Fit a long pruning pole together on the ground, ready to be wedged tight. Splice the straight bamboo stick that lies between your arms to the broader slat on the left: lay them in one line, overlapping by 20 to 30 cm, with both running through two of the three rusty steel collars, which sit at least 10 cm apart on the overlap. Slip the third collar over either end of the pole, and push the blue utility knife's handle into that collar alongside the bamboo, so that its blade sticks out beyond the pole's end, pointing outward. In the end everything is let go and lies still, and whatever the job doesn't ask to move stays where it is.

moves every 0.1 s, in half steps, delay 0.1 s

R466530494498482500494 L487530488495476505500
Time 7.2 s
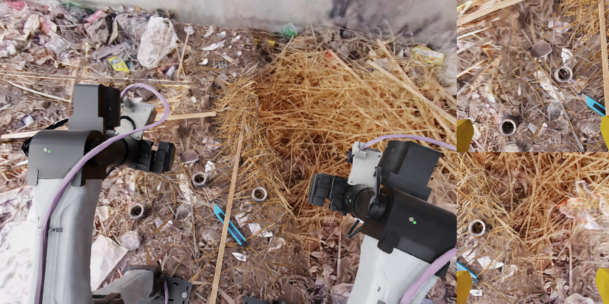C562 R561630291512589544597499476094 L453626317510587549598501478094

R432560487496464501494 L475560478491450508500
R408584478492450502490 L465584468492430512493
R404580478494448499493 L457582470499420516493
R411576483493448497490 L451578477510414520493
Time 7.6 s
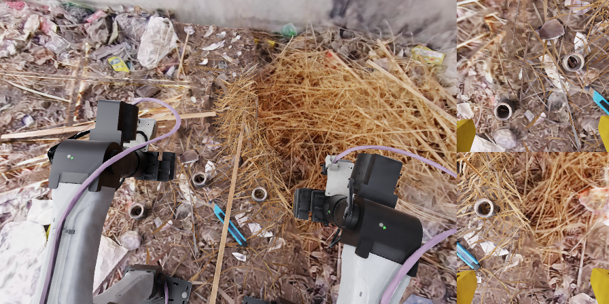C562 R549643286503592539600499496083 L451641310495592539600505501088

R415580484493450495493 L445578480517412523500
R421584483491452496489 L444580483527412525495
R423584481493454493493 L442578483536412529500
R423586483491454494490 L444576483549416531495
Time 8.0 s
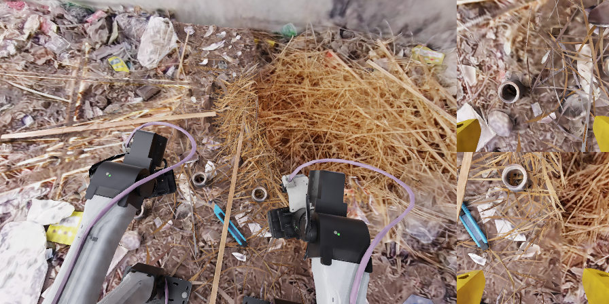C562 R535658282494595531597498523071 L445658304468589534591518537082

R419588483491456494493 L442574483557420531500
R419592483489458494490 L442574483567428531494
R419594483487460495493 L444572487574434532500
R419588483489460496490 L449570488580442531495
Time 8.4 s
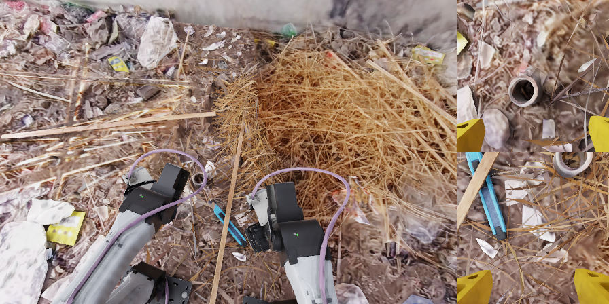C562 R522672278491597522589498545061 L439674298446576535573522564076

R417580484491458498493 L451564489585448530500
R444548493498472500500 L463532499569464521500
R472520502500488502500 L478498511551476512500
R491502506 L490472522538486505500
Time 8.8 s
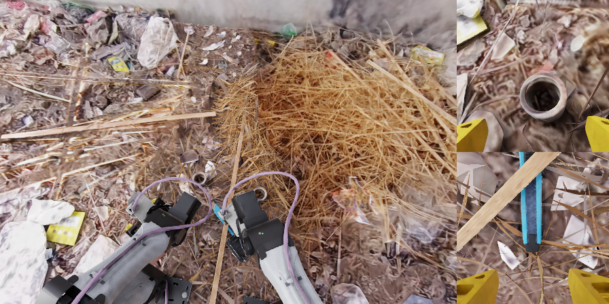C562 R511684275489598514577500564053 L433687294429558540555511583073

L493476516524492506500
R499502496 L493480507514496507500
R499502494 L493484504508498509500
R501502494 L494488501504500507500
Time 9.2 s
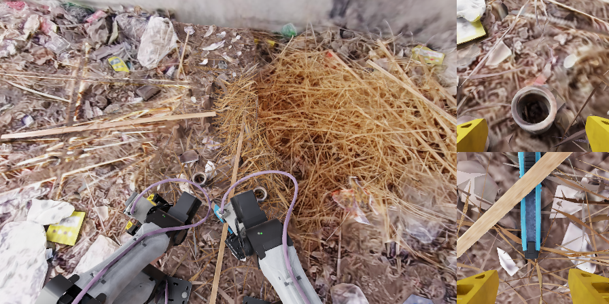C562 R510684276488598516577499564053 L432685296427552544551500586073

R501502494 L496492501
R499502494 L498496498
R499502494 L500498498
R499500496
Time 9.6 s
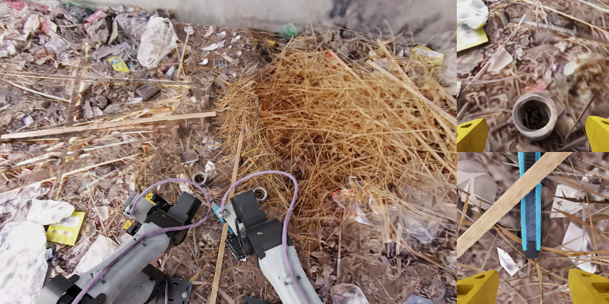C562 R510684276488598516577499564053 L431684297426550545551500586073

hold
hold
hold
hold
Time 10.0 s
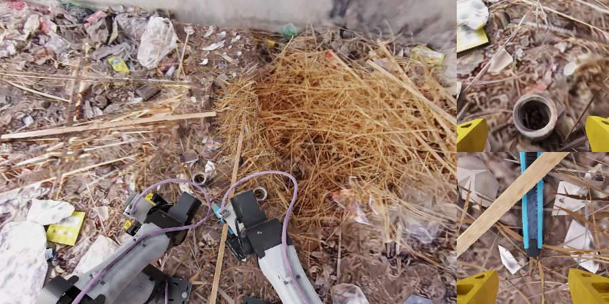C562 R510684276488598514577500564053 L431684296426550545551500586073

hold
R497526505495500493495 L493528504496500499500
R495546507489502488495 L485548505493500497500
R498548509489502488500 L484552503493500497500
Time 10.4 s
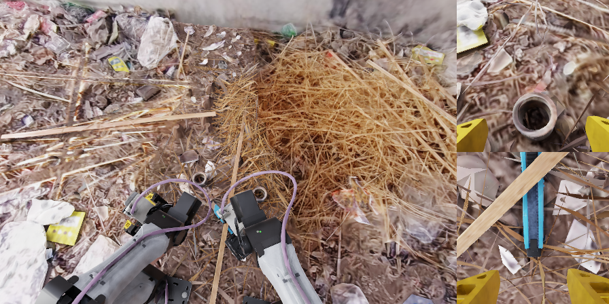C562 R510686275489599512577501563050 L431685297426550545552501585073

R498546511496502491500 L485552507495500495500
R500540512501502494500 L493544516500502492500
R500542510501500494500 L491544518500502492500
R500538510 L495538517502502491500
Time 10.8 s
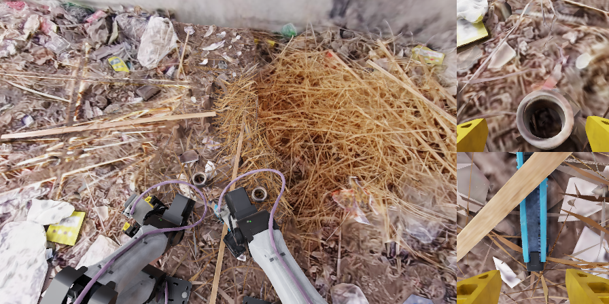C562 R509693276493600506578502562049 L427692296425551542552505586073

R500526508 L499530515502502491500
R500522508505500497495 L499524515505502493493
R499520506505500497495 L498522511505500495493
R501524504 L496522509505500495500
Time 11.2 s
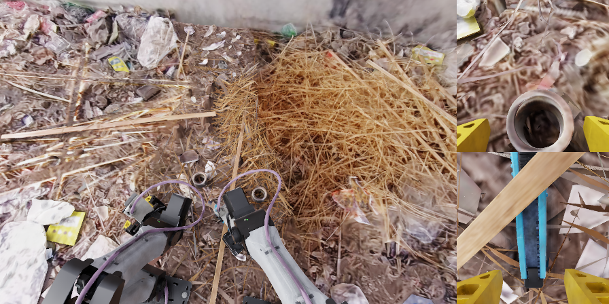C562 R508697278493599507578501562045 L427695298426551544553504585066

R503526504 L496520509505498497500
R501526504 L494518509505498497500
R503520504 L495516507505498497500
R502512502 L495512503505498497500
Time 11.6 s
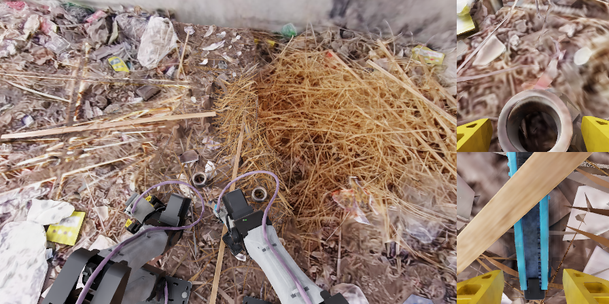C562 R508699278493600506578502562044 L427696299425550544553504585066

R504508501 L496508501
R504508499 L496508501
R506508499 L496508499
R506508499 L495508497
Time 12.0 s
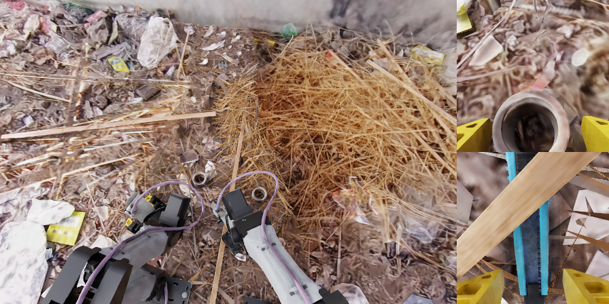C562 R508700278493600507578501562044 L427697300426549545553502585066

R504506499 L495508497
R502504498 L498506498
L500504500
L502504500
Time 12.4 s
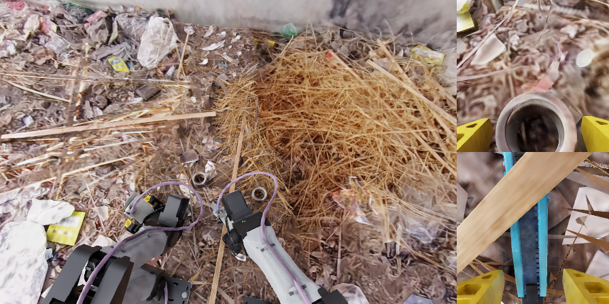C562 R508701278494600508578500563044 L426697300425549545552501586066

hold
hold
hold
R500500500498500500468 L502502500500500498469
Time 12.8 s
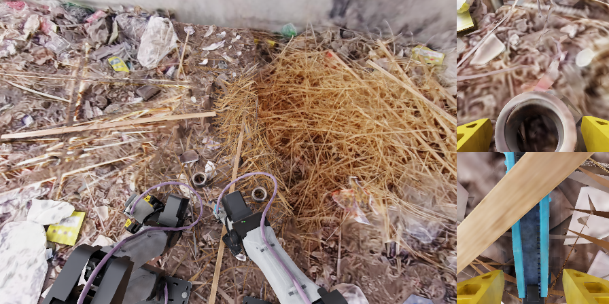C562 R508701278494600508578500563044 L426697300425549545552501586066

R500500502498500500468 L500502500500500498469
R500498502498500500482 L500502500500500498483
R501498504500500500489 L500502500500500498489
R500498502500498500489 L502502500500500498489
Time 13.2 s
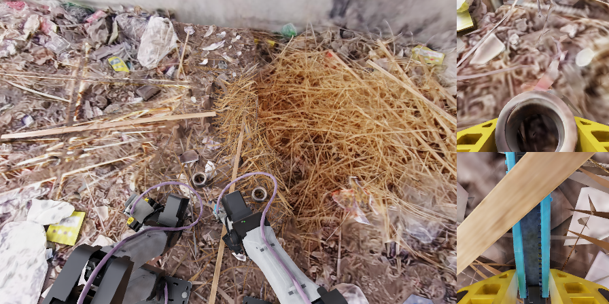C562 R508701278494600508578500563023 L426697300426550545552501586047

R498498502500498500489 L502502500500500498489
hold
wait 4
R513488495500498502490 L503462504502500498490
R526478489499498504490 L506422509505500495490
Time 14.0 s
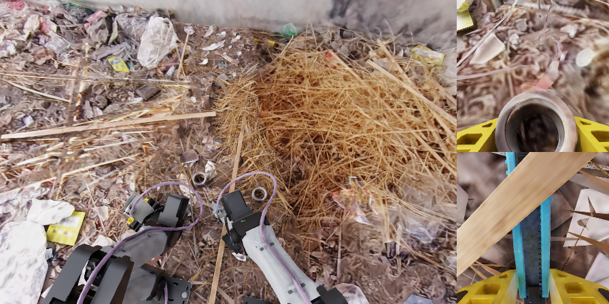C562 R508701278494600507578500563023 L426697300426550544552501586046

R547476482 L508400509502500491490
R557478480502496508490 L505394507501496494490
R567486478502494508490 L515430495481496485490
R574494473501492506490 L526462487464496474490
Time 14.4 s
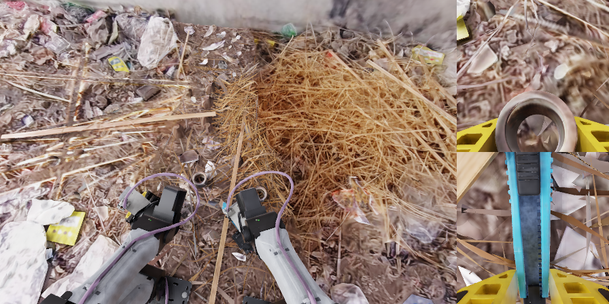C562 R518697278493599509579500561023 L430685302433559546553494585046

R571482476501490504490 L540484488457496458490
R564466481505488503490 L551492490455494446490
R547442482505488503490 L557498491457494439490
R538424484505488503490 L564500493458494435490
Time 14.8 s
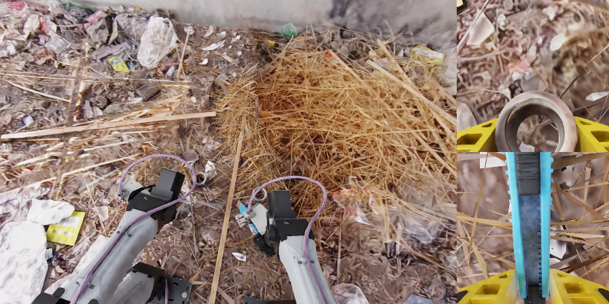C562 R530695276494599509580500560023 L436684301448580530550500586046

R530414488503496504490 L568500495462492432490
R527418480498504502490 L571498498464492430490
R520446469492528502490 L574496502467488427490
R513468465488546502490 L576494501469486425490
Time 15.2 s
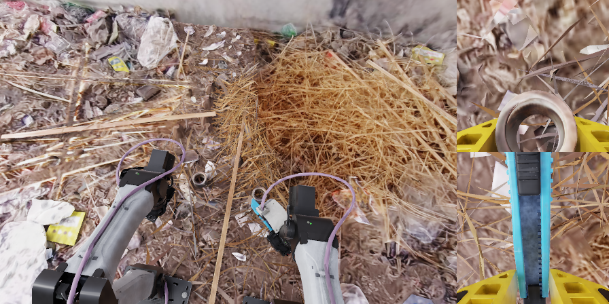C562 R537682276495599512581497559023 L446686301480598508544502590046

R507492462486566503490 L576496503473482424490
R503502465486580501490 L578496503475480424490
R501502473490588500490 L574504504478478429490
R501504475492594500490 L568508505480478433490
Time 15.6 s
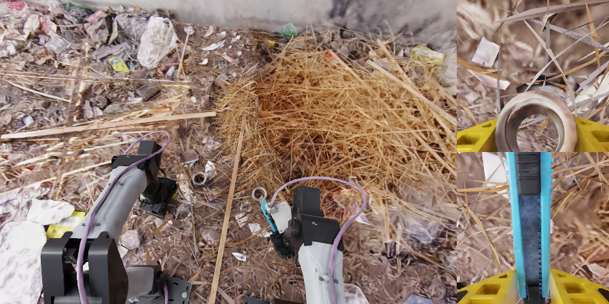C562 R538681271496600506594501534023 L455688300517598491532503595046

R502506477494596499490 L555520507488482449490
R502508477496596499490 L538532509495486462490
R503508475495598497490 L525534505500492478490
R503508475495598497490 L516530507502496487490
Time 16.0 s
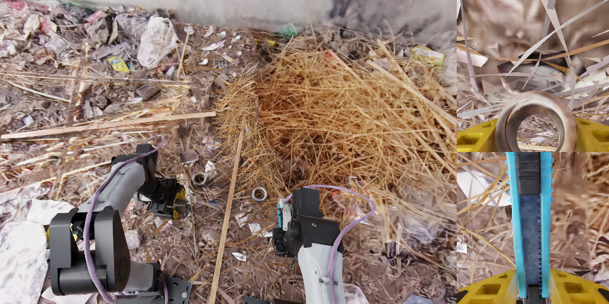C562 R539681269499600504599502485023 L463694300543589486523504597046

R506508476497598496490 L508520511505500495490
R506508476497598496490 L504516509505504497490
R506508476499598494490 L503510505504504497490
R506508476499600494490 L502504502
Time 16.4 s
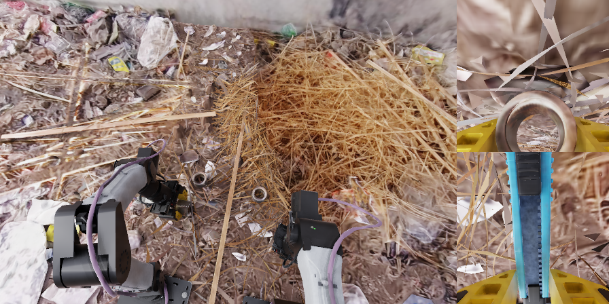C562 R539681268501600502583501444023 L463697301544589487523502597046

R507510476498600492490
R507510476498600492490
R507510476498598492490
R509508476500598490490
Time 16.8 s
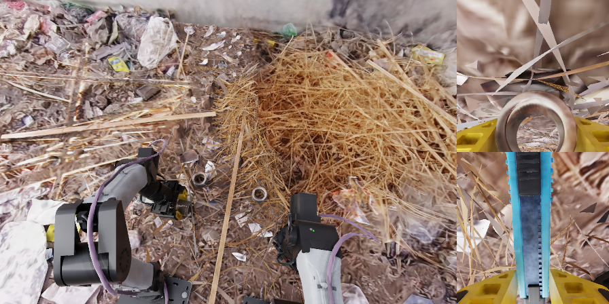C562 R540682266503600501554499416023 L463697301544589488523502597046

R510508478502598489490
R510510480504598489490
R511518484504592489490
R512526487504586489490
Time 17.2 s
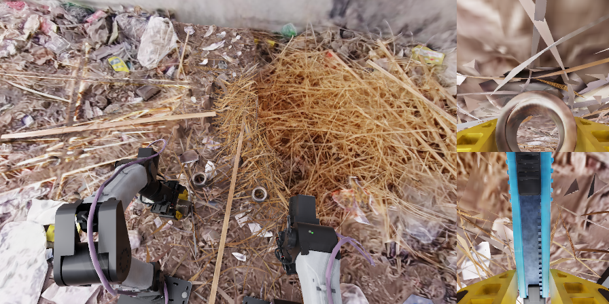C562 R540683265505600500512499401023 L464697301545588488524501597046

R510548490502566489490
R511566492500548490490
R509576494498530492490
R510574500502518491490
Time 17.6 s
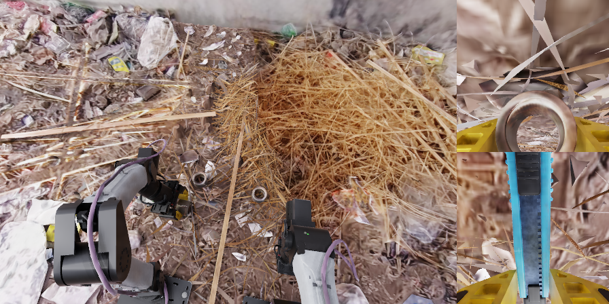C562 R540692262507600495480496402023 L464697301545588488525501597046

R509558506507510493490
R507546507507506493490
R507526507507504493490
R507516503505504493490
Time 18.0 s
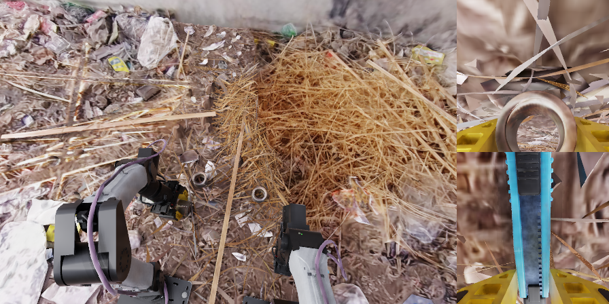C562 R541699263507600496477498403023 L464697301545588487525501597046

R508508498503504493490
R507508493501504494490
R506508489499502494490
R506508489497502495490
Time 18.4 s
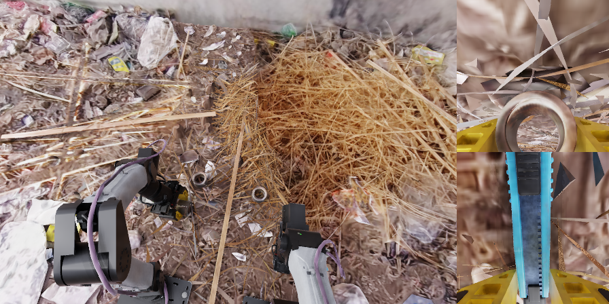C562 R541700264507600498477500403023 L464697301545588487525501597046

R506504491
R505500497
R504500497
hold
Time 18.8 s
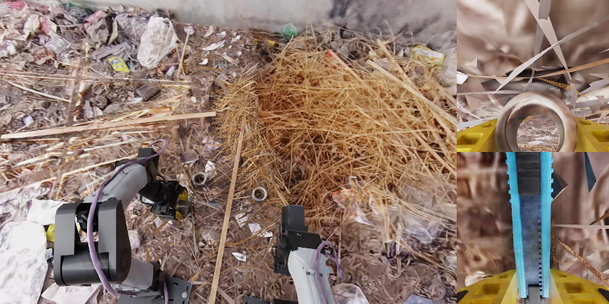C562 R541700263509600497476499403023 L464697301545588487525501597046

hold
hold
hold
R498500498500500500525 L500500500500500502526
R500500498500500500525 L500500500500500500526
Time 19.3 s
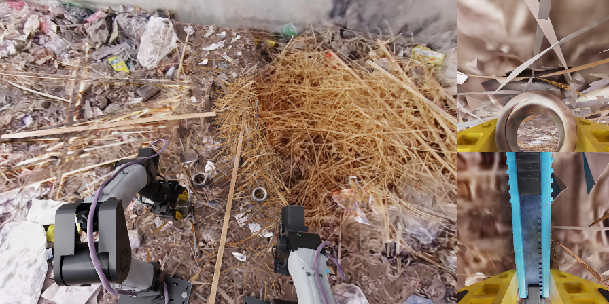C562 R542700263510599497476499403029 L464697301545588487525501597053

R498500498500500500519 L500500500500500502518
L498502502
L496502503
L496502503
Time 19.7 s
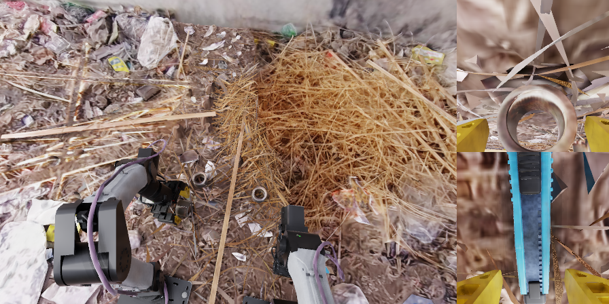C562 R542700263510599497476500403047 L464697301546588487524502597071

R498454502503498504500 L499454506505500503500
R497408505507494505500 L502406508507500503500
R495390517512486508500 L509378513506500501500
R489398525515476513500 L511376506
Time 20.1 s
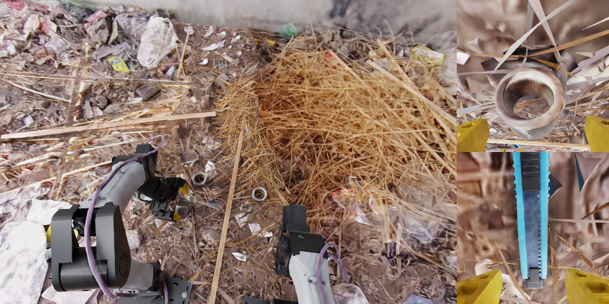C562 R542693264510599501477504403047 L464689303546588490524499597071

R484444524512456518500 L523414512492496500500
R480474531516440519500 L531446524486494501500
R476490544526424517505 L542486559490490500500
R473494556534416518505 L550518586494486499500
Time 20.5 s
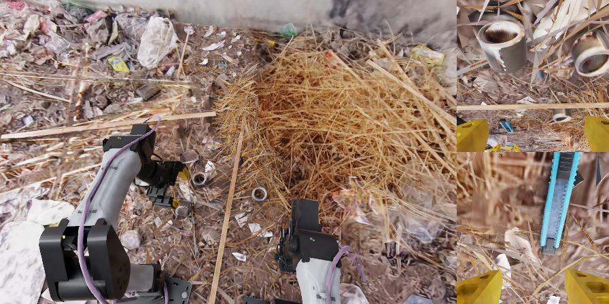C562 R540684268502599510498510401049 L468674310545589492522497597071

R474494564542412514506 L548548597494482499500
R474496566545410509500 L543558604496480499500
R476492572550408504500 L528542578500484498500
R474490576555408501500 L518520547504490497500
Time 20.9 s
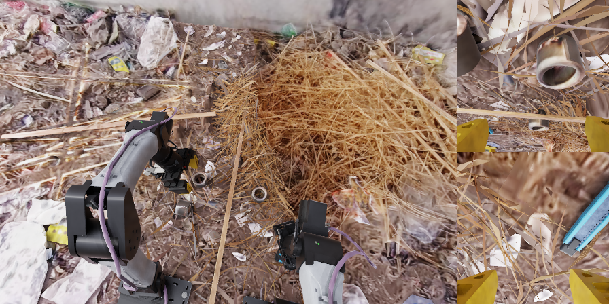C562 R538685274490597523535525410054 L473683323545589490514504599071

R477490578558410496505 L511500522506496499500
R477492578560412494505 L509494515506498499500
R479490578562414492505 L509494513506500499500
R479488578563416489500 L509496513506500499500
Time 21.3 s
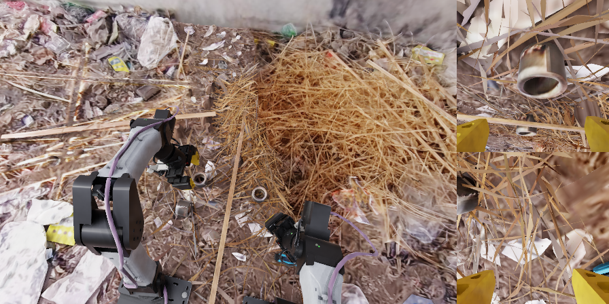C562 R535686280480591536563540433059 L474684325545589491512504599071

R479484580568418484500 L508496511
R479480580572418482500 L505496507
R481476579575420477505 L503498504
R481472579576422475505
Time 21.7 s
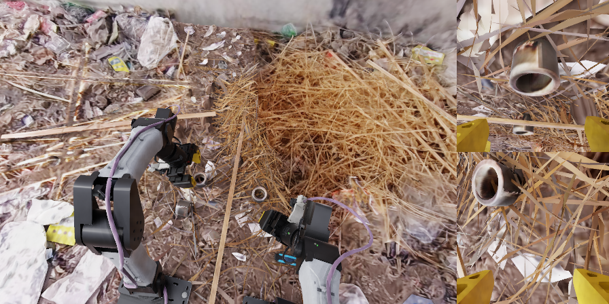C562 R532688288470583547583547471061 L475683326545589493512502599071

R481472577580424472505
R480470575582426469500
R480468573583428467500
R478464576585430465500
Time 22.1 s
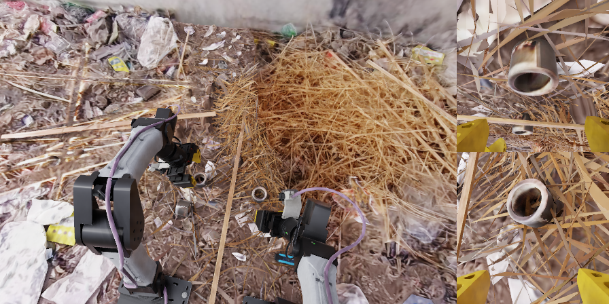C562 R530689295462572558591539513066 L475683326546589493512501599071

R480464575584434463505
R482464575582438461505
R487464558566454471500
R488462541549468482500
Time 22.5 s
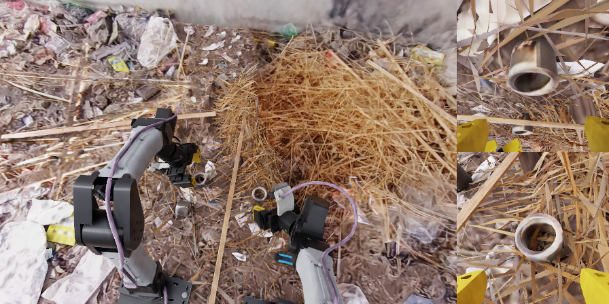C562 R529689304455560567587512547071 L475683326546589493512501599071

R489464527535478491500
R487470517524484497500
R488476513518486498500
R488480511515488501500
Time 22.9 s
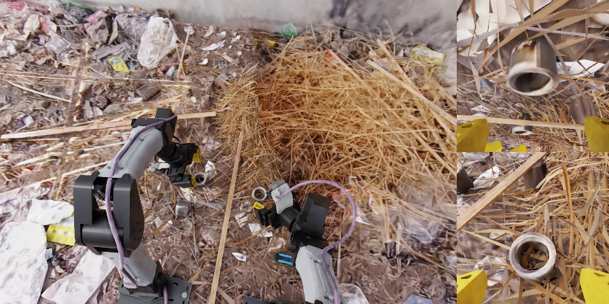C562 R529687306455556570585504552071 L475683326546589493512501599071

R489484508513490502500
R493488505509494502500
R496494503
hold
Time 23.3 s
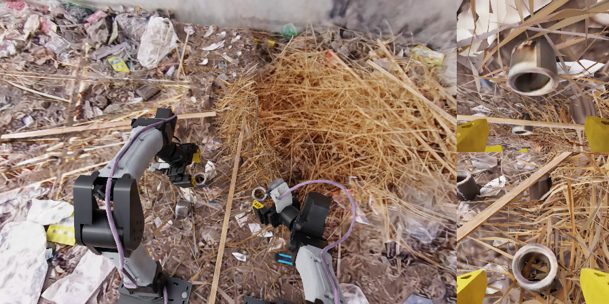C562 R527685307451551571583501556071 L475683326546589493512501599071

hold
R502504498
R502504498
R502504498
R502504500
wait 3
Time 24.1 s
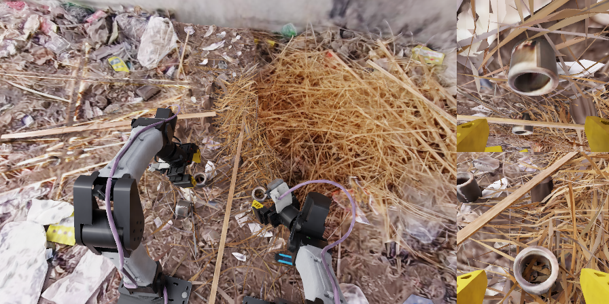C562 R527685307450550571582501557071 L475683326546589493512501599071

hold
R502522508498504498500 L504524491498500498500
R500538512496506499500 L507544486
R501546516496508499500 L509556484496500499500
R500536520500508498500 L511554492
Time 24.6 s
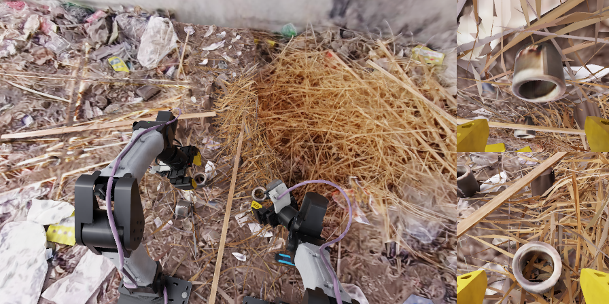C562 R527689307450553569582503557071 L475687324546589492512503599071

R501522526505506497500 L509548502
R499514527507504496500 L505546505
R501510524507504496500 L503546504
R502506520507504496500 L502544502
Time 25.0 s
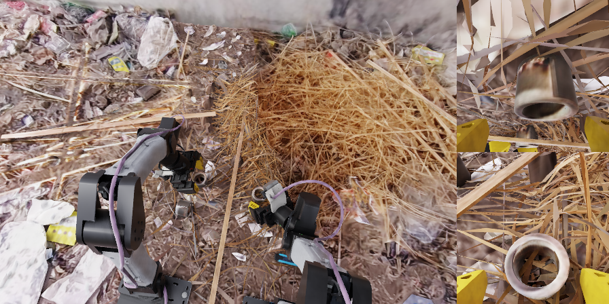C562 R525695310451554569583504556071 L476692324546588493513501599071

R500506518508502498495 L502540502496500501494
R497506517508500498495 L503538504498500500494
R495508515506498499500 L504536507
R495506515508498498500 L501536506
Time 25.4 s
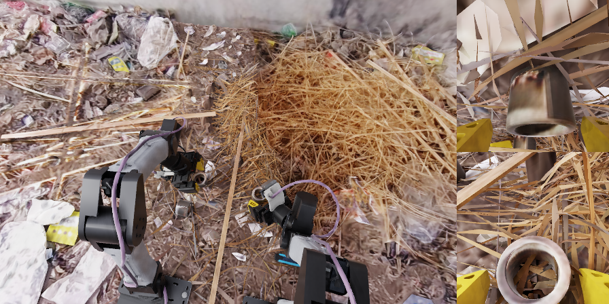C562 R525697311451553569583503556067 L476694325546588494513500599066

R496500513506498499500 L500532502
R498496511506500499500 L500526500
R500492508 L500522498
R500492508 L499520496
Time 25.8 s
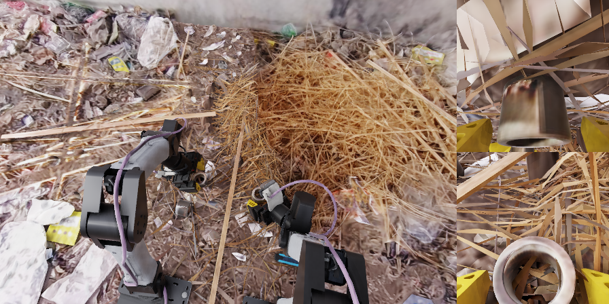C562 R524699312451552570582502557067 L477696326546588494513499599066

R499494506 L499520496
R501496506 L499520496
R501496504 L499518496
R501498504 L499512496
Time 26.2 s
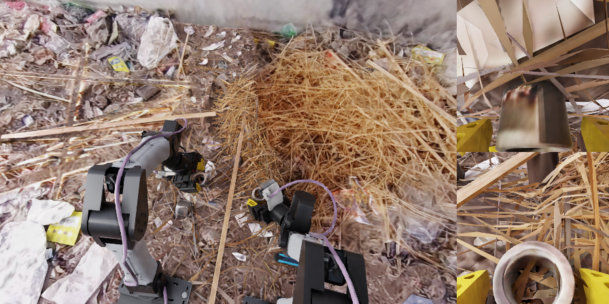C562 R524698312451551570582501557067 L477697326546588493513501599066

L499506496
hold
hold
hold
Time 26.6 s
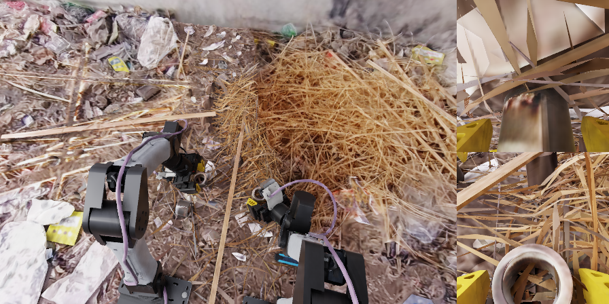C562 R524698313451551571582501557067 L477698325546588493513501599066

R502500500500500500468 L500500500500500500469
R502500500500500500468 L500500500500500500469
R500500500500500500482 L500500500500500500484
R500500500500500500489 L500500500500500500489
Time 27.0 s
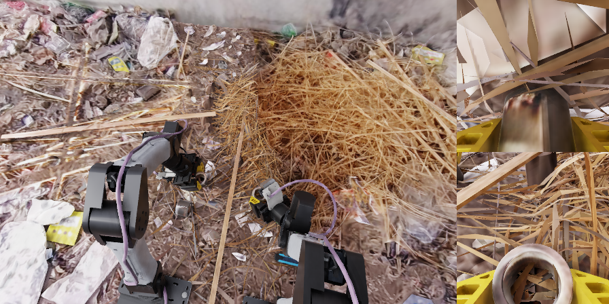C562 R524698313451551571582501557047 L477698325546588493513502599047

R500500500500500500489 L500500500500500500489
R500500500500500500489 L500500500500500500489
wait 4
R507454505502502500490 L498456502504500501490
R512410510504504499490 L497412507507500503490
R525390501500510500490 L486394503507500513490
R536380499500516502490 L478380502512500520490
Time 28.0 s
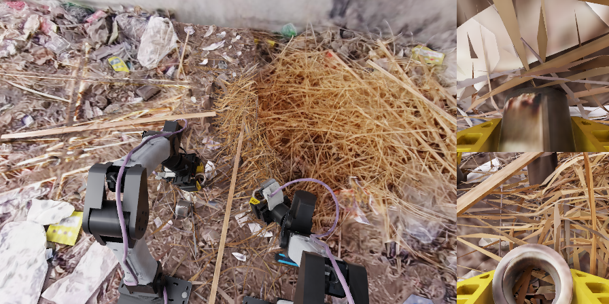C562 R525693312452553570583502556047 L476696325545589491513504599047

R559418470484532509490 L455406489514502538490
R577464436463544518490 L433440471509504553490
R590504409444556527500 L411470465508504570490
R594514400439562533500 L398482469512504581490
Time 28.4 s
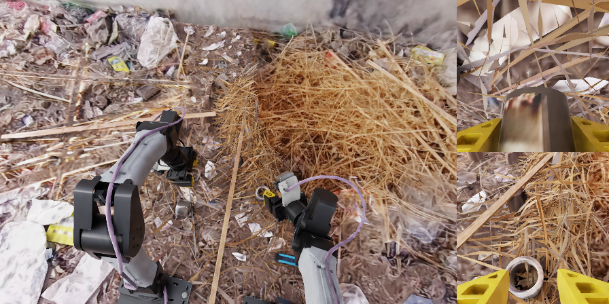C562 R535679309463553576591505541036 L471686324529596495514501599047

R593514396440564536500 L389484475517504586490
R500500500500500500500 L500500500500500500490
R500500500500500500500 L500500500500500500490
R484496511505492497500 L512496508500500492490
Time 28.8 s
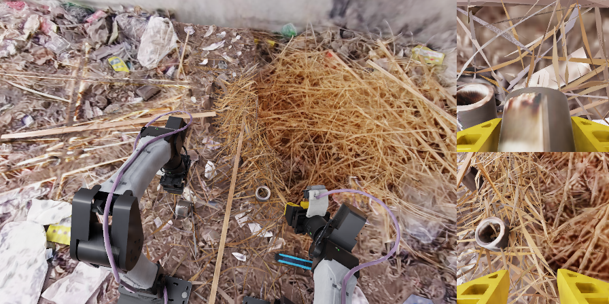C562 R546680300474564572597520517036 L463688319504600494517505598047

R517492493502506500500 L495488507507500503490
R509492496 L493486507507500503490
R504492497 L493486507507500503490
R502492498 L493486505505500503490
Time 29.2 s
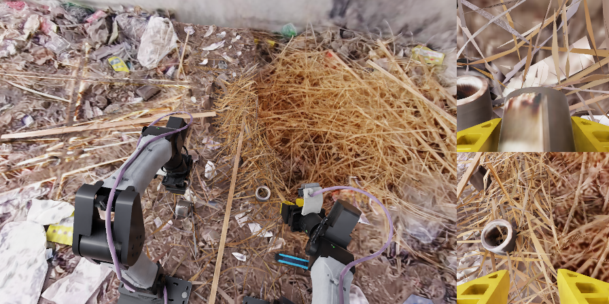C562 R546681301474563573596520518036 L464688319507600493516505598047

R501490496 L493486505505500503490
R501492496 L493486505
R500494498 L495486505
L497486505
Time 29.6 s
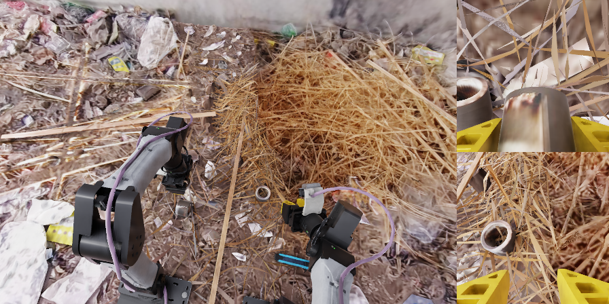C562 R547680300475563574597519517036 L464688319506600493516505598047

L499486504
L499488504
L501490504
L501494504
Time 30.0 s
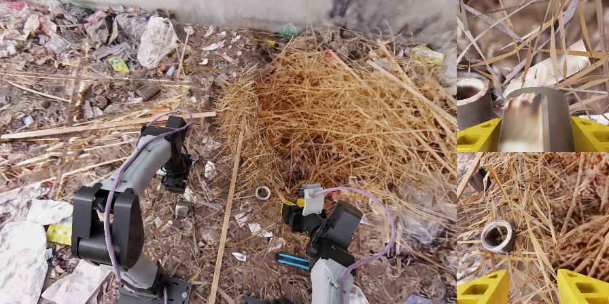C562 R547680300475563573597519517036 L464687320506600495516504599047

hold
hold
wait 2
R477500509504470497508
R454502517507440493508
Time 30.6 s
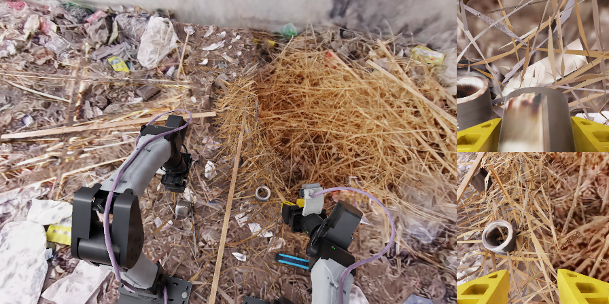C562 R546680300473563573596519520038 L464687320506600495516504599047

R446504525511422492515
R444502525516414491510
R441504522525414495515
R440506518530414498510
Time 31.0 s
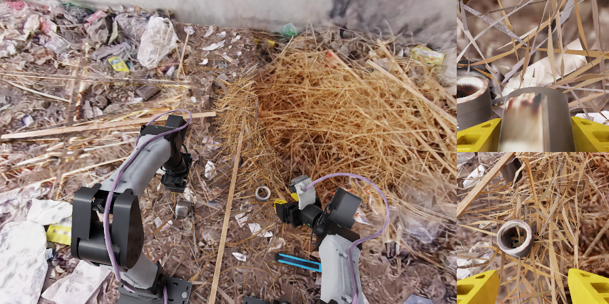C562 R541681305452562562585515550054 L464687320506600495516504599047

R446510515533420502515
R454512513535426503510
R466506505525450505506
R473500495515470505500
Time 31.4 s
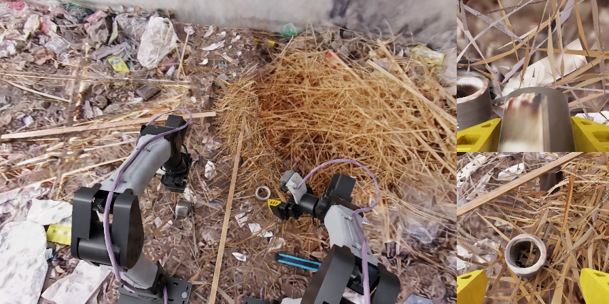C562 R535685310431554548558502582071 L464687320506600495516504599047

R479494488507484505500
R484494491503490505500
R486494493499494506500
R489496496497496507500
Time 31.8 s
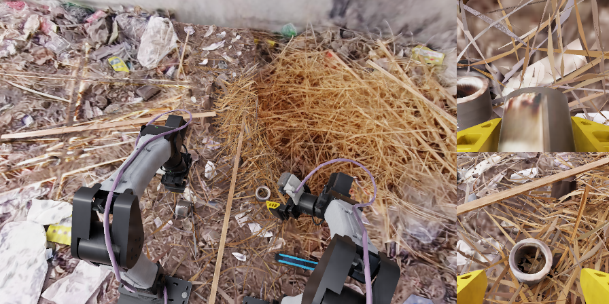C562 R534684309428552546553498585071 L464687320506600495516504599047

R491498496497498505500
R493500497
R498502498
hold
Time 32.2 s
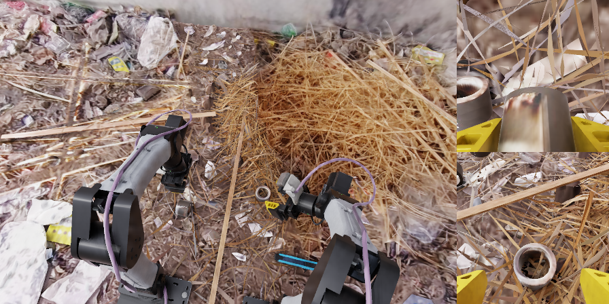C562 R533684309426551545552499586071 L464687320506600495516504599047

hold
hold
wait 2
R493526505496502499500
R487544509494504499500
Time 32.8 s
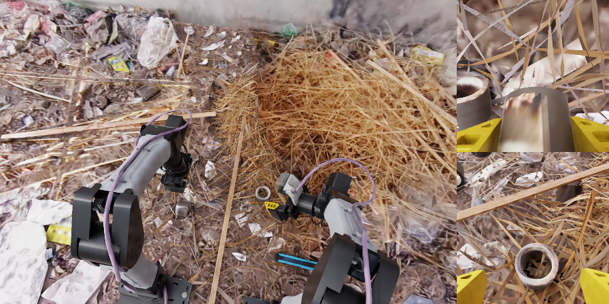C562 R532684309426551544552500586071 L464687320506600495516504599047

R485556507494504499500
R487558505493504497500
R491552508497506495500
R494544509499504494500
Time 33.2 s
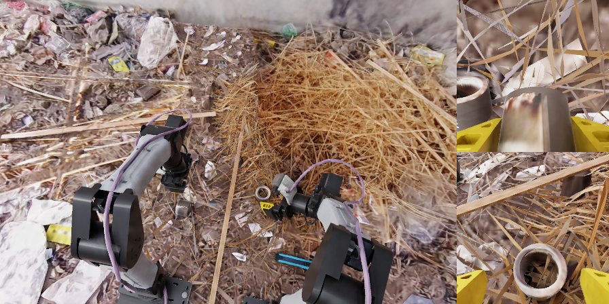C562 R529691310425550543551503586071 L464687320506600495517504599047

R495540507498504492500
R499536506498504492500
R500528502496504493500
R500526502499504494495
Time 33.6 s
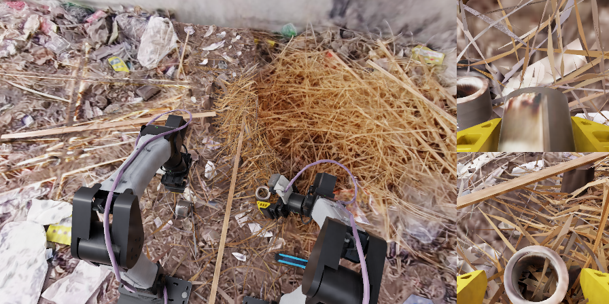C562 R528694312425550544552502586071 L464687320506600495517504599047

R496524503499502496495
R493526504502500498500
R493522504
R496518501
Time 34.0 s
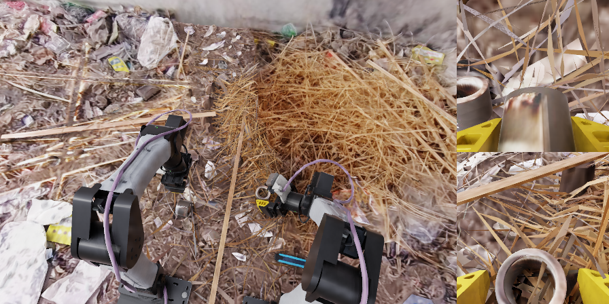C562 R527696313425550544551501586067 L464687320506600495517504599047

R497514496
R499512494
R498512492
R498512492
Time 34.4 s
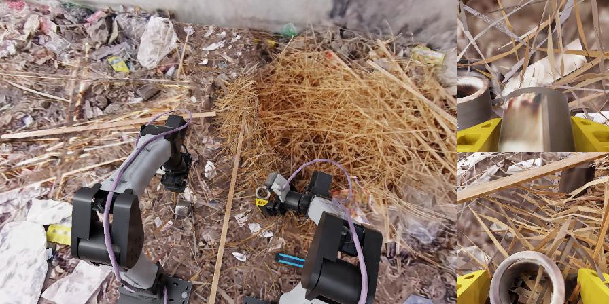C562 R527696314425550544551500586067 L464687320506600495517504599047

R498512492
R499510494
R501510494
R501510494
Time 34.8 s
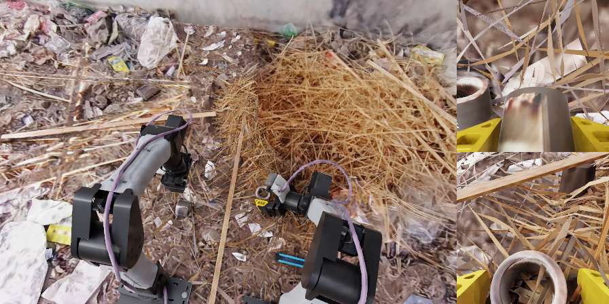C562 R527696314425549545551499586067 L464687320506600495517504599047

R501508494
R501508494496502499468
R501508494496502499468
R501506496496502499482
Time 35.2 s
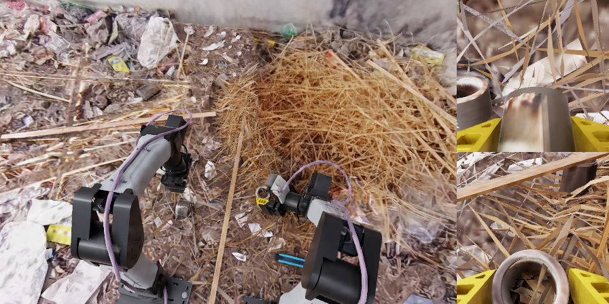C562 R526697313425549545551500586050 L464687320506600495517504599047

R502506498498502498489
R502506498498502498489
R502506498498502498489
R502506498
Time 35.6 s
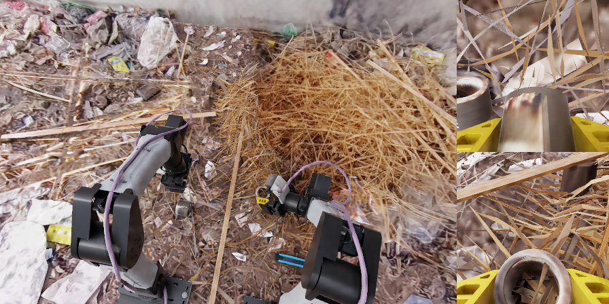C562 R526697313425549545552500586047 L464687320506600495517504599047

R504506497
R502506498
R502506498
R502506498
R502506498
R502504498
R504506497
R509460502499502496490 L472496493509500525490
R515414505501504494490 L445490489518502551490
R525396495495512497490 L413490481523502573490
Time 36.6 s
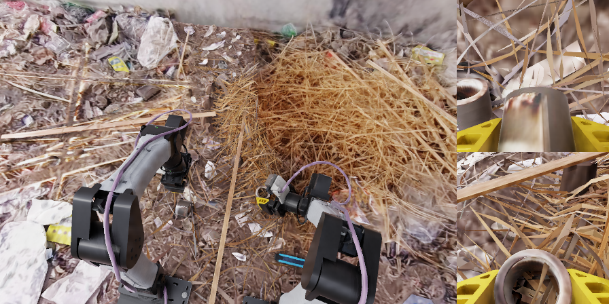C562 R526696313426551544552502585047 L462686320502600497517503599047

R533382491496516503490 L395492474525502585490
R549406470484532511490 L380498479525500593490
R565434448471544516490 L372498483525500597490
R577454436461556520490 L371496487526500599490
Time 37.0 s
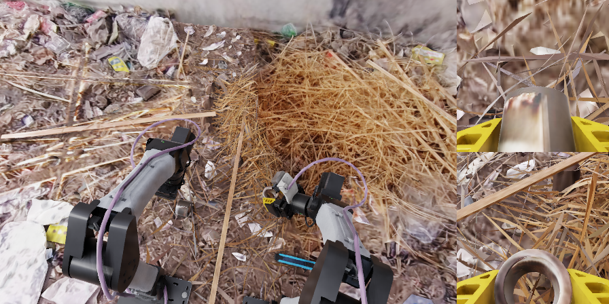C562 R532686308433557547562509578047 L451687315467594507521500598047

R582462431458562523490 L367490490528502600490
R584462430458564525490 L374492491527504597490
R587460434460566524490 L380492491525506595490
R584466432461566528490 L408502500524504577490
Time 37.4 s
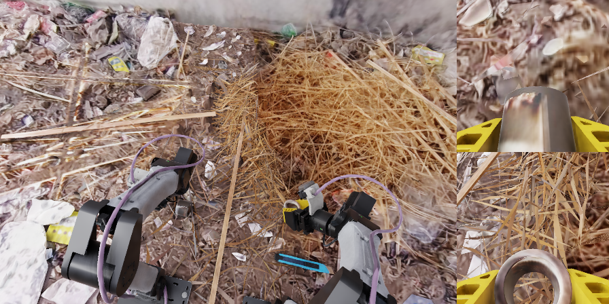C562 R547685296446566552583531547047 L434691311433573514523502597047

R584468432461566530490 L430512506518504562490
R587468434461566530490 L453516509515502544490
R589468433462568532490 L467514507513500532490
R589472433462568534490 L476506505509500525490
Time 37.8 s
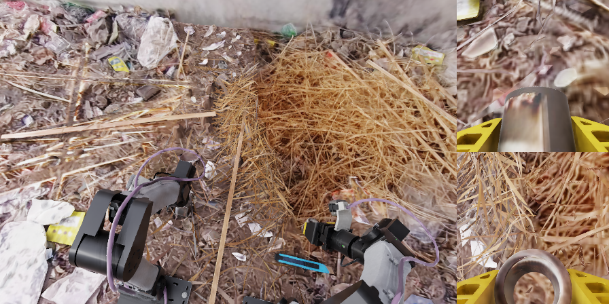C562 R562685283457573552587549503047 L427696311420556520525501597047

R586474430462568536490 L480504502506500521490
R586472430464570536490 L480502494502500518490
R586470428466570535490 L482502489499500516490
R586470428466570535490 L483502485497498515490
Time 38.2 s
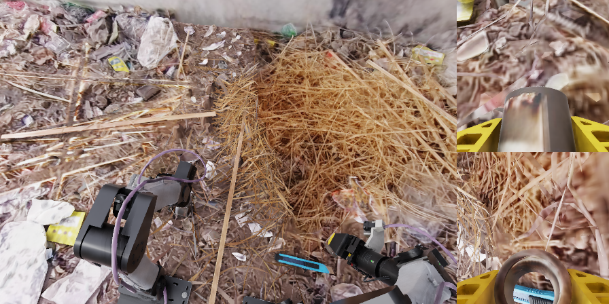C562 R579685269465580549568558455047 L426696313418552523525497597047

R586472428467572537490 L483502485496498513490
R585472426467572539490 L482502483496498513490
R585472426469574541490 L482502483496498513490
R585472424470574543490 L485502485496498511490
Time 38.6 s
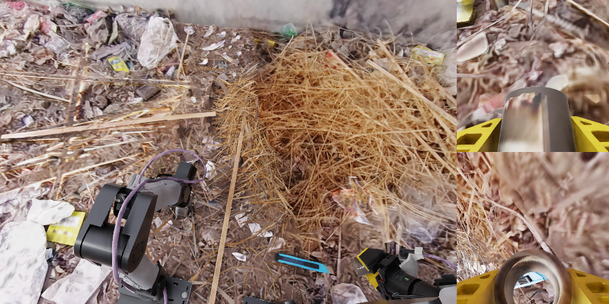C562 R595685256468584545535554423047 L426697313417550523525497597047

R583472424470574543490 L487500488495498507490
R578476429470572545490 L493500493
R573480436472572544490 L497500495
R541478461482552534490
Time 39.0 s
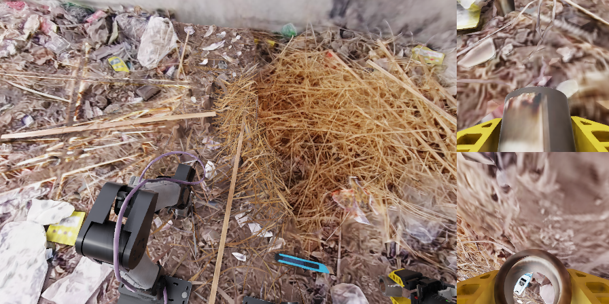C562 R611686243469586541494541409047 L424697311415548521524499597047

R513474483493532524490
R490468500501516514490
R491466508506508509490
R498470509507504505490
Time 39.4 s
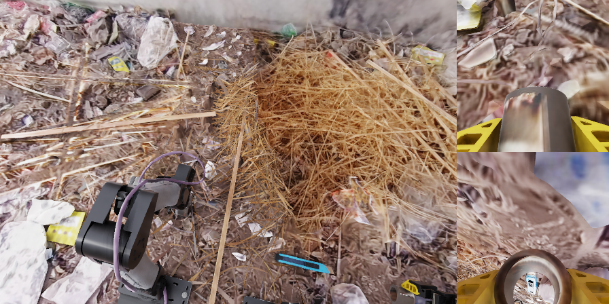C562 R612687239466586540479534408047 L424697311415548521524499597047

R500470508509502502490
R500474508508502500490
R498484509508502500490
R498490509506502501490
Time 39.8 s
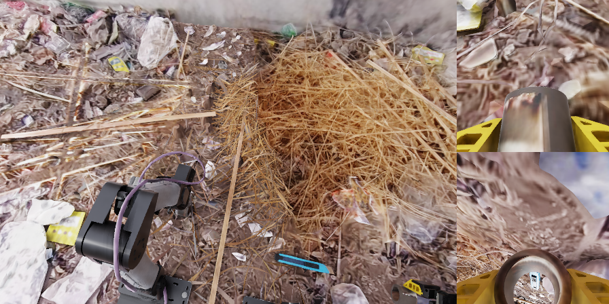C562 R612684240466585541478535409047 L424697311415548521524500597047

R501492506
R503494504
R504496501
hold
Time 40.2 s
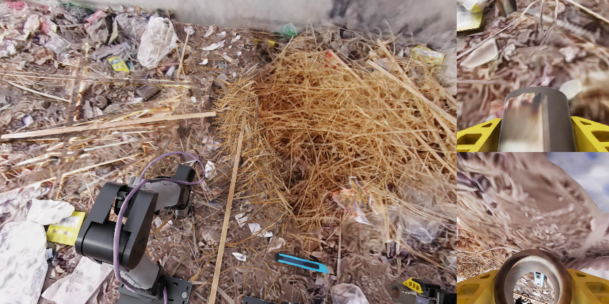C562 R612684241465583543477536410047 L424697311415548521524500597047

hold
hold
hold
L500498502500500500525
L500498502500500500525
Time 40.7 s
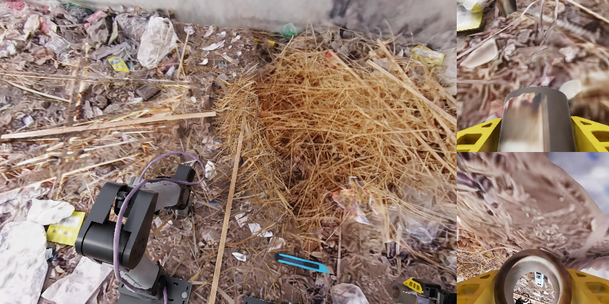C562 R612683241465583543477537410047 L424697311415548521524500597050

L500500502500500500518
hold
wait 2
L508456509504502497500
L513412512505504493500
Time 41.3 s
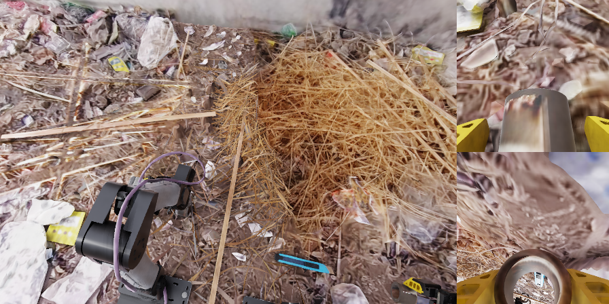C562 R612683241465583543477537410047 L424696311414548521524501597071

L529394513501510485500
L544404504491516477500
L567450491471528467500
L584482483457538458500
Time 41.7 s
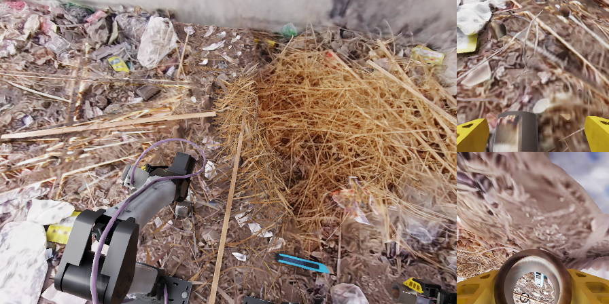C562 R612683241465583543477537410047 L428680315418551528528493596071

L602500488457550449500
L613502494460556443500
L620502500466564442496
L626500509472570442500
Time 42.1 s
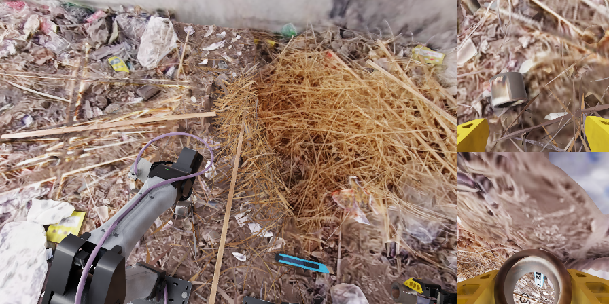C562 R612683241466584543477537410047 L443677315442574534552501586070

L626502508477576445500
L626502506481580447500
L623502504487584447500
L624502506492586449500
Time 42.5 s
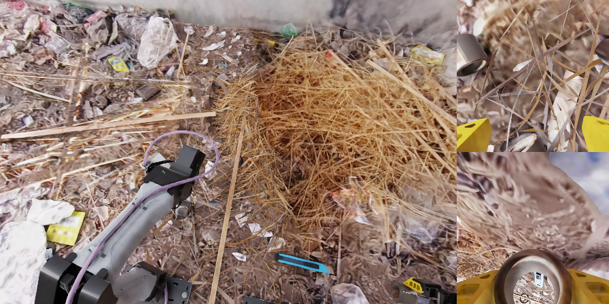C562 R612683241466584543477537410047 L458678314472588538577497564068

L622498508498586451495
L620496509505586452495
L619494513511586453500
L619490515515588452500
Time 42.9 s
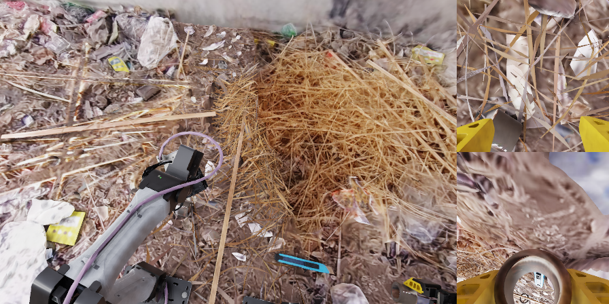C562 R612683241466584543477537410047 L472679314505592539593482531063

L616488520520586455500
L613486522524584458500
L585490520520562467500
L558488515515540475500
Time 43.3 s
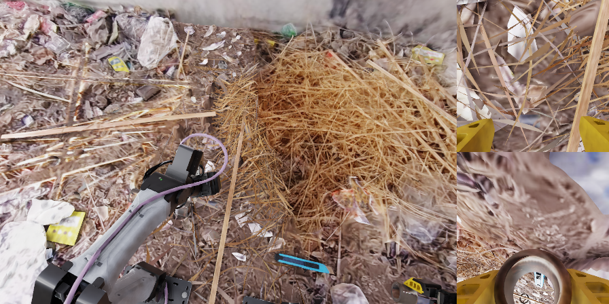C562 R612683241466584543477537410047 L483679315530588537595468499063

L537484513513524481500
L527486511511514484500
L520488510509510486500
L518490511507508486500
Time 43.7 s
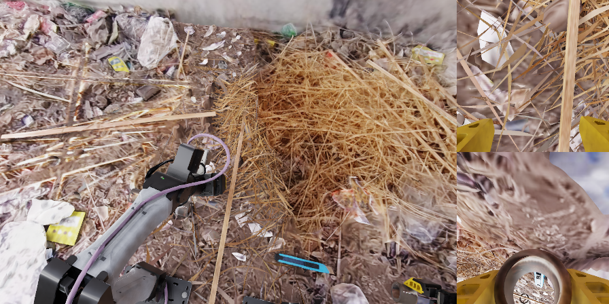C562 R612683241466584543477537410047 L487679316538585536593464488063

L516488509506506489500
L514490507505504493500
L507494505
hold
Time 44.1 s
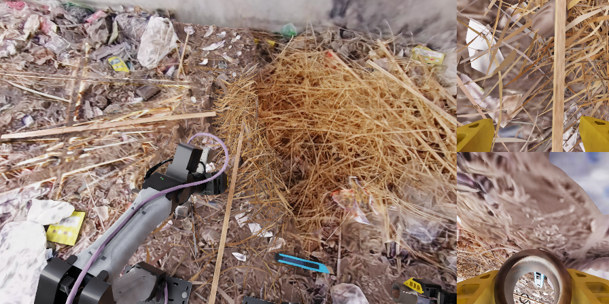C562 R612683241466584543477537410047 L489678317543582537590460485063

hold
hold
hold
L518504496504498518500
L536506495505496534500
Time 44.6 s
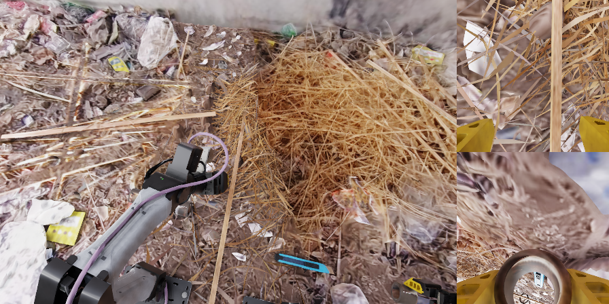C562 R612683241466584543477537410047 L490678317543582538590461484063

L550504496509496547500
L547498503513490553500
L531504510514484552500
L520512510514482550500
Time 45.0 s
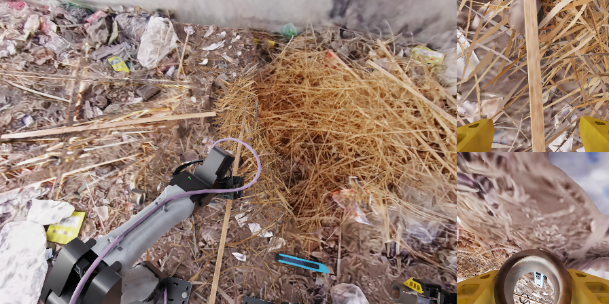C562 R612683241466584543477537410047 L501679315529588539595479478063

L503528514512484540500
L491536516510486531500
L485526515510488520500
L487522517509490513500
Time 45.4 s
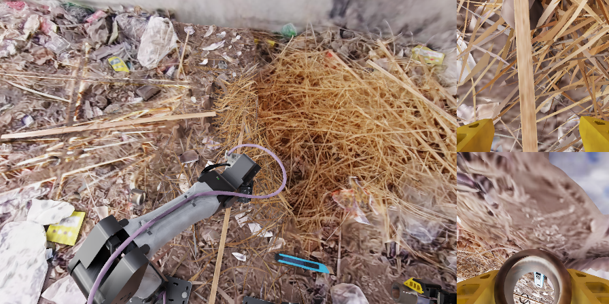C562 R612683241466584543477537410047 L504685316512590542598497480063

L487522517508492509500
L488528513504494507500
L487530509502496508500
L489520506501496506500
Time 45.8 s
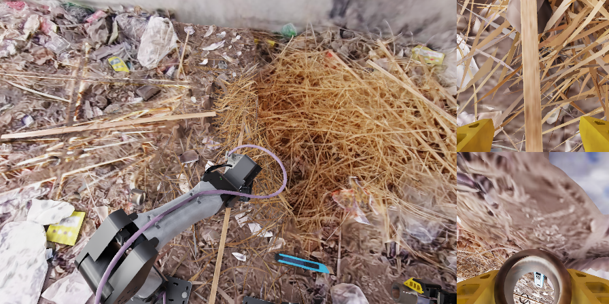C562 R612683241466584543477537410047 L504688318509589544598499481063

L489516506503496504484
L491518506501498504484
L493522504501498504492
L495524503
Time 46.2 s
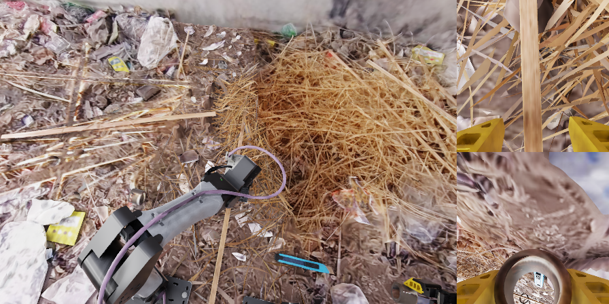C562 R612683241466584543477537410047 L504690318509589544598499481048

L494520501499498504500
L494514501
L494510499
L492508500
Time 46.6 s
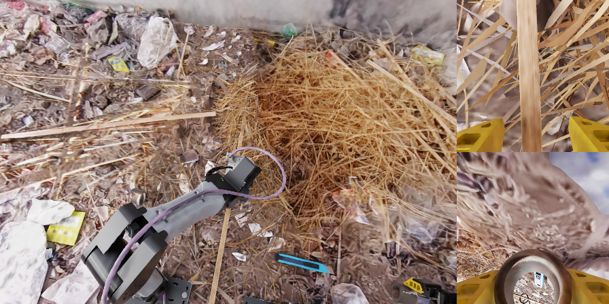C562 R612683241466584543477537410047 L504692319509589544598499481048

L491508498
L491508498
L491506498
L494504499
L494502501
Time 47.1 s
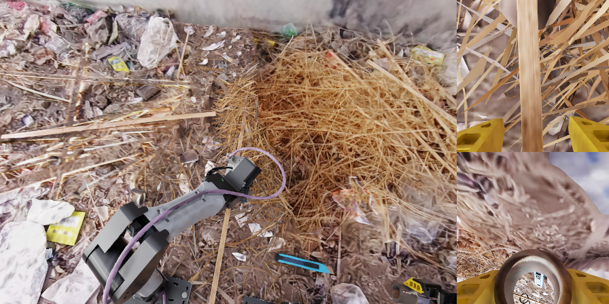C562 R612683241466584543477537410047 L504693318509589544598500481048

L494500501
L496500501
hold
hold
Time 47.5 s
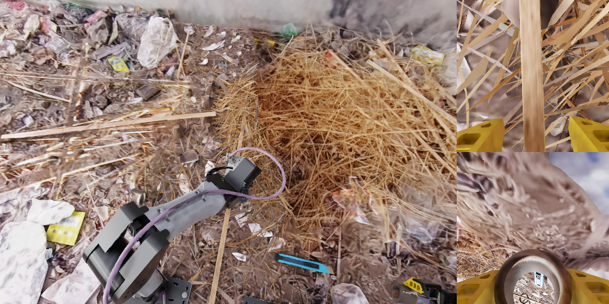C562 R612683241466584543477537410047 L504693319508589544598501482048

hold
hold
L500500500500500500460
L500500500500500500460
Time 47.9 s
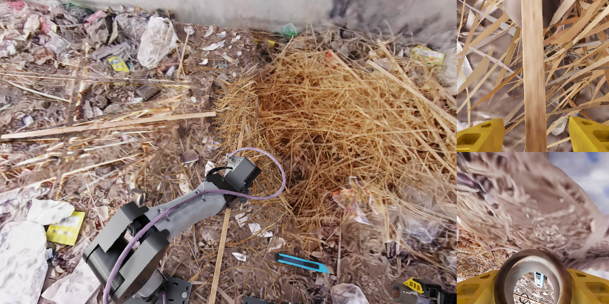C562 R612683241466584543477537410047 L504693319507589544598501482038

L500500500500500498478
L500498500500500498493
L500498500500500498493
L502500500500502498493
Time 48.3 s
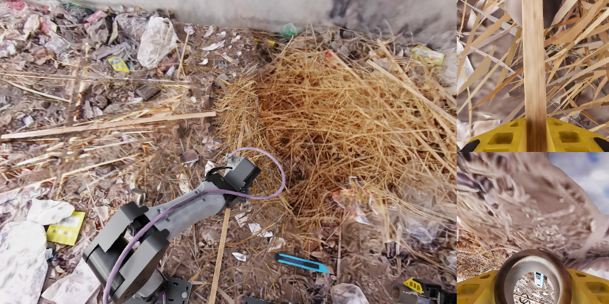C562 R612683241466584543477537410047 L503693319507589544598501482013

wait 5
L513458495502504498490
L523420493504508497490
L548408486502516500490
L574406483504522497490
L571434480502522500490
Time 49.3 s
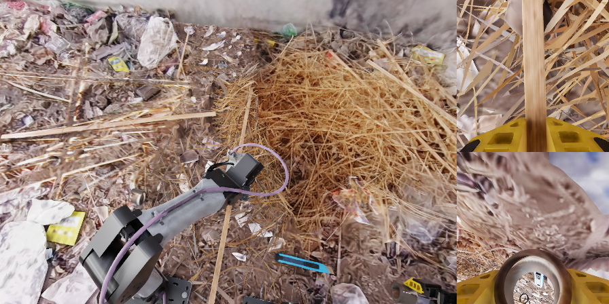C562 R612683241466584543477537410047 L506686319509589544598500479013

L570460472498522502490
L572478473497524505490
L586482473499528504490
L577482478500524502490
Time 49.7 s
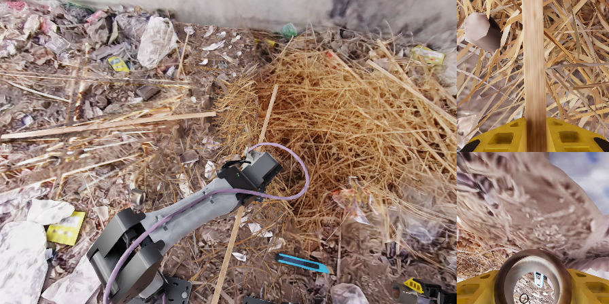C562 R612683241466584543477537410047 L517679315514589543595500468013

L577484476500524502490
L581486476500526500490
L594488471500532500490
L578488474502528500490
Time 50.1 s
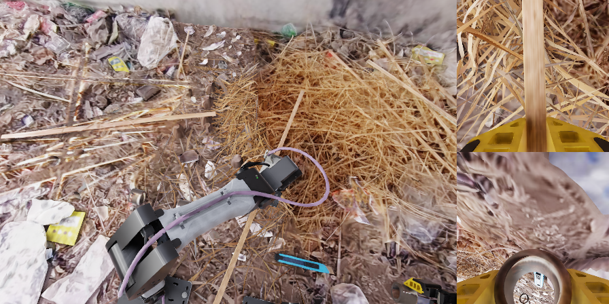C562 R612683241466584543477537410047 L531679311520590539589500454013

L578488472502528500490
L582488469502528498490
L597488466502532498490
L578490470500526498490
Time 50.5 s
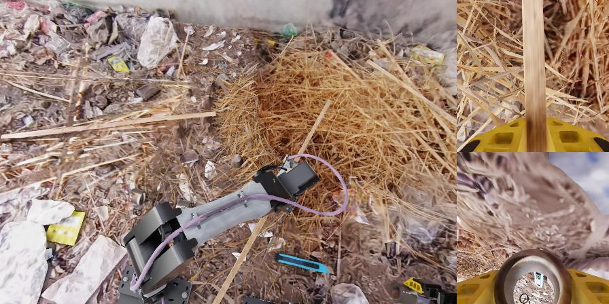C562 R612683241466584543477537410047 L540679308525590537583500444013

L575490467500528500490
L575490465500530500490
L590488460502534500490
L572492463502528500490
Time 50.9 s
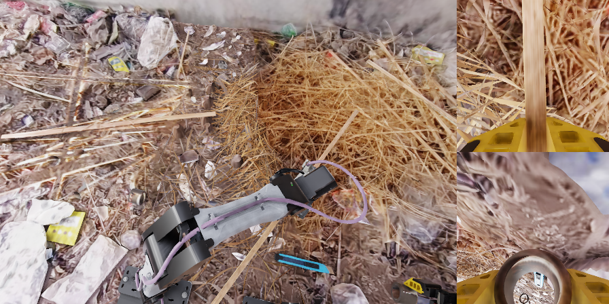C562 R612683241466584543477537410047 L551679304529590532575499434013

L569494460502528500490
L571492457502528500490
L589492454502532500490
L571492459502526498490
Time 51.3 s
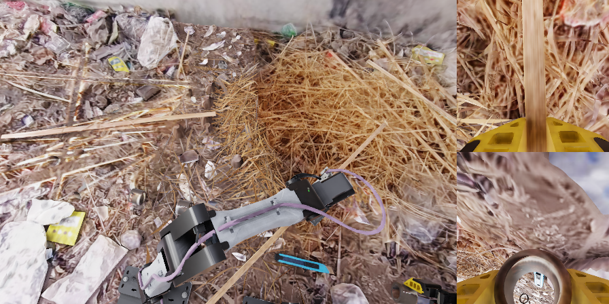C562 R612683241466584543477537410047 L563679299534590528564499423013

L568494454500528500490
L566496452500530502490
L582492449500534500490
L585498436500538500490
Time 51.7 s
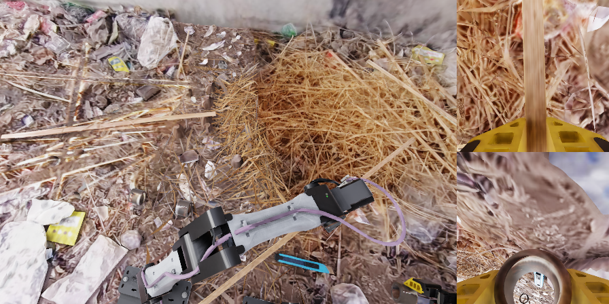C562 R612683241466584543477537410047 L572679294538590524555499416013

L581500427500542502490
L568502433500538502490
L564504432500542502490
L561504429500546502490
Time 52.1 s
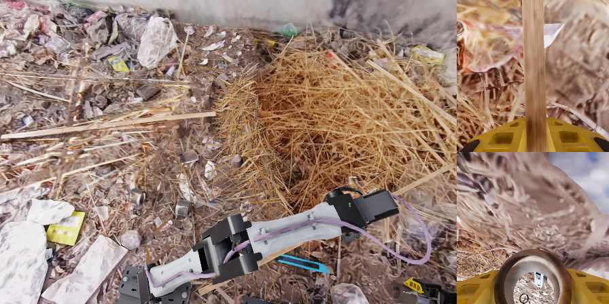C562 R612683241466584543477537410047 L586679285542589516536499407013

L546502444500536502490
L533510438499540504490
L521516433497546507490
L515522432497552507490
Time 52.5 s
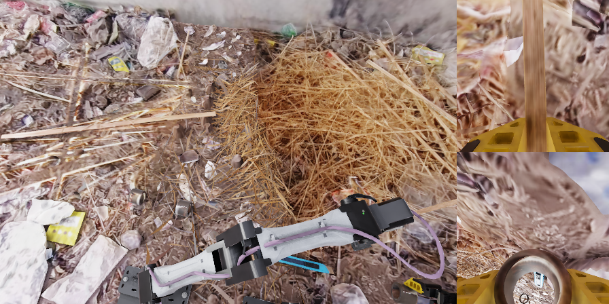C562 R612683241466584543477537410047 L591680280544590509521499402013

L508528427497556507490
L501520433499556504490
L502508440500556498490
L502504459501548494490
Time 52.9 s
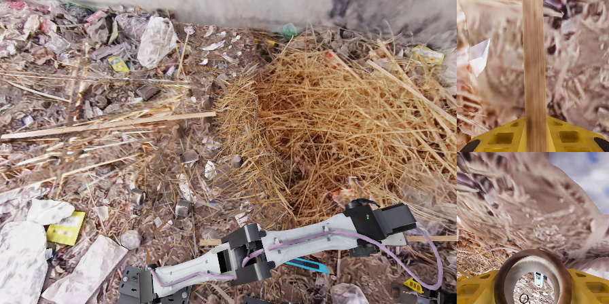C562 R612683241466584543477537410047 L592683273542591498497499400013

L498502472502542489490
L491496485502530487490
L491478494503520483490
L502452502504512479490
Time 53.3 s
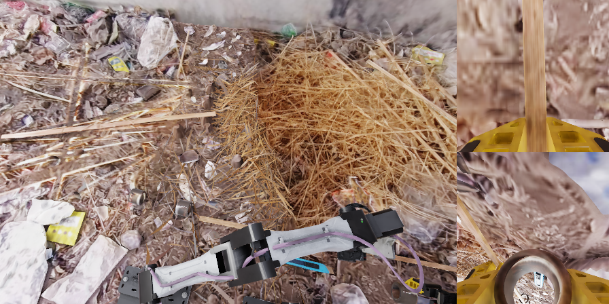C562 R612683241466584543477537410047 L588693269536593489479497402013

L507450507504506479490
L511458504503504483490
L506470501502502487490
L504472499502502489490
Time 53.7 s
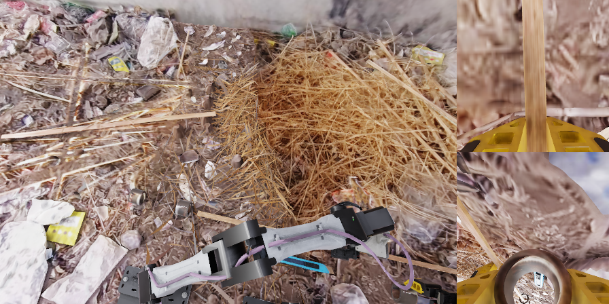C562 R612683241466584543477537410047 L585693270538592489477498403013

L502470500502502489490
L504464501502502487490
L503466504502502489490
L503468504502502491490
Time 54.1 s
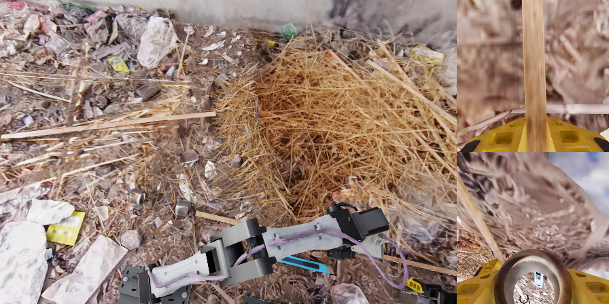C562 R612683241466584543477537410047 L584695270538592489477498403013

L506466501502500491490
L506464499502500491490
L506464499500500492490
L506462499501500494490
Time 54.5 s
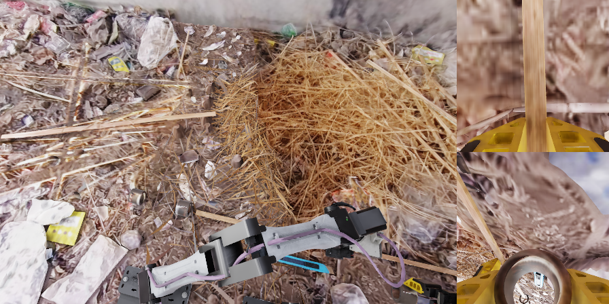C562 R612683241466584543477537410047 L583696271539592490476499403013

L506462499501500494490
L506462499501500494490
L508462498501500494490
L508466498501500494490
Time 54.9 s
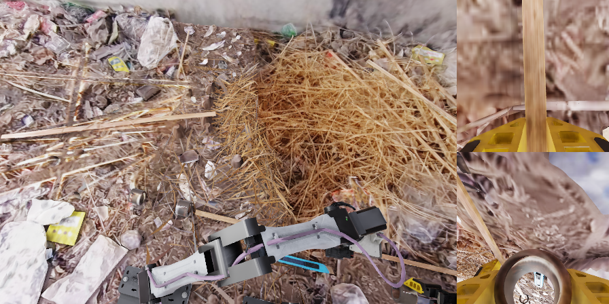C562 R612683241466584543477537410047 L583695271539592490476499403013

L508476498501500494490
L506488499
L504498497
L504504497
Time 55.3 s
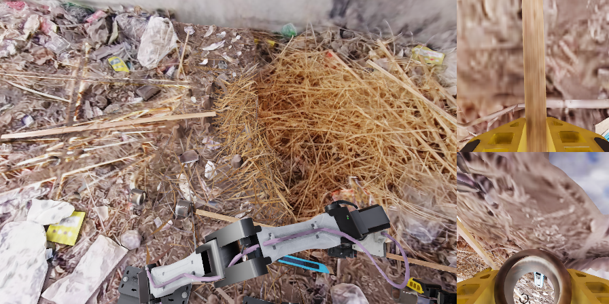C562 R612683241466584543477537410047 L584691271541591490476500403013

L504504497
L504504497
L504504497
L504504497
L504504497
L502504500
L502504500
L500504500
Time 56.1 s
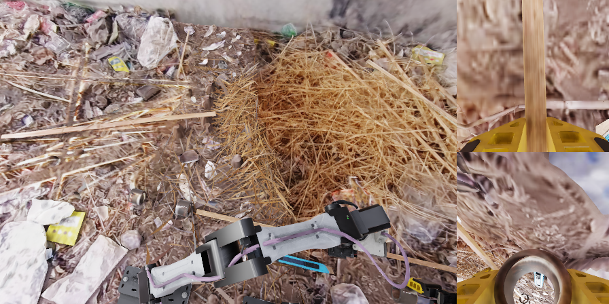C562 R612683241466584543477537410047 L584690271542590490476500403013

L500504498
L500506500
L500504500
L500504500
L500506498
L488504502
L479504506500502498490
L463506507
L451500512
L453482520
L456474525502500491490
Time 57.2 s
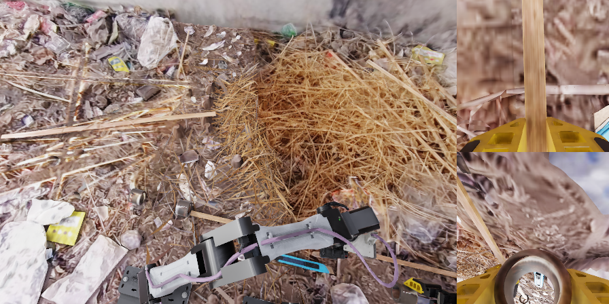C562 R612683241466584543477537410047 L577694271539591489476498403013

L454478524503502493490
L447486521503502495490
L439496520
L431500520
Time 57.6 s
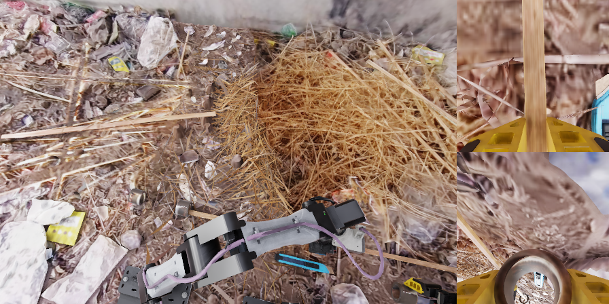C562 R612683241466584543477537410047 L571693273541591489477499403013

L425500523504504499490
L424498525
L424498525
L423498524
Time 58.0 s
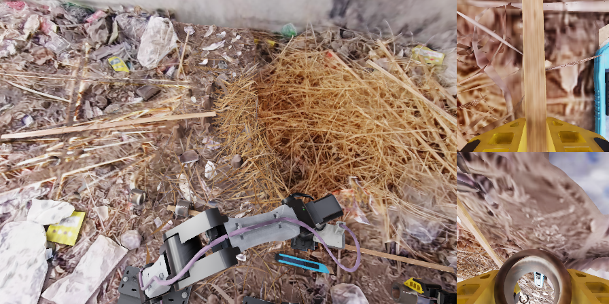C562 R612683241466584543477537410047 L559694276540591489478499403013

L425498521
L424498519
L430496516
L434498515
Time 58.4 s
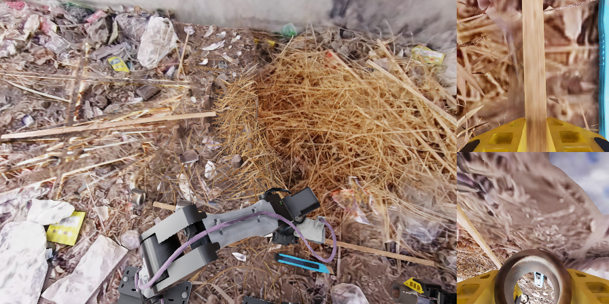C562 R612683241466584543477537410047 L546695280540591490478499402013

L439498512502506500490
L439500510
L436502507
L432504505498504502490
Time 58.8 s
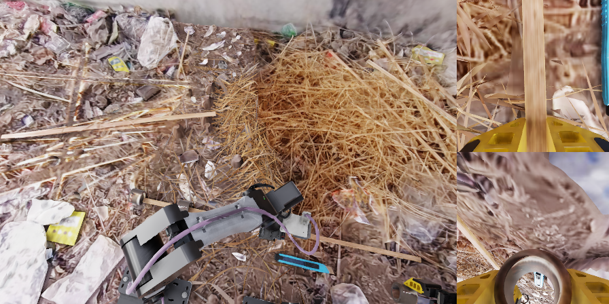C562 R612683241466584543477537410047 L538694283541591491478500403013

R515502526502498500490 L433506503499504504490
R533504551504498501490 L435506501497504505490
R538506558506500501490 L442506495497506505490
R542520569505502507490 L441506500496506503490
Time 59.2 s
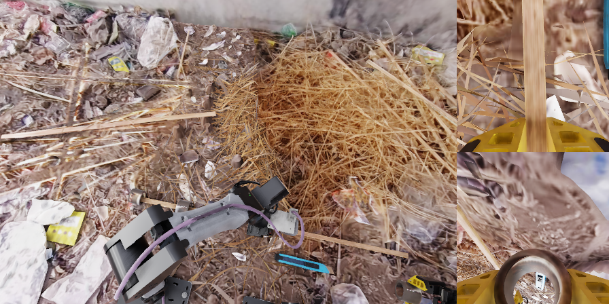C562 R616682243469585542480538409047 L531694285541591491478500402013

R542530569507504513490 L440504504500504502490
R554534569504506511490 L451506502
R553532569504506509490 L466506494
R531524553504506509490 L480506490496506503490
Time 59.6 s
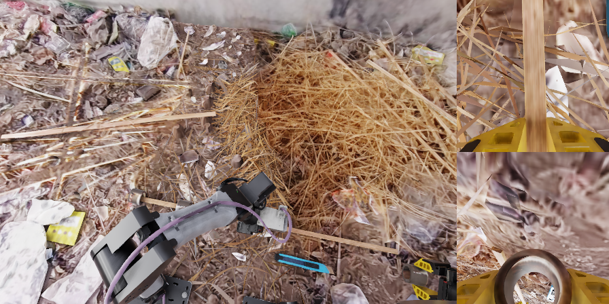C562 R625684253469585542482538410047 L525694287541591492478501402013

R518526547504506509490 L481508487496506503490
R510530541504506507490 L481508487496504503490
R509530535505504507490 L482508489497502505490
R499532535505504505490 L484506491
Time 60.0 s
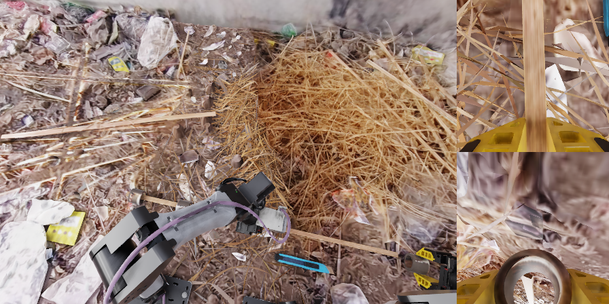C562 R628686259469585543481538410047 L524694287541591491476501403013

R494530532505504503490 L489500494
R489530527505504503490 L493500495
R487522519503502504490 L495500497
R492512512
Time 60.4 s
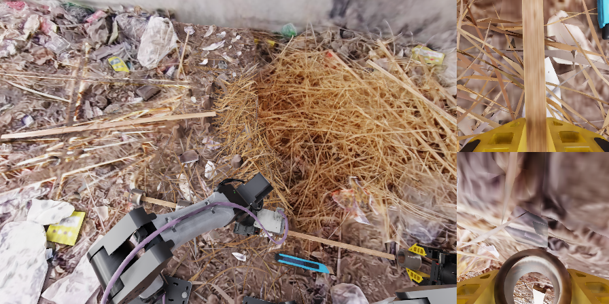C562 R626690262466584542479537410047 L523694286540591490476500403013

R495508505502504500490
R490508502
R490506500500504500490
R494500501
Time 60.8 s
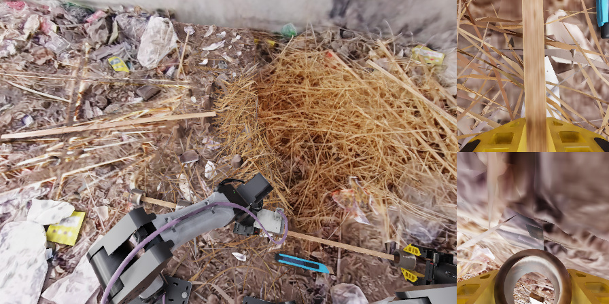C562 R625692262465584542478537409047 L523694286540591490476500403013

hold
R503496504
R503498504
hold
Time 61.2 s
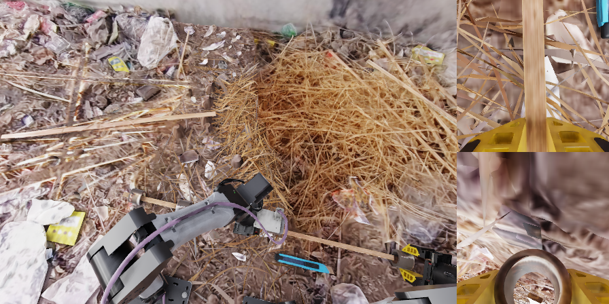C562 R624693262465584542478536410047 L523694286540591490476500403013

hold
hold
hold
hold
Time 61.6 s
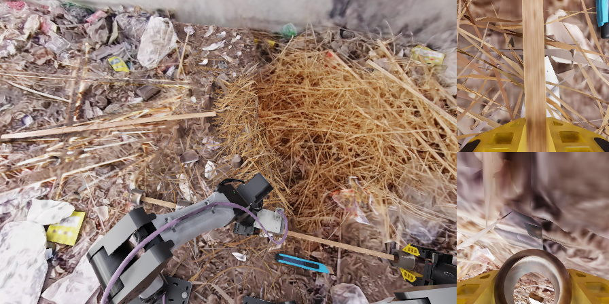C562 R624692262467584542477537410047 L523694286540591490476500403013

hold
R493498504
R487498507
R487498507
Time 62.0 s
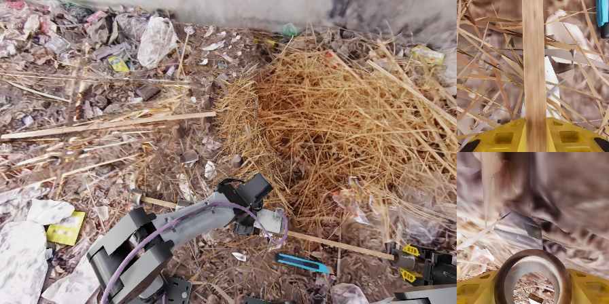C562 R624693261466584542477536410047 L523694286540591490476500403013

R487498509
R488500511
R488500511
R488500511
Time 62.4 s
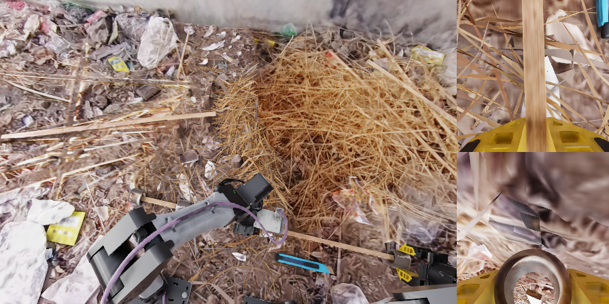C562 R621692262466584542477536410047 L523694286540591490476500403013

R488500511
R487500509
R487500509
R487502509
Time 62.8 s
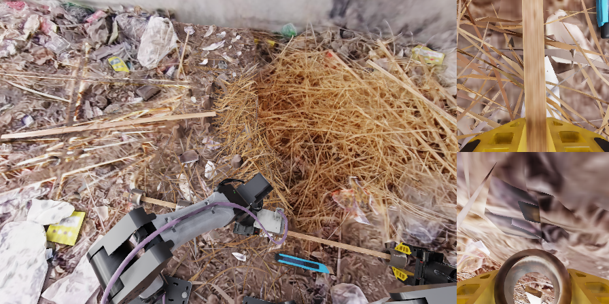C562 R619692262466584542477536410047 L523694286540591490476500403013

R487502507
R491502508
R499502506
R501502506
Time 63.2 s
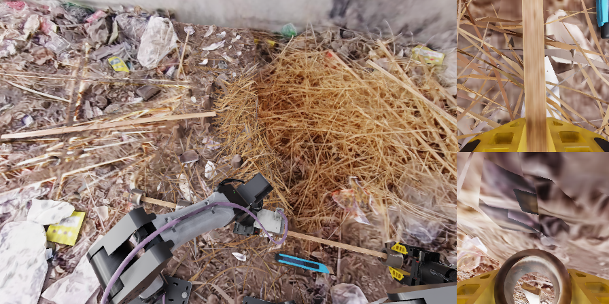C562 R617693263466584542477536410047 L523694286540591490476500403013

R501500506
R499500506
R499500506
R499500504
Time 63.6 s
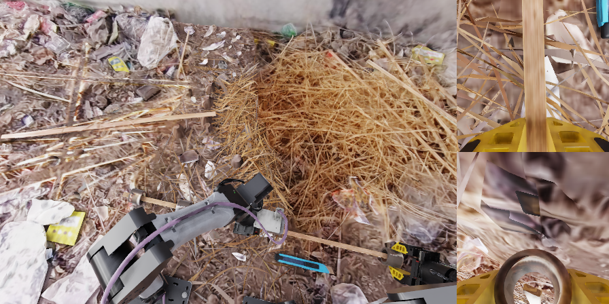C562 R617693263467584542477536410047 L523694286540591490476500403013

hold
hold
hold
R490506500494498501490
R481510498488498500490
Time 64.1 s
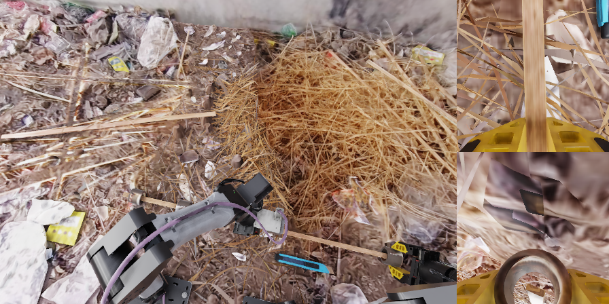C562 R617693264467584543477537410047 L523694286540591490476500403013

R469510500484498501490
R467506498482498500490
R465504497476500501490
R464504495472500502490
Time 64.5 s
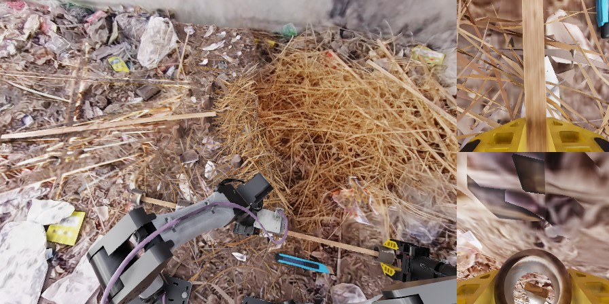C562 R611693265464585539478532408047 L523694286540591490476500403013

R460506494467500507490
R456508493463500509490
R467516488461502510490 L502516502500500502490
R476520482463502509490 L504526501503500505490
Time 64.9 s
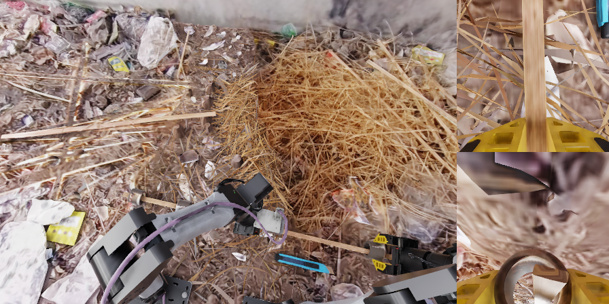C562 R605694268462588528478521405047 L523694286540591490476500403013

R487522478465502509490 L504536501504500507490
R493522475471502508490 L502534500504500507490
R493526477471502510490 L502528500504500507490
R494530481473500509490 L502524498503500505490
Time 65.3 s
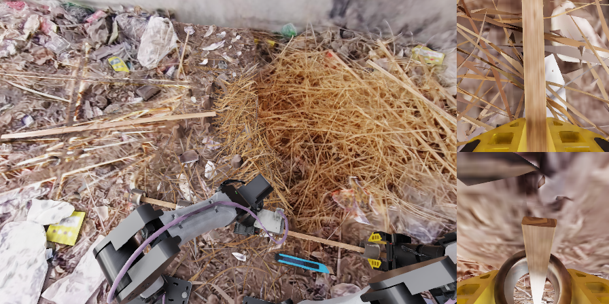C562 R603695267461590518477510403047 L523698287539592491476501403013

R493534483473500509490 L500526498502498508490
R495530483477498509490 L498522498502498508490
R497522486483500505490 L497512496501500504490
R498516490489500504490 L495504497498500502490
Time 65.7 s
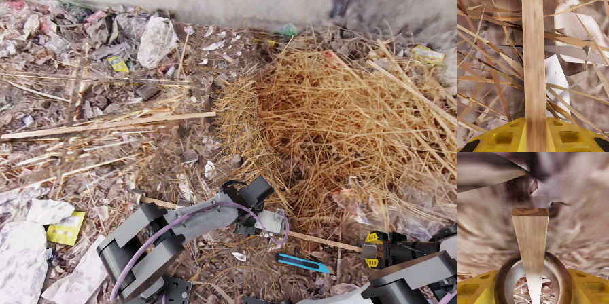C562 R602697267460591514476504403047 L523699287538592491477501403013

R498516490491500504490 L495500497
R498516490491500504490 L495500495
R498516490491500504490 L496500493
R498514490491500504490 L496500493
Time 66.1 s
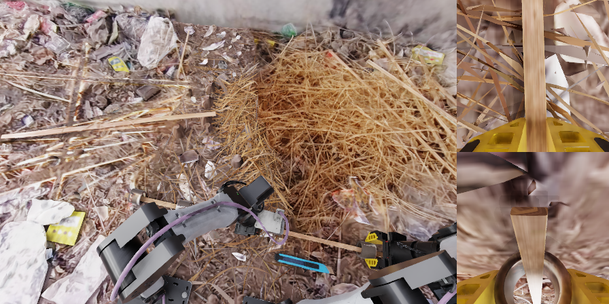C562 R602697267460591513475503403047 L523699287538592491477501403013

R498514490493498504490 L496500493
R498516490493498504490 L496500493
R498514490493498504490 L497500495
R498514490493498504490 L497500496
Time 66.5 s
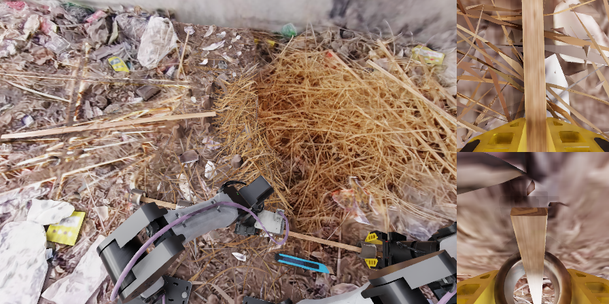C562 R602698267460591512475502403047 L523700286537592491477500403013

R498510492495498503490 L498500498
R499504496
hold
hold
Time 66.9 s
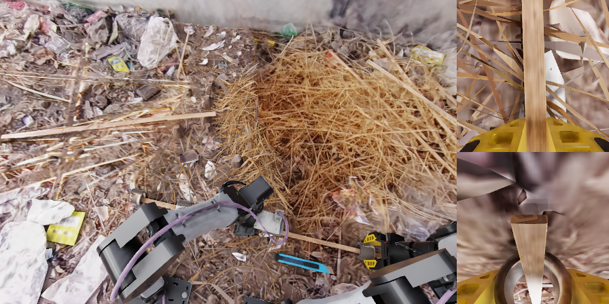C562 R602699267458590510476500403047 L522700286537593490477499403013

R500500498498500500526 L502498502502502498530
R500500498498500500526 L502498502502502498530
R500500500500500500519 L502498502502500498522
hold
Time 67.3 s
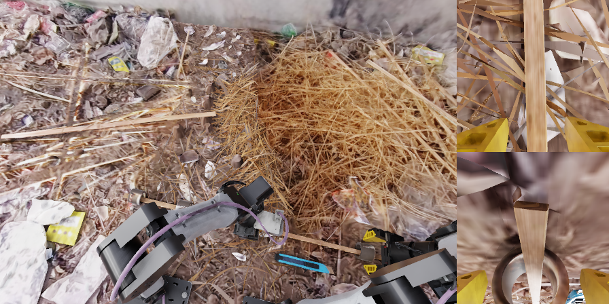C562 R601699266458590509476499403071 L522700286537593490477499403042

R504502501
R504502501 L502496502
R504454501501500496500 L502446508503498495500
R504406501501500494500 L499398515503494495500
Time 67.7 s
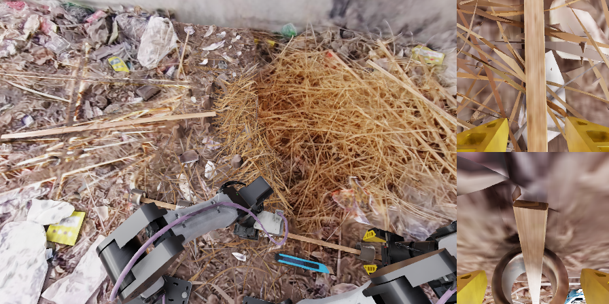C562 R602698266458590509476499403071 L522699286537592491477500403042

R496378499500500490500 L486384523500484498500
R480366494499500486500 L471396530496474503500
R451386487494500481500 L434452536486452513500
R431412483489500476500 L410492538477436519500
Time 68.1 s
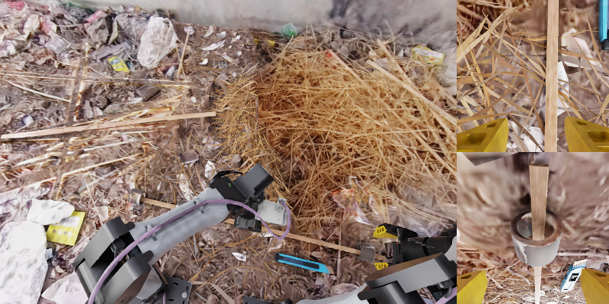C562 R602684267463592510476501403071 L522682290543590497483504401042

R406456478482498473495 L403502556477422519500
R393490474480498469495 L405500566480416514500
R393516474482502463491 L408498571482412512500
R404528478487504454494 L413496574484412509500
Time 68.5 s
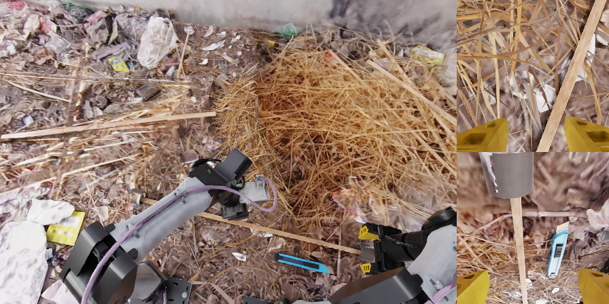C562 R585676264472596500480495402066 L509680300538592503520495402042

R411530483494508450492 L413502574482410510500
R416532486500510447495 L413504576482410510500
R416532488504512450492 L414500580483410507506
R416536490507514452494 L414502582485410505506
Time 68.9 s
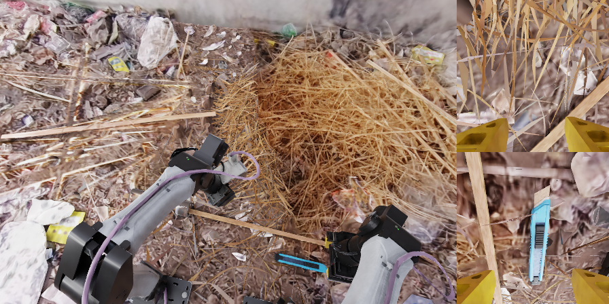C562 R562682260494600494484493402055 L494680313532594513565488425044

R455524497509516464500 L412504579485410505500
R490514502507520476500 L411502577484408503500
R519506504507522484500 L412500579486408503500
R519506504506514489500 L410500579488408502500
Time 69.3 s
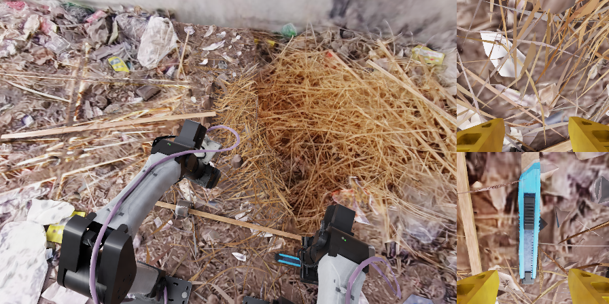C562 R553684259505600496481497402052 L482679323526595519588485456047

R515506503504508491500 L410502579488408500500
R513506502503504493500 L407504578488408500500
R510504500503502493500 L407504578489406498500
R506502499 L407504576490406500500
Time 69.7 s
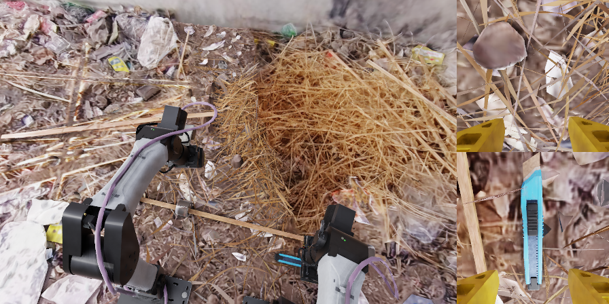C562 R555684260508600496477498403052 L469678335518595525598481498047

L407504576491406498505
L405504576491406498505
L402506573493404497500
L402508571493404497500
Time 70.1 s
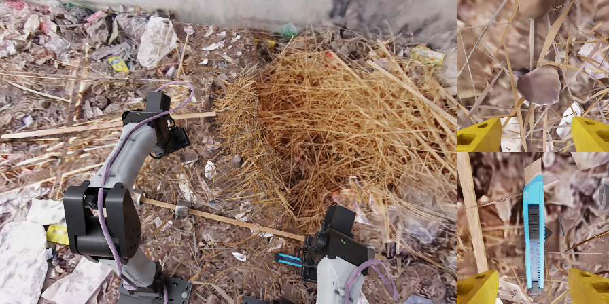C562 R556684260510599498477500403052 L455677349508595530586478546052

L402508569493404497500
L402510569495404497500
L399512567495404497500
L398514561495402497500
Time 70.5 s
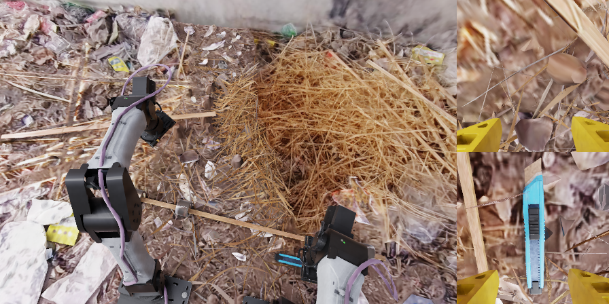C562 R556684260510599497477500403052 L442675362499594533557474578052

L398514561497402496505
L397516557497402496505
L407522557497406496500
L416528558497408496500
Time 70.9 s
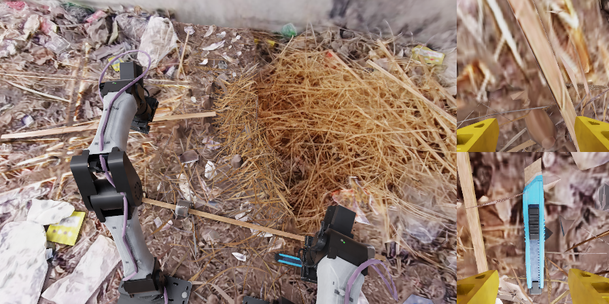C562 R556684260510599497477500403052 L429674375488593534516468593056

L443532530493432497500
L463536499488456500500
L476534474484474501500
L478526480487484505500
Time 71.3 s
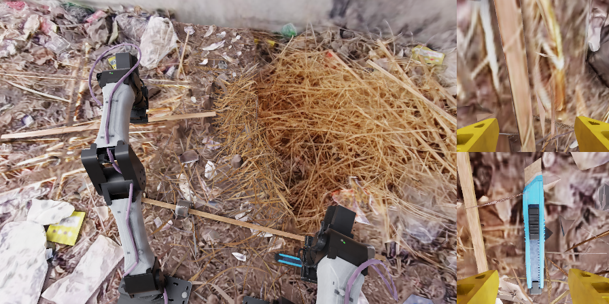C562 R556684260510599498477500403052 L424675380484594531492467594056

L477522488491488506500
L478522492491492508500
L480522494493494505500
L487518495493496504500
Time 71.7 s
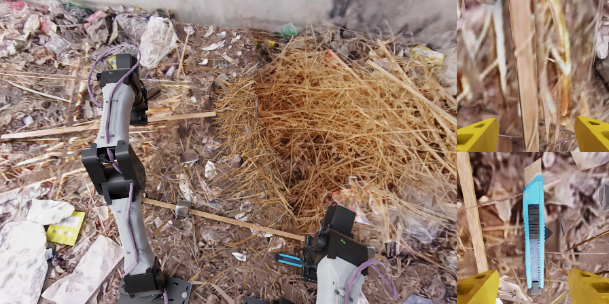C562 R556684260510599498477500403052 L423676380481594529489469594056

L493510495
hold
hold
L502496502
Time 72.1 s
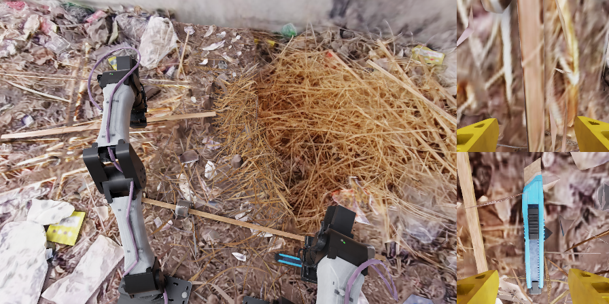C562 R556684259510599497477500403052 L421678379480594526488471595056

L502496502
L502496502
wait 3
R505528497498500502495 L495524507502500500495
R511550494496498503495 L490546510502500500495
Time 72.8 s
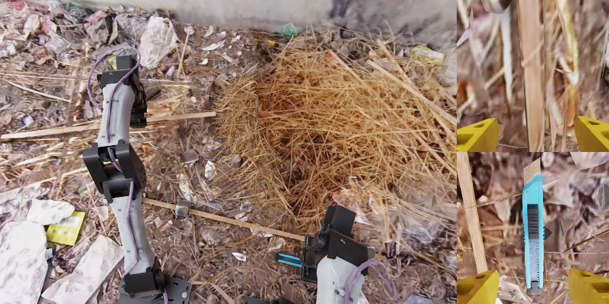C562 R556685259510599497477499403052 L421678379480594526488471595055

R513556495 L488556511
R515550505500496502500 L488552513
R519540515506496499500 L487540519504502501500
R517538515506498499500 L491540518
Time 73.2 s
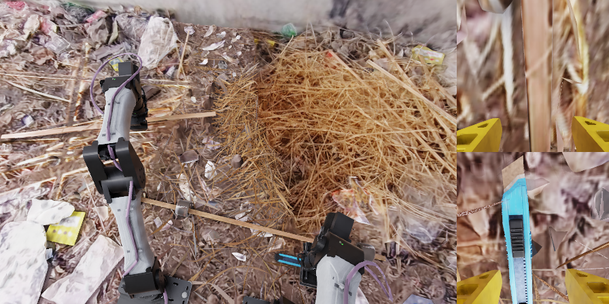C562 R556693256507599493477494403048 L420684380479594526487471595052

R513532516506498499500 L494544511
R511526516506498499500 L495544505496504501500
R511516516506498499500 L495536503
R509516515508500498500 L495530503
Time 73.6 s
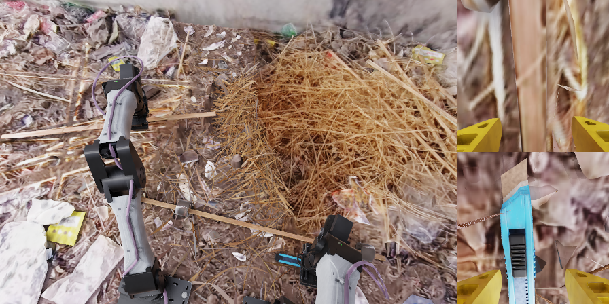C562 R558698256508599493478495403048 L419688382479594527488470595052

R509518515507500496500 L493526504498500498500
R507520513507500496500 L491522506
R509520515507502496500 L491520508
R509514515507502496500 L493514507502500500500
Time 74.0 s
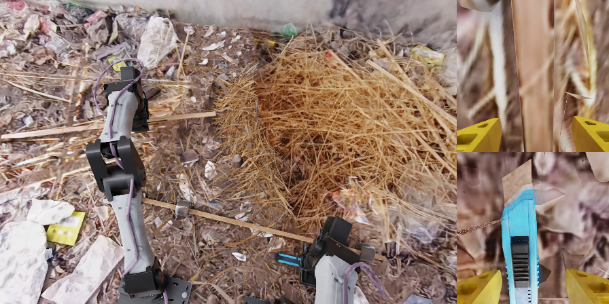C562 R558700257509600495478497403048 L418691382479595525488472595052

R509508513 L497510507
R506504511 L499508506
R506504509 L499508504
R506504509 L498508502
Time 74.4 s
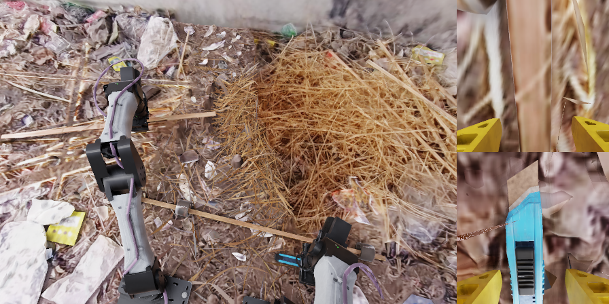C562 R558701258510599497478499403048 L418691382479594526487471595052

R504504507 L500508502
R503502505 L500508502
R501502504 L500510500
L500510498
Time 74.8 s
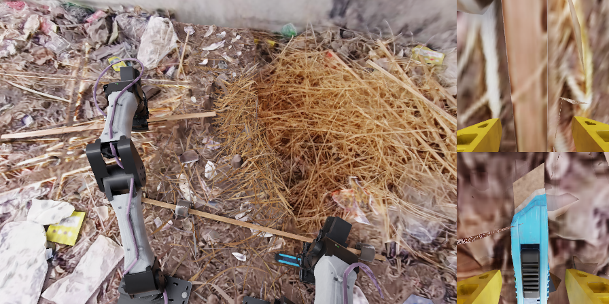C562 R559701258510599498477500403048 L418691383479594527487470595052

L501510496
L501508496
L502504498
hold
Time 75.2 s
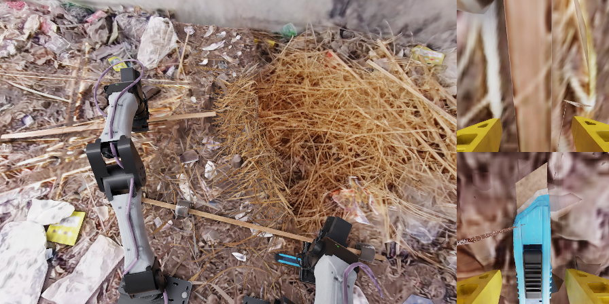C562 R559701259510599498477500403048 L418692383479594526488471595052

hold
R500500500498500500464 L500500500500500500460
R500500500498500500464 L500500500500500500460
R500498500500500500480 L500500500500500500477
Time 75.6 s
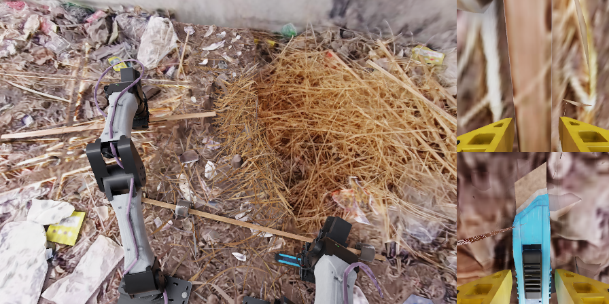C562 R559702258510599498477500403028 L418692383479594526488471595027

R500498500500500500489 L500500500500500500489
R500498500500500500489 L500500500500500500489
R500498500500500500489 L500500500500500500489
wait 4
R503456504502500500490 L501466484502500498490
R507414505504498497490 L504430467
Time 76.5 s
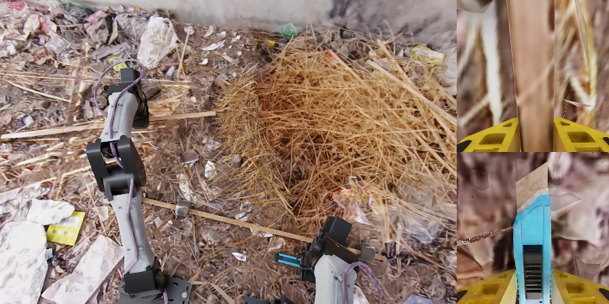C562 R559701258509600497477499403024 L418692383479594527488471595022

R520394508505498497490 L487418454504504497490
R530398508505498497490 L470406451507506496490
R546438495 L444412456512508500490
R562464494497494505490 L427422462513510502490
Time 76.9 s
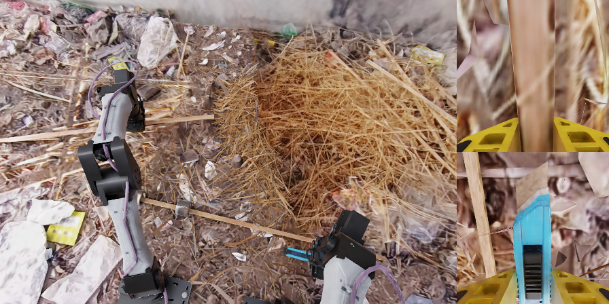C562 R564686261513599502474505403024 L414687374483596524488474596022

R571480498499492504490 L429438469511512504490
R579480507502490500490 L430446475511516506490
R584478510504486497490 L434448476512518508490
R594478512505488495490 L432444477514518507490
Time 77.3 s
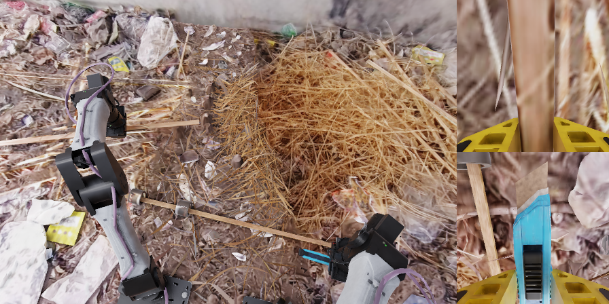C562 R574684259509600499472501404024 L403687368484596523491475596022

R572482512505488493490 L451438489516514509490
R574484512505488493490 L445436491516514509490
R579482509505488493490 L440438487516516509490
R596480509503490493490 L429442483514518509490
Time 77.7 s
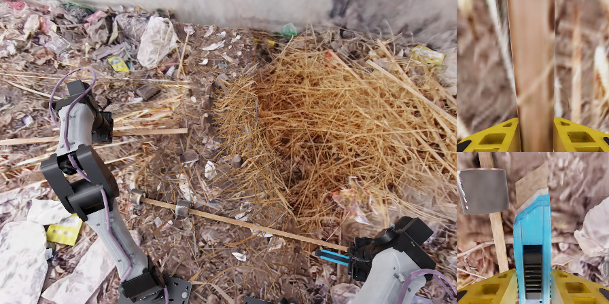C562 R585682259509600499473501404024 L394687363486596524495475597022

R601480504503492493490 L407446476515518511490
R599480505501490494490 L382450472516516517490
R594480502501490496490 L358452471517516525490
R564484502501490496490 L358448485519510533490
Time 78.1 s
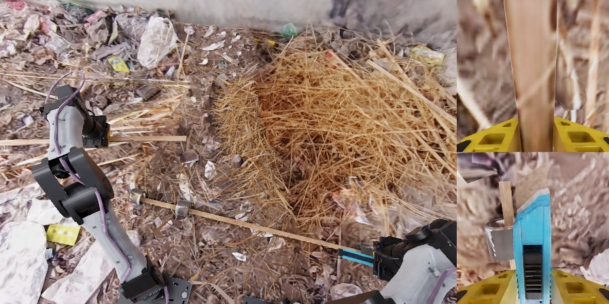C562 R602680259511599499474502404024 L394687357502597523501477597022

R533490502502492498490 L359448500520504541490
R509494504500492498490 L360446512522498549490
R507494505502494498490 L359446520522494551490
R509494506502494498490 L360446522525494552490
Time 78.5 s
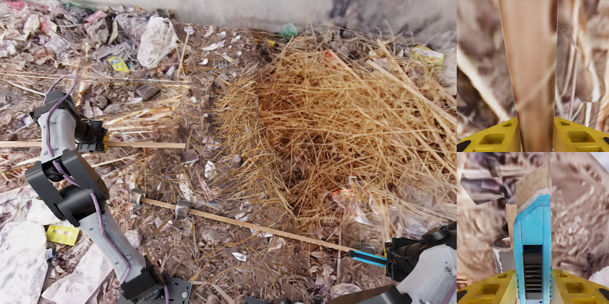C562 R605679258511599499474501403024 L394687354507597521504479598022

R511494506 L360444522525492552490
R509494506 L360446524525492552490
R507496505 L360446524525492552490
R505498503 L360446524525492552490
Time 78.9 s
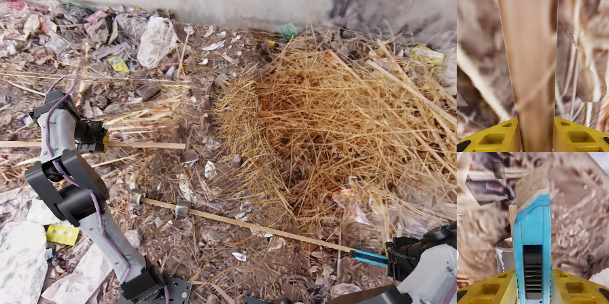C562 R606679258512599499477502403024 L394687354507598521505479598022

R503500504 L360446524525492552490
L360444524525492552490
L360444524525492552490
L360446524525492552490
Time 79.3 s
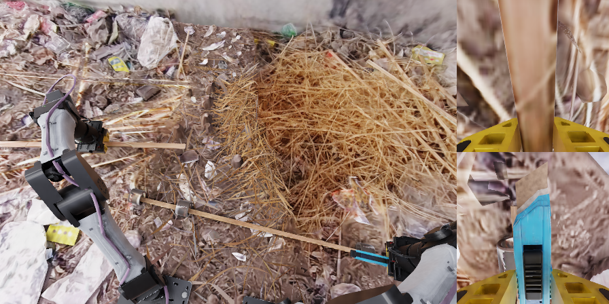C562 R606678259512599499477502403024 L394687354508598521505479598022

L500500500500500500490
hold
L494498499
L492498500
L492498500
L492498500
L492498500
L492496502
L492496502
L492496502
L492496502
L492496502
L494496501
L494496501
L494496501
L494496501
L494496501
L494496501
R528506496 L496486499506500509490
R558510495498500498490 L497474496509500516490
R584512493497498496490 L497462495515500524490
R570506494497498495490 L498452498515498524490
R572504492496496493490 L486434501516498527490
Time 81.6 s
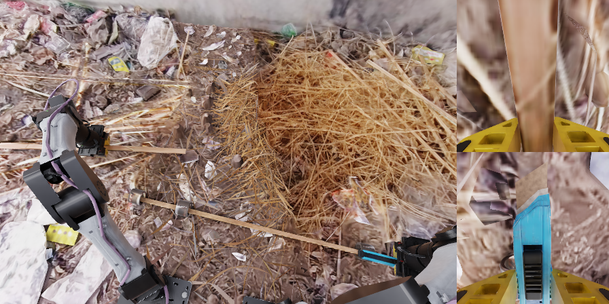C562 R614681258511599499476501403024 L393689352504598521506479598022

R573504489495494493490 L483430497513500526490
R587508487495494493490 L487438488509504523490
R590512482493496495490 L478452480505506515490
R590514482493496495490 L465462480502508510490
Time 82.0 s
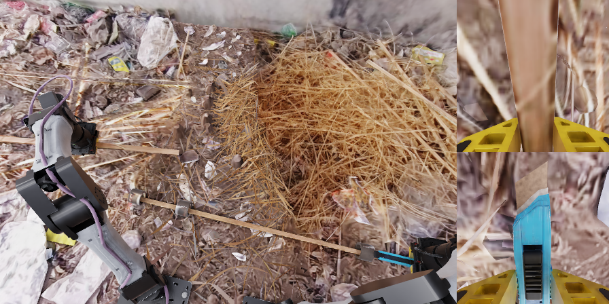C562 R628684258513599498476501403024 L386681350488596527508474596022

R577510487493496495490 L468470484501510504490
R555514491493496495490 L459470490502512502490
R540518494493498495490 L456476494504514497490
R530516498495498495490 L465492499501516494490
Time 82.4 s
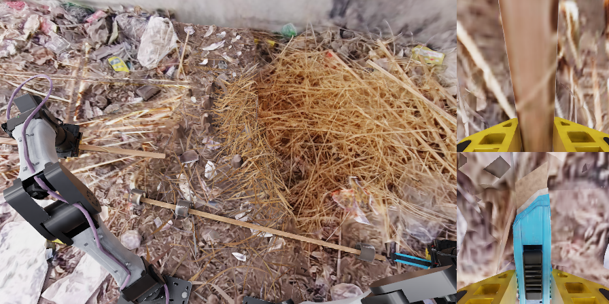C562 R638687257515599497476501403024 L375676347483594529508472596022

R516518501497498495490 L466506494498516490490
R501518506497498495490 L468510494498518488490
R493518505497500495490 L475506497498518488490
R478520502 L470506492500518488490
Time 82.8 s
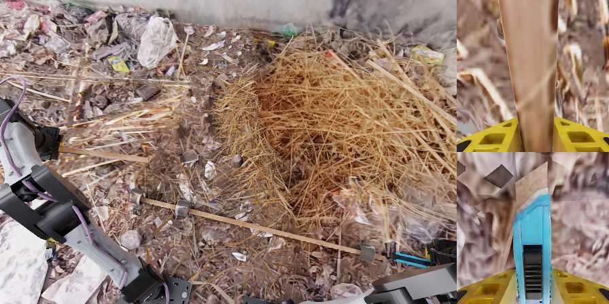C562 R639691257515599496476500403024 L360676343482594529511472595022

R475510505 L471508485500520488490
R479498508499500494490 L484512491500520488490
R493480505500500492490 L487520484499522486490
R503470504502500489490 L493526485501524484490
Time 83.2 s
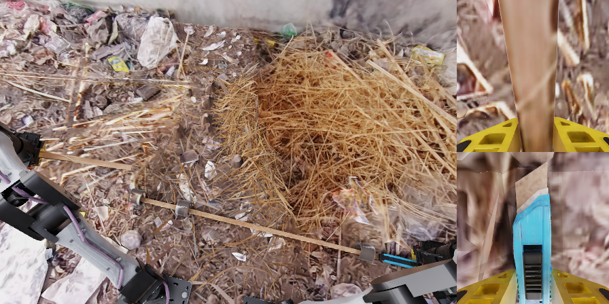C562 R635697258512599495477498403024 L348677338482594529514473595022

R504470501502500489490 L503524493501522485490
R502474500500500492490 L509526492503524485490
R500476500500500492490 L518524498504524487490
R498478498499500494490 L519520504506526489490
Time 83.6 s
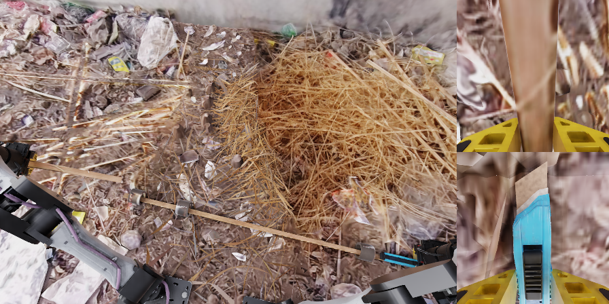C562 R636696258514599496476499403024 L343680332486595529518474595022

R500480500499500494490 L525514513506522489490
R500486500 L527516515506520491490
R498496500 L532518516506520491490
L532516518508520490490
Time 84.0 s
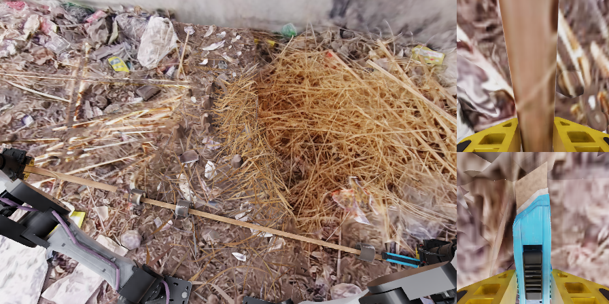C562 R636693258517598496476500403024 L341682329488595529524474594022

L537512521506516491490
L538504527509512492490
L543504532507510493490
L547500533507508493490
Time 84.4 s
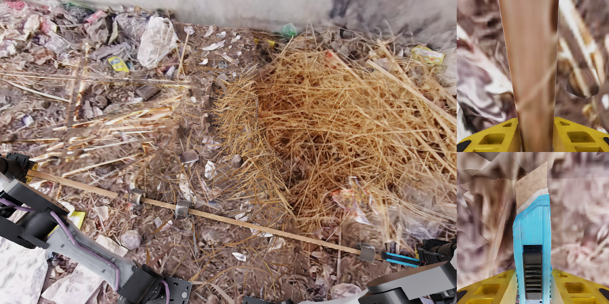C562 R635693258517598495476499403024 L341688327491596528526475593022

L542486536509508494490
L538476535509508496490
L534466536509508496490
L536468536509508496490
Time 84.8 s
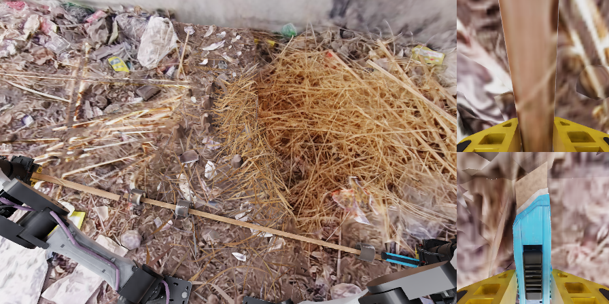C562 R635693258517598495476499403024 L342690327492596528526475593022

L536466536509508496490
L535468534509508496490
L533468532509506496490
L525470524508504498490
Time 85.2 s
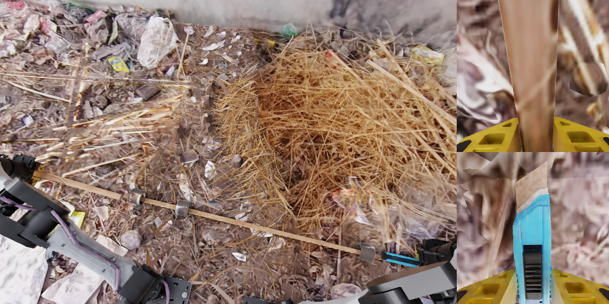C562 R635693258517598495476499403024 L345689330494595530528473592022

L515478511
L504490499
L501506494
L501514494
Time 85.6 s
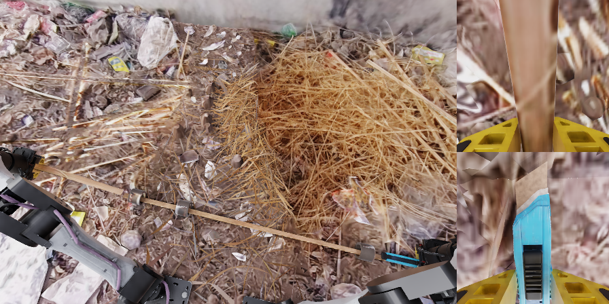C562 R635693258517598495476499403024 L346684332493594533529470591022

L501516496
L501512496
L499510496
L500510498
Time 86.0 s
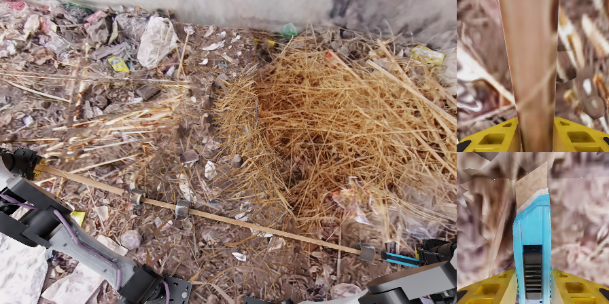C562 R635693258517598495476499403024 L347685332495595532529471591022

L496504501
L496504501
L496504501
L496504501
L496504501
L496504501
L496504501
L498504500
L498502500
L511506504
L526512507500496500490
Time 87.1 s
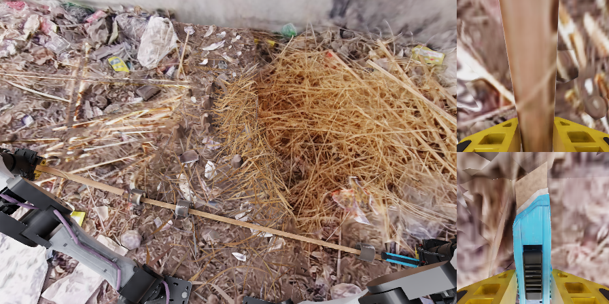C562 R635693258517598495476499403024 L347685332494594532529470591022

L535514501
L536498499500496502490
L517470505504498509490
L507460507507500513490
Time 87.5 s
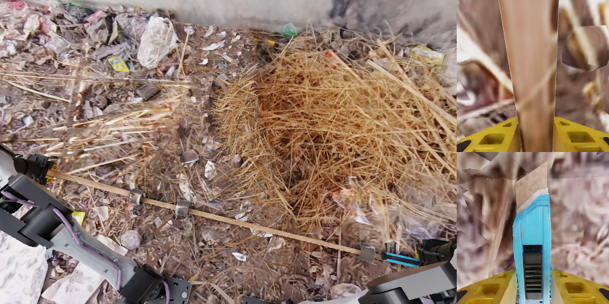C562 R635693258517598495476499403024 L352693330498596529525473593022

L507464505506500511490
L514476499504500507490
L516480497
L517482493503502504490
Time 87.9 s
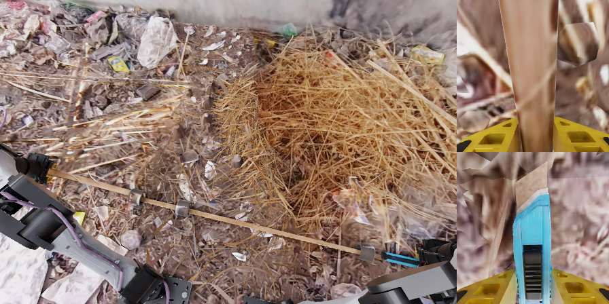C562 R635693258517598495476499403024 L354691330495595530525472593022

L516482491505504503490
L513480493505504503490
L509480496505504503490
L506478499503504504490
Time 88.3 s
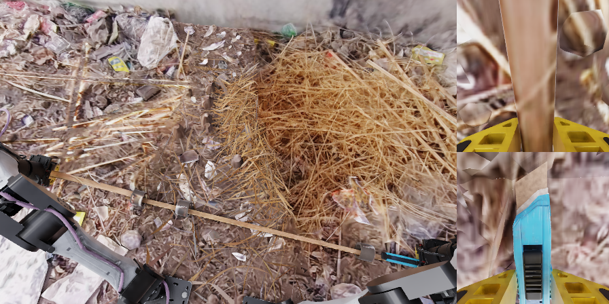C562 R635693258517598495476499403024 L355691329495595531525472593022

L506480501503504504490
L506478501503504504490
L506478499503504504490
L504480499503504504490
L504484499
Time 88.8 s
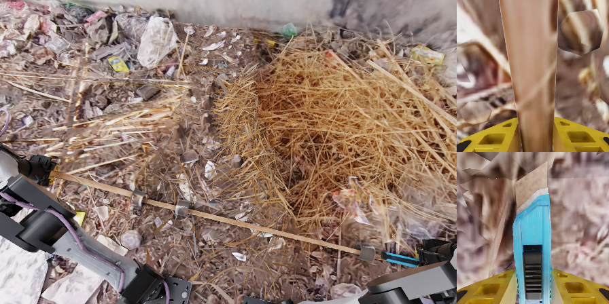C562 R635693258517598495476499403024 L355690329495595531526471592022

L502492500
L504502499
L504506499
L504504499
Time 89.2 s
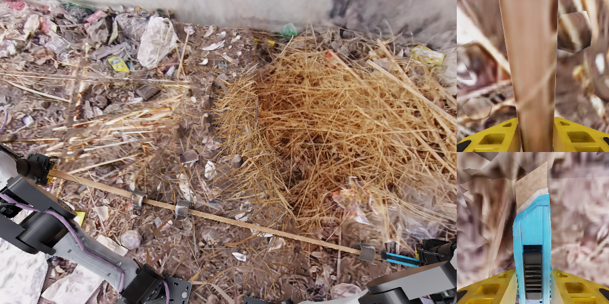C562 R635693258517598495476499403024 L355688329494595532528471592022

hold
hold
L507502495
L514502487500496500490
L527502484
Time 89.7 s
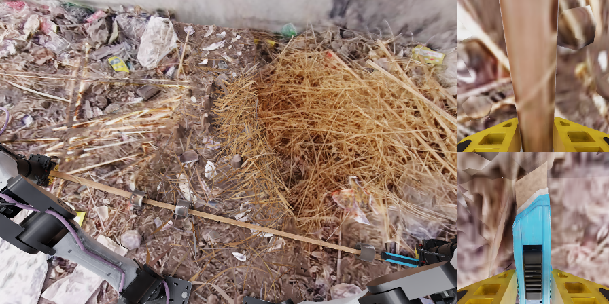C562 R635693258517598495476499403024 L357690328495595531527471592022

L532500486
L531498492502496502490
L528500498
L525502501
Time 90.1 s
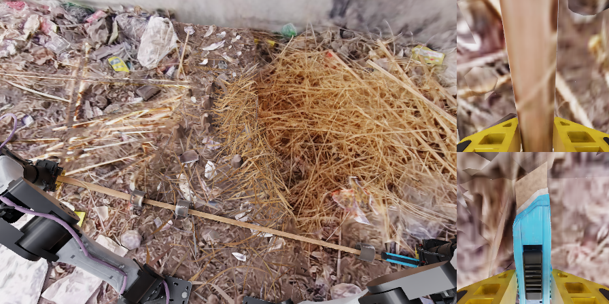C562 R635693258517598495476499403024 L363690325496595531526471592022

L523504502
L517502503
L513500504502496502490
L511500504
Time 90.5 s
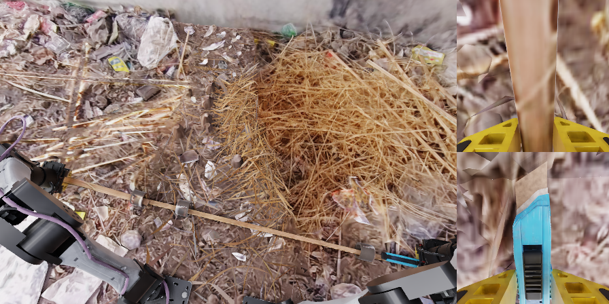C562 R635693258517598495476499403024 L368691324496595531526471592022

L511500502
L513502502500498500490
L509500502
L503500504
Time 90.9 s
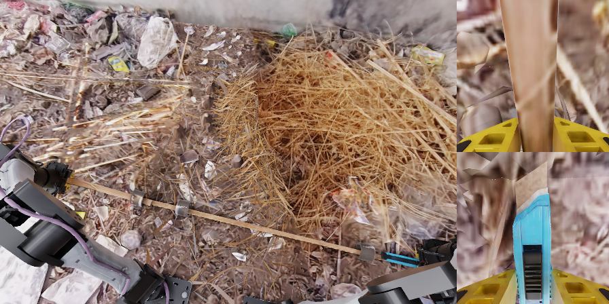C562 R635693258517598495476499403024 L370691323497595531526471592022

L501500504
L499498504
hold
hold
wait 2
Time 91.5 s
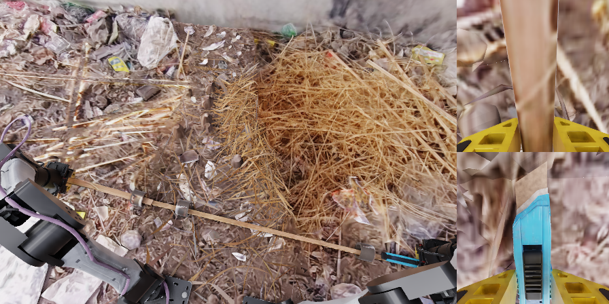C562 R635693258517598495476499403024 L370691324497595531526471592022

hold
hold
hold
L518502496
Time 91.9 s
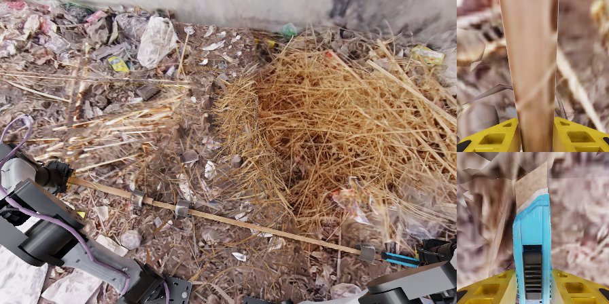C562 R635693258517598495476499403024 L370691324497595531525471592022

L538506495500500498490
L559512490501500494490
L566514491500500492490
L561518490502498491490
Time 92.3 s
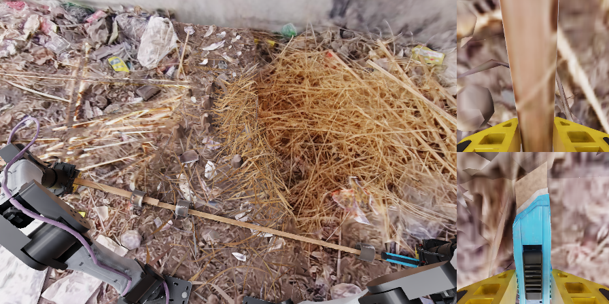C562 R635693258517598495476499403024 L378692323498595531525470592022

L556518493502498489490
L550516494504500489490
L548516496502500489490
L547514493502500491490
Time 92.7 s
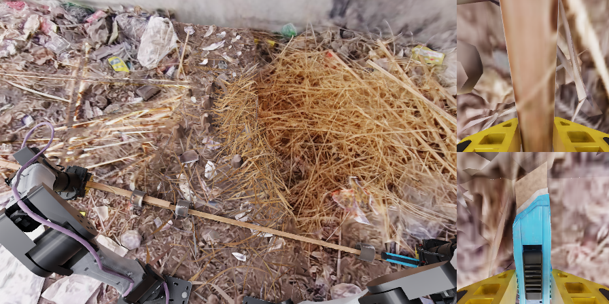C562 R635693258517598495476499403024 L385694321501595531524470592022

L547512491501500494490
L543510489
L541508490499498496490
L538510488
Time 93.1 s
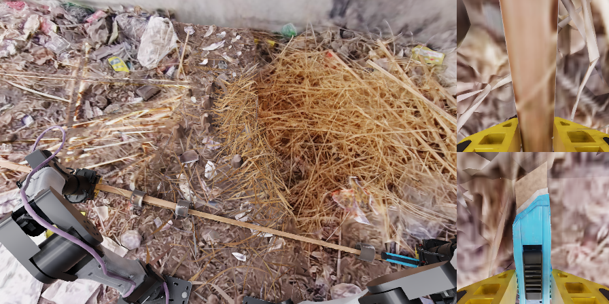C562 R635693258517598495476499403024 L393695319503595531524469592022

L540512486498498498490
L540512484
L540512484496498499490
L536512487
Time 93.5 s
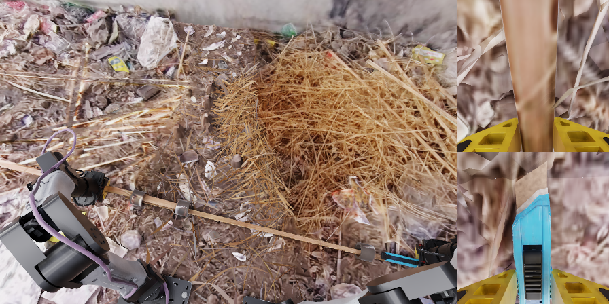C562 R635693258517598495476499403024 L399696318504595531524468592022

L532512486
L528514486
L524512487
L520512488
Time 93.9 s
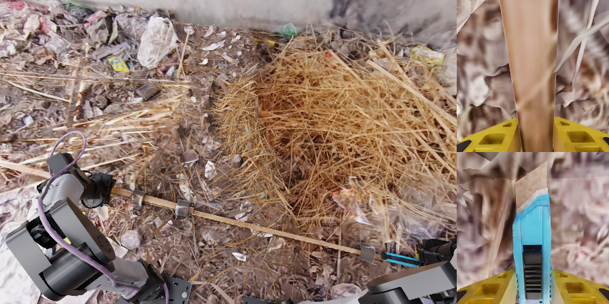C562 R635693258517598495476499403024 L404696317504595531524469592022

L518512488
L518512488495498497490
L518512488495498497490
L514512489
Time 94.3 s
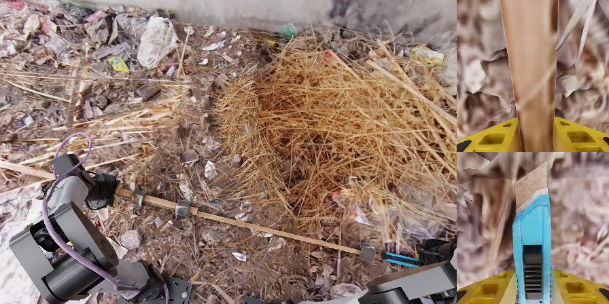C562 R635693258517598495476499403024 L407696316504595531523469592022

L510512490
L507510493
L505510493
L504512491
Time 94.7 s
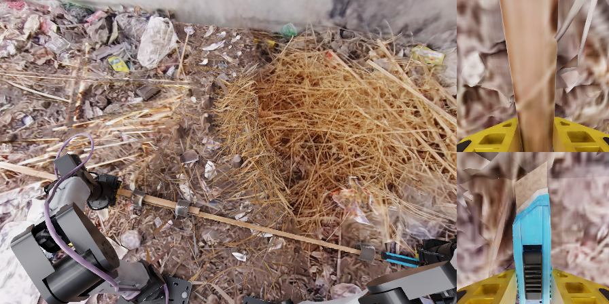C562 R635693258517598495476499403024 L408697316504595531523469592022

L502510491
L503510493
L501506496
L501506496
L501506496
L501506496
L502506498
L502504498
L502504498
L502504498
L502504498
L502504498
L502504498
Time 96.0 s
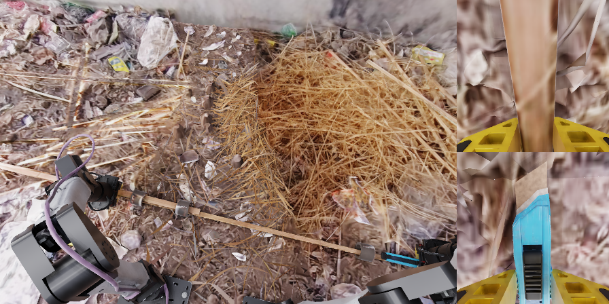C562 R635693258517598495476499403024 L409698315505595530522470593022

hold
hold
hold
R495506503500500500509 L502502500500500500525
R489514504 L502500500500500500525
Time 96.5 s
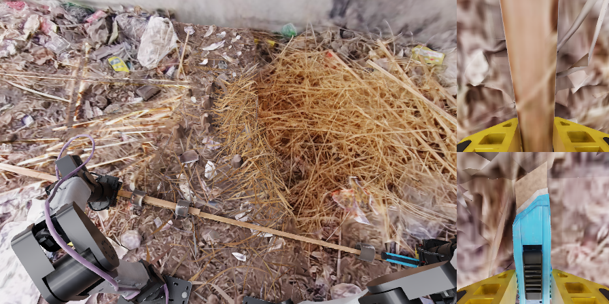C562 R635693258517598495476499403024 L409698315504595530522470593028

R485518507 L500470498500500500517
R485514509 L497440496
R493504507503500493500 L496424499
R495496507502502491500 L496404493505500505500
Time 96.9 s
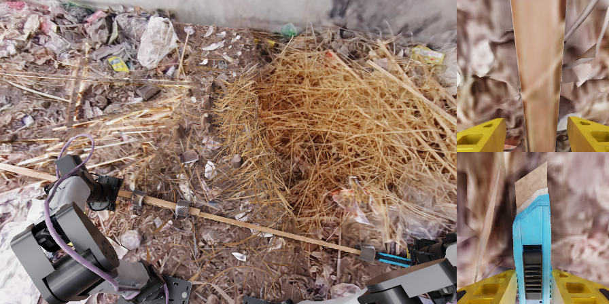C562 R632697259514599494478498403024 L409696314506596528522472593045

R493490507502502491500 L504398481505500503500
R493486507502502491500 L509416474
R485488509503502493500 L518418466
R480488510 L525426460
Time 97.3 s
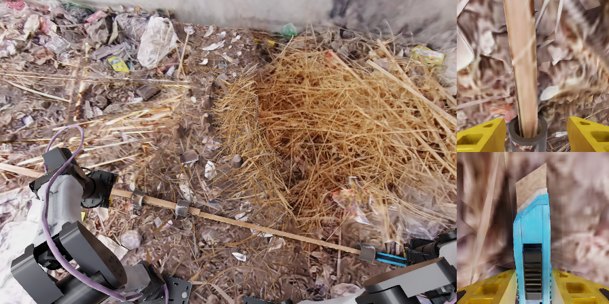C562 R631698259516599495477498403024 L410684312505595529522470593045

R477488509 L525434462
R469488510 L514448477
R464488511 L504466489
R457488511502502500500 L498478498
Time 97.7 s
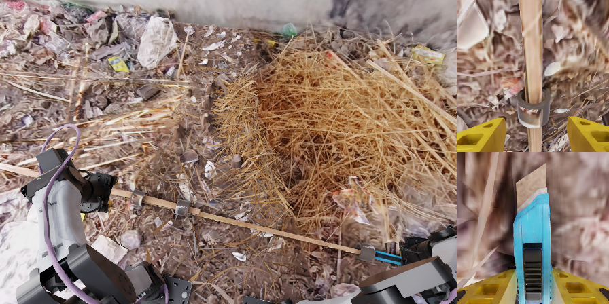C562 R627699261517598495478499403024 L414677307506596528522471593045

R459486510504502501500 L496478501
R467486509 L493478504505500503500
R479484506 L493478505505500503500
R481484506 L493480505505500503500
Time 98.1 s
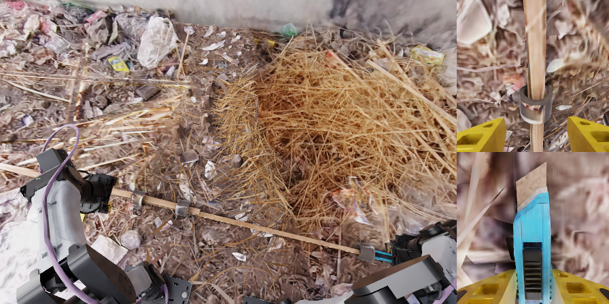C562 R622699262516599495478499403025 L414676307506596528522472593045

R480484504 L496486503
R476484505502502500500 L498492498
R476484505 L500496498
R476484505
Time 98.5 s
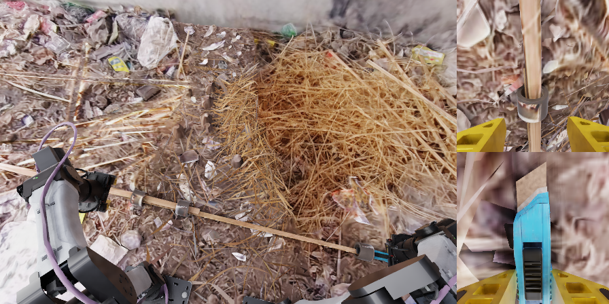C562 R620699263516599495478499403025 L414674307505596529522471593045

R478484502
R484484501
R492484500
R494484499
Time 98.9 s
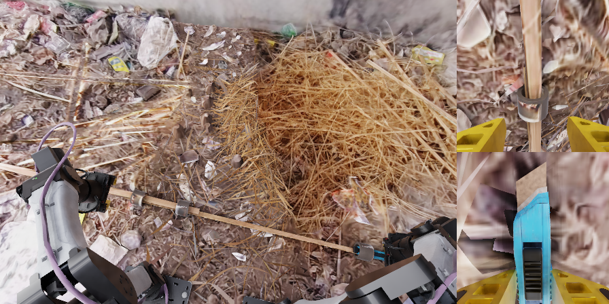C562 R618699263516599495478499403025 L414674307505596529522471593045

R494484499
R496486499
R500486502
R502492502
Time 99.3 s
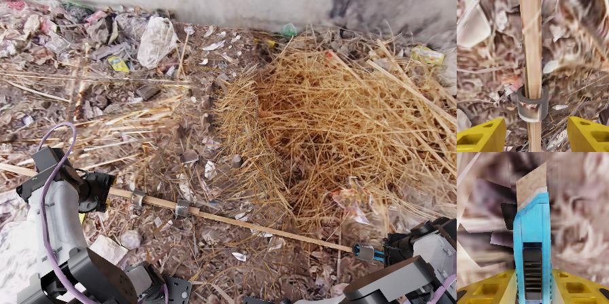C562 R617698263515599496477499403025 L414674307505596529522471593045

hold
hold
hold
R502500500500498500521
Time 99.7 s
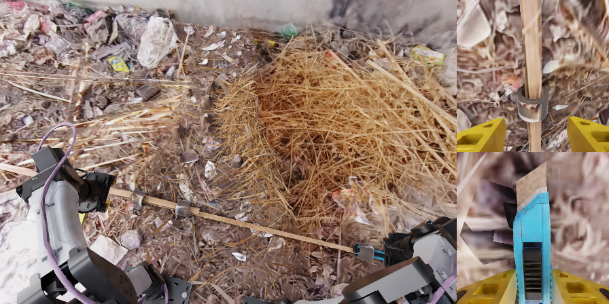C562 R617697263516599496477500403025 L414674307505596529522471593045

R502500500500498500521
R502500500500498500513
hold
hold
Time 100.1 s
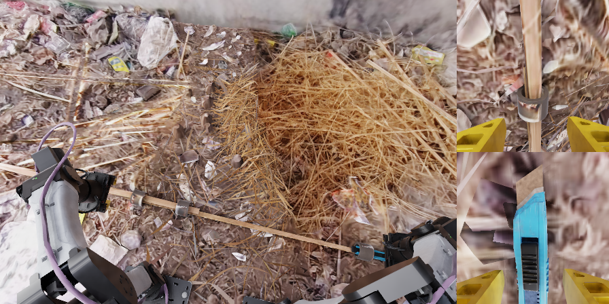C562 R617697263516599496477500403044 L414674307505596529522471593045

hold
R500462500
R500424500
R491394496
R480382492
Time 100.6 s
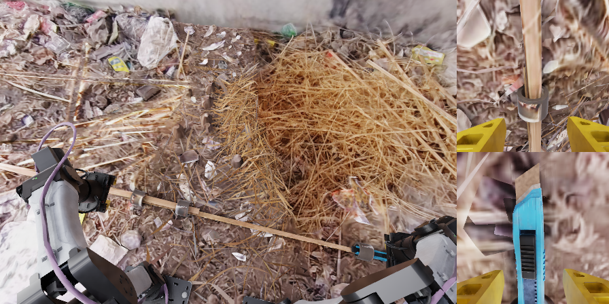C562 R617689263516599497477500403044 L414674307505596529522471593045

R455396478
R439414471497500507500
R453448477496500509500
R473474487497500507500
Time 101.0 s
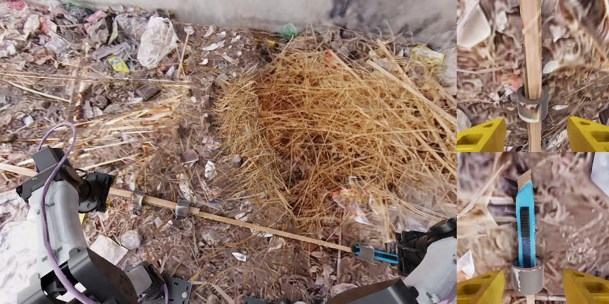C562 R612675260518598497477502403044 L413674307505596529522471593045

R489492496
hold
hold
hold
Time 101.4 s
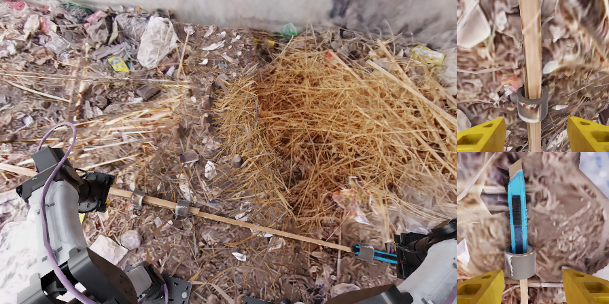C562 R609673259516599496477500403044 L413674307505596529522471593045

R503498504
R505498503
R505500503
hold
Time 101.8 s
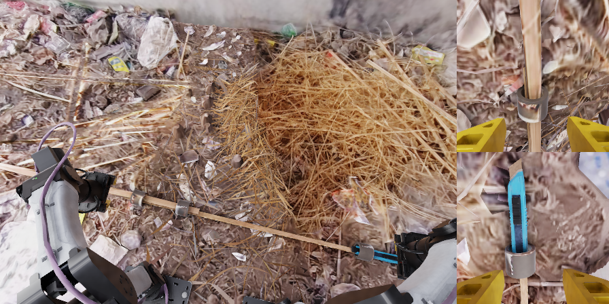C562 R609673259516599497477500403044 L413674307505596529522471593045

hold
hold
hold
hold
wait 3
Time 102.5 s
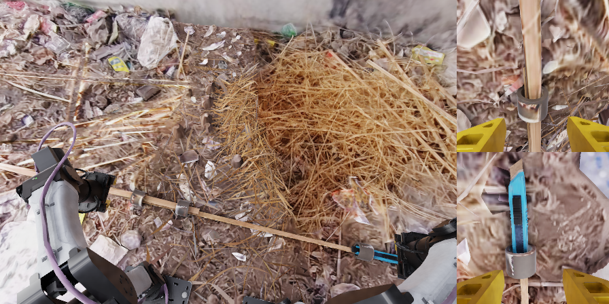C562 R609673259516599496477500403045 L413674307505596529522471593045

hold
hold
hold
hold
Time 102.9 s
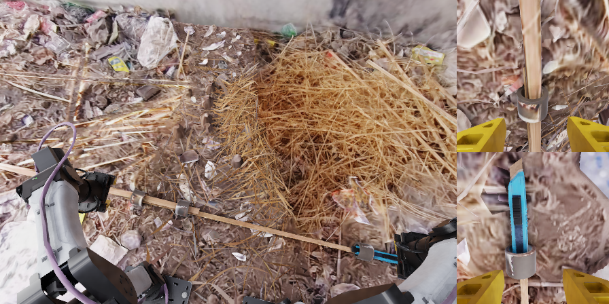C562 R609673259516599496477500403045 L413674307505596529522471593045

hold
hold
hold
hold
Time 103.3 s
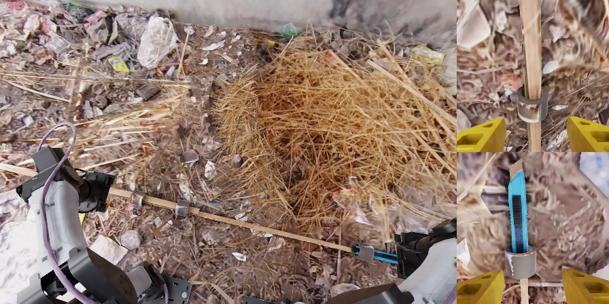C562 R609673259516599496477500403045 L413674307505596529522471593045

done
